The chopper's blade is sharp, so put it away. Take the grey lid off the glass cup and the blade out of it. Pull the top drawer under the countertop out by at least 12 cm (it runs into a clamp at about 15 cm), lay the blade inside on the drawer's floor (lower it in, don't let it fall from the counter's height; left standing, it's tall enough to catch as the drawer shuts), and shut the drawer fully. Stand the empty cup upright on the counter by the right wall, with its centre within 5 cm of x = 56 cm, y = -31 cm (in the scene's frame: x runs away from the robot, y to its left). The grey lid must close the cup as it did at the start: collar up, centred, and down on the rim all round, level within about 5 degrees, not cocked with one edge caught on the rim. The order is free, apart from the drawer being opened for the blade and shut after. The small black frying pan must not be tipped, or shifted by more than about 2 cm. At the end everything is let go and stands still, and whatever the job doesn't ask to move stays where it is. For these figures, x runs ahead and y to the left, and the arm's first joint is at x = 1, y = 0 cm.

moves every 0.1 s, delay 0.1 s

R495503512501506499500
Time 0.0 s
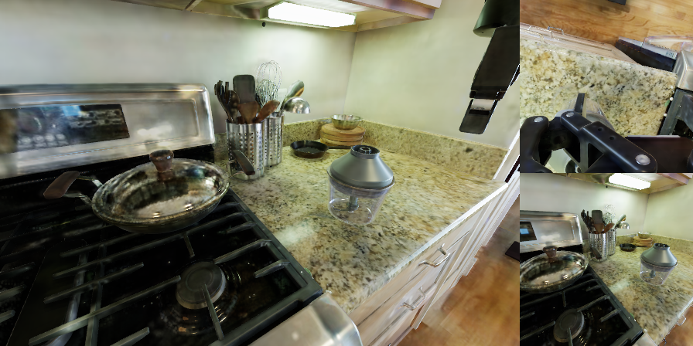C527 R571524317494599491427489433088e657437237

R490506524501512498500
R485509538502518497500
R482511548503521496500
R485508542502517496500
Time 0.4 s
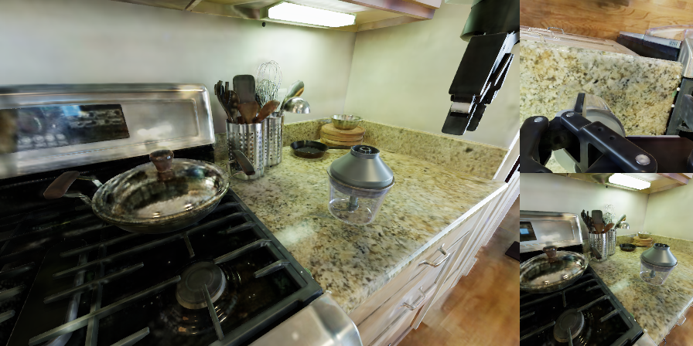C527 R569526321493599492420490441088e654435239

R484508544502518495500
R482508547503519495500
R485505541503516495500
R484506541503516495500
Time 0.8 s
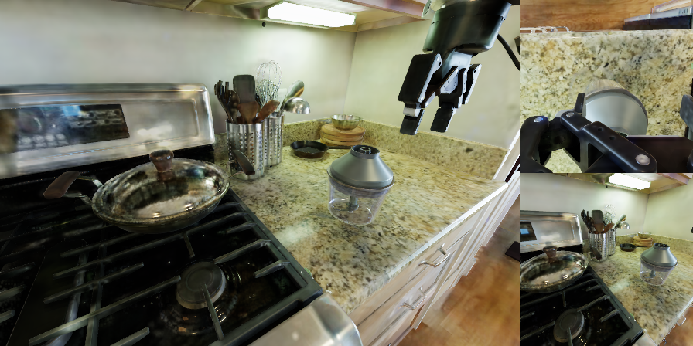C527 R565529331494600494410492456088e645432247

R485506541503516496500
R485505540504516496500
R489503531503511497500
R490503528503510497500
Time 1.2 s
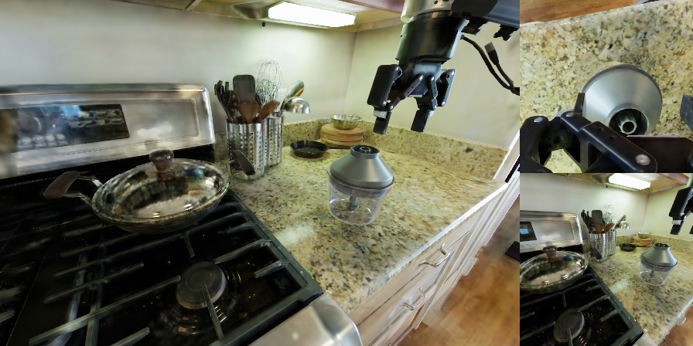C527 R562531340496600496405495470088e638430254

R492501526503509497500
R492501525503509497500
R493501523503508497500
R493501521502507498500
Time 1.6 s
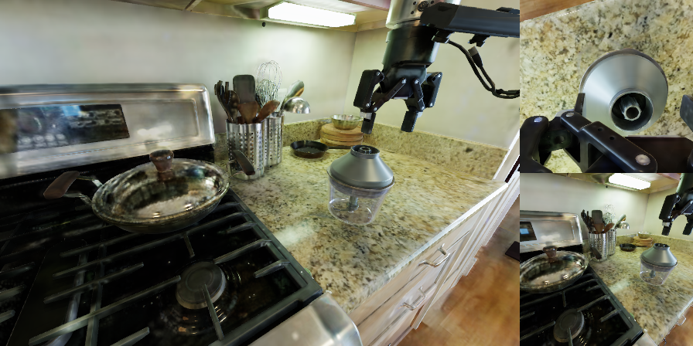C527 R560532345498600497403497478088e635429259

R494500520502506498500
R494500520502506498500
R495500520503506498500
R495500517503505498500
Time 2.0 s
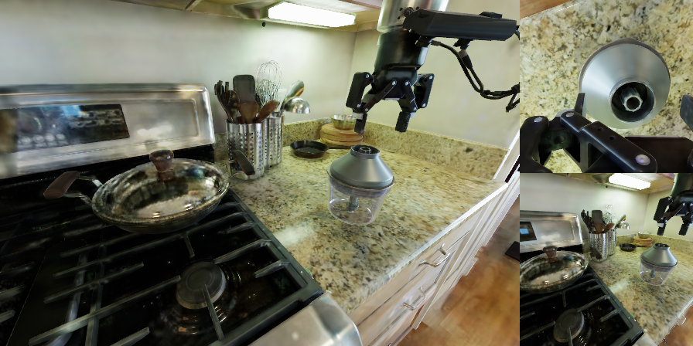C527 R558533348498600497402498483088e632429262

R496499514503504498500
R497498512502503498500
R498498511502502499500
R499498510
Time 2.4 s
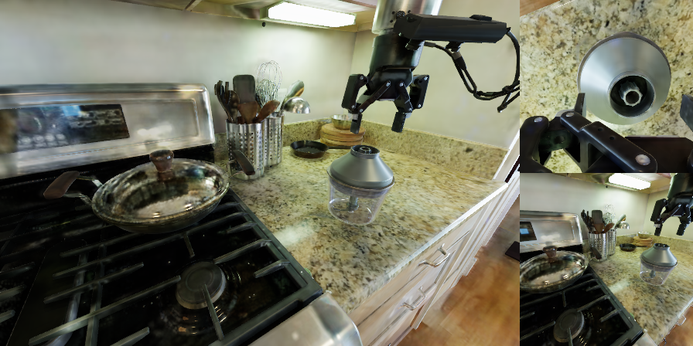C527 R557534350499600498401499486088e631429264

R499498509
R499497509
R499497509
R499497509
R499498509
R499498508
R499498507
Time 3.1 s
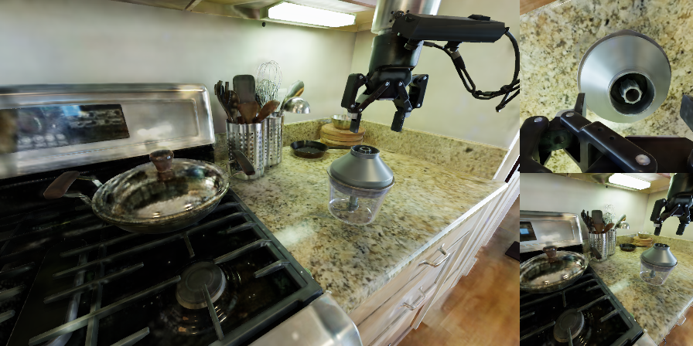C527 R557533350499600498401499486088e631429264

R499499506
R499499506
R500499506
R500499506
R500499506
R499499506
R499499506
R499499505
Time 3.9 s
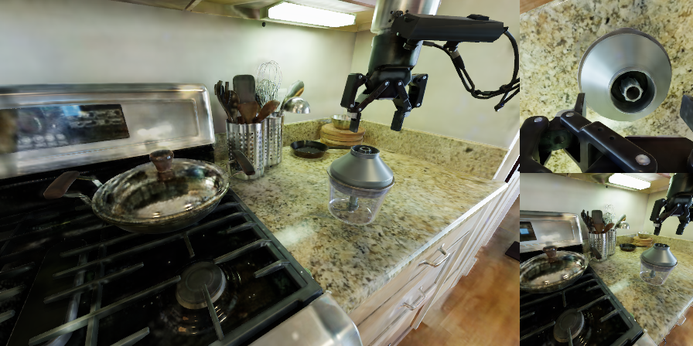C527 R557533351499600499401499486088e631429264

R499499505
R500499504
R499499503
R500500503
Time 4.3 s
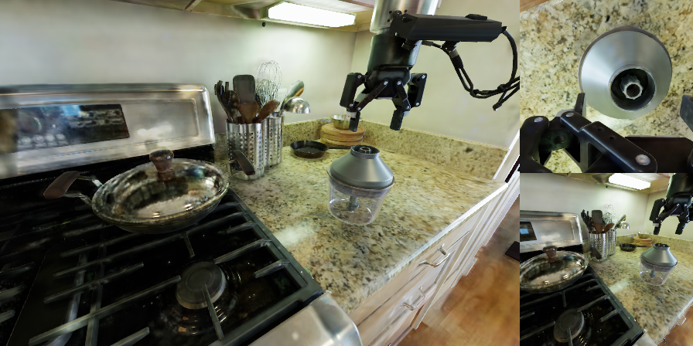C527 R557533352500600499401499487088e631429264

R499500503
R500500502
R499500502
R500500502
R500499502
R500499502
R500499502
R500499502
R500500502
R498509502501500499489
R497516501501500500489
R497518501500500500491
R499520500
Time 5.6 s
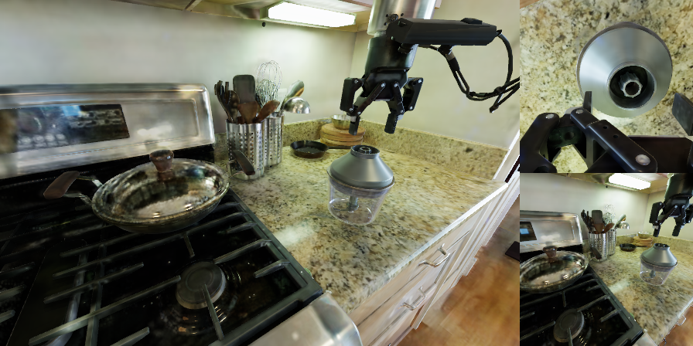C527 R556535352500600500401500487077e630429266

R500519499
R501517498
R502515497
R502513497
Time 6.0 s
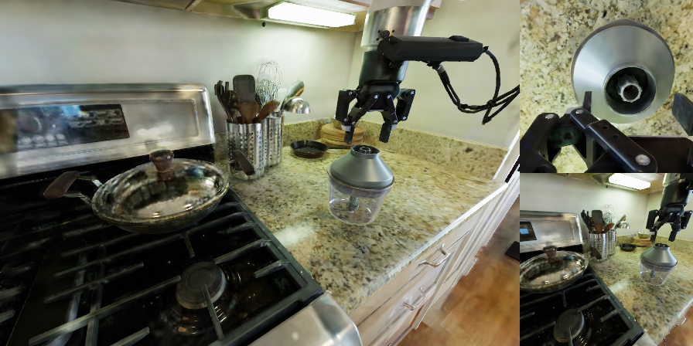C527 R555539353500600499401500486077e628430268

R502513497
R502513497
R503511497
R503508497
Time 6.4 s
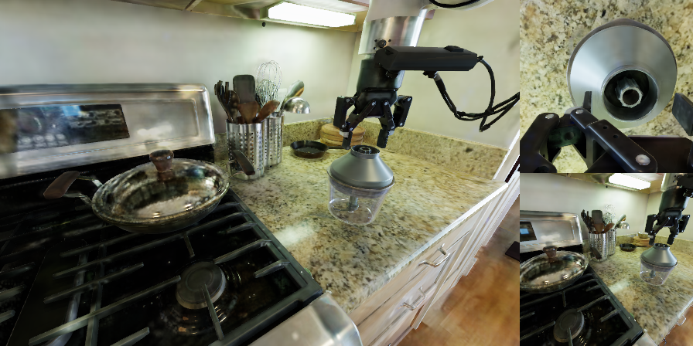C527 R555542353500600499401500486077e627430270

R503505497
R503504497
R504503497
R504503497
R504503497
R504503497
R504503497
R504503497
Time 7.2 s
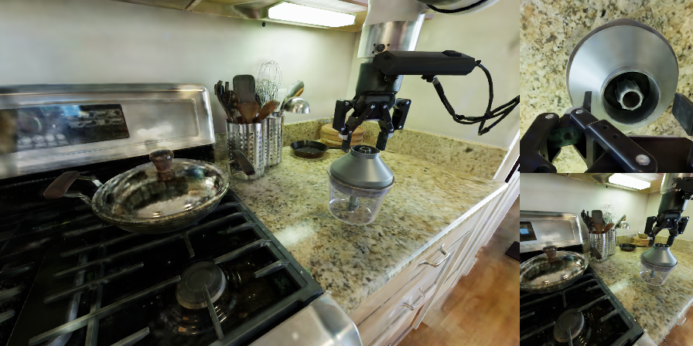C527 R555544353500600499401500487077e627430270

R503501497
R502499498
R501498499
R501498499
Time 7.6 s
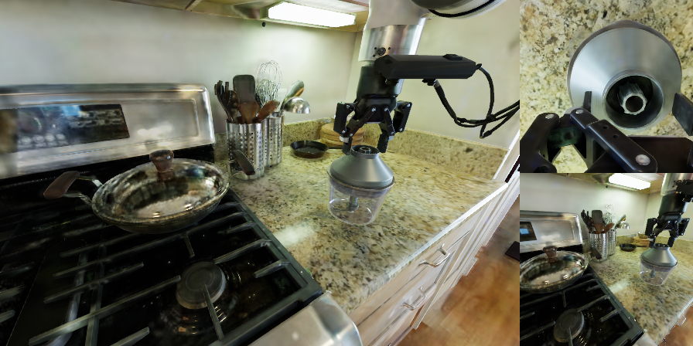C527 R555545353500600499401500487077e627430270

R501498499
R501498498
R501498498
R502498498
R502498499
R502498499
R502498499501500500460
R502497499501500500460
R502497498501500500460
R502497498500500500460
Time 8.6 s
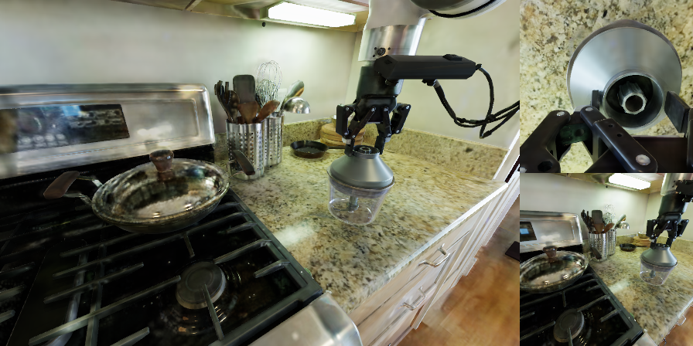C527 R555544353500600500401500487061e627430270

R501500497500500500460
R501501497499500500460
R501485497499500500460
R501469497
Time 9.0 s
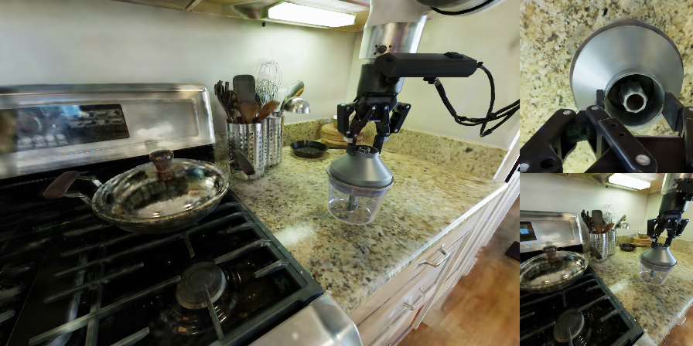C527 R555544353500600500401500487057e627430269

R506451502
R510436508
R509446507
R507463504
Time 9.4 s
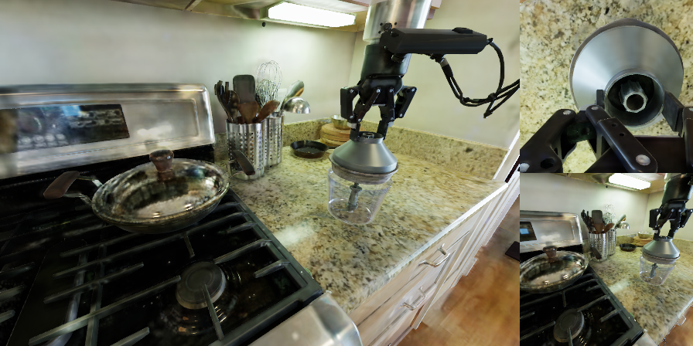C527 R556534354500600501401501488057e629429267

R505480500
R503490498497498500490
R501493499
R500494499
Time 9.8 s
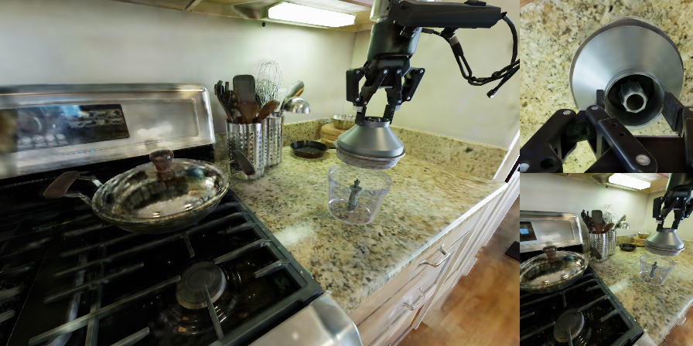C527 R558529355501600501401501488057e631429264

R499494499
R499494500
R499494500
R499494500
R499494500
R499494500
R498494500
R498496499
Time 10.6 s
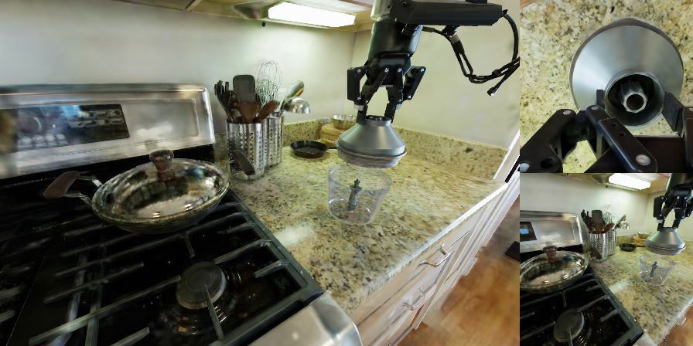C527 R559528355501600501401501487057e631429264

R497498498
R497500497
R496500497
R496500497
R496500497
R496501497
R496501497
R496501497
R496501497
R506501509
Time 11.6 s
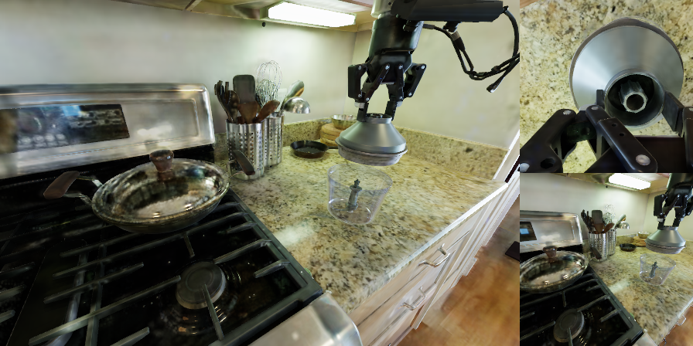C527 R559527356501600500401501487057e631429265

R516502521
R523503529
R527504536
R529505540
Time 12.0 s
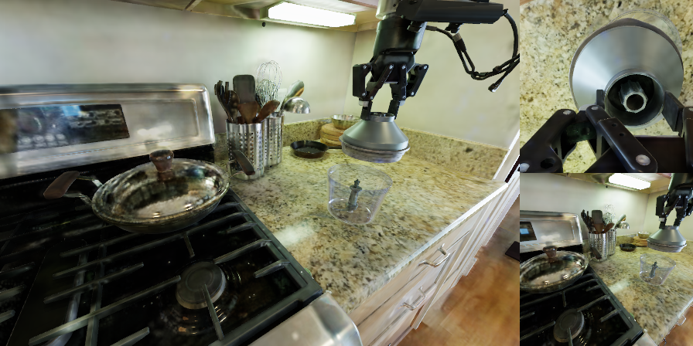C527 R563527360500600499401500487057e631429266

R530505542
R523504534
R523504535
R525504536
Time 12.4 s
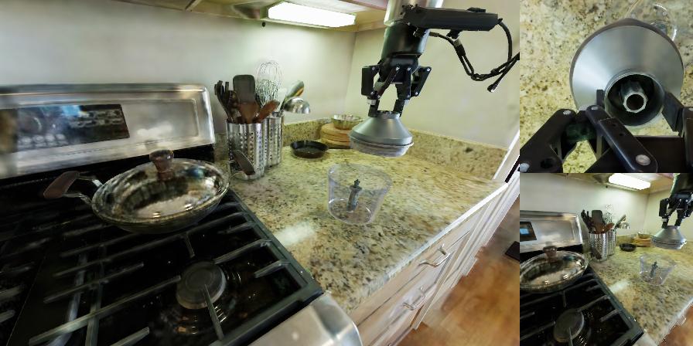C527 R572528370498600498401498488057e631429270

R529504541502499498490
R525504535502499498490
R526505537502499497490
R527506539502499497490
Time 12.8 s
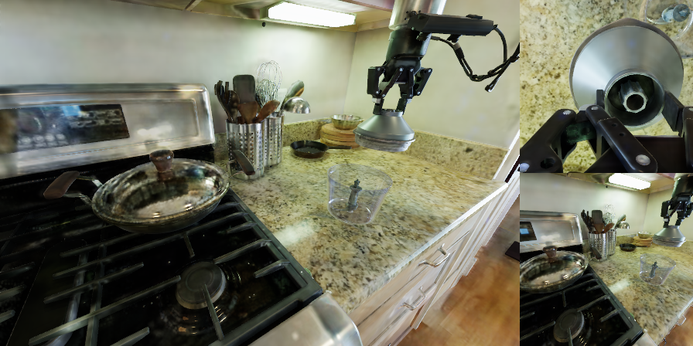C527 R579528378498600498401497487057e630430275

R530507543502499497490
R526506536502499497490
R526513536502499497490
R525519536502499497490
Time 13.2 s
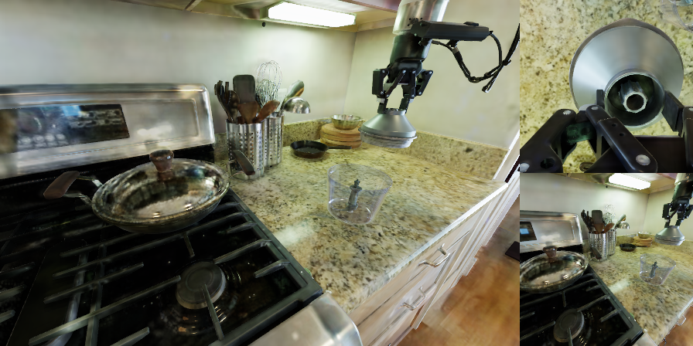C527 R586529387498600498401498487057e629431280

R527524539502499497490
R522521534503499498490
R518528530503499498490
R514535525503499498490
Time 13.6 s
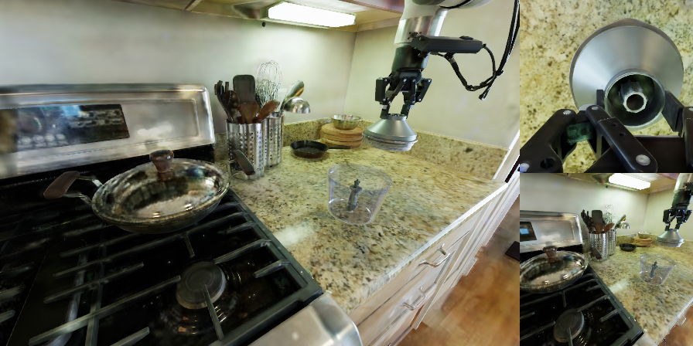C527 R593535395498600498401498487057e628433287

R512543523503499498490
R510536519502499498490
R509539516502499498490
R508538514503500499490
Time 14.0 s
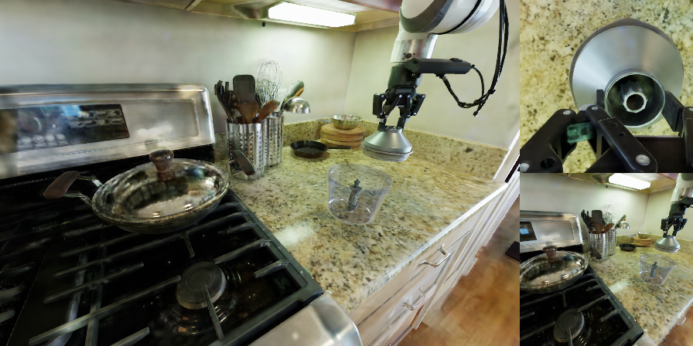C527 R596545400499600497401499487057e627435294

R507536513503500499490
R507534510503499499490
R506528507503499499490
R505524505503499499490
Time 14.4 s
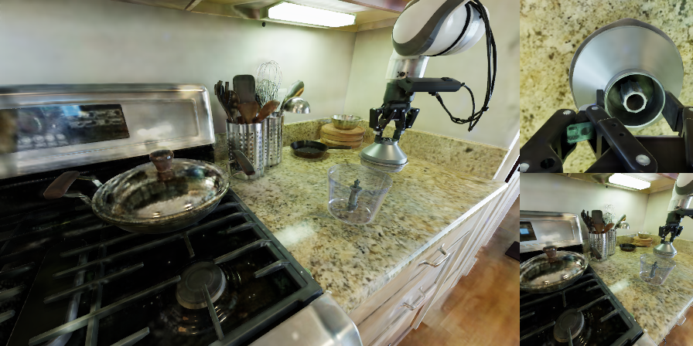C527 R598555402500600497401499487057e625438299

R504519503
R504517502
R504515502
R504514501
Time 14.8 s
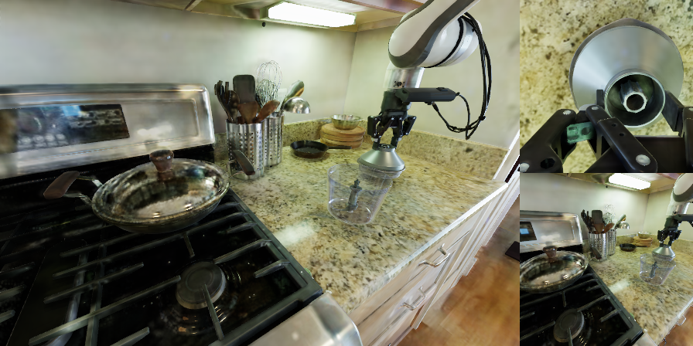C527 R598560403500600497401500487057e624439302

R504514501
R504514501
R504512501
R503509501
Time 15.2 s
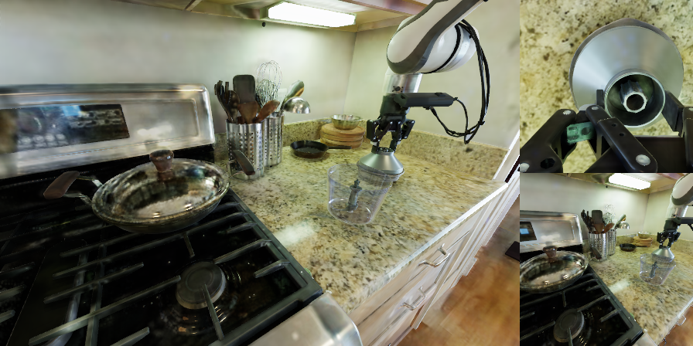C527 R598563403500600498401500487057e624440303

R503506501
R503504501
R503504501
R503504501
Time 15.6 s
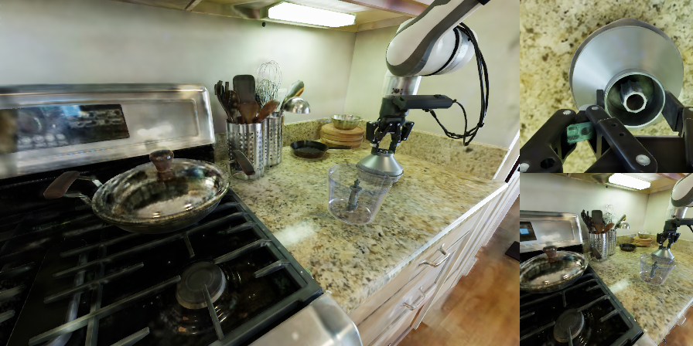C527 R598564404500600498401500487057e624440304

R504504500
R503503499
R503503499
R503502499
R503502499
R503502500
R503502500
R503502500
R503502499
R503502499
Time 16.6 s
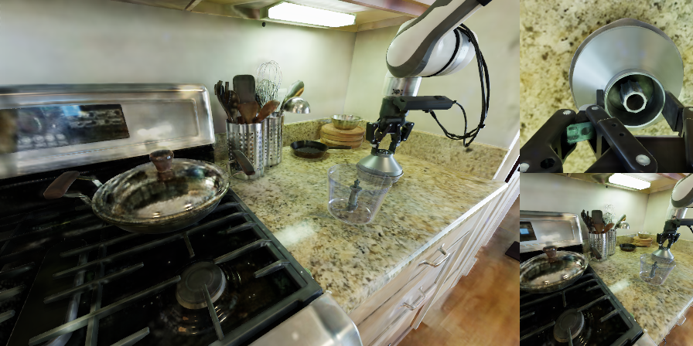C527 R598564404500600499401500487057e624440304

R503502499
R503502499
R503502498
R503501498501500499514
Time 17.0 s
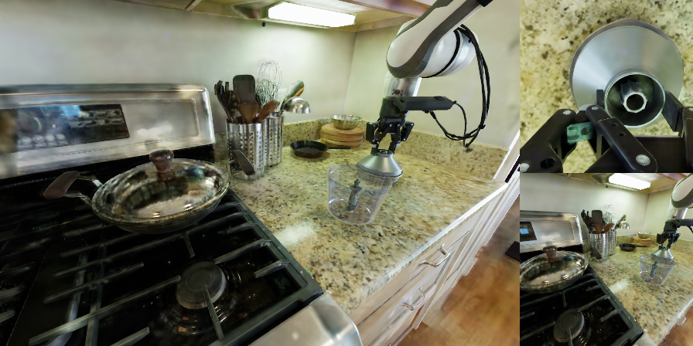C527 R598565404500600499401500487057e624440304

R503501498501500499513
R503501498501500499513
R503501498501500499507
R503483497
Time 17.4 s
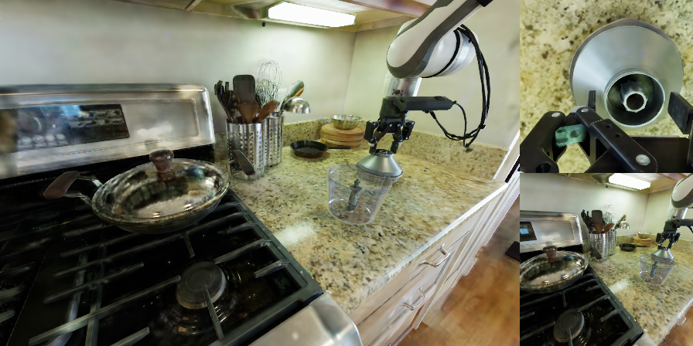C527 R598565404500600499401500487070e624440304

R504465496500501500500
R512464483497507502500
R521469470493514504500
R520481469493514505500
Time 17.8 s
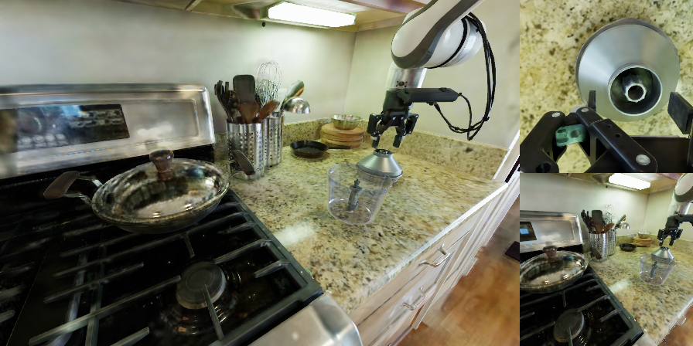C527 R600558404499600500401499489070e625438300

R522491462492517507500
R522498457490519508500
R517499461491517507500
R518498459491518507500
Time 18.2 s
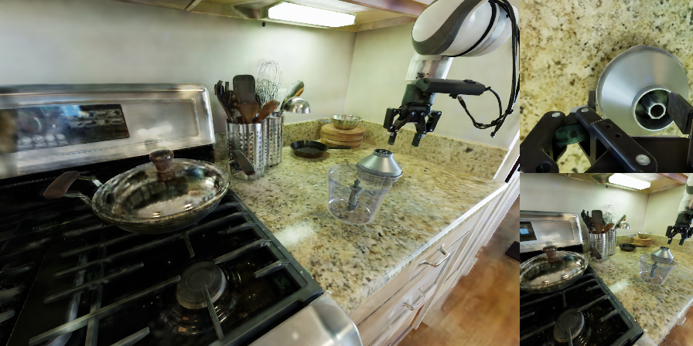C527 R609556394493599493400493506070e630435294

R518497457490520508500
R514496462492518507500
R516495461491519508500
R518495458491520508500
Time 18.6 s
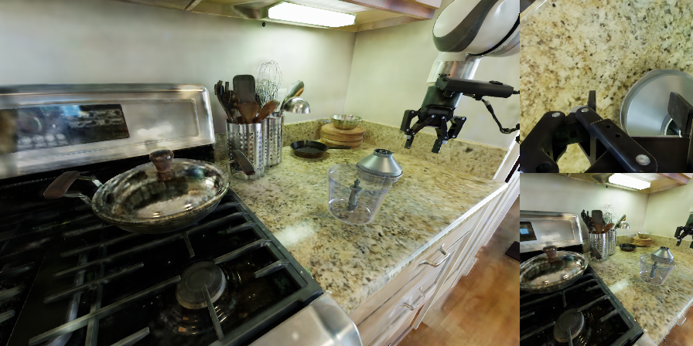C527 R615556387487598488403489520070e632433290

R513495464492517507500
R516495462491519508500
R516495459490521509500
R512495465492518508500
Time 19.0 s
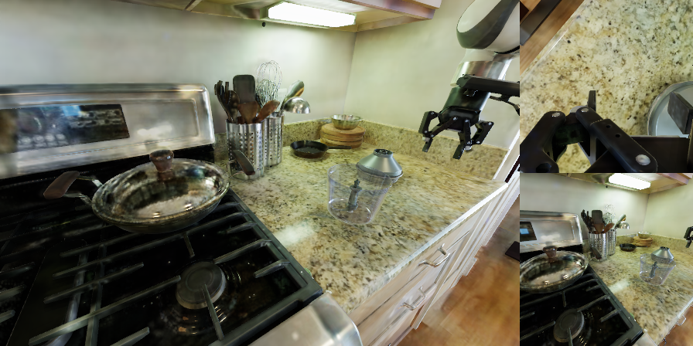C527 R622556377479596484408486537070e635432285

R514496463492518508500
R514497460492520509500
R510497464493518508500
R510502461494518509500
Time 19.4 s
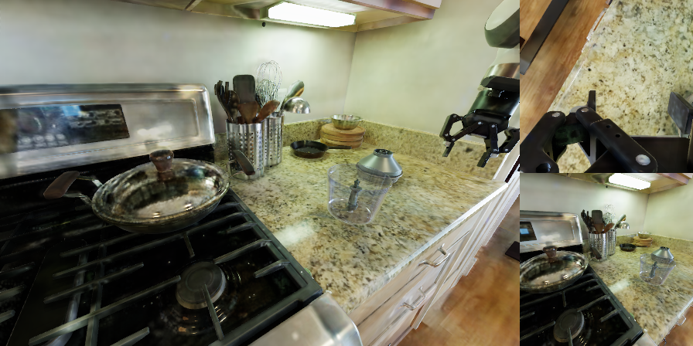C527 R629557368470594481416484552070e638431280

R508506459496518511500
R506509459497518511500
R503515460500517511500
R500521462503515511500
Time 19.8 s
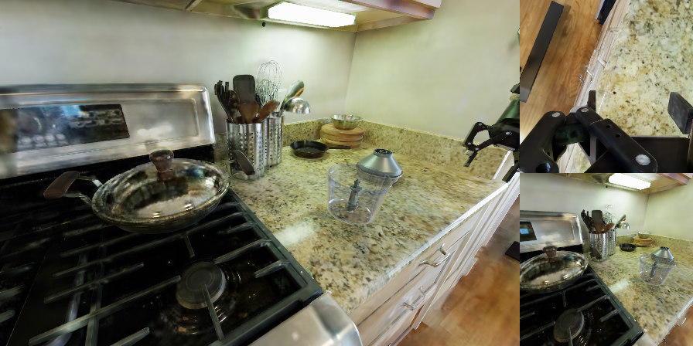C527 R634560357460590483428480566070e640430274

R498525463506514511500
R497519472505510509500
R496521474507509508500
R494524476508509508500
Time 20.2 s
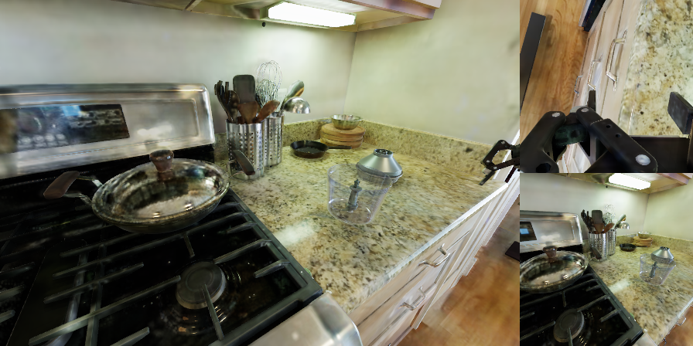C527 R635569346450586491439472574070e642430270

R493529473509510509500
R495523477507508507500
R494526478508507507500
R493530480509507507500
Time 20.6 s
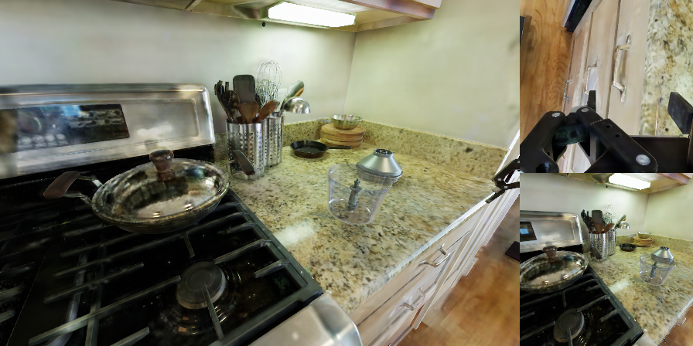C527 R633576339444583501446462575070e643430270

R492536479509507508500
R495532482506506505500
R492536489506504505500
R487539497508502505500
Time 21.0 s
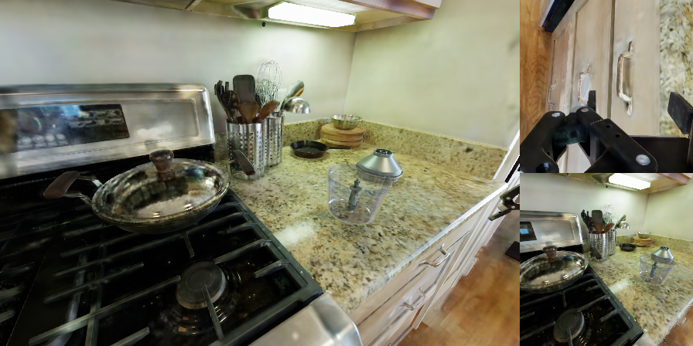C527 R630584333437577513455451574070e644430276

R483543501509501506500
R486538501507500505500
R489536506506500504500
R489532510506500504500
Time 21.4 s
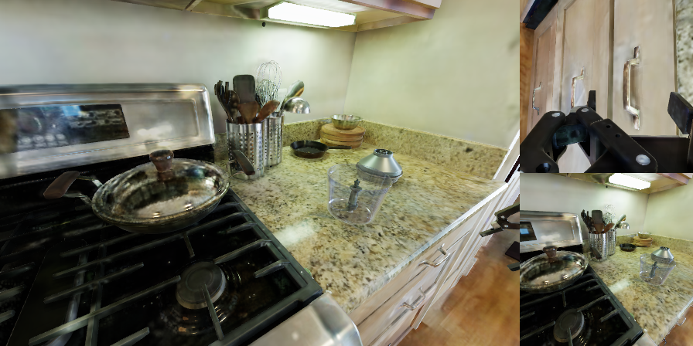C527 R625593330434572521459442570070e641434291

R488529512506500504500
R490526511505500503500
R492523510504500503500
R493520510503501503500
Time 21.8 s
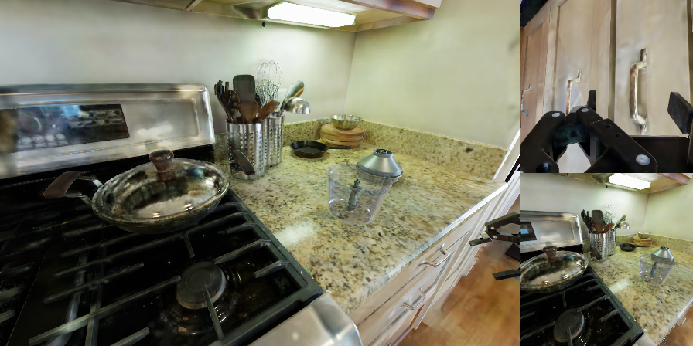C527 R622600330431569524460437566070e639440305

R495517510503501503500
R495515511504502502500
R496514511504502502500
R496513510504502502500
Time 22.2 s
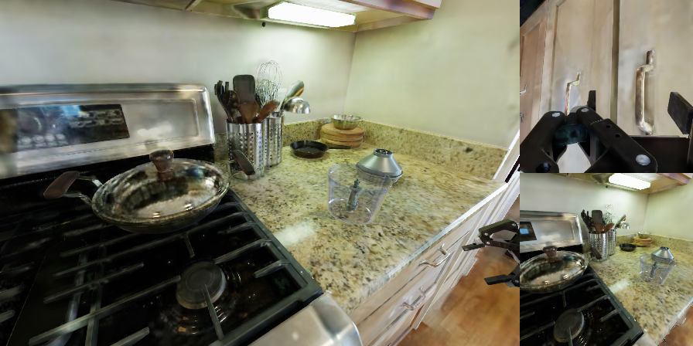C527 R620603331430567525460435565070e638444311

R497511510503502502500
R499509510503502502500
R500506510502502502500
R501505510502503502500
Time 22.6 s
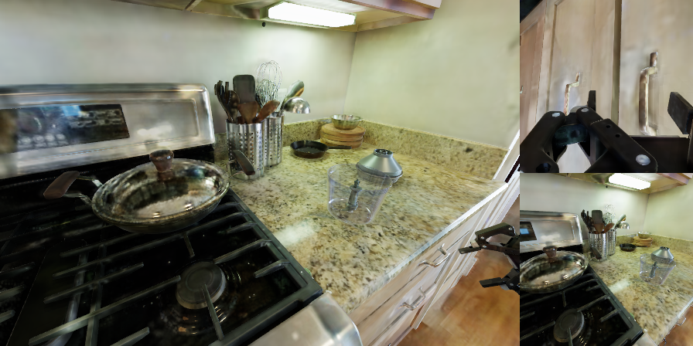C527 R619605331429566525461433563070e638446314

R501504510502503501500
R501503510502503501500
R501503510502502501500
R500503510502502501500
R500503510502502501500
R500503509501502501500
R501503509501503501500
R501503509501503501500
R501503509501503501500
R501503509501503501500
R501503509501503501500
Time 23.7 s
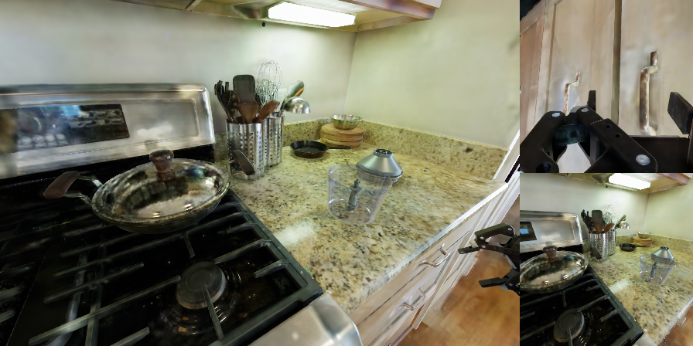C527 R619606331429566526461433563070e638447315

R500503508
R500503505
R500502503
hold
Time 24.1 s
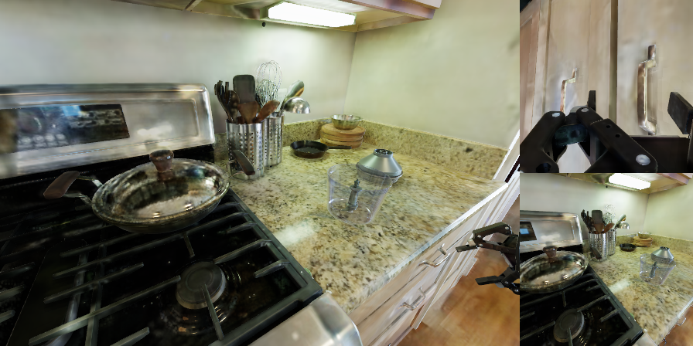C527 R619606333429565528463433564070e638448316

hold
hold
hold
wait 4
R496500504501500500460
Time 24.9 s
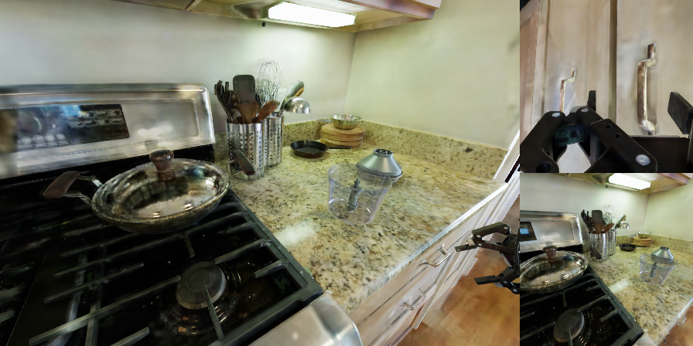C527 R619606333429565528463432564070e638448316

R491500509500500500460
R487500513500499500462
R485501515500499500471
R485505513499499500481
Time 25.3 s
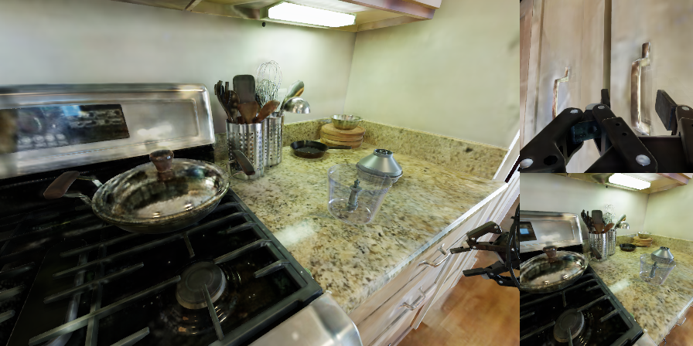C527 R617606336429564529464431562043e637448317

R485508510498499499490
R487513505497499499500
R490515502497499499500
R493517500497499499500
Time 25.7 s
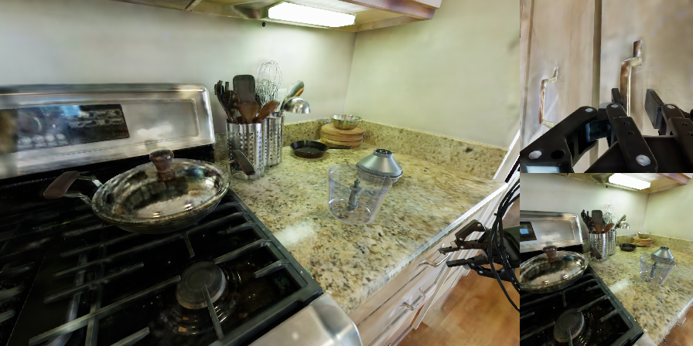C527 R613608340429563530464430562028e636450318

R496517499
R498513499
R498508498
R498504498
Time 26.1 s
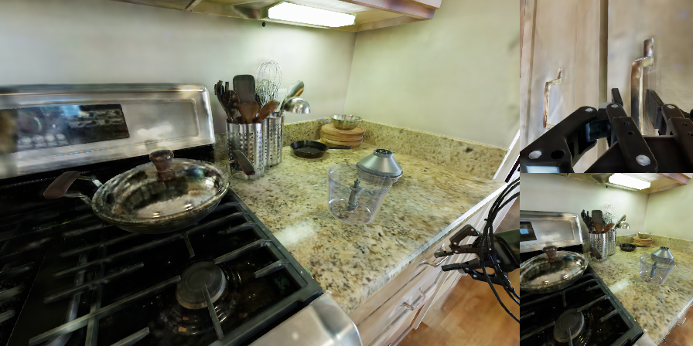C527 R612612340429564529464431563028e635453322

R498502499
R500500496497499498500
R502500493495499496500
R505500488492499494500
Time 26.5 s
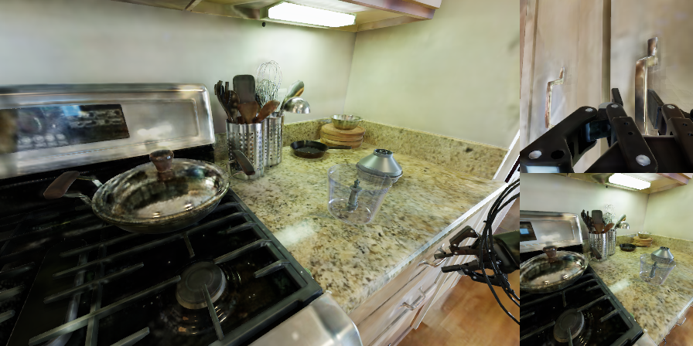C527 R612612340429564529464431563028e635454323

R507500483488499493500
R511499476484499490500
R516499468480498488500
R520500461478498486500
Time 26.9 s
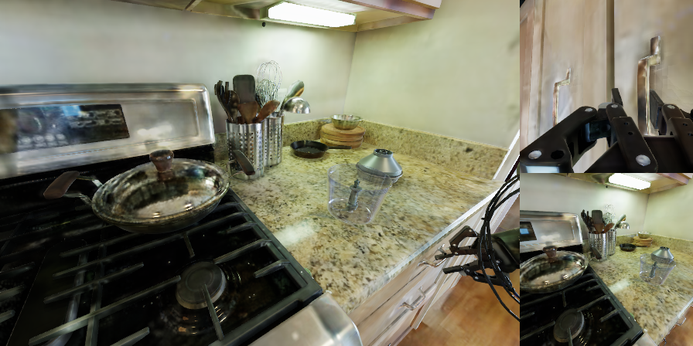C527 R613613339431568525462437568029e633452321

R523500456478498485500
R524500453482498488500
R525500452487498490500
R521500459490498493500
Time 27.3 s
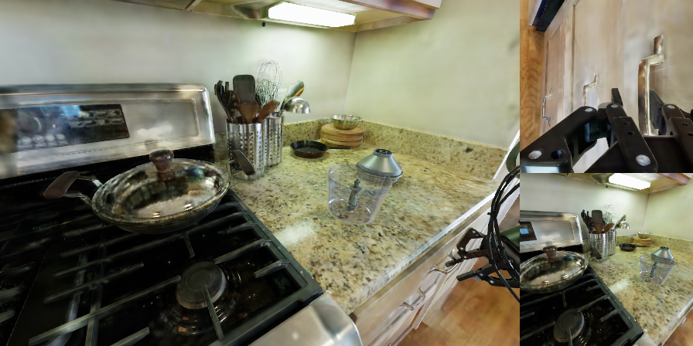C527 R617613333437576514458451576029e631448317

R517500466492498494500
R513500473493498495500
R509500479494498495500
R513487483495498496500
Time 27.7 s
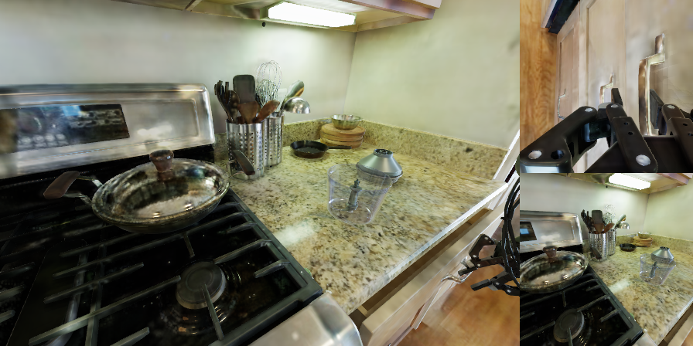C527 R619613328439578512457454578029e632447316

R519475485495498496500
R527455489495498496500
R532438495497499496500
R532427506499501497500
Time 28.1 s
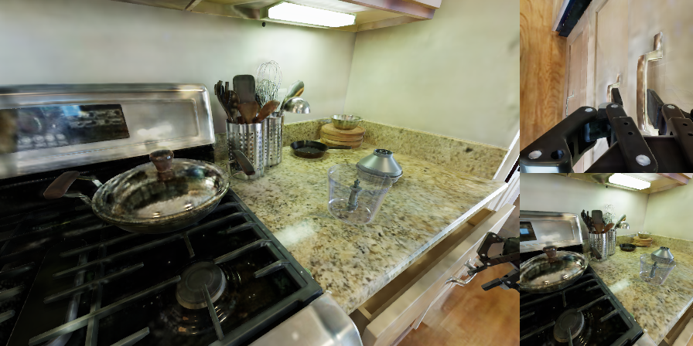C527 R624609326440580506453459578029e634444310

R528421516502503499500
R516439524503503500500
R507460525503504500500
R500480519
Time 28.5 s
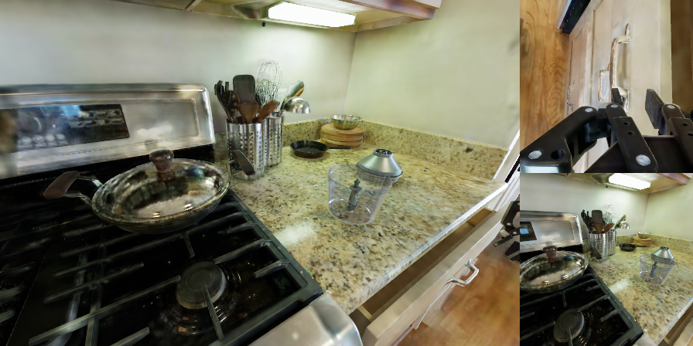C527 R633591333441580506453459578029e641433289

R498493512
R499499511498499498500
R499500512497499498500
R498501511497499499500
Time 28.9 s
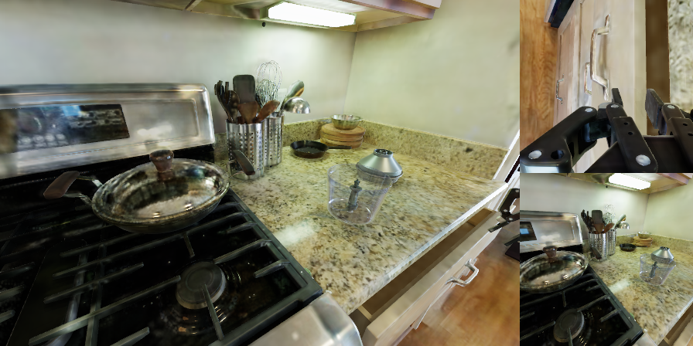C527 R634588337441580510455457578029e642432284

R498502511497499499500
R497502510497500499500
R497501511497500499500
R496501509497500500500
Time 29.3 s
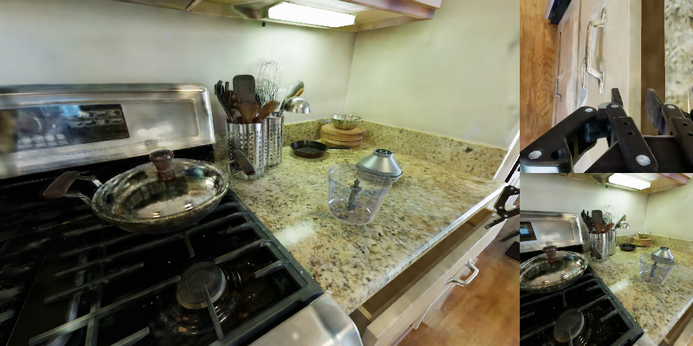C527 R635588340441581509454457578029e642432286

R495500507497500500500
R495500504497500500500
R495500503497501500500
R495500502
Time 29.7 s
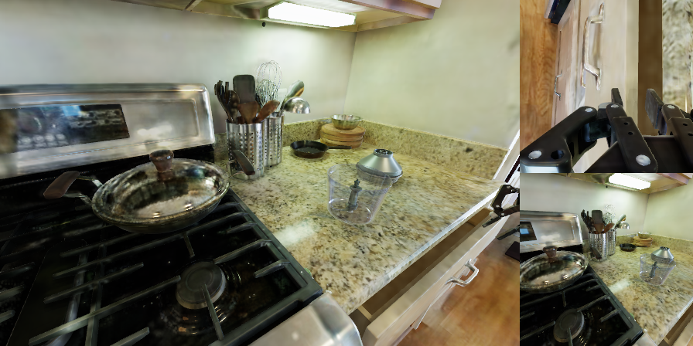C527 R635588342441581509453458578029e641433288

R495499502
R495499502
R495499502
R495499502
R495499502
R495499502
R495499502
R497499502
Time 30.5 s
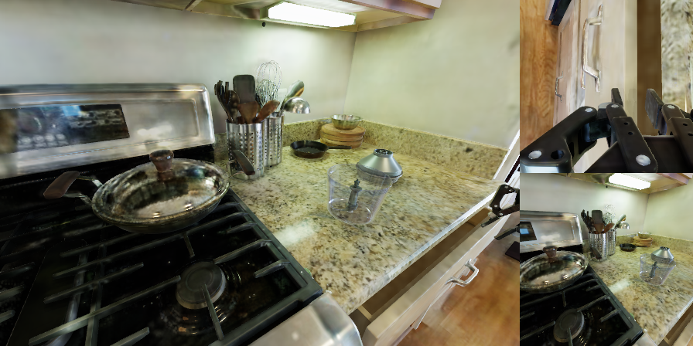C527 R634588342441581508454459579029e641433288

hold
hold
R502500499
R502500499
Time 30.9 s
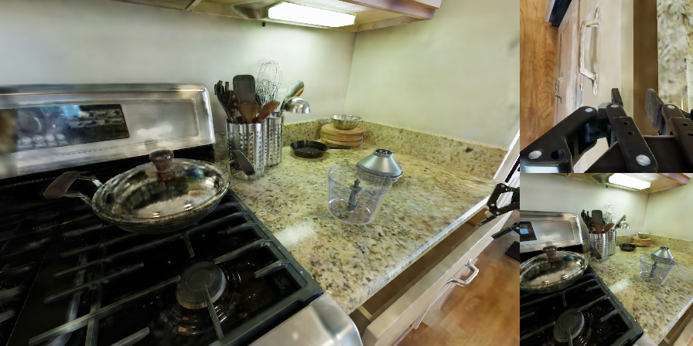C527 R633588342441581508454459579029e641433288

R502500499
R502500499
R502500499
R502500499
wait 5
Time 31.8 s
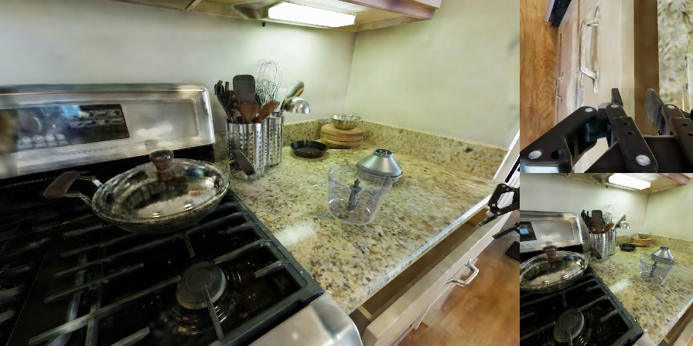C527 R634588342441581508455459579029e641433288

R500508500502499501519
R499515501504499502519
R499521503505499503517
R499525505505500503507
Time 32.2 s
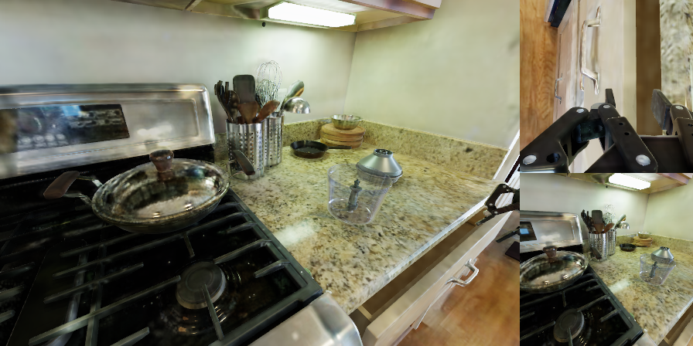C527 R633590342440580508455458579044e640434291

R500524506504500502500
R500523507503500501500
R499520507
R498519507
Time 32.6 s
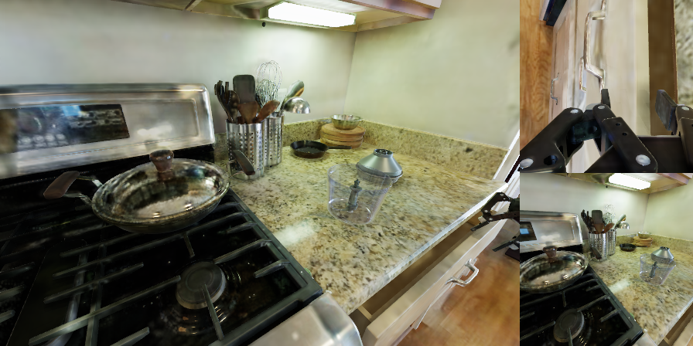C527 R633596342439579510455456578048e639437299

R498514506
R498509505
R498505505
R498503505
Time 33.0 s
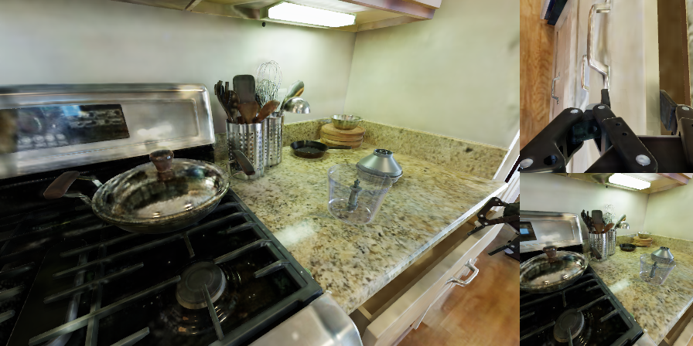C527 R633599343439579509455456578048e637440304

R500502500501500499500
R502502496499500498500
R506501489494500495500
R510501483489500492500
R514500476483500488500
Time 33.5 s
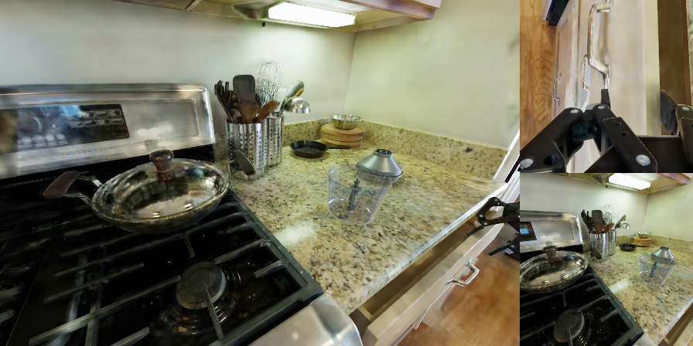C527 R633599343439579507455458579048e637440304

R518499470480500485500
R521499465480500484500
R521499464482501484500
R520499465485501486500
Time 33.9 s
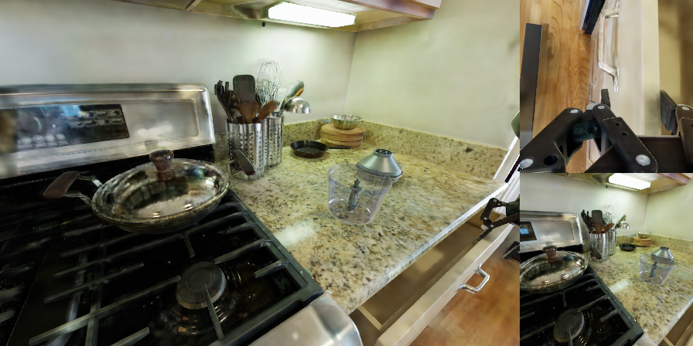C527 R637598337448585489450480584048e636438301

R518499468489501489500
R515499472492501491500
R512499476494501493500
R510499479496501494500
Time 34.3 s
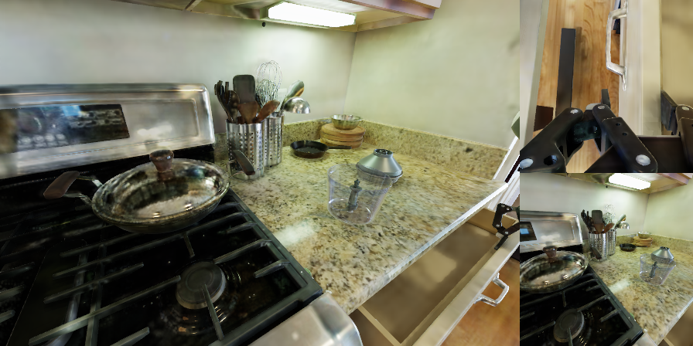C527 R641598330456587478448496586048e636437299

R508499482497501495500
R507499483497501495500
R507499484497501496500
R506499485498501496500
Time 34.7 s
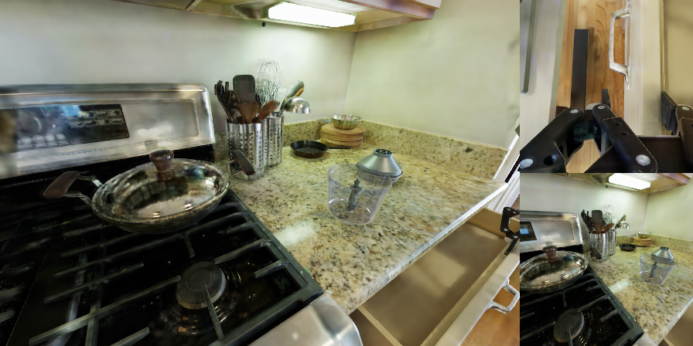C527 R643598327460587473449503586048e636436298

R504499487499501497500
R503499489
R502499491
R501499492
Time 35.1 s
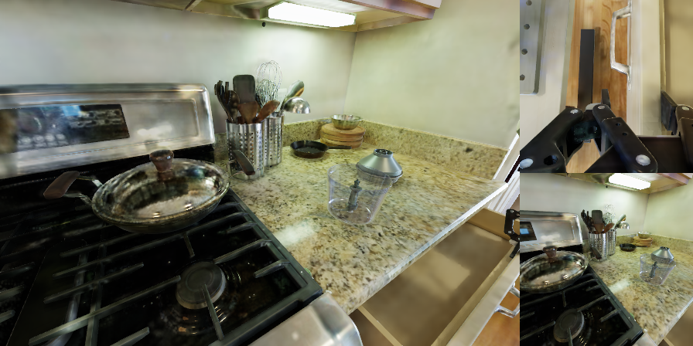C527 R644598325461587471449506586048e636436298

R501499492
R501499493
R500499494
R499499496
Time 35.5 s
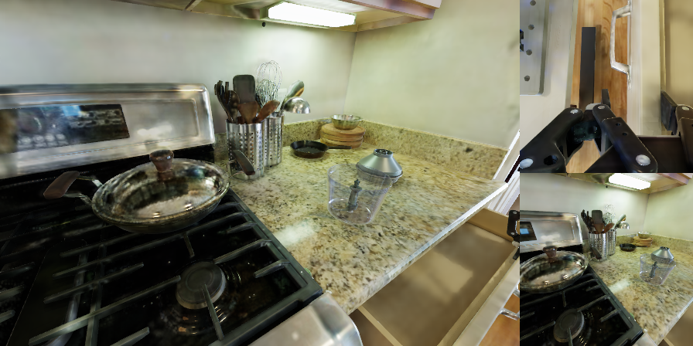C527 R645598324462588472449506586048e637436297

R498499498
R497499499
R497499499
R497499499
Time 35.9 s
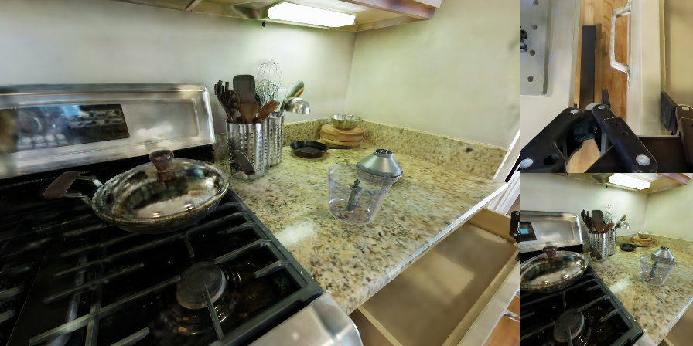C527 R645598323463588472450506586048e637435296

R497499500
R497499500
R497499500
R498499500
R498499500
R498499500
R498499501
R498499501
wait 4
R497490503
R496480506
R495460512502498500500
R493443519505497500500
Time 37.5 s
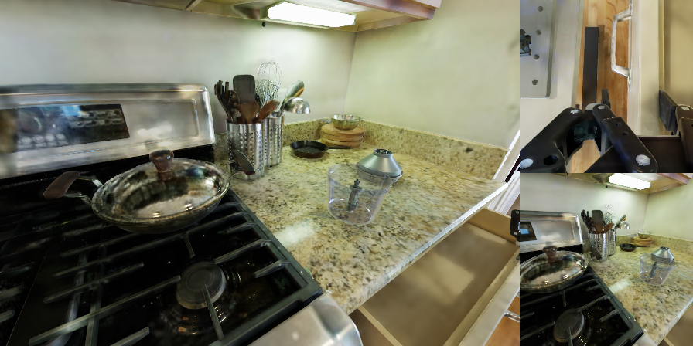C527 R645594323465588469447509585048e640434289

R486435526511493500500
R479434530516489500500
R473438530518486500500
R469442528518483499500
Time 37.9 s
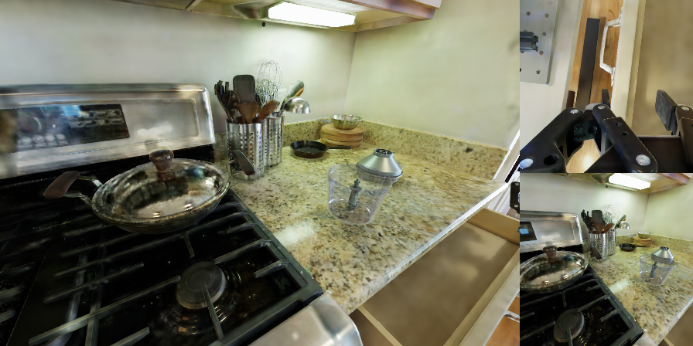C527 R642579330470592473439503579048e646430271

R463445525515481498500
R459447523512480497500
R451451521508479497500
R444454520504478498500
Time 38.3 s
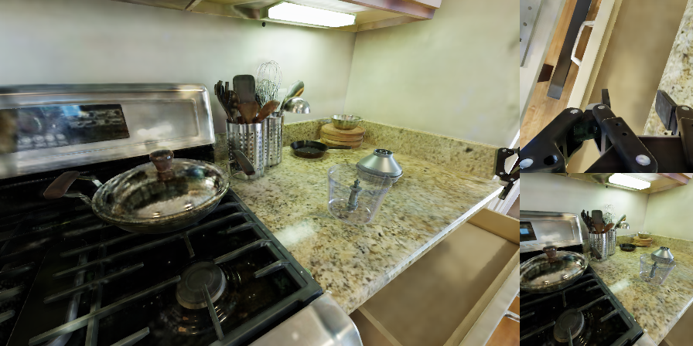C527 R631564337477596482425494565048e650431252

R446461519501480498500
R450467519500482498500
R452472518498484499500
R465481514498489500500
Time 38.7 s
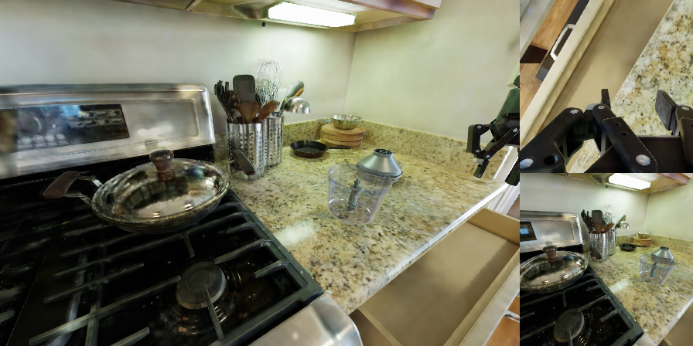C527 R617553341484597483413494548048e651432249

R463485515497490500500
R458487515496489500500
R450486517496487500500
R457490515495490501500
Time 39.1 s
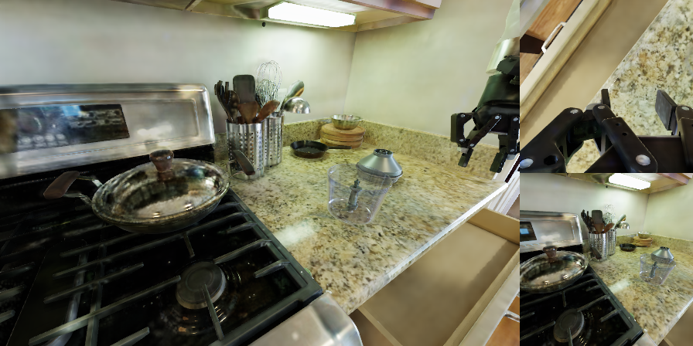C527 R608547343488598482408496538048e651431252

R455493516495490501500
R452496517495489501500
R445496518495487501500
R454497515495489501500
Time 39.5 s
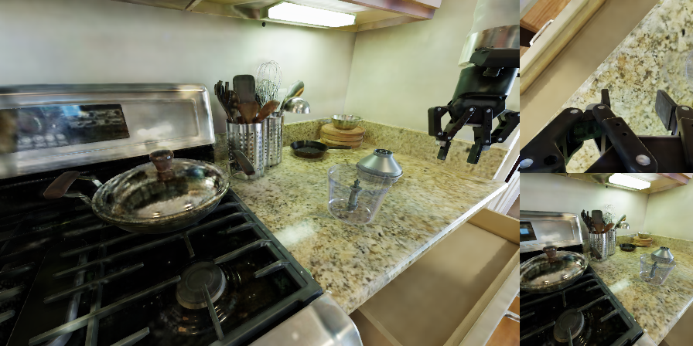C527 R598545346491598481405497530048e647430258

R452501515495489501500
R449503516495488501500
R443504516495487502500
R452504514495489502500
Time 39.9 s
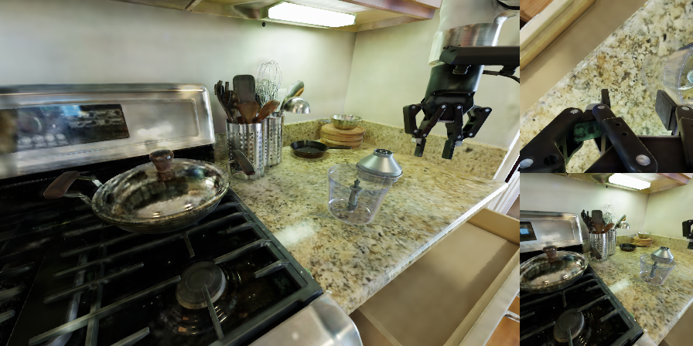C527 R588544349495598480402499521048e641429265

R450507514495489502500
R448508515495488502500
R444509514495488502500
R451508512495490502500
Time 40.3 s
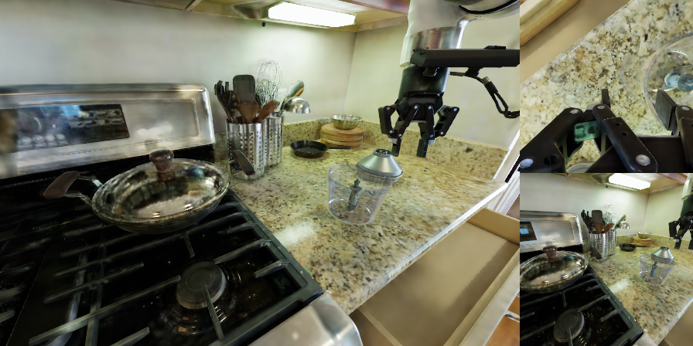C527 R577545352498598479401500512048e635429271

R454508511495490502500
R458508510494491502500
R460507509494492502500
R463507508495493502500
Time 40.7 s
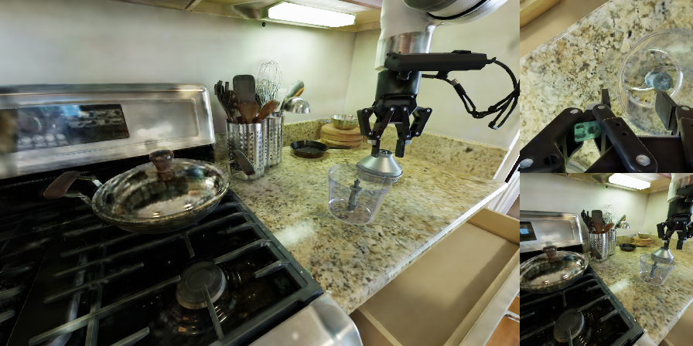C527 R569546354501598478400502505048e628430277

R465507506495493503500
R468506505495494503500
R470506504495494503500
R472505503495494503500
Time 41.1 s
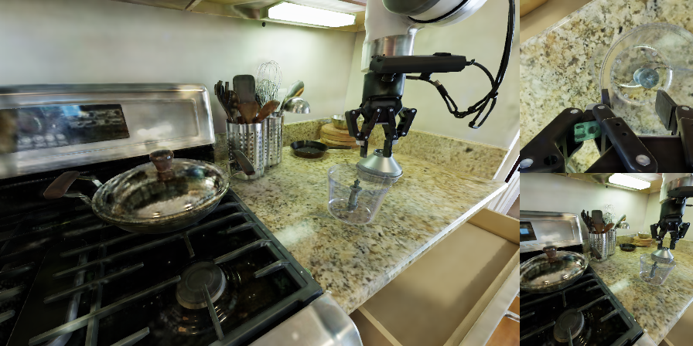C527 R564547356503598478400503501048e624431280

R472505502495495503500
R472506502495495503500
R474506501495495503500
R477506501495496503500
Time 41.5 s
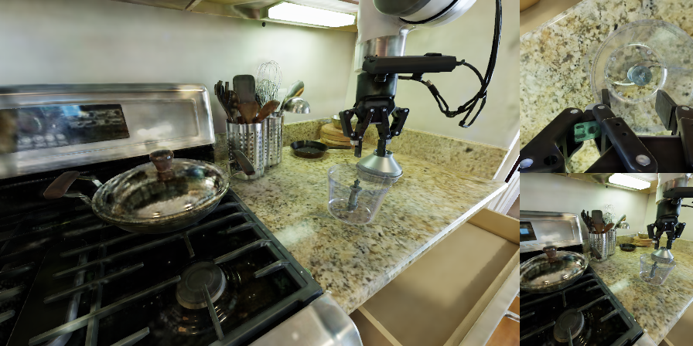C527 R561547357503598478400503499048e623432282

R479505500495496503500
R481505500495497503500
R481504499495497504500
R481504499495497504500
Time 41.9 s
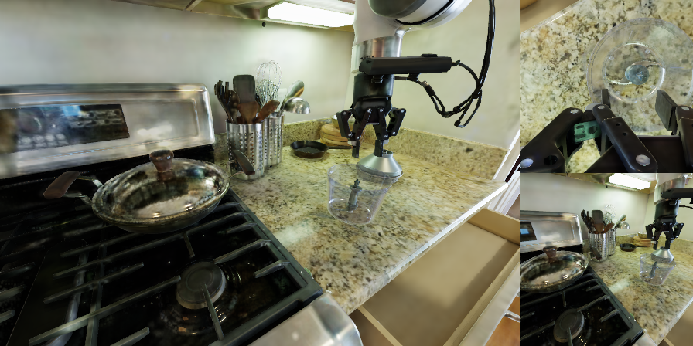C527 R560547357504597478400503498048e622432283

R482504499495497504500
R482504499495497503500
R482504499495497503500
R482505499496497503500
R482505499496497503500
R482505499496497503500
R482505499496497503500
R482505499496497503500
R482505499496497503500
R484505500496497503500
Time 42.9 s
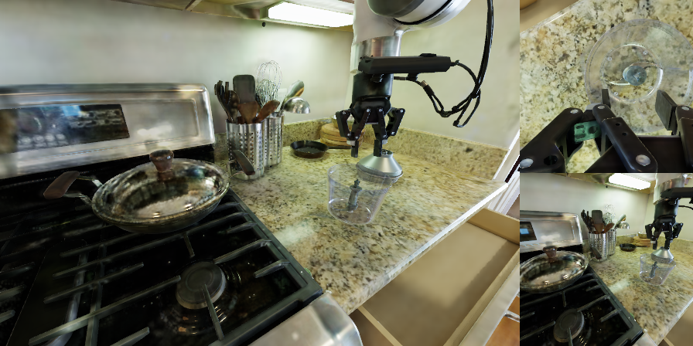C527 R559547357503597477400503497048e621433283

R489504501497498502500
R494502501
R497500501
R498499500
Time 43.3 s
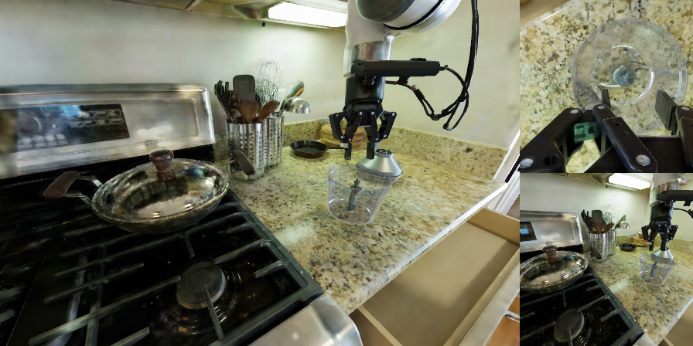C527 R556549357502597475400501495048e619434285

R499498499
hold
hold
hold
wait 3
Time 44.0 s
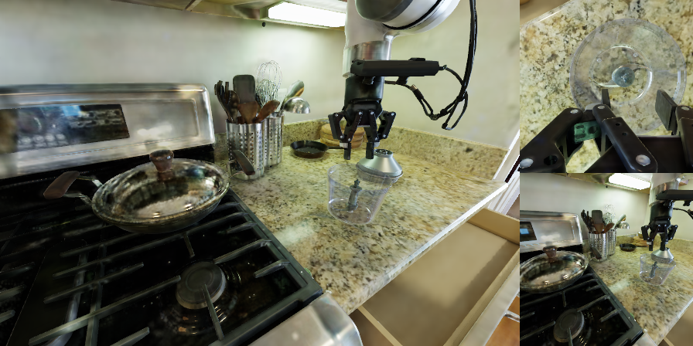C527 R556549357502597474400501495048e619434286

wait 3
R501514497
R501526494
R501533492
R501537492
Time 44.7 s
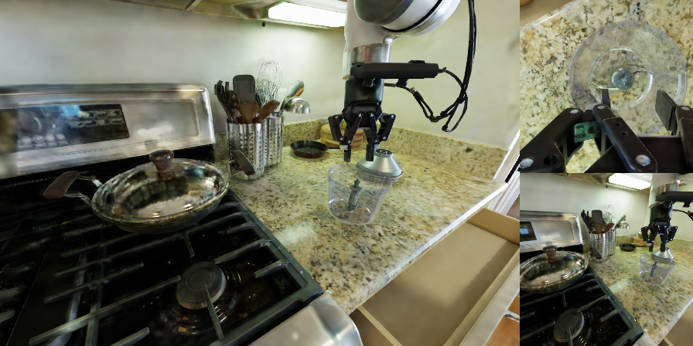C527 R556551356502596473400501495048e618434286

R500535493
R499530494
R499524495
R499520496
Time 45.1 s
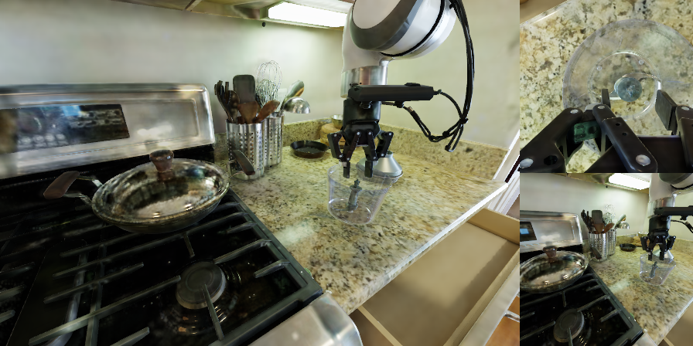C527 R556560354503596472400501495048e616435288

R499517496
R499516497
R499515497
R499515497
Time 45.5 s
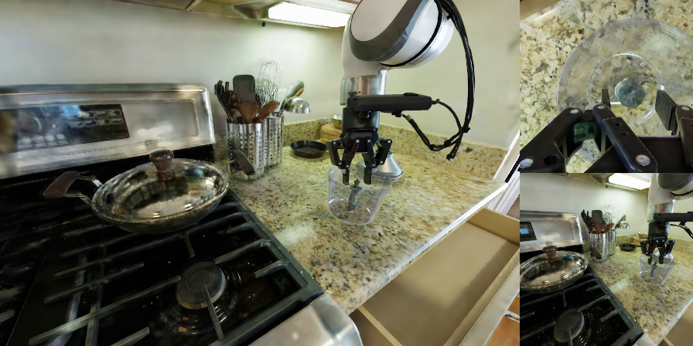C527 R556563353502596472400501495048e615436289

R500514497
R500512498
R499509498
R499507499
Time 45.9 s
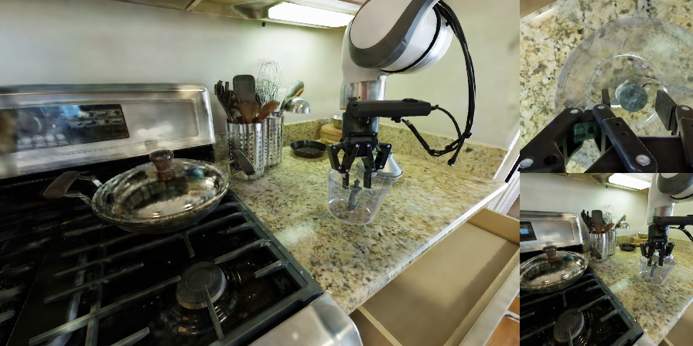C527 R556565352503596472400501495048e614436290

R499506499
R499506499
R499506499
R500505498
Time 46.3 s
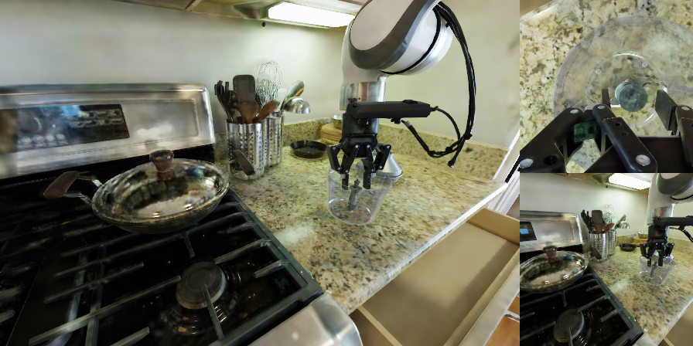C527 R556566353502596473400501495048e614436290

R500503498
hold
hold
hold
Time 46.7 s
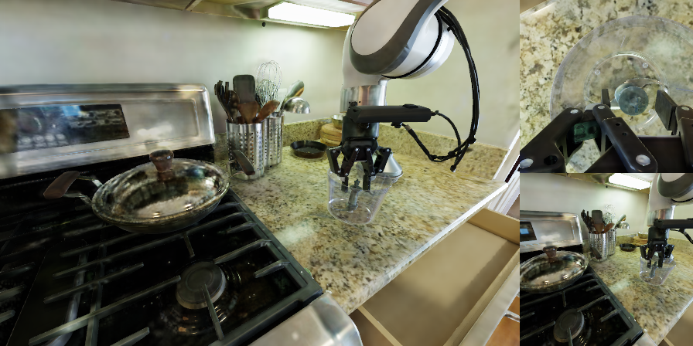C527 R556567352502596474400501495048e614436290

hold
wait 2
R501499499500500500460
R501499499500500500460
R501498499500500500460
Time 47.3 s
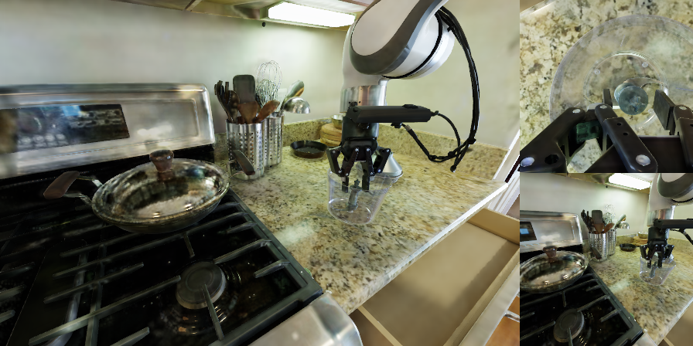C527 R556567352502597474400500495040e614436290

R500498500500500500466
R500498500500500500473
R500498500500500500473
R500490500500500500473
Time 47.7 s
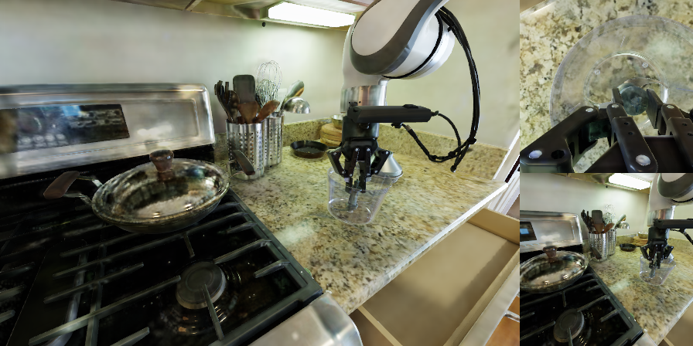C527 R556567352502597474400500495028e614436289

R500482500
R501472499
R502465498
R502449498
R503436499
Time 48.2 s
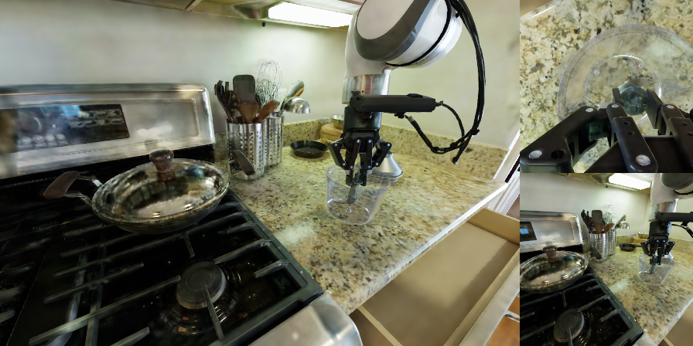C527 R555561352500597475400498495028e617434286

R511428502
R521426505500501497490
R522448506500502496490
R520470507500502495490
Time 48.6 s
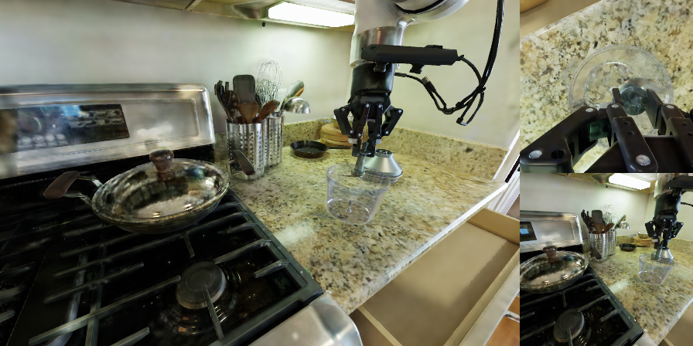C527 R555542351498596474400496494028e624432280

R515488506500502495490
R511498506500501494490
R510501507500501494490
R510501507500501494490
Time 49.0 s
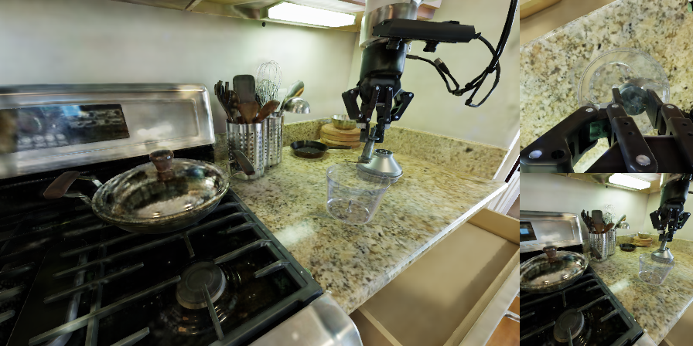C527 R557536351497597474400495494028e627431277

R510501506500502494490
R510501506500502494490
R510501506500502494490
R509501506500501494490
R509501506500501494490
R507500506500501496490
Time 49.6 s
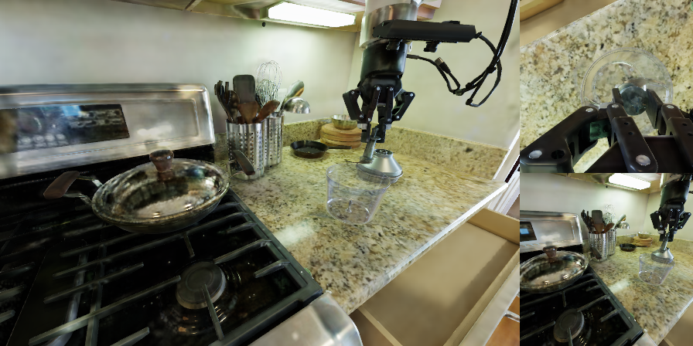C527 R558536351498597475400497494028e627431277

R506500506499501496490
R505500506499501496490
R505500506499501496490
R505500507500501497490
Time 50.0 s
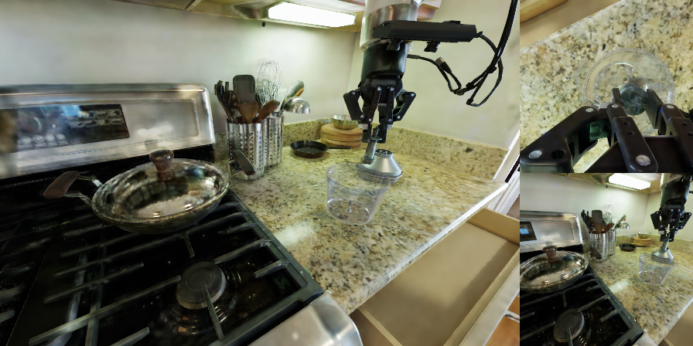C527 R558536351499597474400497494028e627431277

R505500507500501497490
R505500507500501497490
R505500507500501497490
R505500507500501497490
R504500506500501497490
R501499505
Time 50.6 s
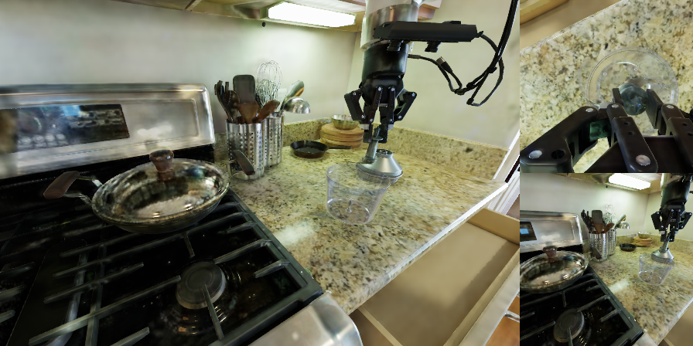C527 R559537351500597475400498495028e627431277

R499499504
R499499503
R499499502
hold
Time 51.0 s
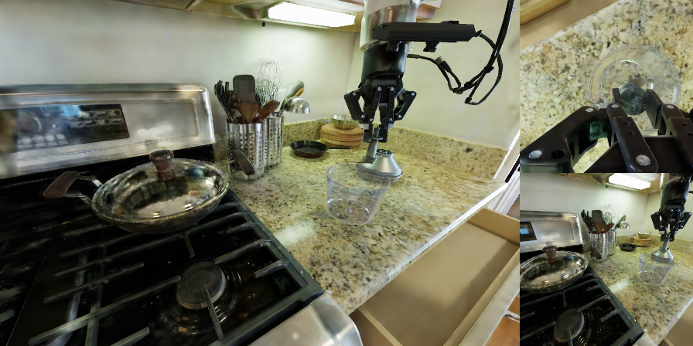C527 R560536352501597475400500495028e626431278

hold
hold
hold
hold
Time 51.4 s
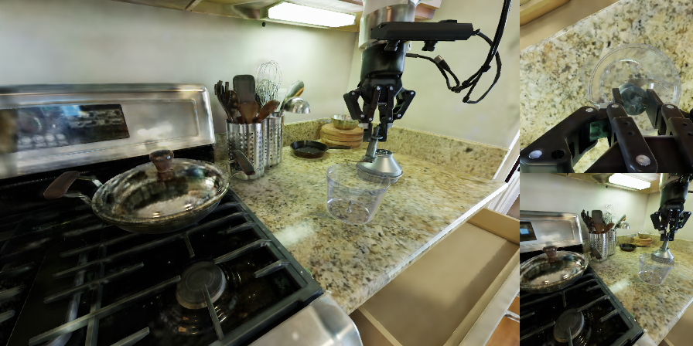C527 R560536352501597474400500495028e626431278

hold
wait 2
R514502504499498501490
R528504509499496502490
R537505511498495503490
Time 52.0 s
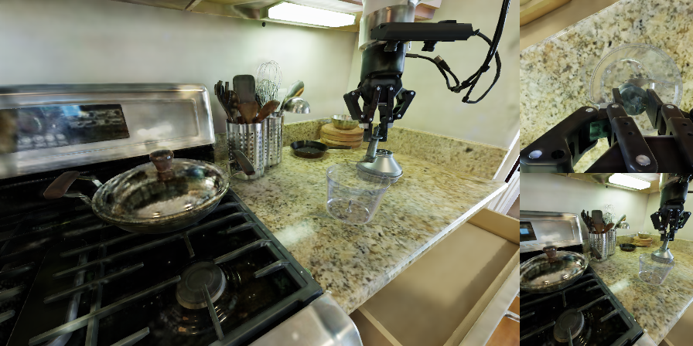C527 R561536353502597474400501495028e626431279

R544506512498494504490
R547507510498493504490
R548507508498492505490
R536505503499493504490
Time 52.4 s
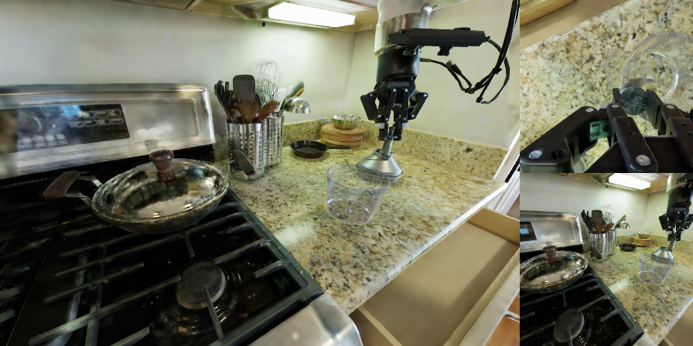C527 R573538359501596472400499492028e628431280

R536504502499493505490
R538504502499492505490
R544504504499492505490
R536503501500493505490
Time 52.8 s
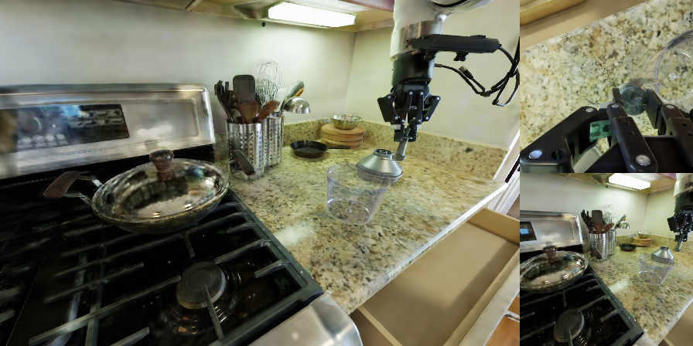C527 R584540363501595470401497487028e629431280

R537503502500493505490
R538504502500492505490
R542504503499492506490
R534504501499493505490
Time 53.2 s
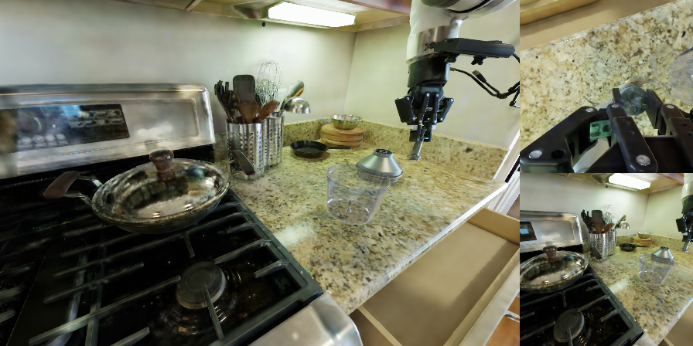C527 R596541366500595469402494482028e631431281

R535505501499493505490
R537507502499493505490
R542509503499492506490
R534509501499493505490
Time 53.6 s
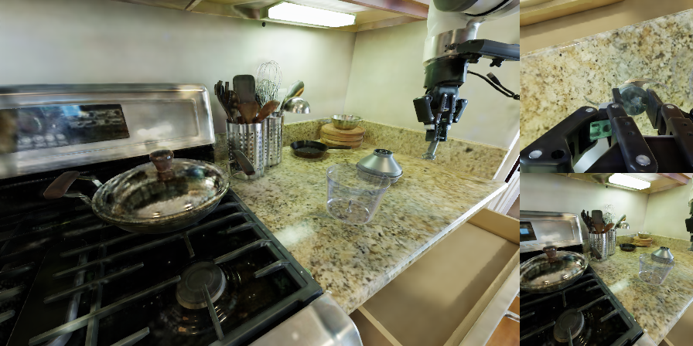C527 R607541368498595468403491478028e633431282

R535511499499493505490
R536513497499493505490
R541515496499492506490
R532513496499494505490
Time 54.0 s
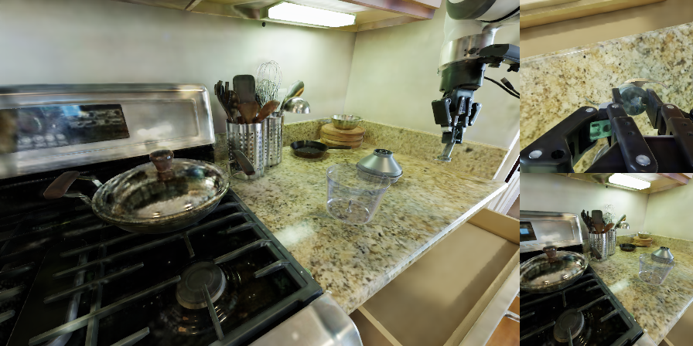C527 R619544370496594466405487473028e634431283

R533515493499494505490
R534517491500494506490
R539520488500493506490
R531517490500494506490
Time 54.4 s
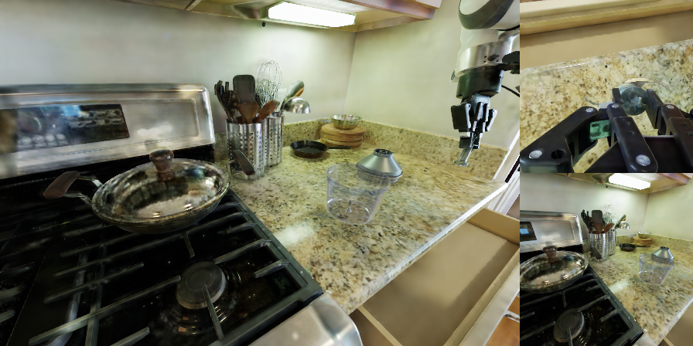C527 R630547368495593464406483470028e635432284

R531519489501495506490
R531521487502495506490
R534524484502494507490
R527521487502495506490
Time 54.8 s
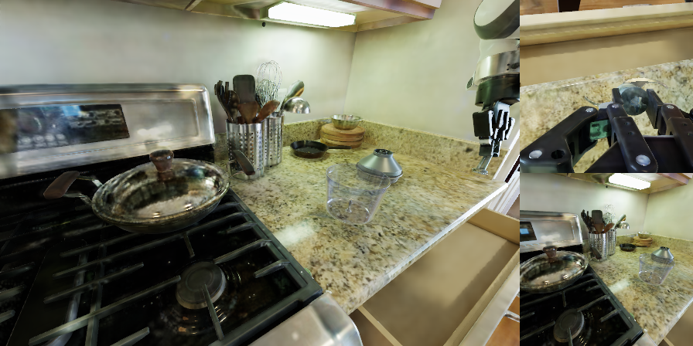C527 R641551365492592461408478468028e637432285

R528523486503495506490
R529525485503495507490
R533528483503495507490
R526524486503496506490
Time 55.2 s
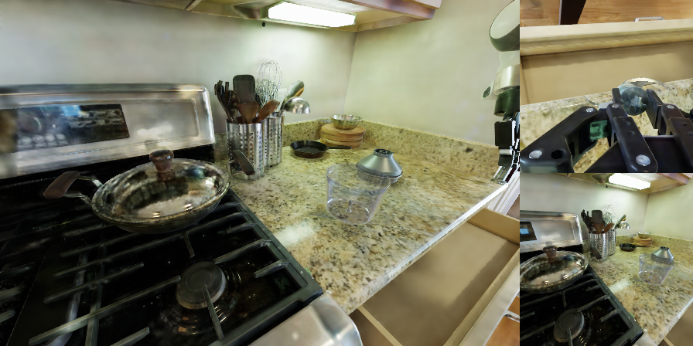C527 R650556361489591460410474465028e638432286

R521531488507496507490
R515537489510496509490
R514544487512496510490
R508536489510498509490
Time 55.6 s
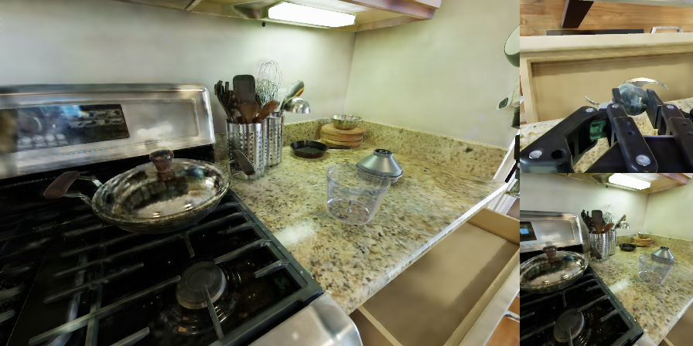C527 R659564357486592463413471461028e640433288

R503539492514499510490
R498542496518499511490
R496540497518499511490
R497542497520499511490
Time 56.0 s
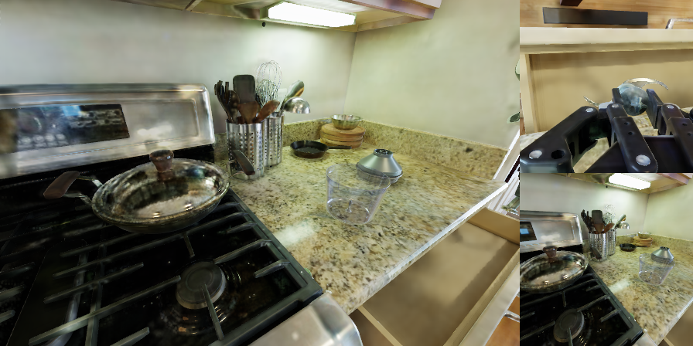C527 R661574355479594473416468456028e640433290

R497542499523500511490
R497543503526500511490
R497544505527500510490
R497543508525500508490
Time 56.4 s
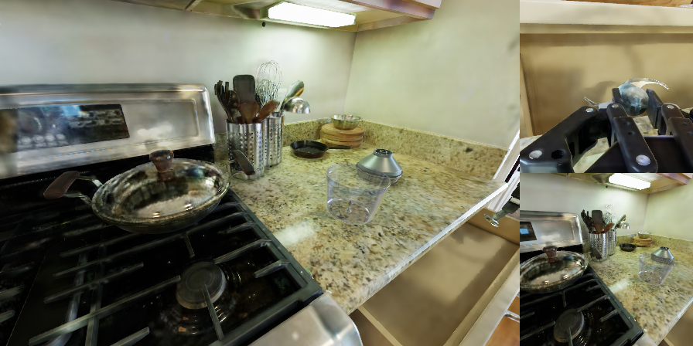C527 R658587357463593497421467449028e640436296

R497542510523500506490
R501531506516500502490
R502527508514500501490
R503523512513501500490
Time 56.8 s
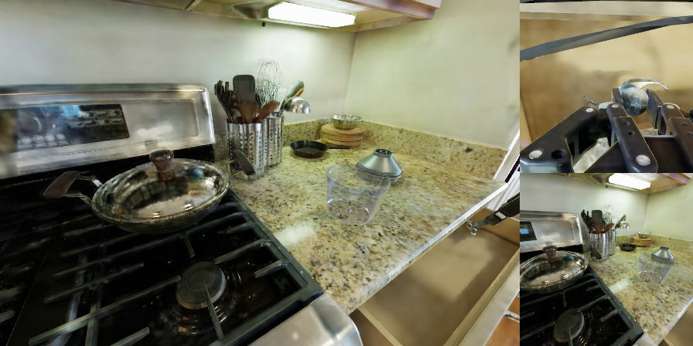C527 R655596359456589513423470444028e640440305

R502521513513501501490
R503516508509501500490
R504515503507501500490
R504514501505501500490
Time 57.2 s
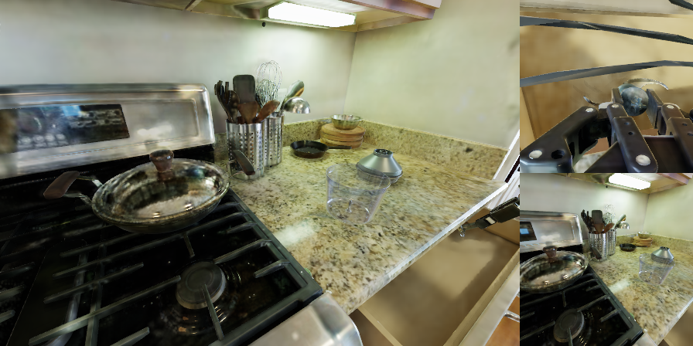C527 R654602363454586521423474441028e641444310

R503513500505501500490
R504512499504501499490
R504511498503501499490
R505511498503501499490
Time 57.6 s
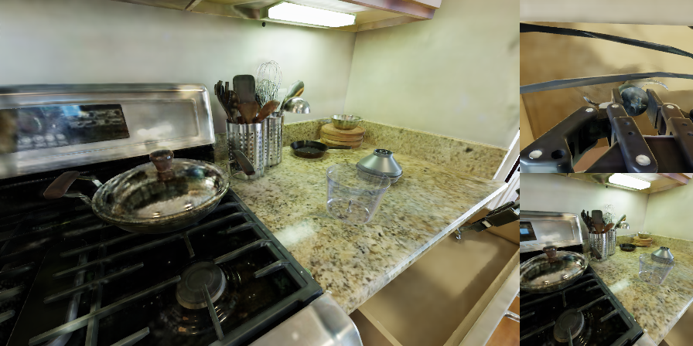C527 R654605363453585523424475440028e641446314

R505511497503501499490
R505511497503501498490
R505508497502501498490
R505506497
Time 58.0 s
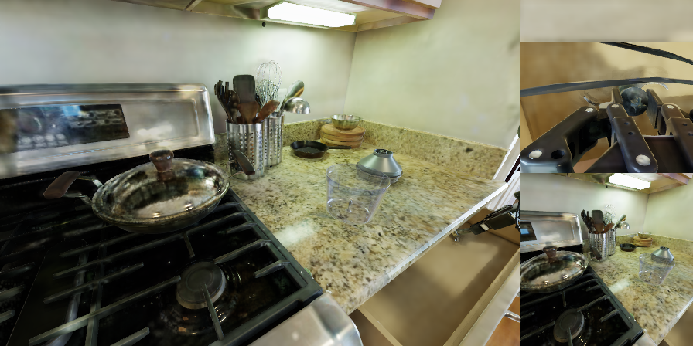C527 R654607364453585524424475440028e641448316

R505505496
R505504496
R505504495
R505504495
R505504495
R505504495
R505504495
R505504495
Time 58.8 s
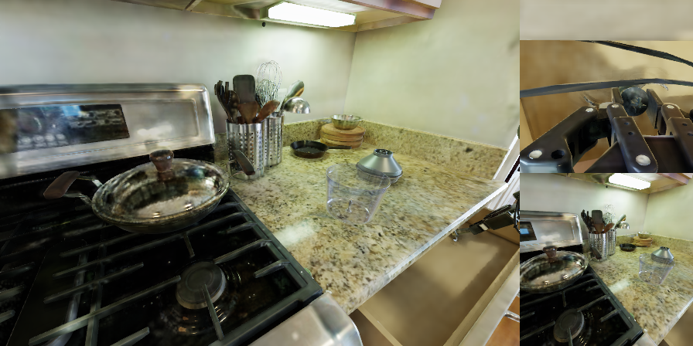C527 R654607364453585525424476440028e641448316

R505504494
R504504494
R503504494
R503504494
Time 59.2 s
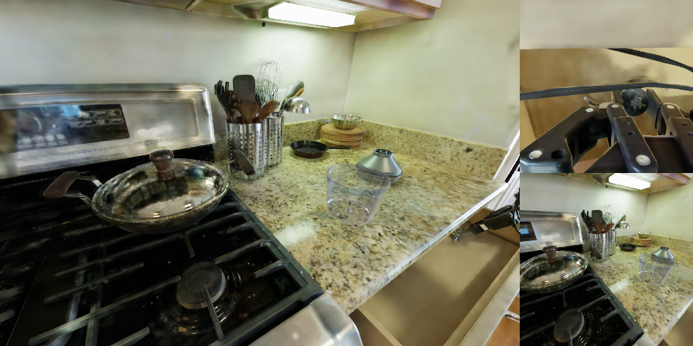C527 R654607364453584526423476440028e642448316

R503504494
R503504494
R503504494
R503504494499500498521
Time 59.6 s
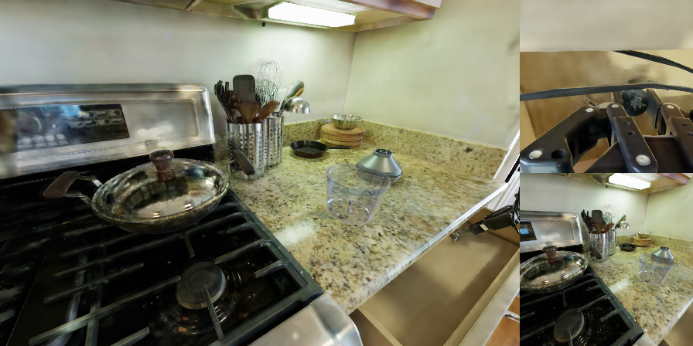C527 R654607364453584527423477440028e642448316

R503503494499500498521
R503503494499500498521
R500501497499500500513
R499497501
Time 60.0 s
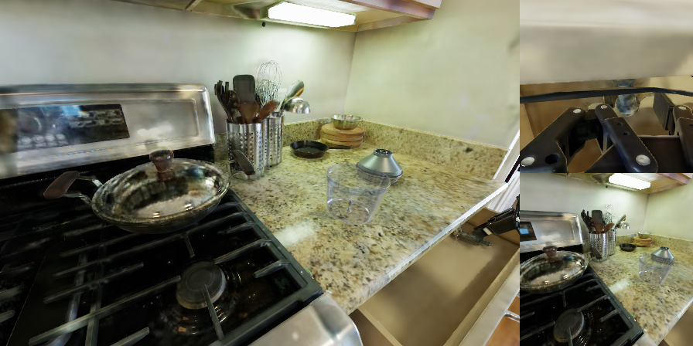C527 R655609362455586525423477440046e642449317

R498494504
R502481499496501497500
R505470494490501494500
R507451488484500491500
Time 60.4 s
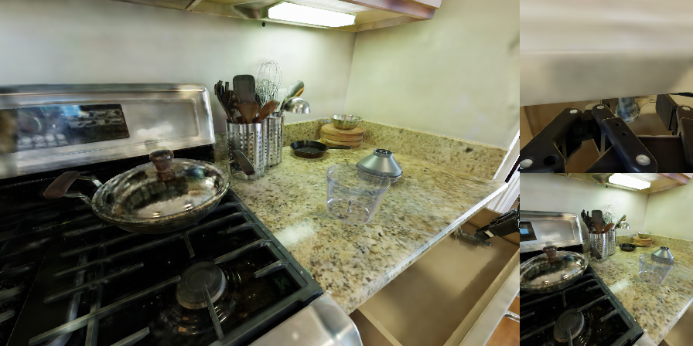C527 R657610361457587523422477441049e642448316

R506434485480500490500
R506424484481501491500
R502435485487503494500
R503434480487503495500
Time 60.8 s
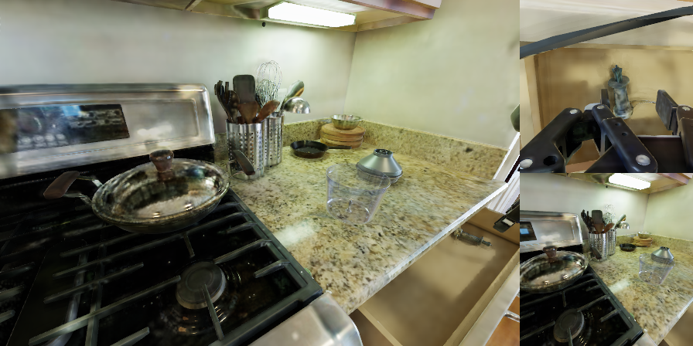C527 R662598358467594503421474444049e640441306

R498451479490503498500
R503461472491503500500
R508470465493503501500
R514475457493502501500
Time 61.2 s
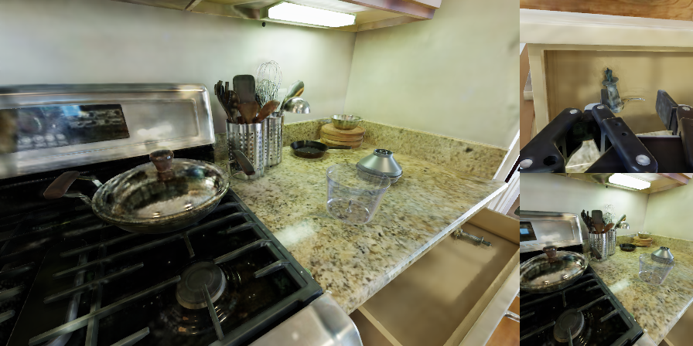C527 R666586353472596494419474447049e642434292

R509480466495502502500
R509488465496503502500
R511496464497502503500
R514502461497502503500
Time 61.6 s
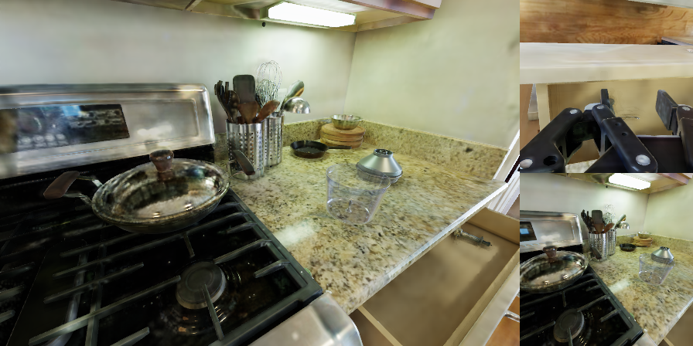C527 R672583345473596491419472449049e645432285

R509501469498501502500
R504507480
R498512490
R496517495
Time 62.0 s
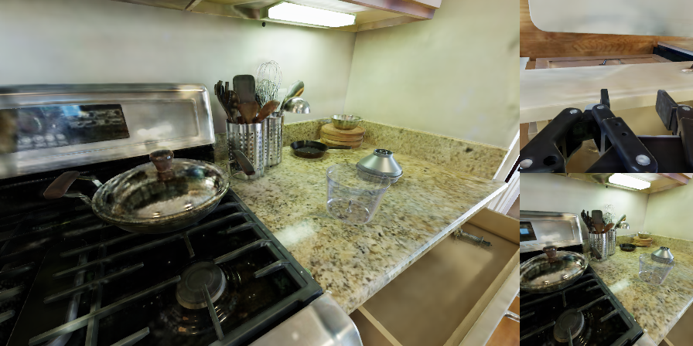C527 R676585337471595490418470450049e646432285

R497519497500500501500
R497518498
R497515499
R498512501
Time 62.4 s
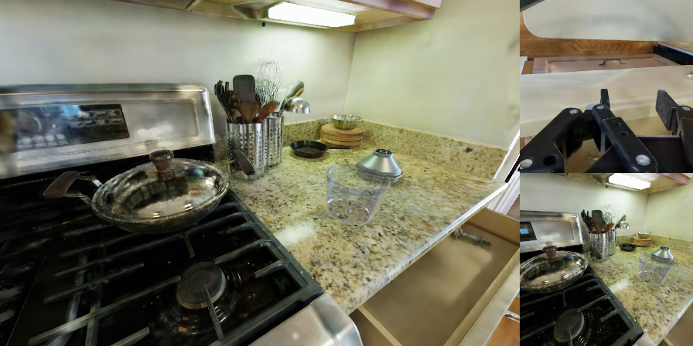C527 R676590336470595491419470450049e646434290

R498510503
R499508505
R500508505
R500505505
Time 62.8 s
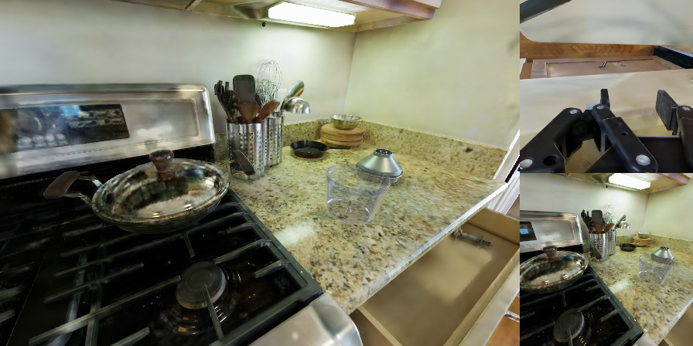C527 R675594335471595490419470450049e645436295

R501502504
R501500504
R501498504
R500497504
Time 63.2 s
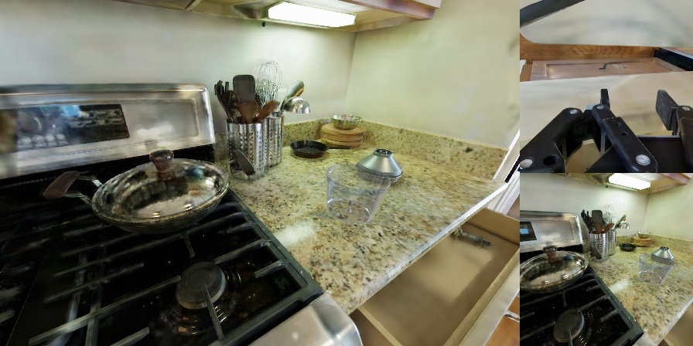C527 R675596335471595489419470450049e644437298

R500497505
R500497505
R500497505
R499497504
R499497504
R499497503
R499497503
R499497503
R499497503
R499497503
R499498502
R498498501
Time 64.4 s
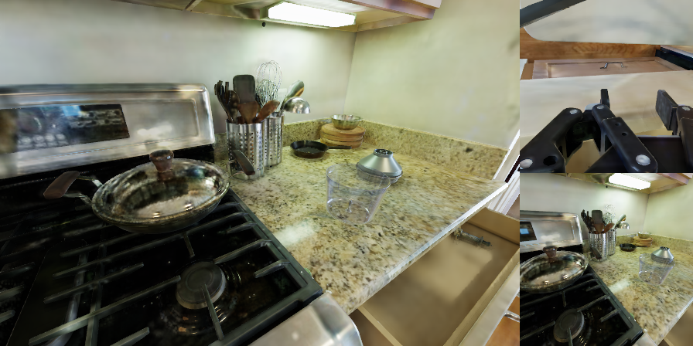C527 R675595336471595490419470450049e644437298

R498498500
R497498500
R497498500
R497498500
R494501506501500502500
R491504511502500503500
R488505516503500504500
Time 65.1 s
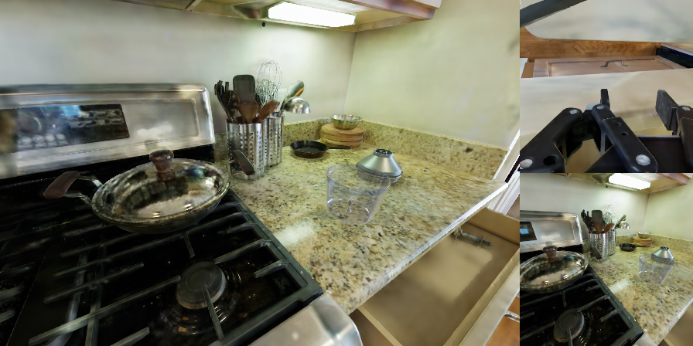C527 R675595337471595491419470450049e644437298

R488506518504500504500
R483509527510499507500
R479510535515498510500
R475512542520498512500
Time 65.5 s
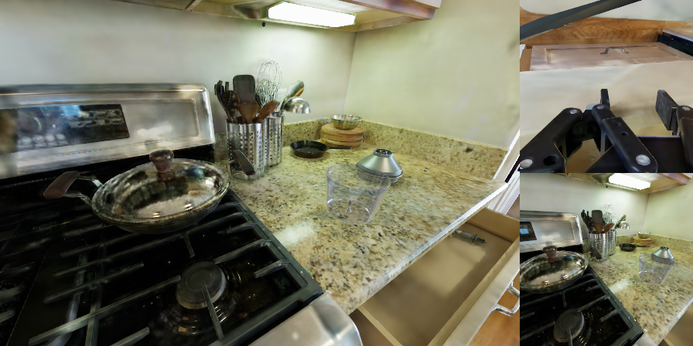C527 R672597342466594498419470449049e644438301

R473513546521497513500
R472514548521497514500
R474514547520497513500
R479512539516497510500
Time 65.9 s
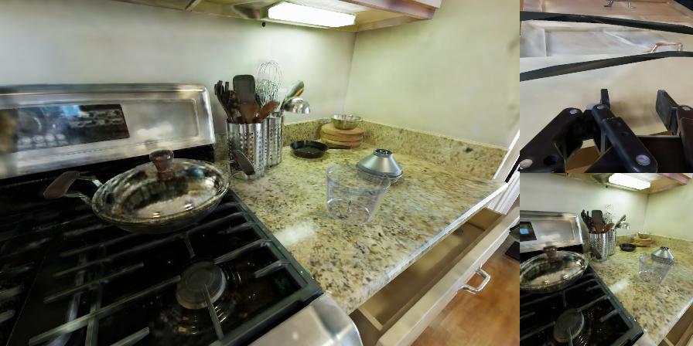C527 R665600353456588518423472443049e646442307

R482511534513497508500
R485509529510498506500
R486507525509498506500
R488505521507498505500
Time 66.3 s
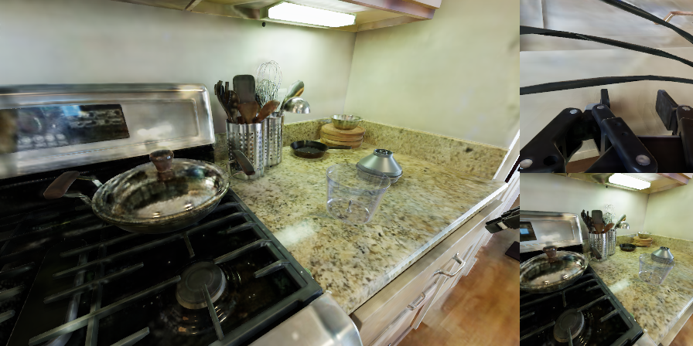C527 R660603362449581528425474439049e648446312

R490503518506498504500
R491503516505499503500
R491502515504499503500
R491502514504499503500
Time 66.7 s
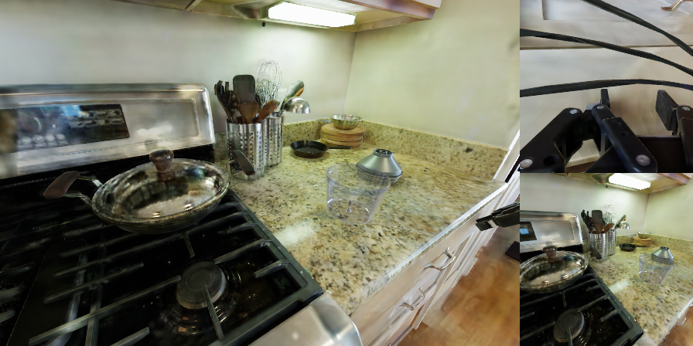C527 R658605366447578532426475438049e649448315

R491502514504498503500
R491502514504498503500
R492501512503499503500
R494501510503499502500
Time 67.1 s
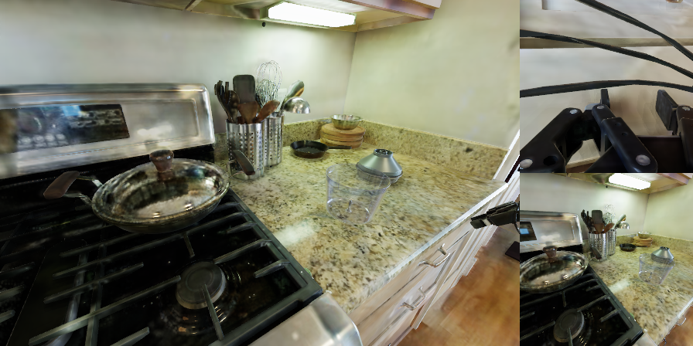C527 R656605368445577534426475437049e650449316

R494500509502499502500
R494499509502498502500
R493499509502498502500
R493499509502498502500
R493499509502498502500
R493499509502498502500
R493499509502498502500
R493499509
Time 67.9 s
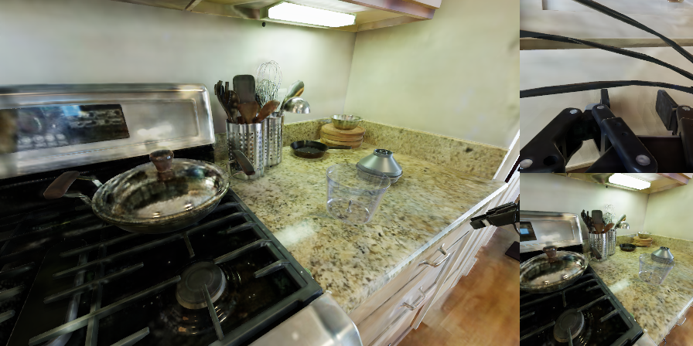C527 R656605368445576534426476437049e650450316

R493499509
R493499509
R493498509
R493498509
R493498509
R493498509
R493498509
R493498509
R499495498496499498492
R505492487491499495492
R510486474484499491494
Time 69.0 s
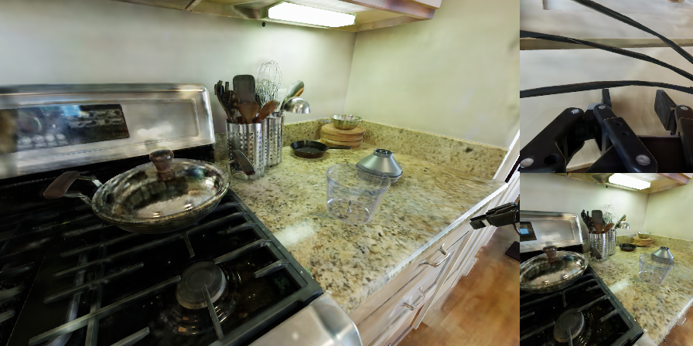C527 R657606369445576534427475437043e650449316

R516481462479499488500
R515469461476500485500
R512459462476501485500
R506451468476502484500
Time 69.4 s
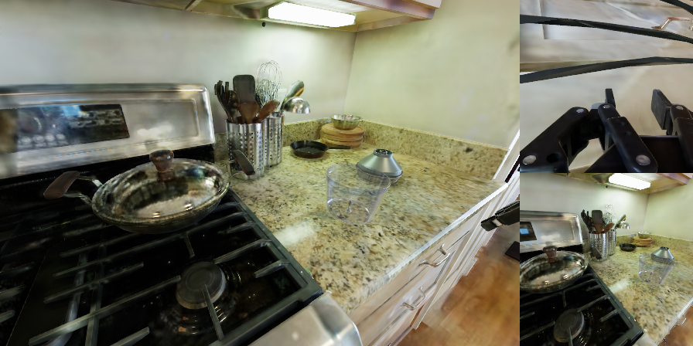C527 R661603363452586516426470440040e647446312

R502447472476502484500
R499442475477502483500
R497439477478503483500
R493431480480503484500
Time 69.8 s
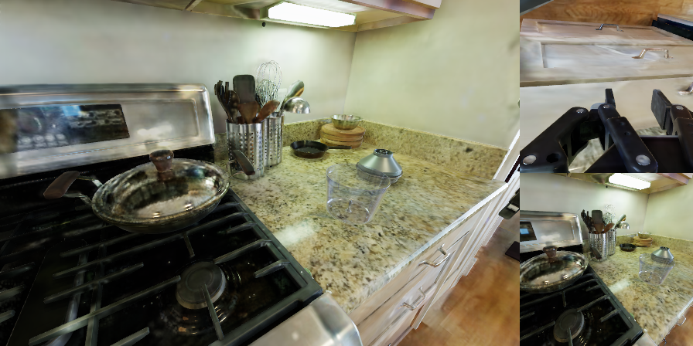C527 R662589359466594492422467446040e642438299

R491425483483504484500
R481425487488504484500
R471429489492504484500
R462446488497503487500
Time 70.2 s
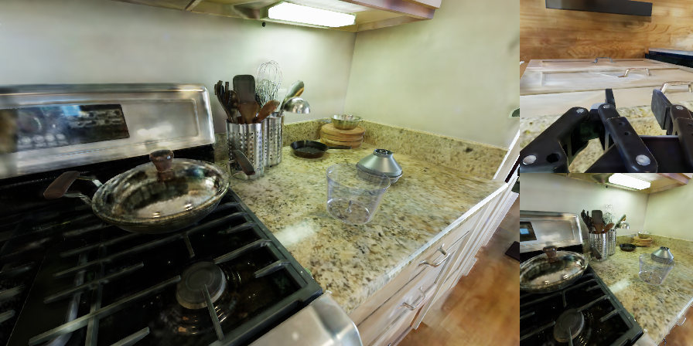C527 R658568357480595476417470452040e642432283

R457462487500503489500
R458474485503502490500
R471487483502502493500
R471491482504502493500
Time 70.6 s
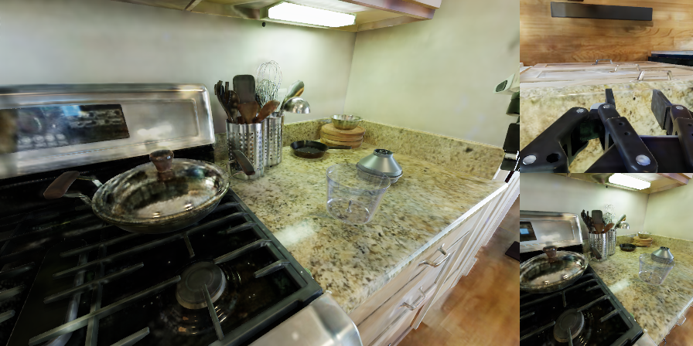C527 R643555357489596476414479453040e642430270

R468493482505502494500
R462492483507501493500
R470495486507501494500
R469495487508501494500
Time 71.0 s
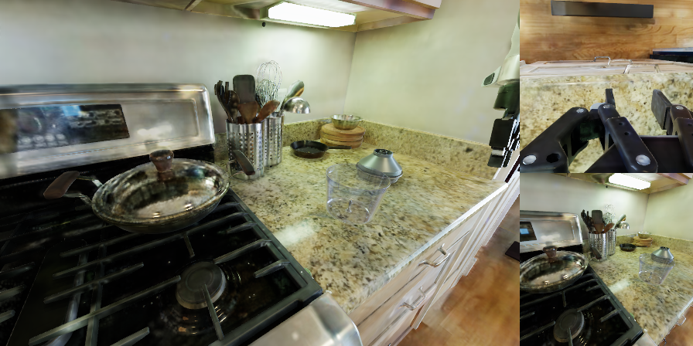C527 R634552355492597478413483453040e642429265

R468495488508502494500
R462494488509502494500
R471496490508501494500
R470496490509501494500
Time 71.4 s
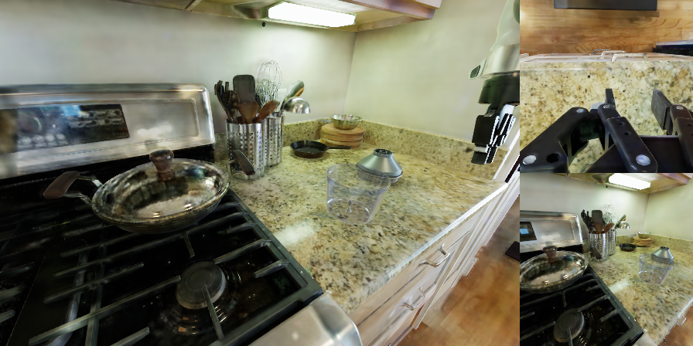C527 R620549354497599484413489452040e642429259

R469496490509502494500
R464495490510502494500
R473497491509501495500
R472496491509501495500
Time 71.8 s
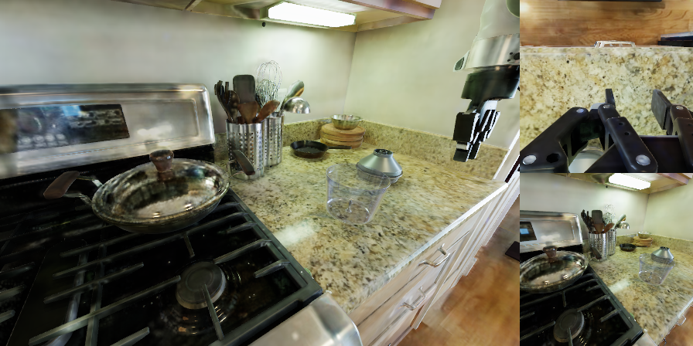C527 R610547353500599489412495452040e641430256

R471496492509502495500
R465495492509502494500
R474497493508501495500
R472498495508501495500
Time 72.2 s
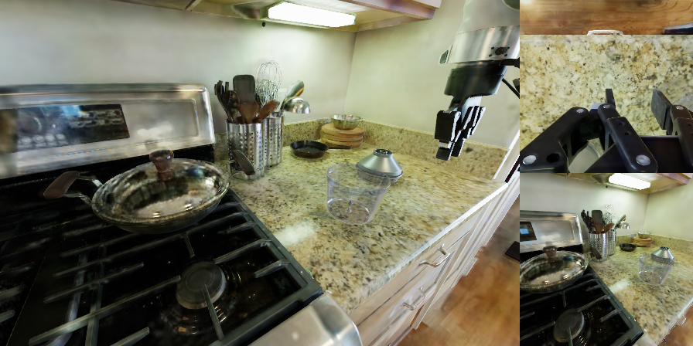C527 R599545351504600494412500452040e640430254

R470497497508502496500
R464496498508502496500
R472498500507501496500
R469500501506501496500
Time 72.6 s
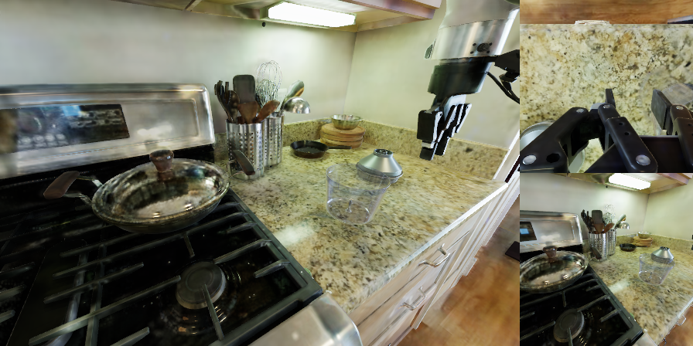C527 R588543349506600499412505452040e639430254

R466503502505502496500
R460505502505502496500
R468505503504502497500
R466507503504501497500
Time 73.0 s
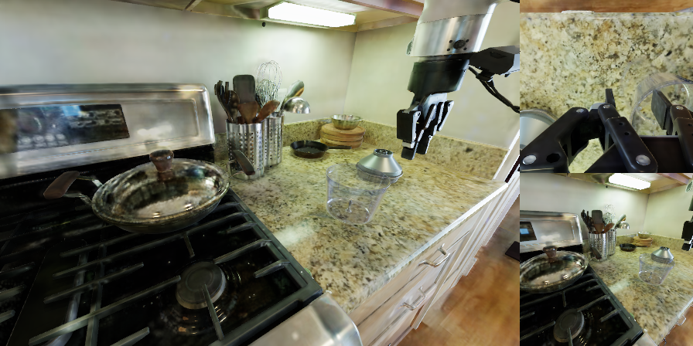C527 R577543347508600502412508452040e636429256

R465508504504502498500
R459508503504502498500
R468508503503501498500
R466509503503501498500
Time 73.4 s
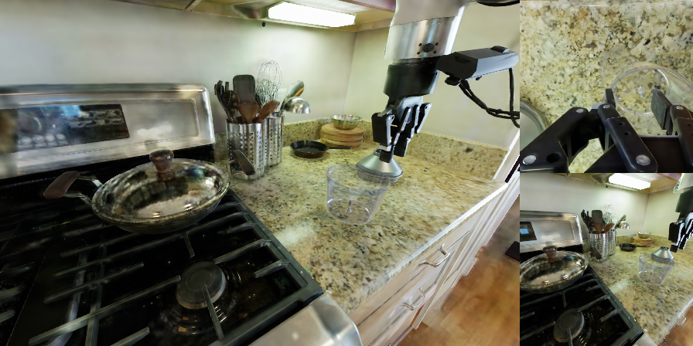C527 R566544346509600503413509453040e632429261

R464510504503502498500
R461510503503502498500
R467509504503502498500
R470509504503501498500
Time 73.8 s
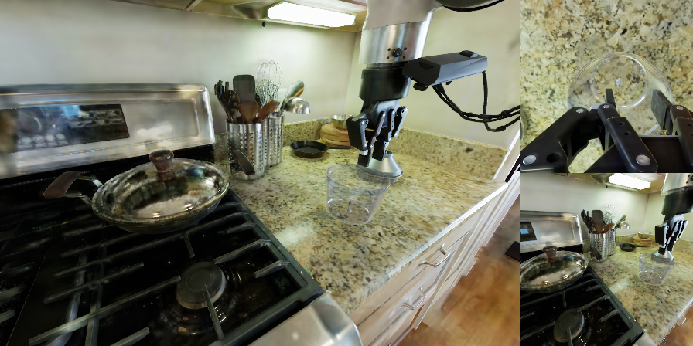C527 R555545345509600503413510453040e627430267

R475508505503501498500
R478507505503502498500
R482506504503502498500
R485505504503502498500
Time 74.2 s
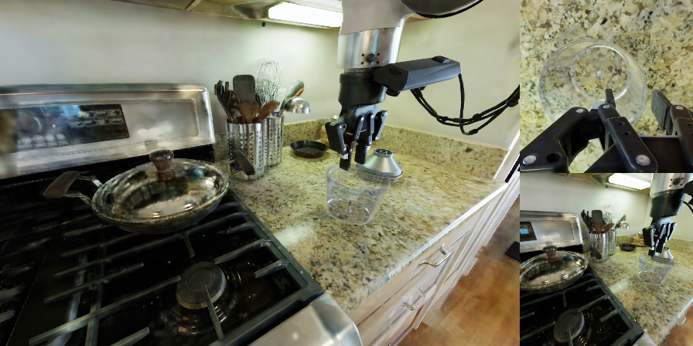C527 R546547344509600503413510452040e623430272

R489505504503501498500
R492504504504501498500
R493504504504501498500
R493503504504502498500
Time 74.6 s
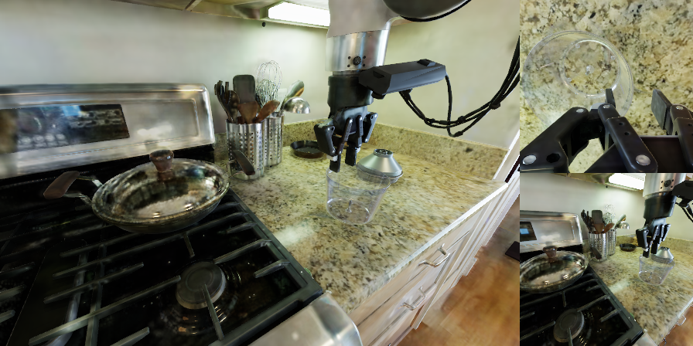C527 R541548344509600503413509452040e621431275

R493503504504502498500
R496503504503502498500
R499503504503501498500
R501503504503501498500
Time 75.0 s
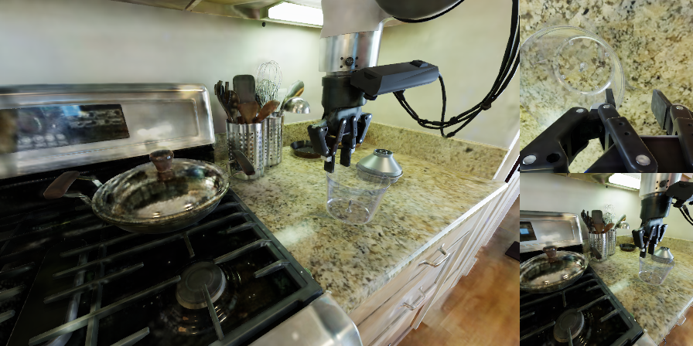C527 R539548344509600503412509453040e620431276

R503503504503501498500
R503502504503501498500
R503502504504501498500
R503502504504501498500
R503502504504501498500
R503502504503501498500
R503502504503501498500
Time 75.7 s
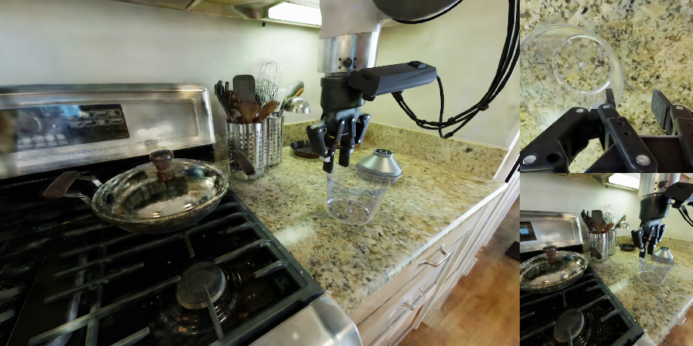C527 R539548344509600503413509453040e619432276

R503502503503501498500
R503502503503501498500
R503501503502501499500
R503501503
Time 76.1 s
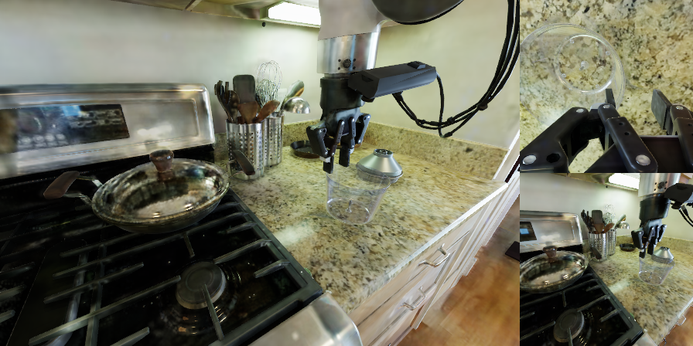C527 R539548344510599504413511453040e619432277

R503501503
R503501503
R503501503
R503501503
R502501502
R502501501
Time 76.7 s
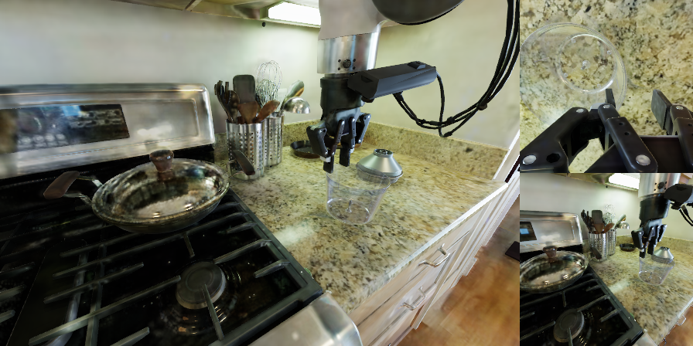C527 R539548345510599505412511453040e619432277

R501502500
hold
hold
R502513501
R503522501
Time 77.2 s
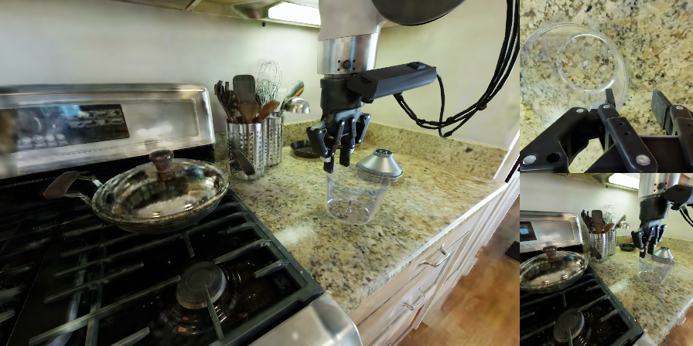C527 R539548345511599505412512454040e619432277

R503525501
R504526500
R504523500
R504519500
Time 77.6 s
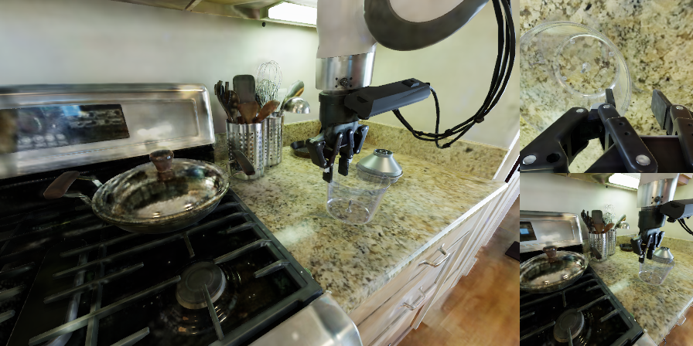C527 R540555345511599505412512453040e617433280

R503516500
R503513500
R503512500
R503511500
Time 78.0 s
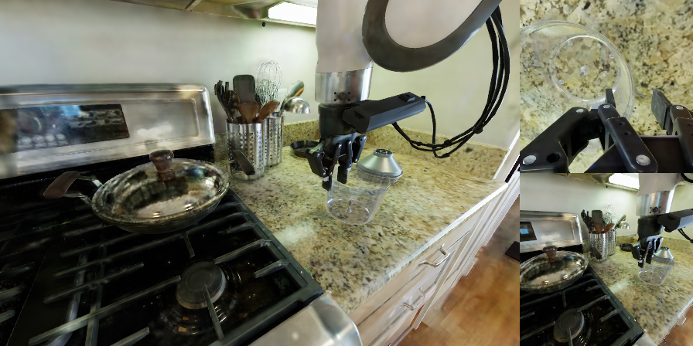C527 R540559346511599505412512453040e616433282

R504511499
R503510499
R503507499
R503504499
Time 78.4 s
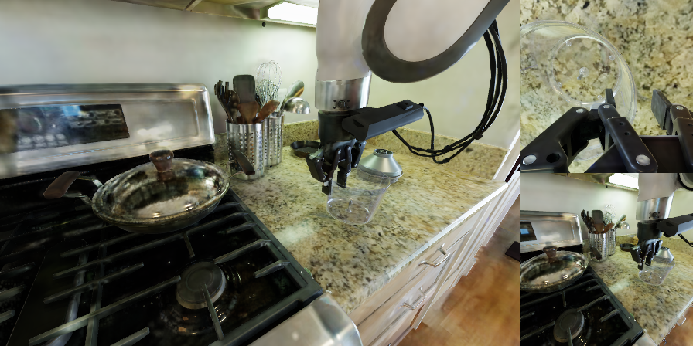C527 R541562346511599505412512453040e615434283

R503502499
R503501499
R503501499
R503501499
R503501499
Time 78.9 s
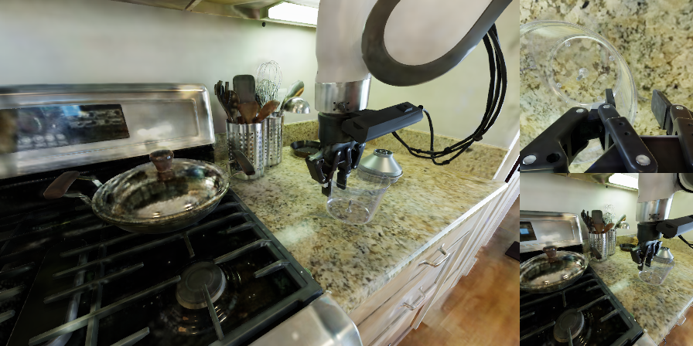C527 R541563346511599505412512453040e615434283

R502500499
R502499499
R501498500
R501497500
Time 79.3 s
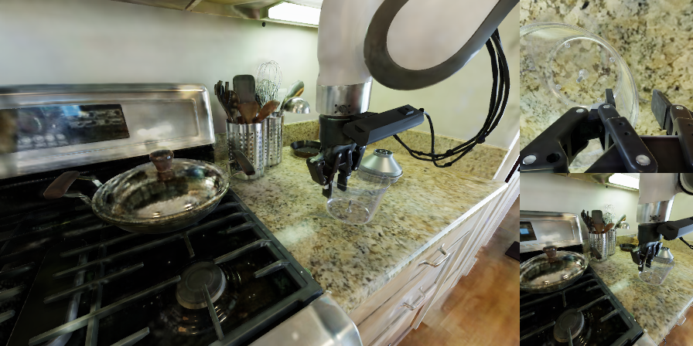C527 R541564346511599505412512453040e615434283

R501497500
R501497500
R501497500
R501497500
R501497500
R501497500
R501498500
R502498499
R502499499
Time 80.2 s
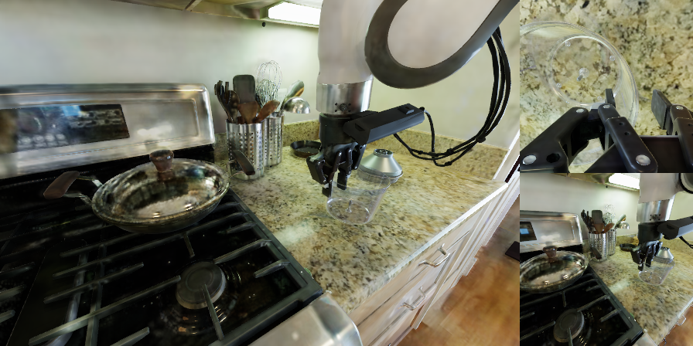C527 R541563346510599505412512454040e615434283

hold
hold
hold
hold
R500500499500500499460
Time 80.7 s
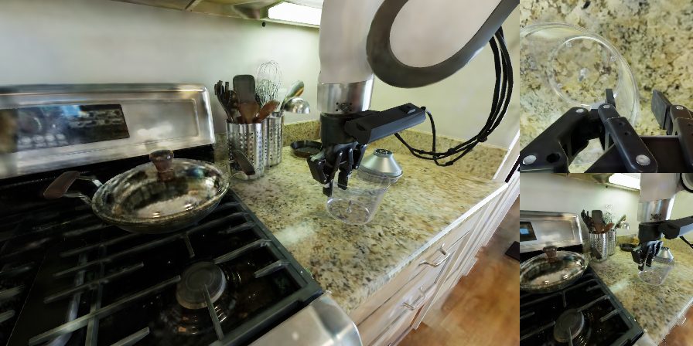C527 R541563346510599505412512454040e616434283

R500500500500500499460
R500500500500500499463
R500500499500500499473
R500500499500500499482
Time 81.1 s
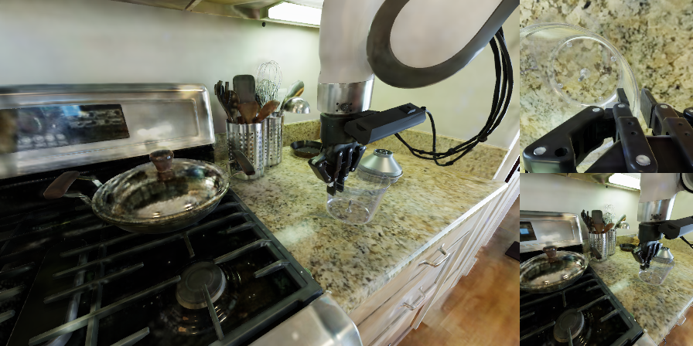C527 R541563346510599506412512453014e616434283

R500500499500501500491
R500500499500500500495
R500499499500500500495
R500483499500500500495
R500467499
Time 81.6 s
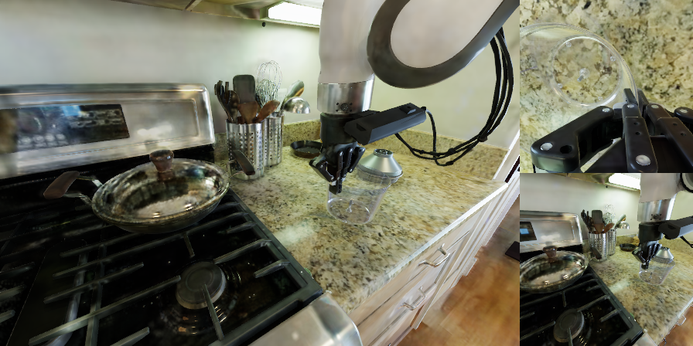C527 R541563346510599506412512454005e616433282

R502449500
R503436501
R506428504
R509426507497499500495
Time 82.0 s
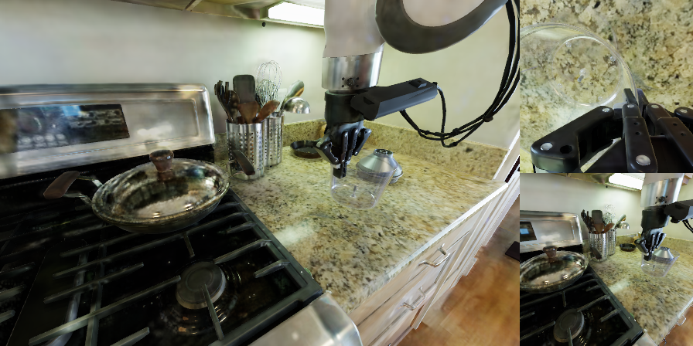C527 R543551347511599508412514455005e620432277

R507447504496499500495
R502468501496498501495
R498488498495498501495
R495497497495498500495
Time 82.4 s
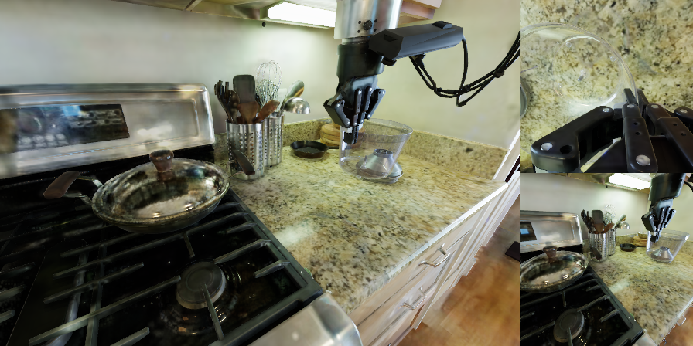C527 R546535349511599510411515456005e625430270

R495499497495498500495
R495499497495498500495
R494499498495498501495
R494499498495498501495
R494499498495498501495
R494499498495498501495
R494499498495498501495
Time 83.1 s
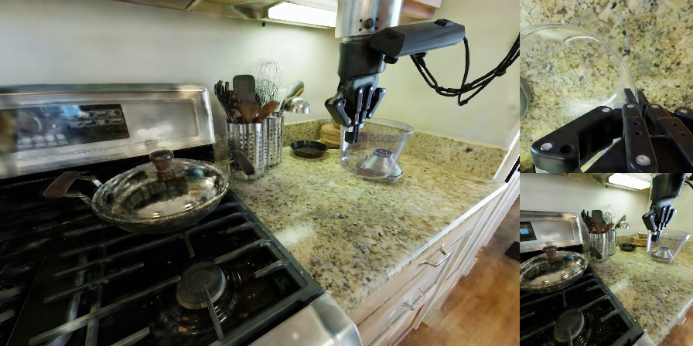C527 R546535349511599509412514455005e625430270

R495499499496499500495
R495499501
R496499503
R497500502
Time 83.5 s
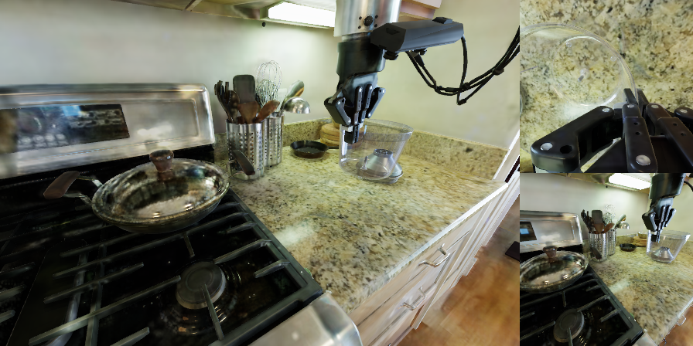C527 R545535348511599506412513454005e625430270

R498500502
R498500502
R498500502
R498500502
R498500502
R498499502
R498499501
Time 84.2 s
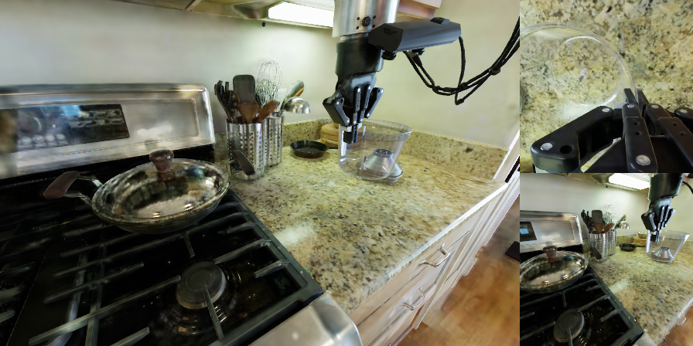C527 R545535348511599506412513454005e624430271

R499500501
hold
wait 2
R511500509
R522500519
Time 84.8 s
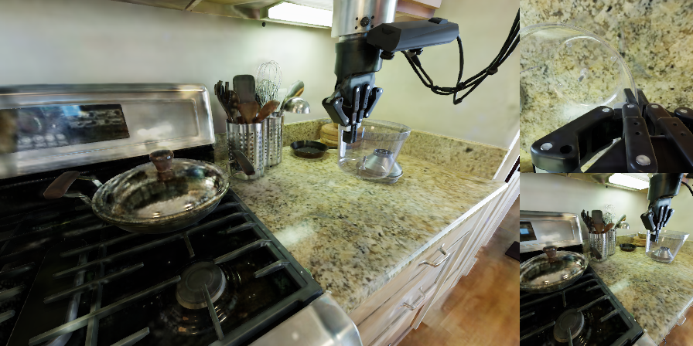C527 R545535349511599506412512454005e624430271

R529500525
R535500528
R537500529
R538500528
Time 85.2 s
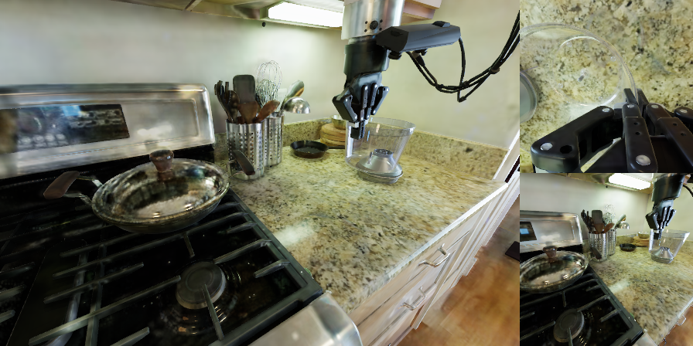C527 R553535357511599504412512454005e625430272

R530500520
R530500521
R531500522
R535500526503499500495
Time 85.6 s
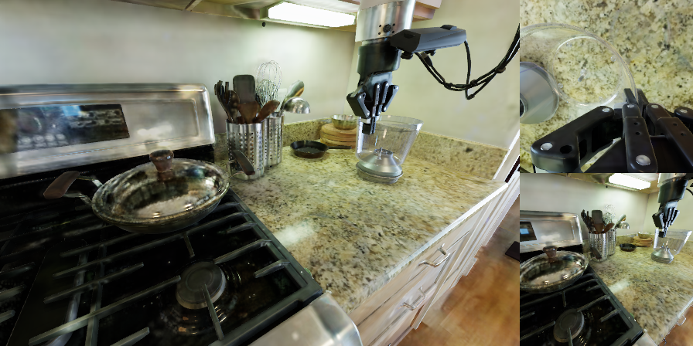C527 R562535364511599503412511454005e626430274

R529500522503499500495
R530500524504499500495
R531501527504499500495
R535501531504498500495
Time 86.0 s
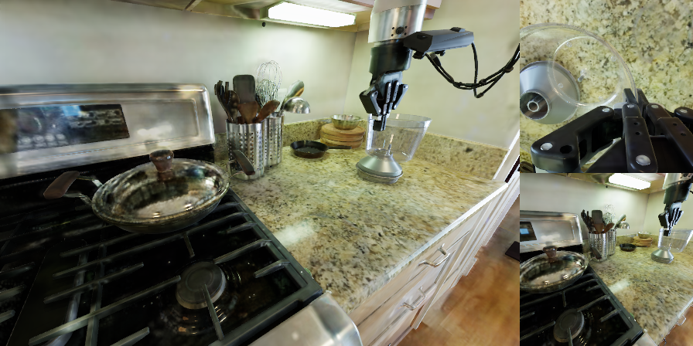C527 R572535371511599502411511455005e628430275

R529501527504498500495
R530501529504498499495
R530502531504499499495
R533502535504499499495
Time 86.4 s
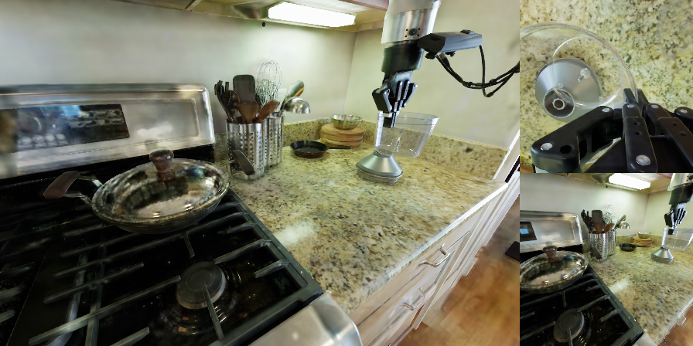C527 R581535378510599502411510455005e629430276

R527502531504499499495
R528502532504498498495
R529501533504498498495
R533501537504498498495
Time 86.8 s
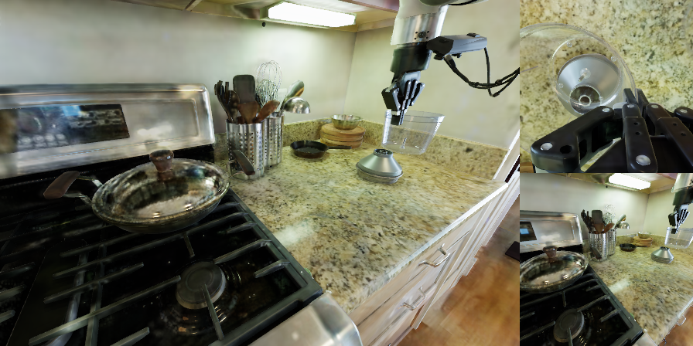C527 R590535385509600502411509455005e629431279

R528501532504498498495
R529501533503499498495
R530501534503499498495
R533501537503499498495
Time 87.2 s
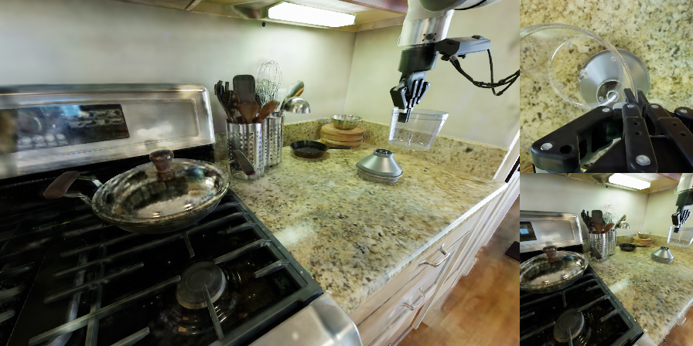C527 R599535392509600502411509455005e630431282

R527501532503498498495
R528503532503498498495
R529505533503499498495
R533507537503499498495
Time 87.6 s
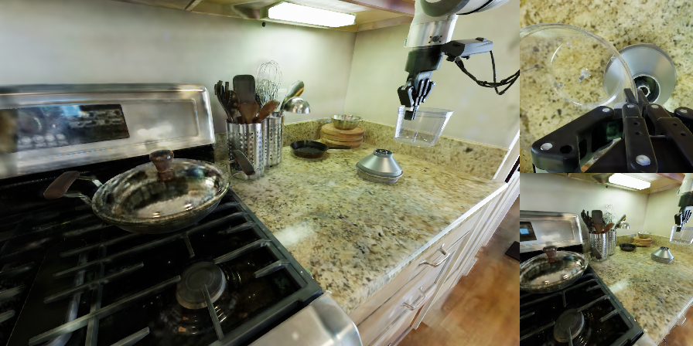C527 R609535400509600503412510454005e630433287

R526506531503499498495
R522517529503499499495
R518527526503499499495
R517536526503499499495
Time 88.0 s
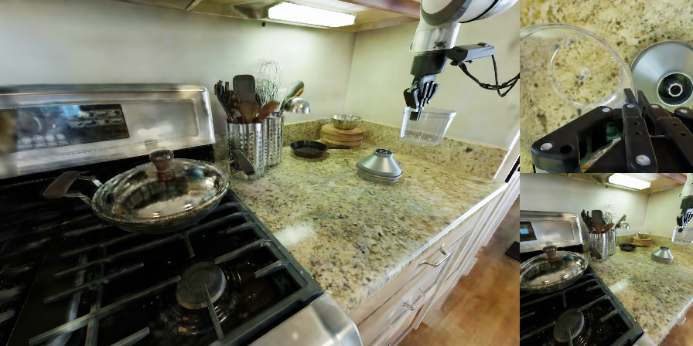C527 R618538407510599503412510454005e630434293

R512529521503499499495
R507532516503499499495
R502532513503499500495
R500531510503499500495
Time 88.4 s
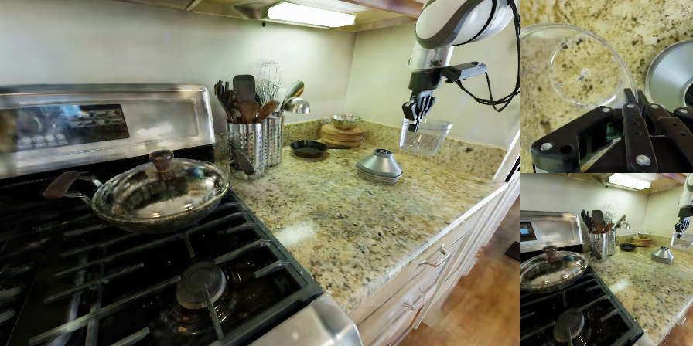C527 R622548411511599503412511454005e629437299

R500530508503499500495
R501526506503499500495
R500517504503499500495
R500513503504499500495
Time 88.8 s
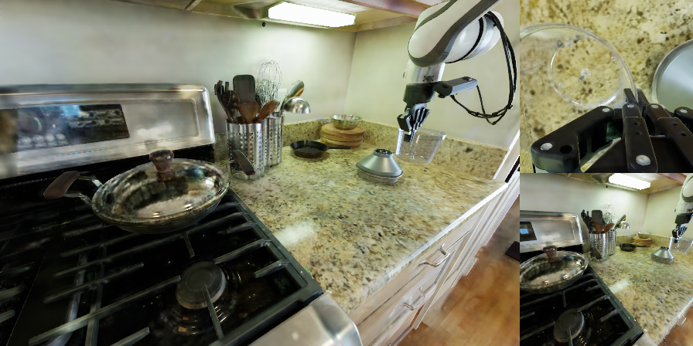C527 R622556413511599502412511454005e628440304

R500511502504499500495
R500510501504499500495
R500511500503500500495
R500512500503500500495
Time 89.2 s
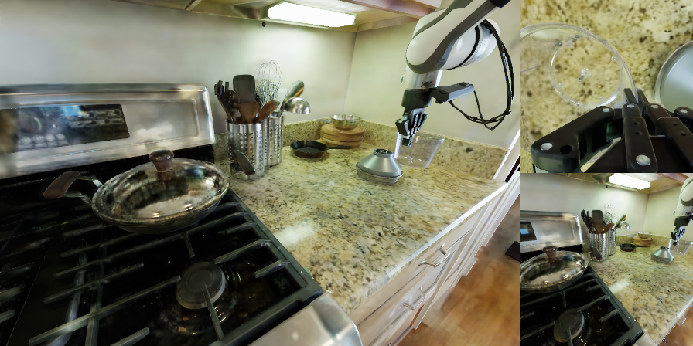C527 R622560413511599503412511454005e628441306

R500512500503500500495
R499511501503500500495
R499508500503500500495
R499505500504500501495
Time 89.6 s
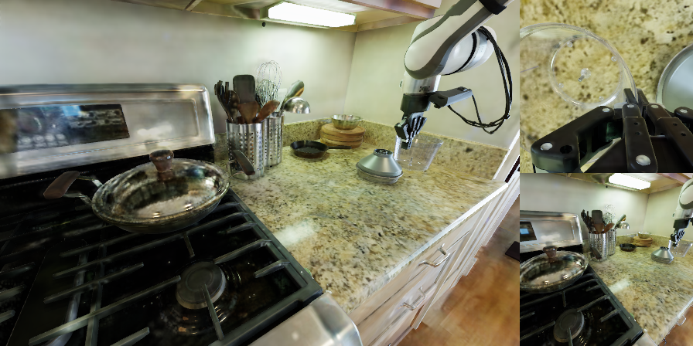C527 R622562414511599502412511454005e628441307

R499504500503500501495
R499504499503500500495
R499504499503500500495
R499504499503500500495
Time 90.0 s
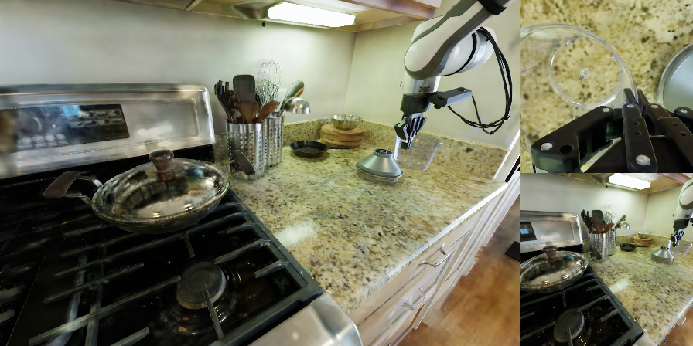C527 R622562414511599503412511454005e628442307

R499504499503500500495
R499504499503500500495
R499504499503500500495
R499503498
R500503497
R500502496
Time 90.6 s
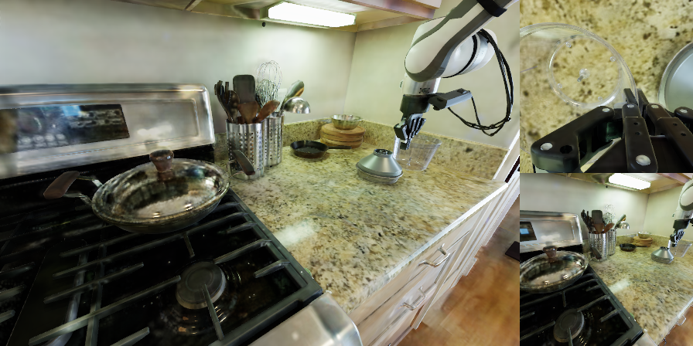C527 R622563415511599505412512454005e628442307

R500501495
R500501495
R500501496
R500501496
R500501496
R500501496500500500540
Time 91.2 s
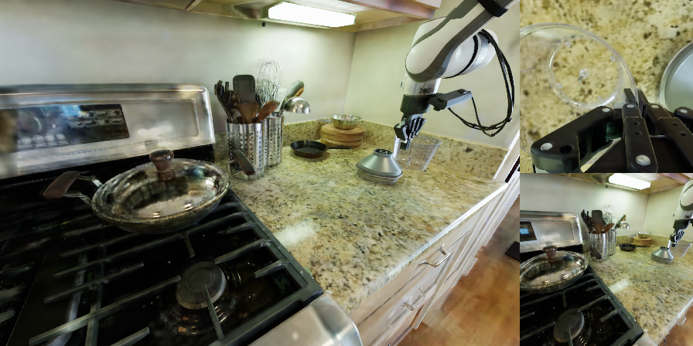C527 R622563415511599506412512454005e628441307

R500501496500500500540
R500501496500500500540
R499498498500500500540
R499496499500500500540
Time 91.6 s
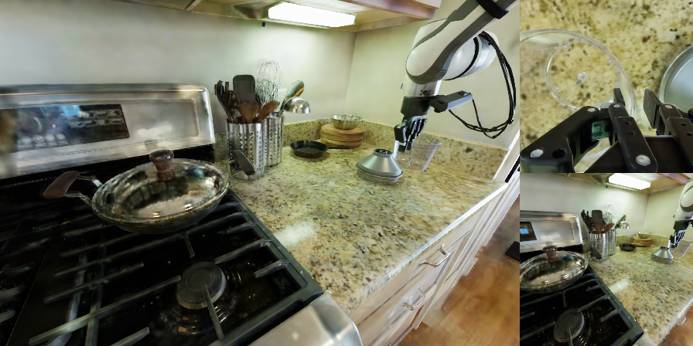C527 R622564414511599505412512454030e628441307

R499495500500500500540
R497477499500500500533
R495459498500500500525
R484453492499505501516
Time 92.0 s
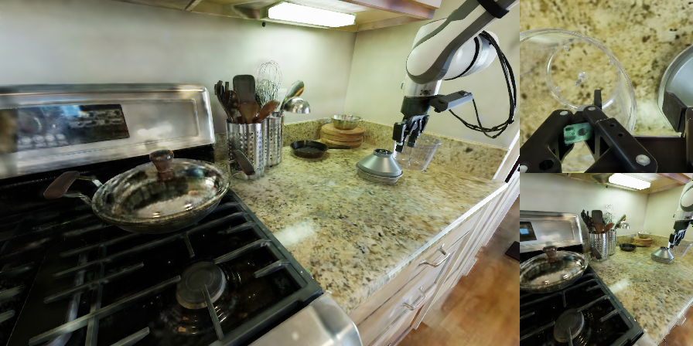C527 R622563414510599506412512454065e628441306

R473454486498510503507
R472465486498511503500
R465481484497514504500
R465493483496515505500
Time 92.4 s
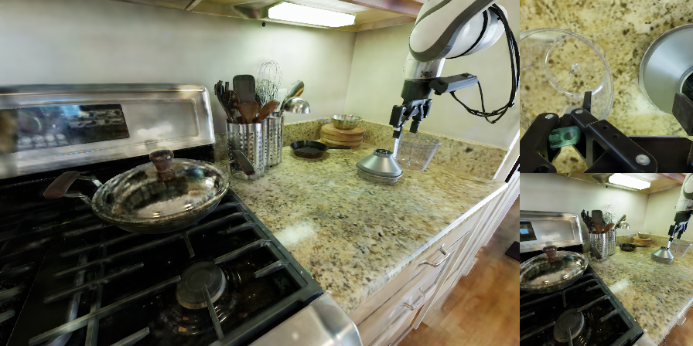C527 R616552411509599506409510460077e628438300

R465499483496515505500
R474500486496511504500
R478499487496510504500
R480499488496509504500
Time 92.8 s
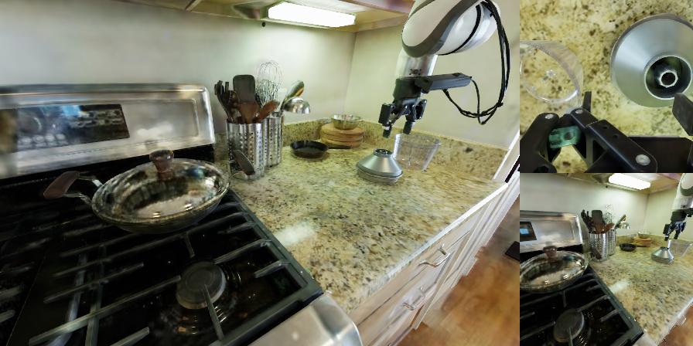C527 R608552408505600504404506472077e626437299

R481498488497509503500
R482498488497508503500
R483498489497507503500
R484497490497506503500
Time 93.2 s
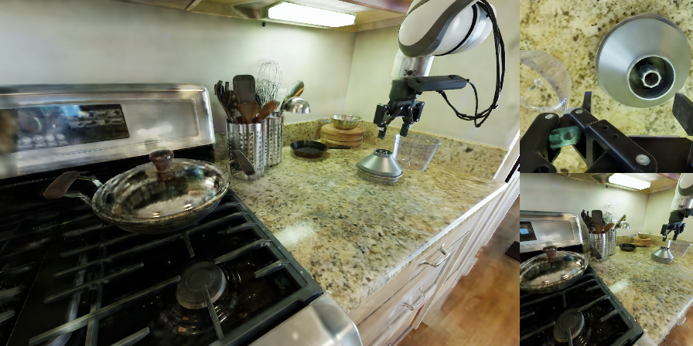C527 R603553407503600503402503479077e626437298

R485497490497506502500
R486497490497505502500
R486497490497505502500
R489496491497504502500
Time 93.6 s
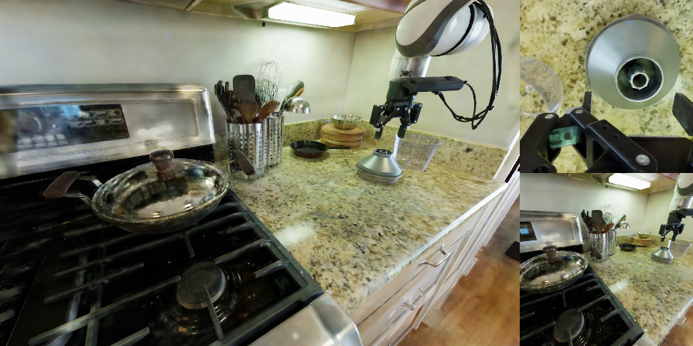C527 R601553405502600502401502484077e625437298

R491496493498503502500
R493495494498502501500
R494495494
R494495494
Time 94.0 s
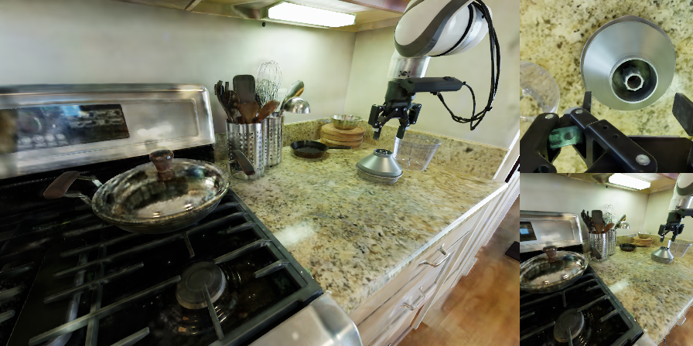C527 R600553405501600502401501486077e625437298

R494495494
R494495494
R494495494
R495495494
R497496496
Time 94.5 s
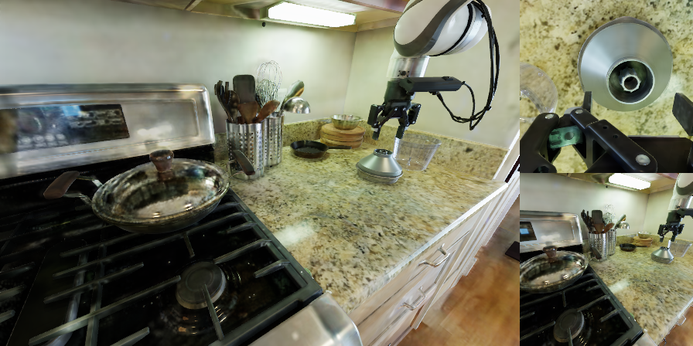C527 R598553404501600501401501486077e625437298

R499497498
hold
hold
hold
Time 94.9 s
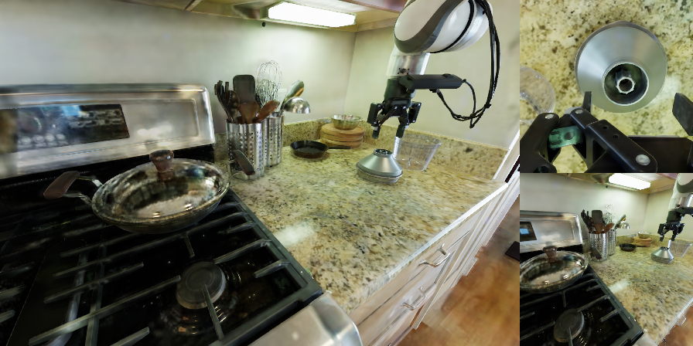C527 R598552403500600500401501487077e625437297

R501501501
R501501501
R502501502
R502501502
R501501502
R501501501
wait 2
R501511501
R501519501
R500522502
R500525504
R499524507
R499522507
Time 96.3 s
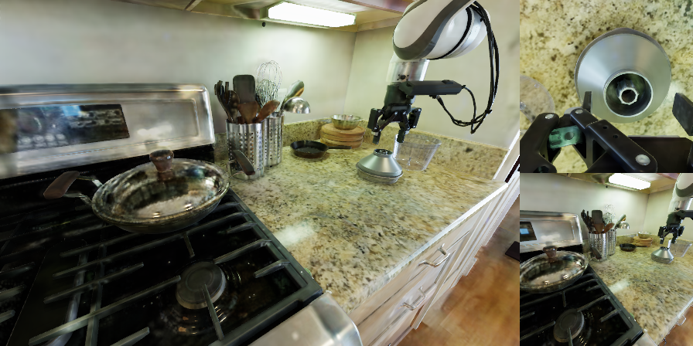C527 R598556402501600498401501487077e625437299

R499519507
R499517507
R499516507
R499516507
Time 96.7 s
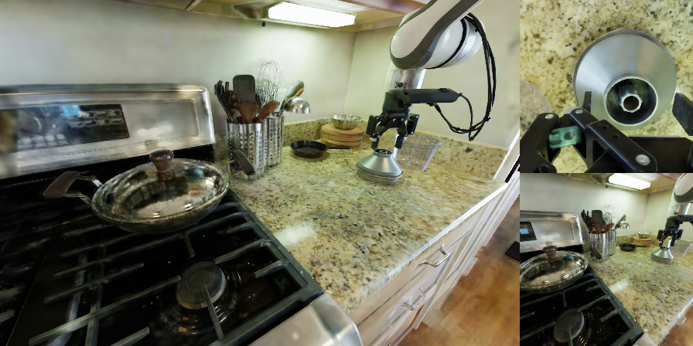C527 R598561402501600498401501487077e624439301

R499516507
R499513507
R499510507
R499507507
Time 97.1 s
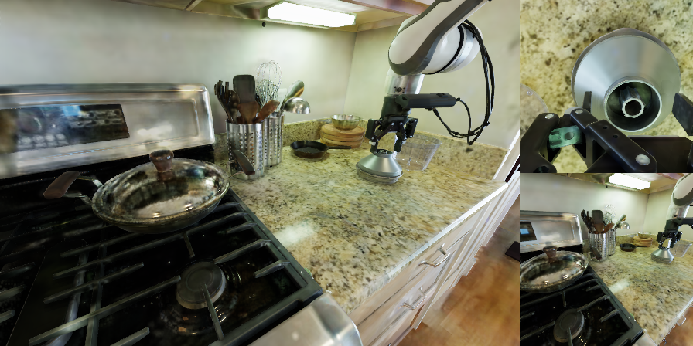C527 R598563402501600498401501487077e624439302

R499505507
R499505505
R499504503
R499503502
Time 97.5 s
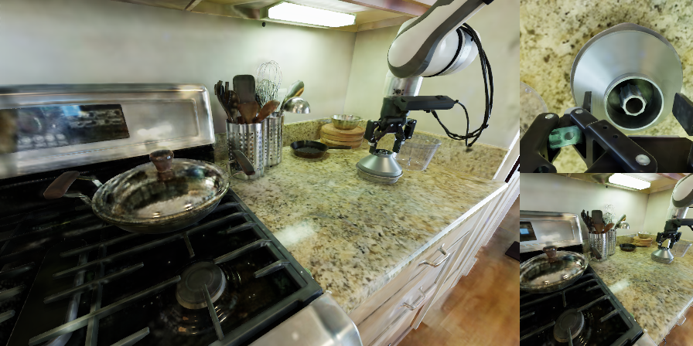C527 R598564403501600499401501488077e623440303

R500502502
R500502502
R500501502
hold
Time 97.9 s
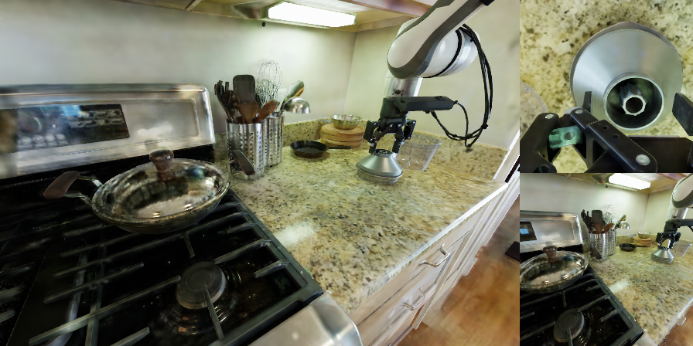C527 R598564403501600500401501487077e623440303

hold
hold
hold
hold
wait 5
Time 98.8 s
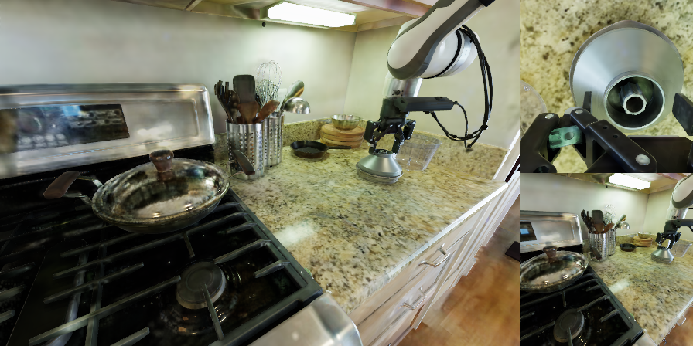C527 R598565403500600500401500487077e623440303

R500500500500500500460
R500500500500500500460
R500500500500500500460
R500500500500500500460
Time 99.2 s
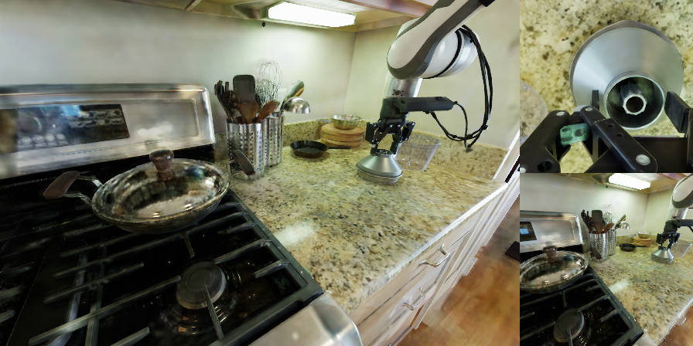C527 R598565403500600500401500487061e623440303

R500500500500500500460
R500500500500500500460
R500480500500500500460
R500460500
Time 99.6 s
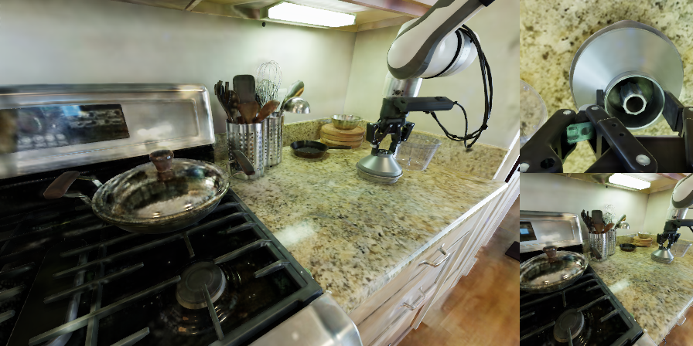C527 R598565403500600500401500487057e624440303

R500438500
R501419498
R510413500
R519415502
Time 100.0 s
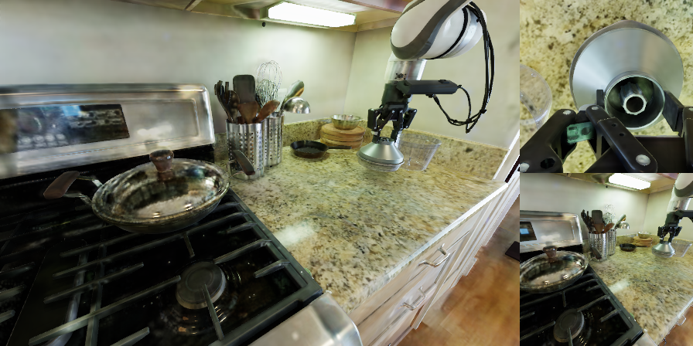C527 R597552405499600501401499487057e625438299

R532440508
R542464514
R545484517
R536493514498500498490
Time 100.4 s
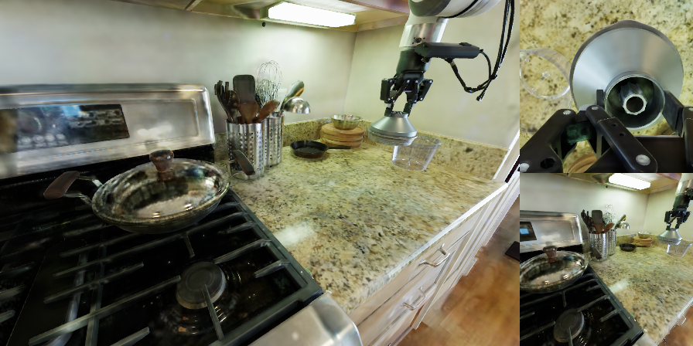C527 R605535408499600502401499486057e628435294

R529496513497500498490
R523495512
R520494512
R518493511
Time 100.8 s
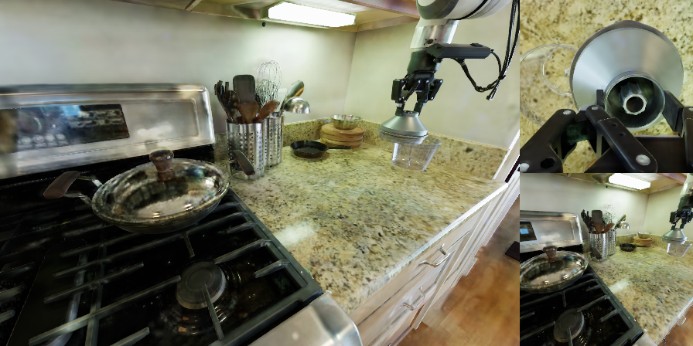C527 R614535412500600501401500486057e630436296

R516493510
R513493508
R512493507
R511492506
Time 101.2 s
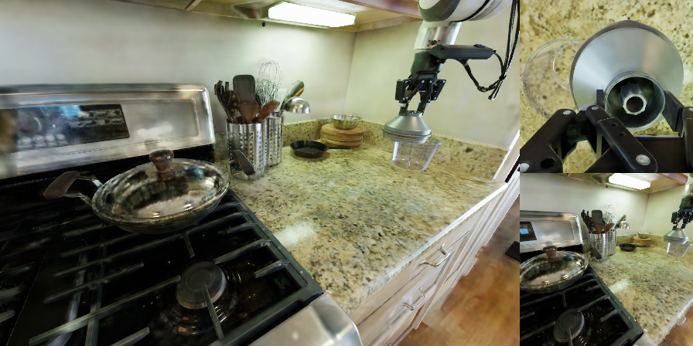C527 R619536414500600501401500486057e630437298

R511492506
R511492506
R508492504
R505492503
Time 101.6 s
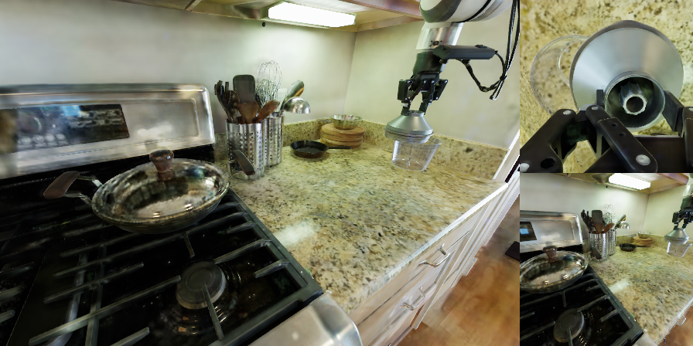C527 R621536416500600501401500486057e630437299

R503492501
R502492501
R502492501
R502492500
R502492500
R502492500
R502492500
R502492500
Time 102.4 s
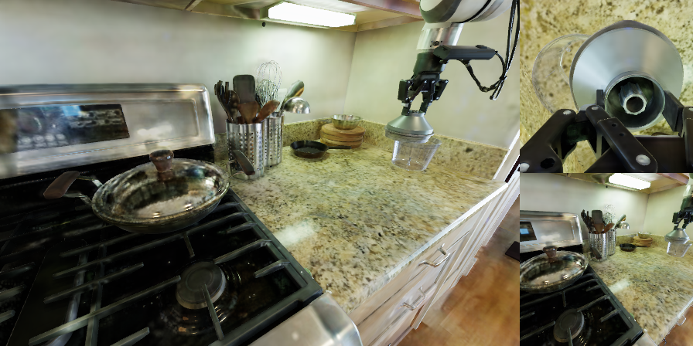C527 R622536416500600501401500486057e630437300

R502493501
R501495501
R500498501
hold
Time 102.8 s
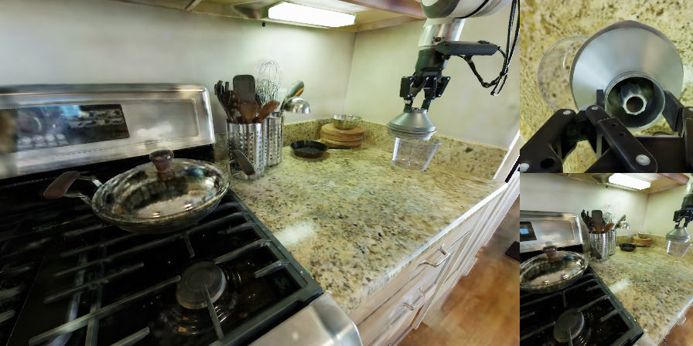C527 R623534416500600500401500487057e630437300

R498501500
hold
hold
hold
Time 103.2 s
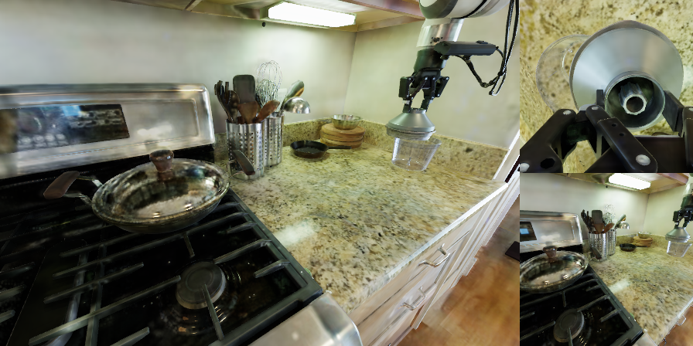C527 R622534416500600499401500486057e630438300

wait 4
R512500504
R523500509
R535500513
R540502516
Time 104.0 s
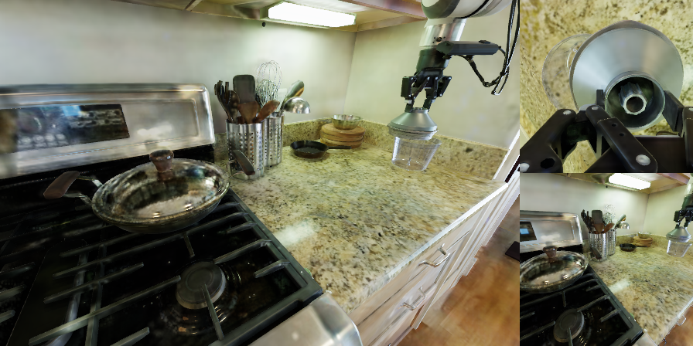C527 R625533417501600500401501487057e630438301

R531503513
R522507511
R514511509
R508509506
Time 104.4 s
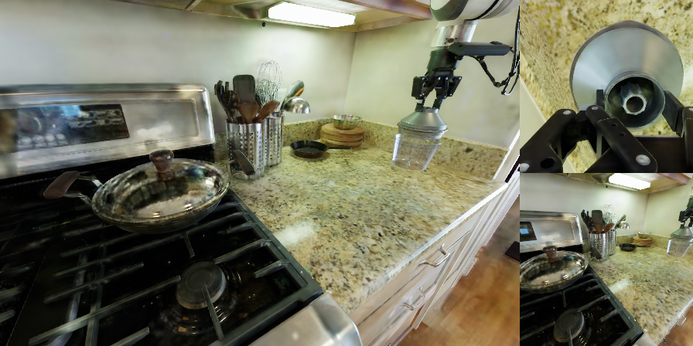C527 R635534420501600500401501487057e632439303

R505506505
R503503504
R503501503
R503505503
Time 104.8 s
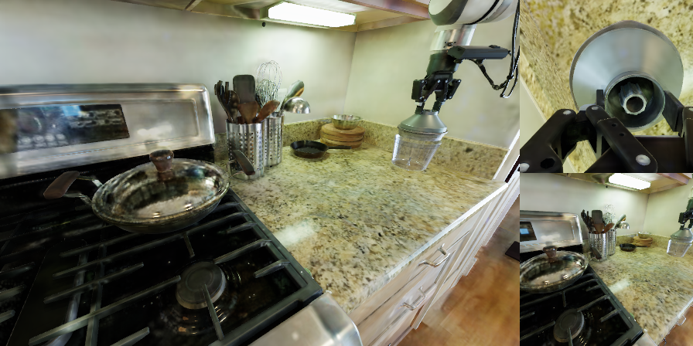C527 R636536421501600499401501487057e632440305

R503509503
R503513503
R503516503
R503513503
R503513504
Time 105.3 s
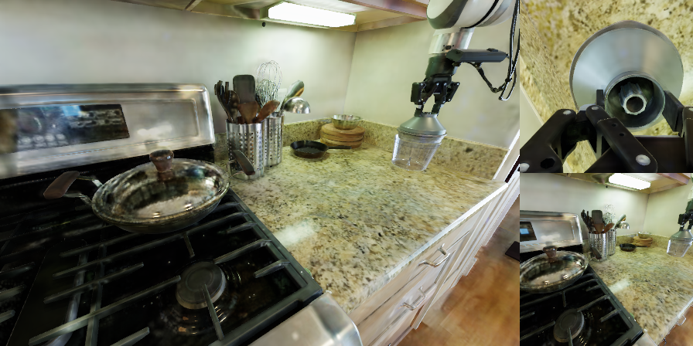C527 R636538421501600498401501487057e632441306

R503512503
R503512503
R503513502
R503514502
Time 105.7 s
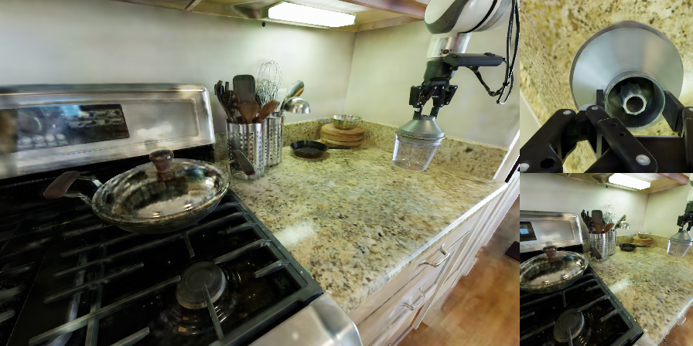C527 R636541421501600498401501487057e631441307

R503514501
R503511500
R503508500
R503507500
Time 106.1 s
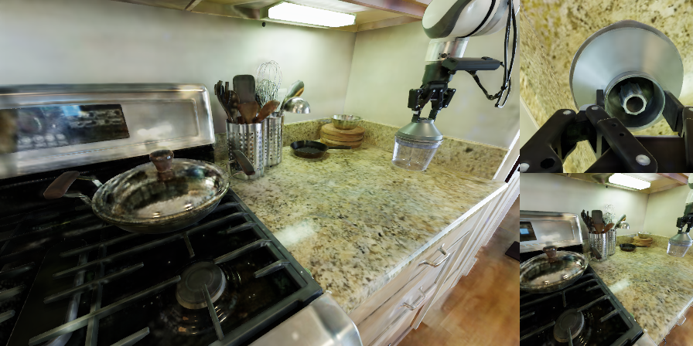C527 R636543422501600498401501487057e631442308

R503506500
R503505500
R503505500
R502504499
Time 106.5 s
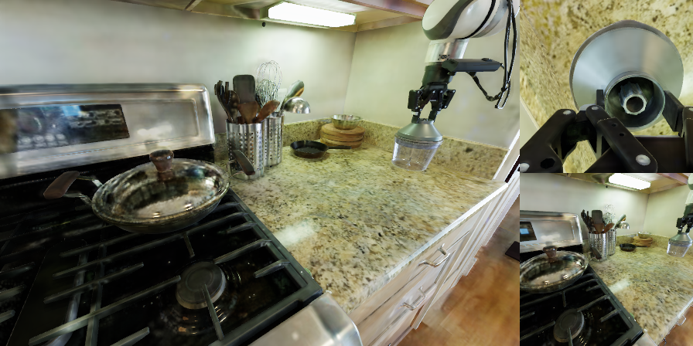C527 R636543422501600498401501487057e631442308

R502504498
R501503498
R501503497
R501503497
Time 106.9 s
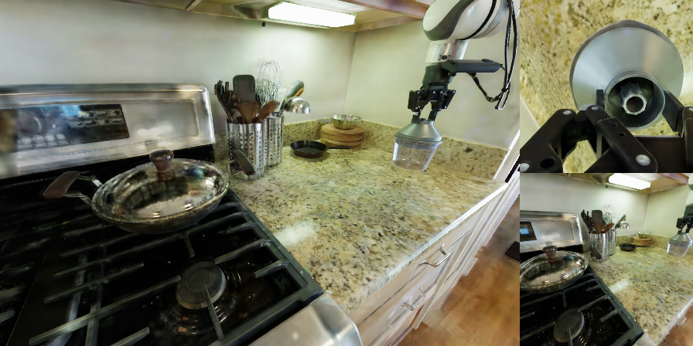C527 R636544423501600499401501487057e631442308

R501503497
R501503497
R501503497
R501503497
R501503496
R500503496
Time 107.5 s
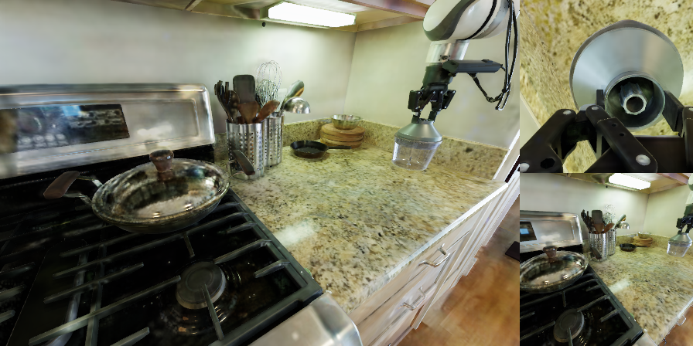C527 R636544423500600500401500487057e631442308

R500502496
R500502497500500500524
R500502497500500500524
R500502497500500500524
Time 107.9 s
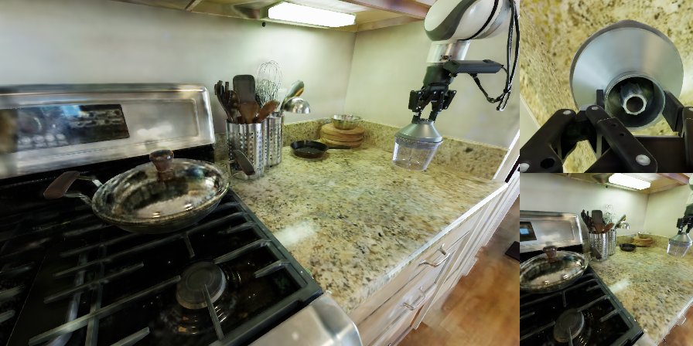C527 R637544422500600500401500487060e632442308

R500501498500500500516
R499486498500500500508
R498473499
R499458493
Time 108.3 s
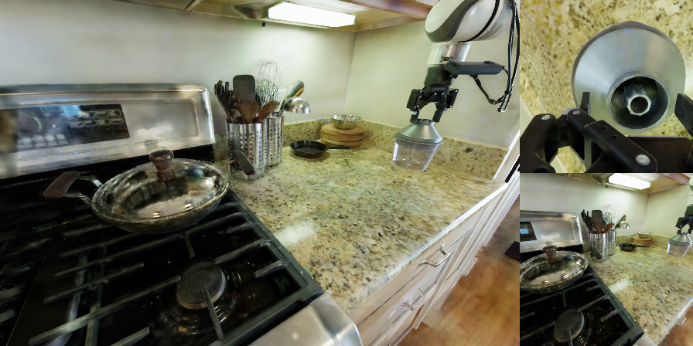C527 R637544422500600500401500487081e632441307

R499447488
R501441481
R503440478
R504457482
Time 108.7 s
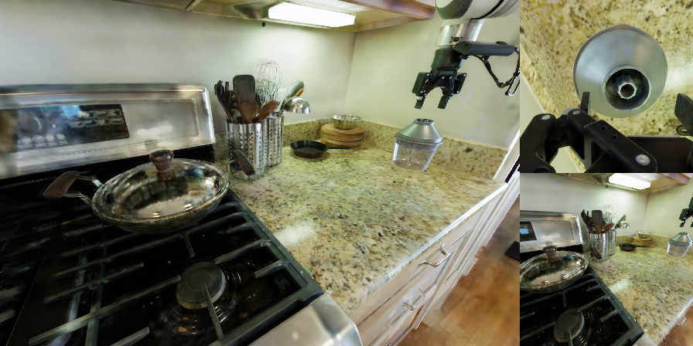C527 R636531420498600502401498487081e633438302

R505474488498500497500
R505489493497500497500
R505498495497500496500
R505500496497500496500
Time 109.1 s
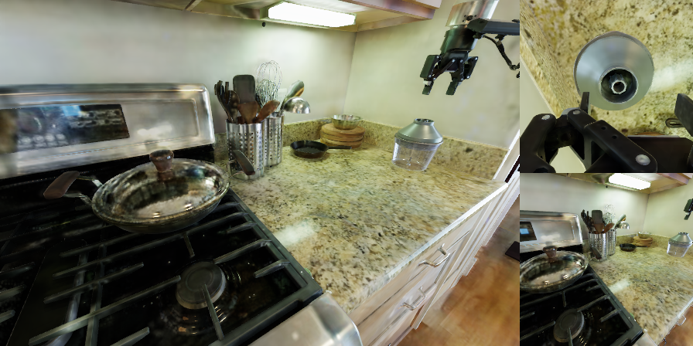C527 R636522417497600502401497487081e634436296

R505500497497500496500
R505499497497500497500
R505499497497500497500
R505499497497500497500
R505499497497500497500
R505499497497500497500
R505499499498500497500
R503498501
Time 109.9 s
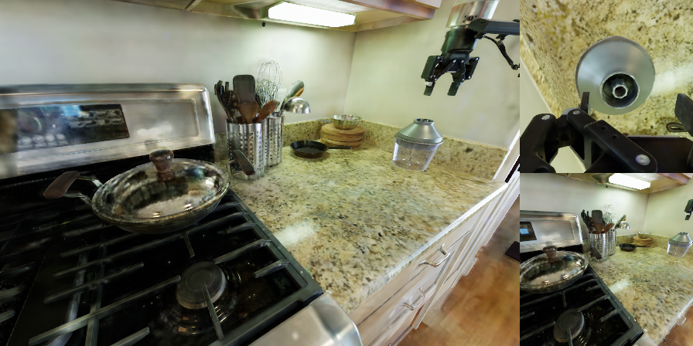C527 R637523416498600501401498486081e634436296

R502498502
R501498502
R501498503
R501498503
R500498503
R500498503
R500498503
R500498503
R500498503
R500498503
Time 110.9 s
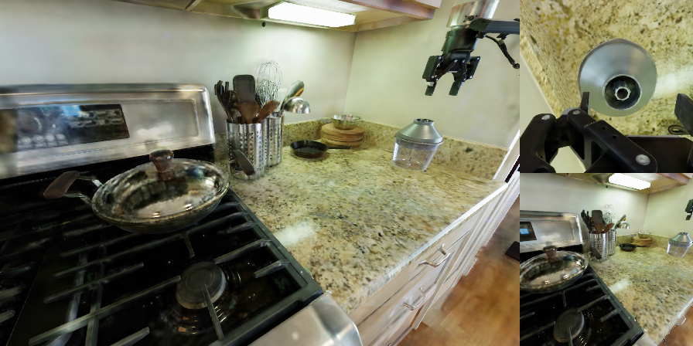C527 R637523415499600500401499486080e634436296

R500500502
R500501502
hold
hold
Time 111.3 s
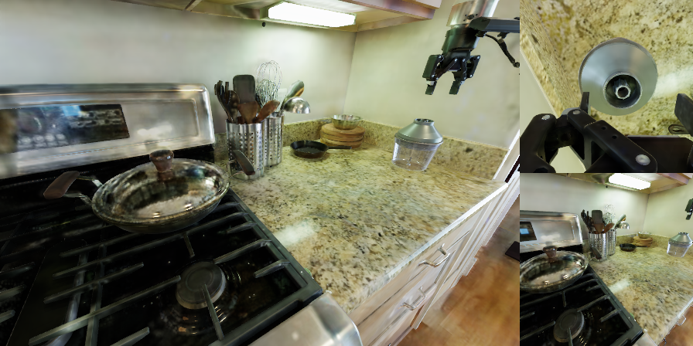C527 R637522416500600500401500486080e634436297

hold
hold
hold
hold
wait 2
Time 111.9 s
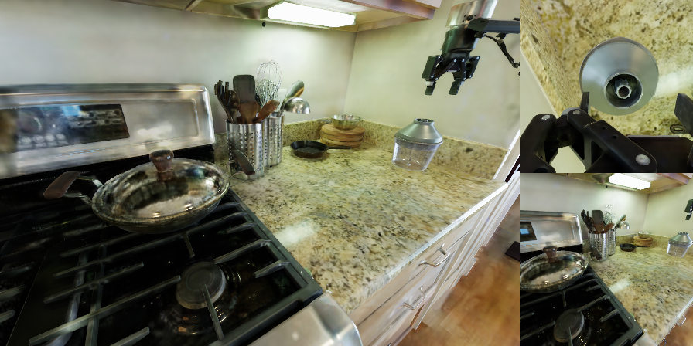C527 R637522416500600500401500486080e634436297

hold
hold
hold
hold
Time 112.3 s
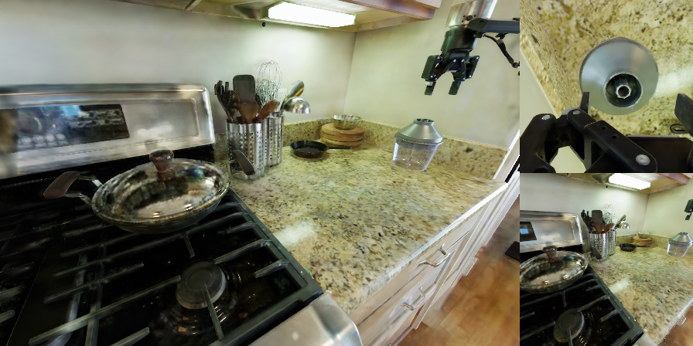C527 R637522416500600500401500486080e634436297

hold
hold
hold
hold
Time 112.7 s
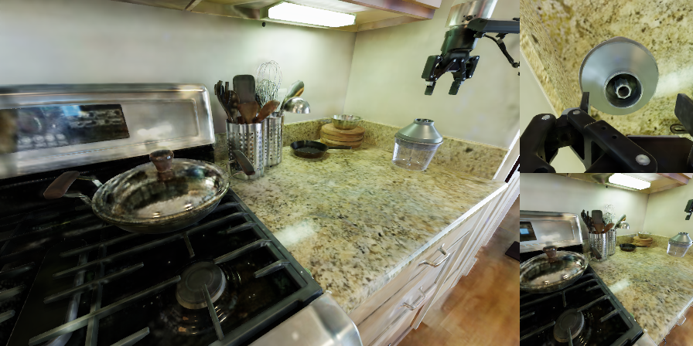C527 R637522416500600500401500486080e634436297

done
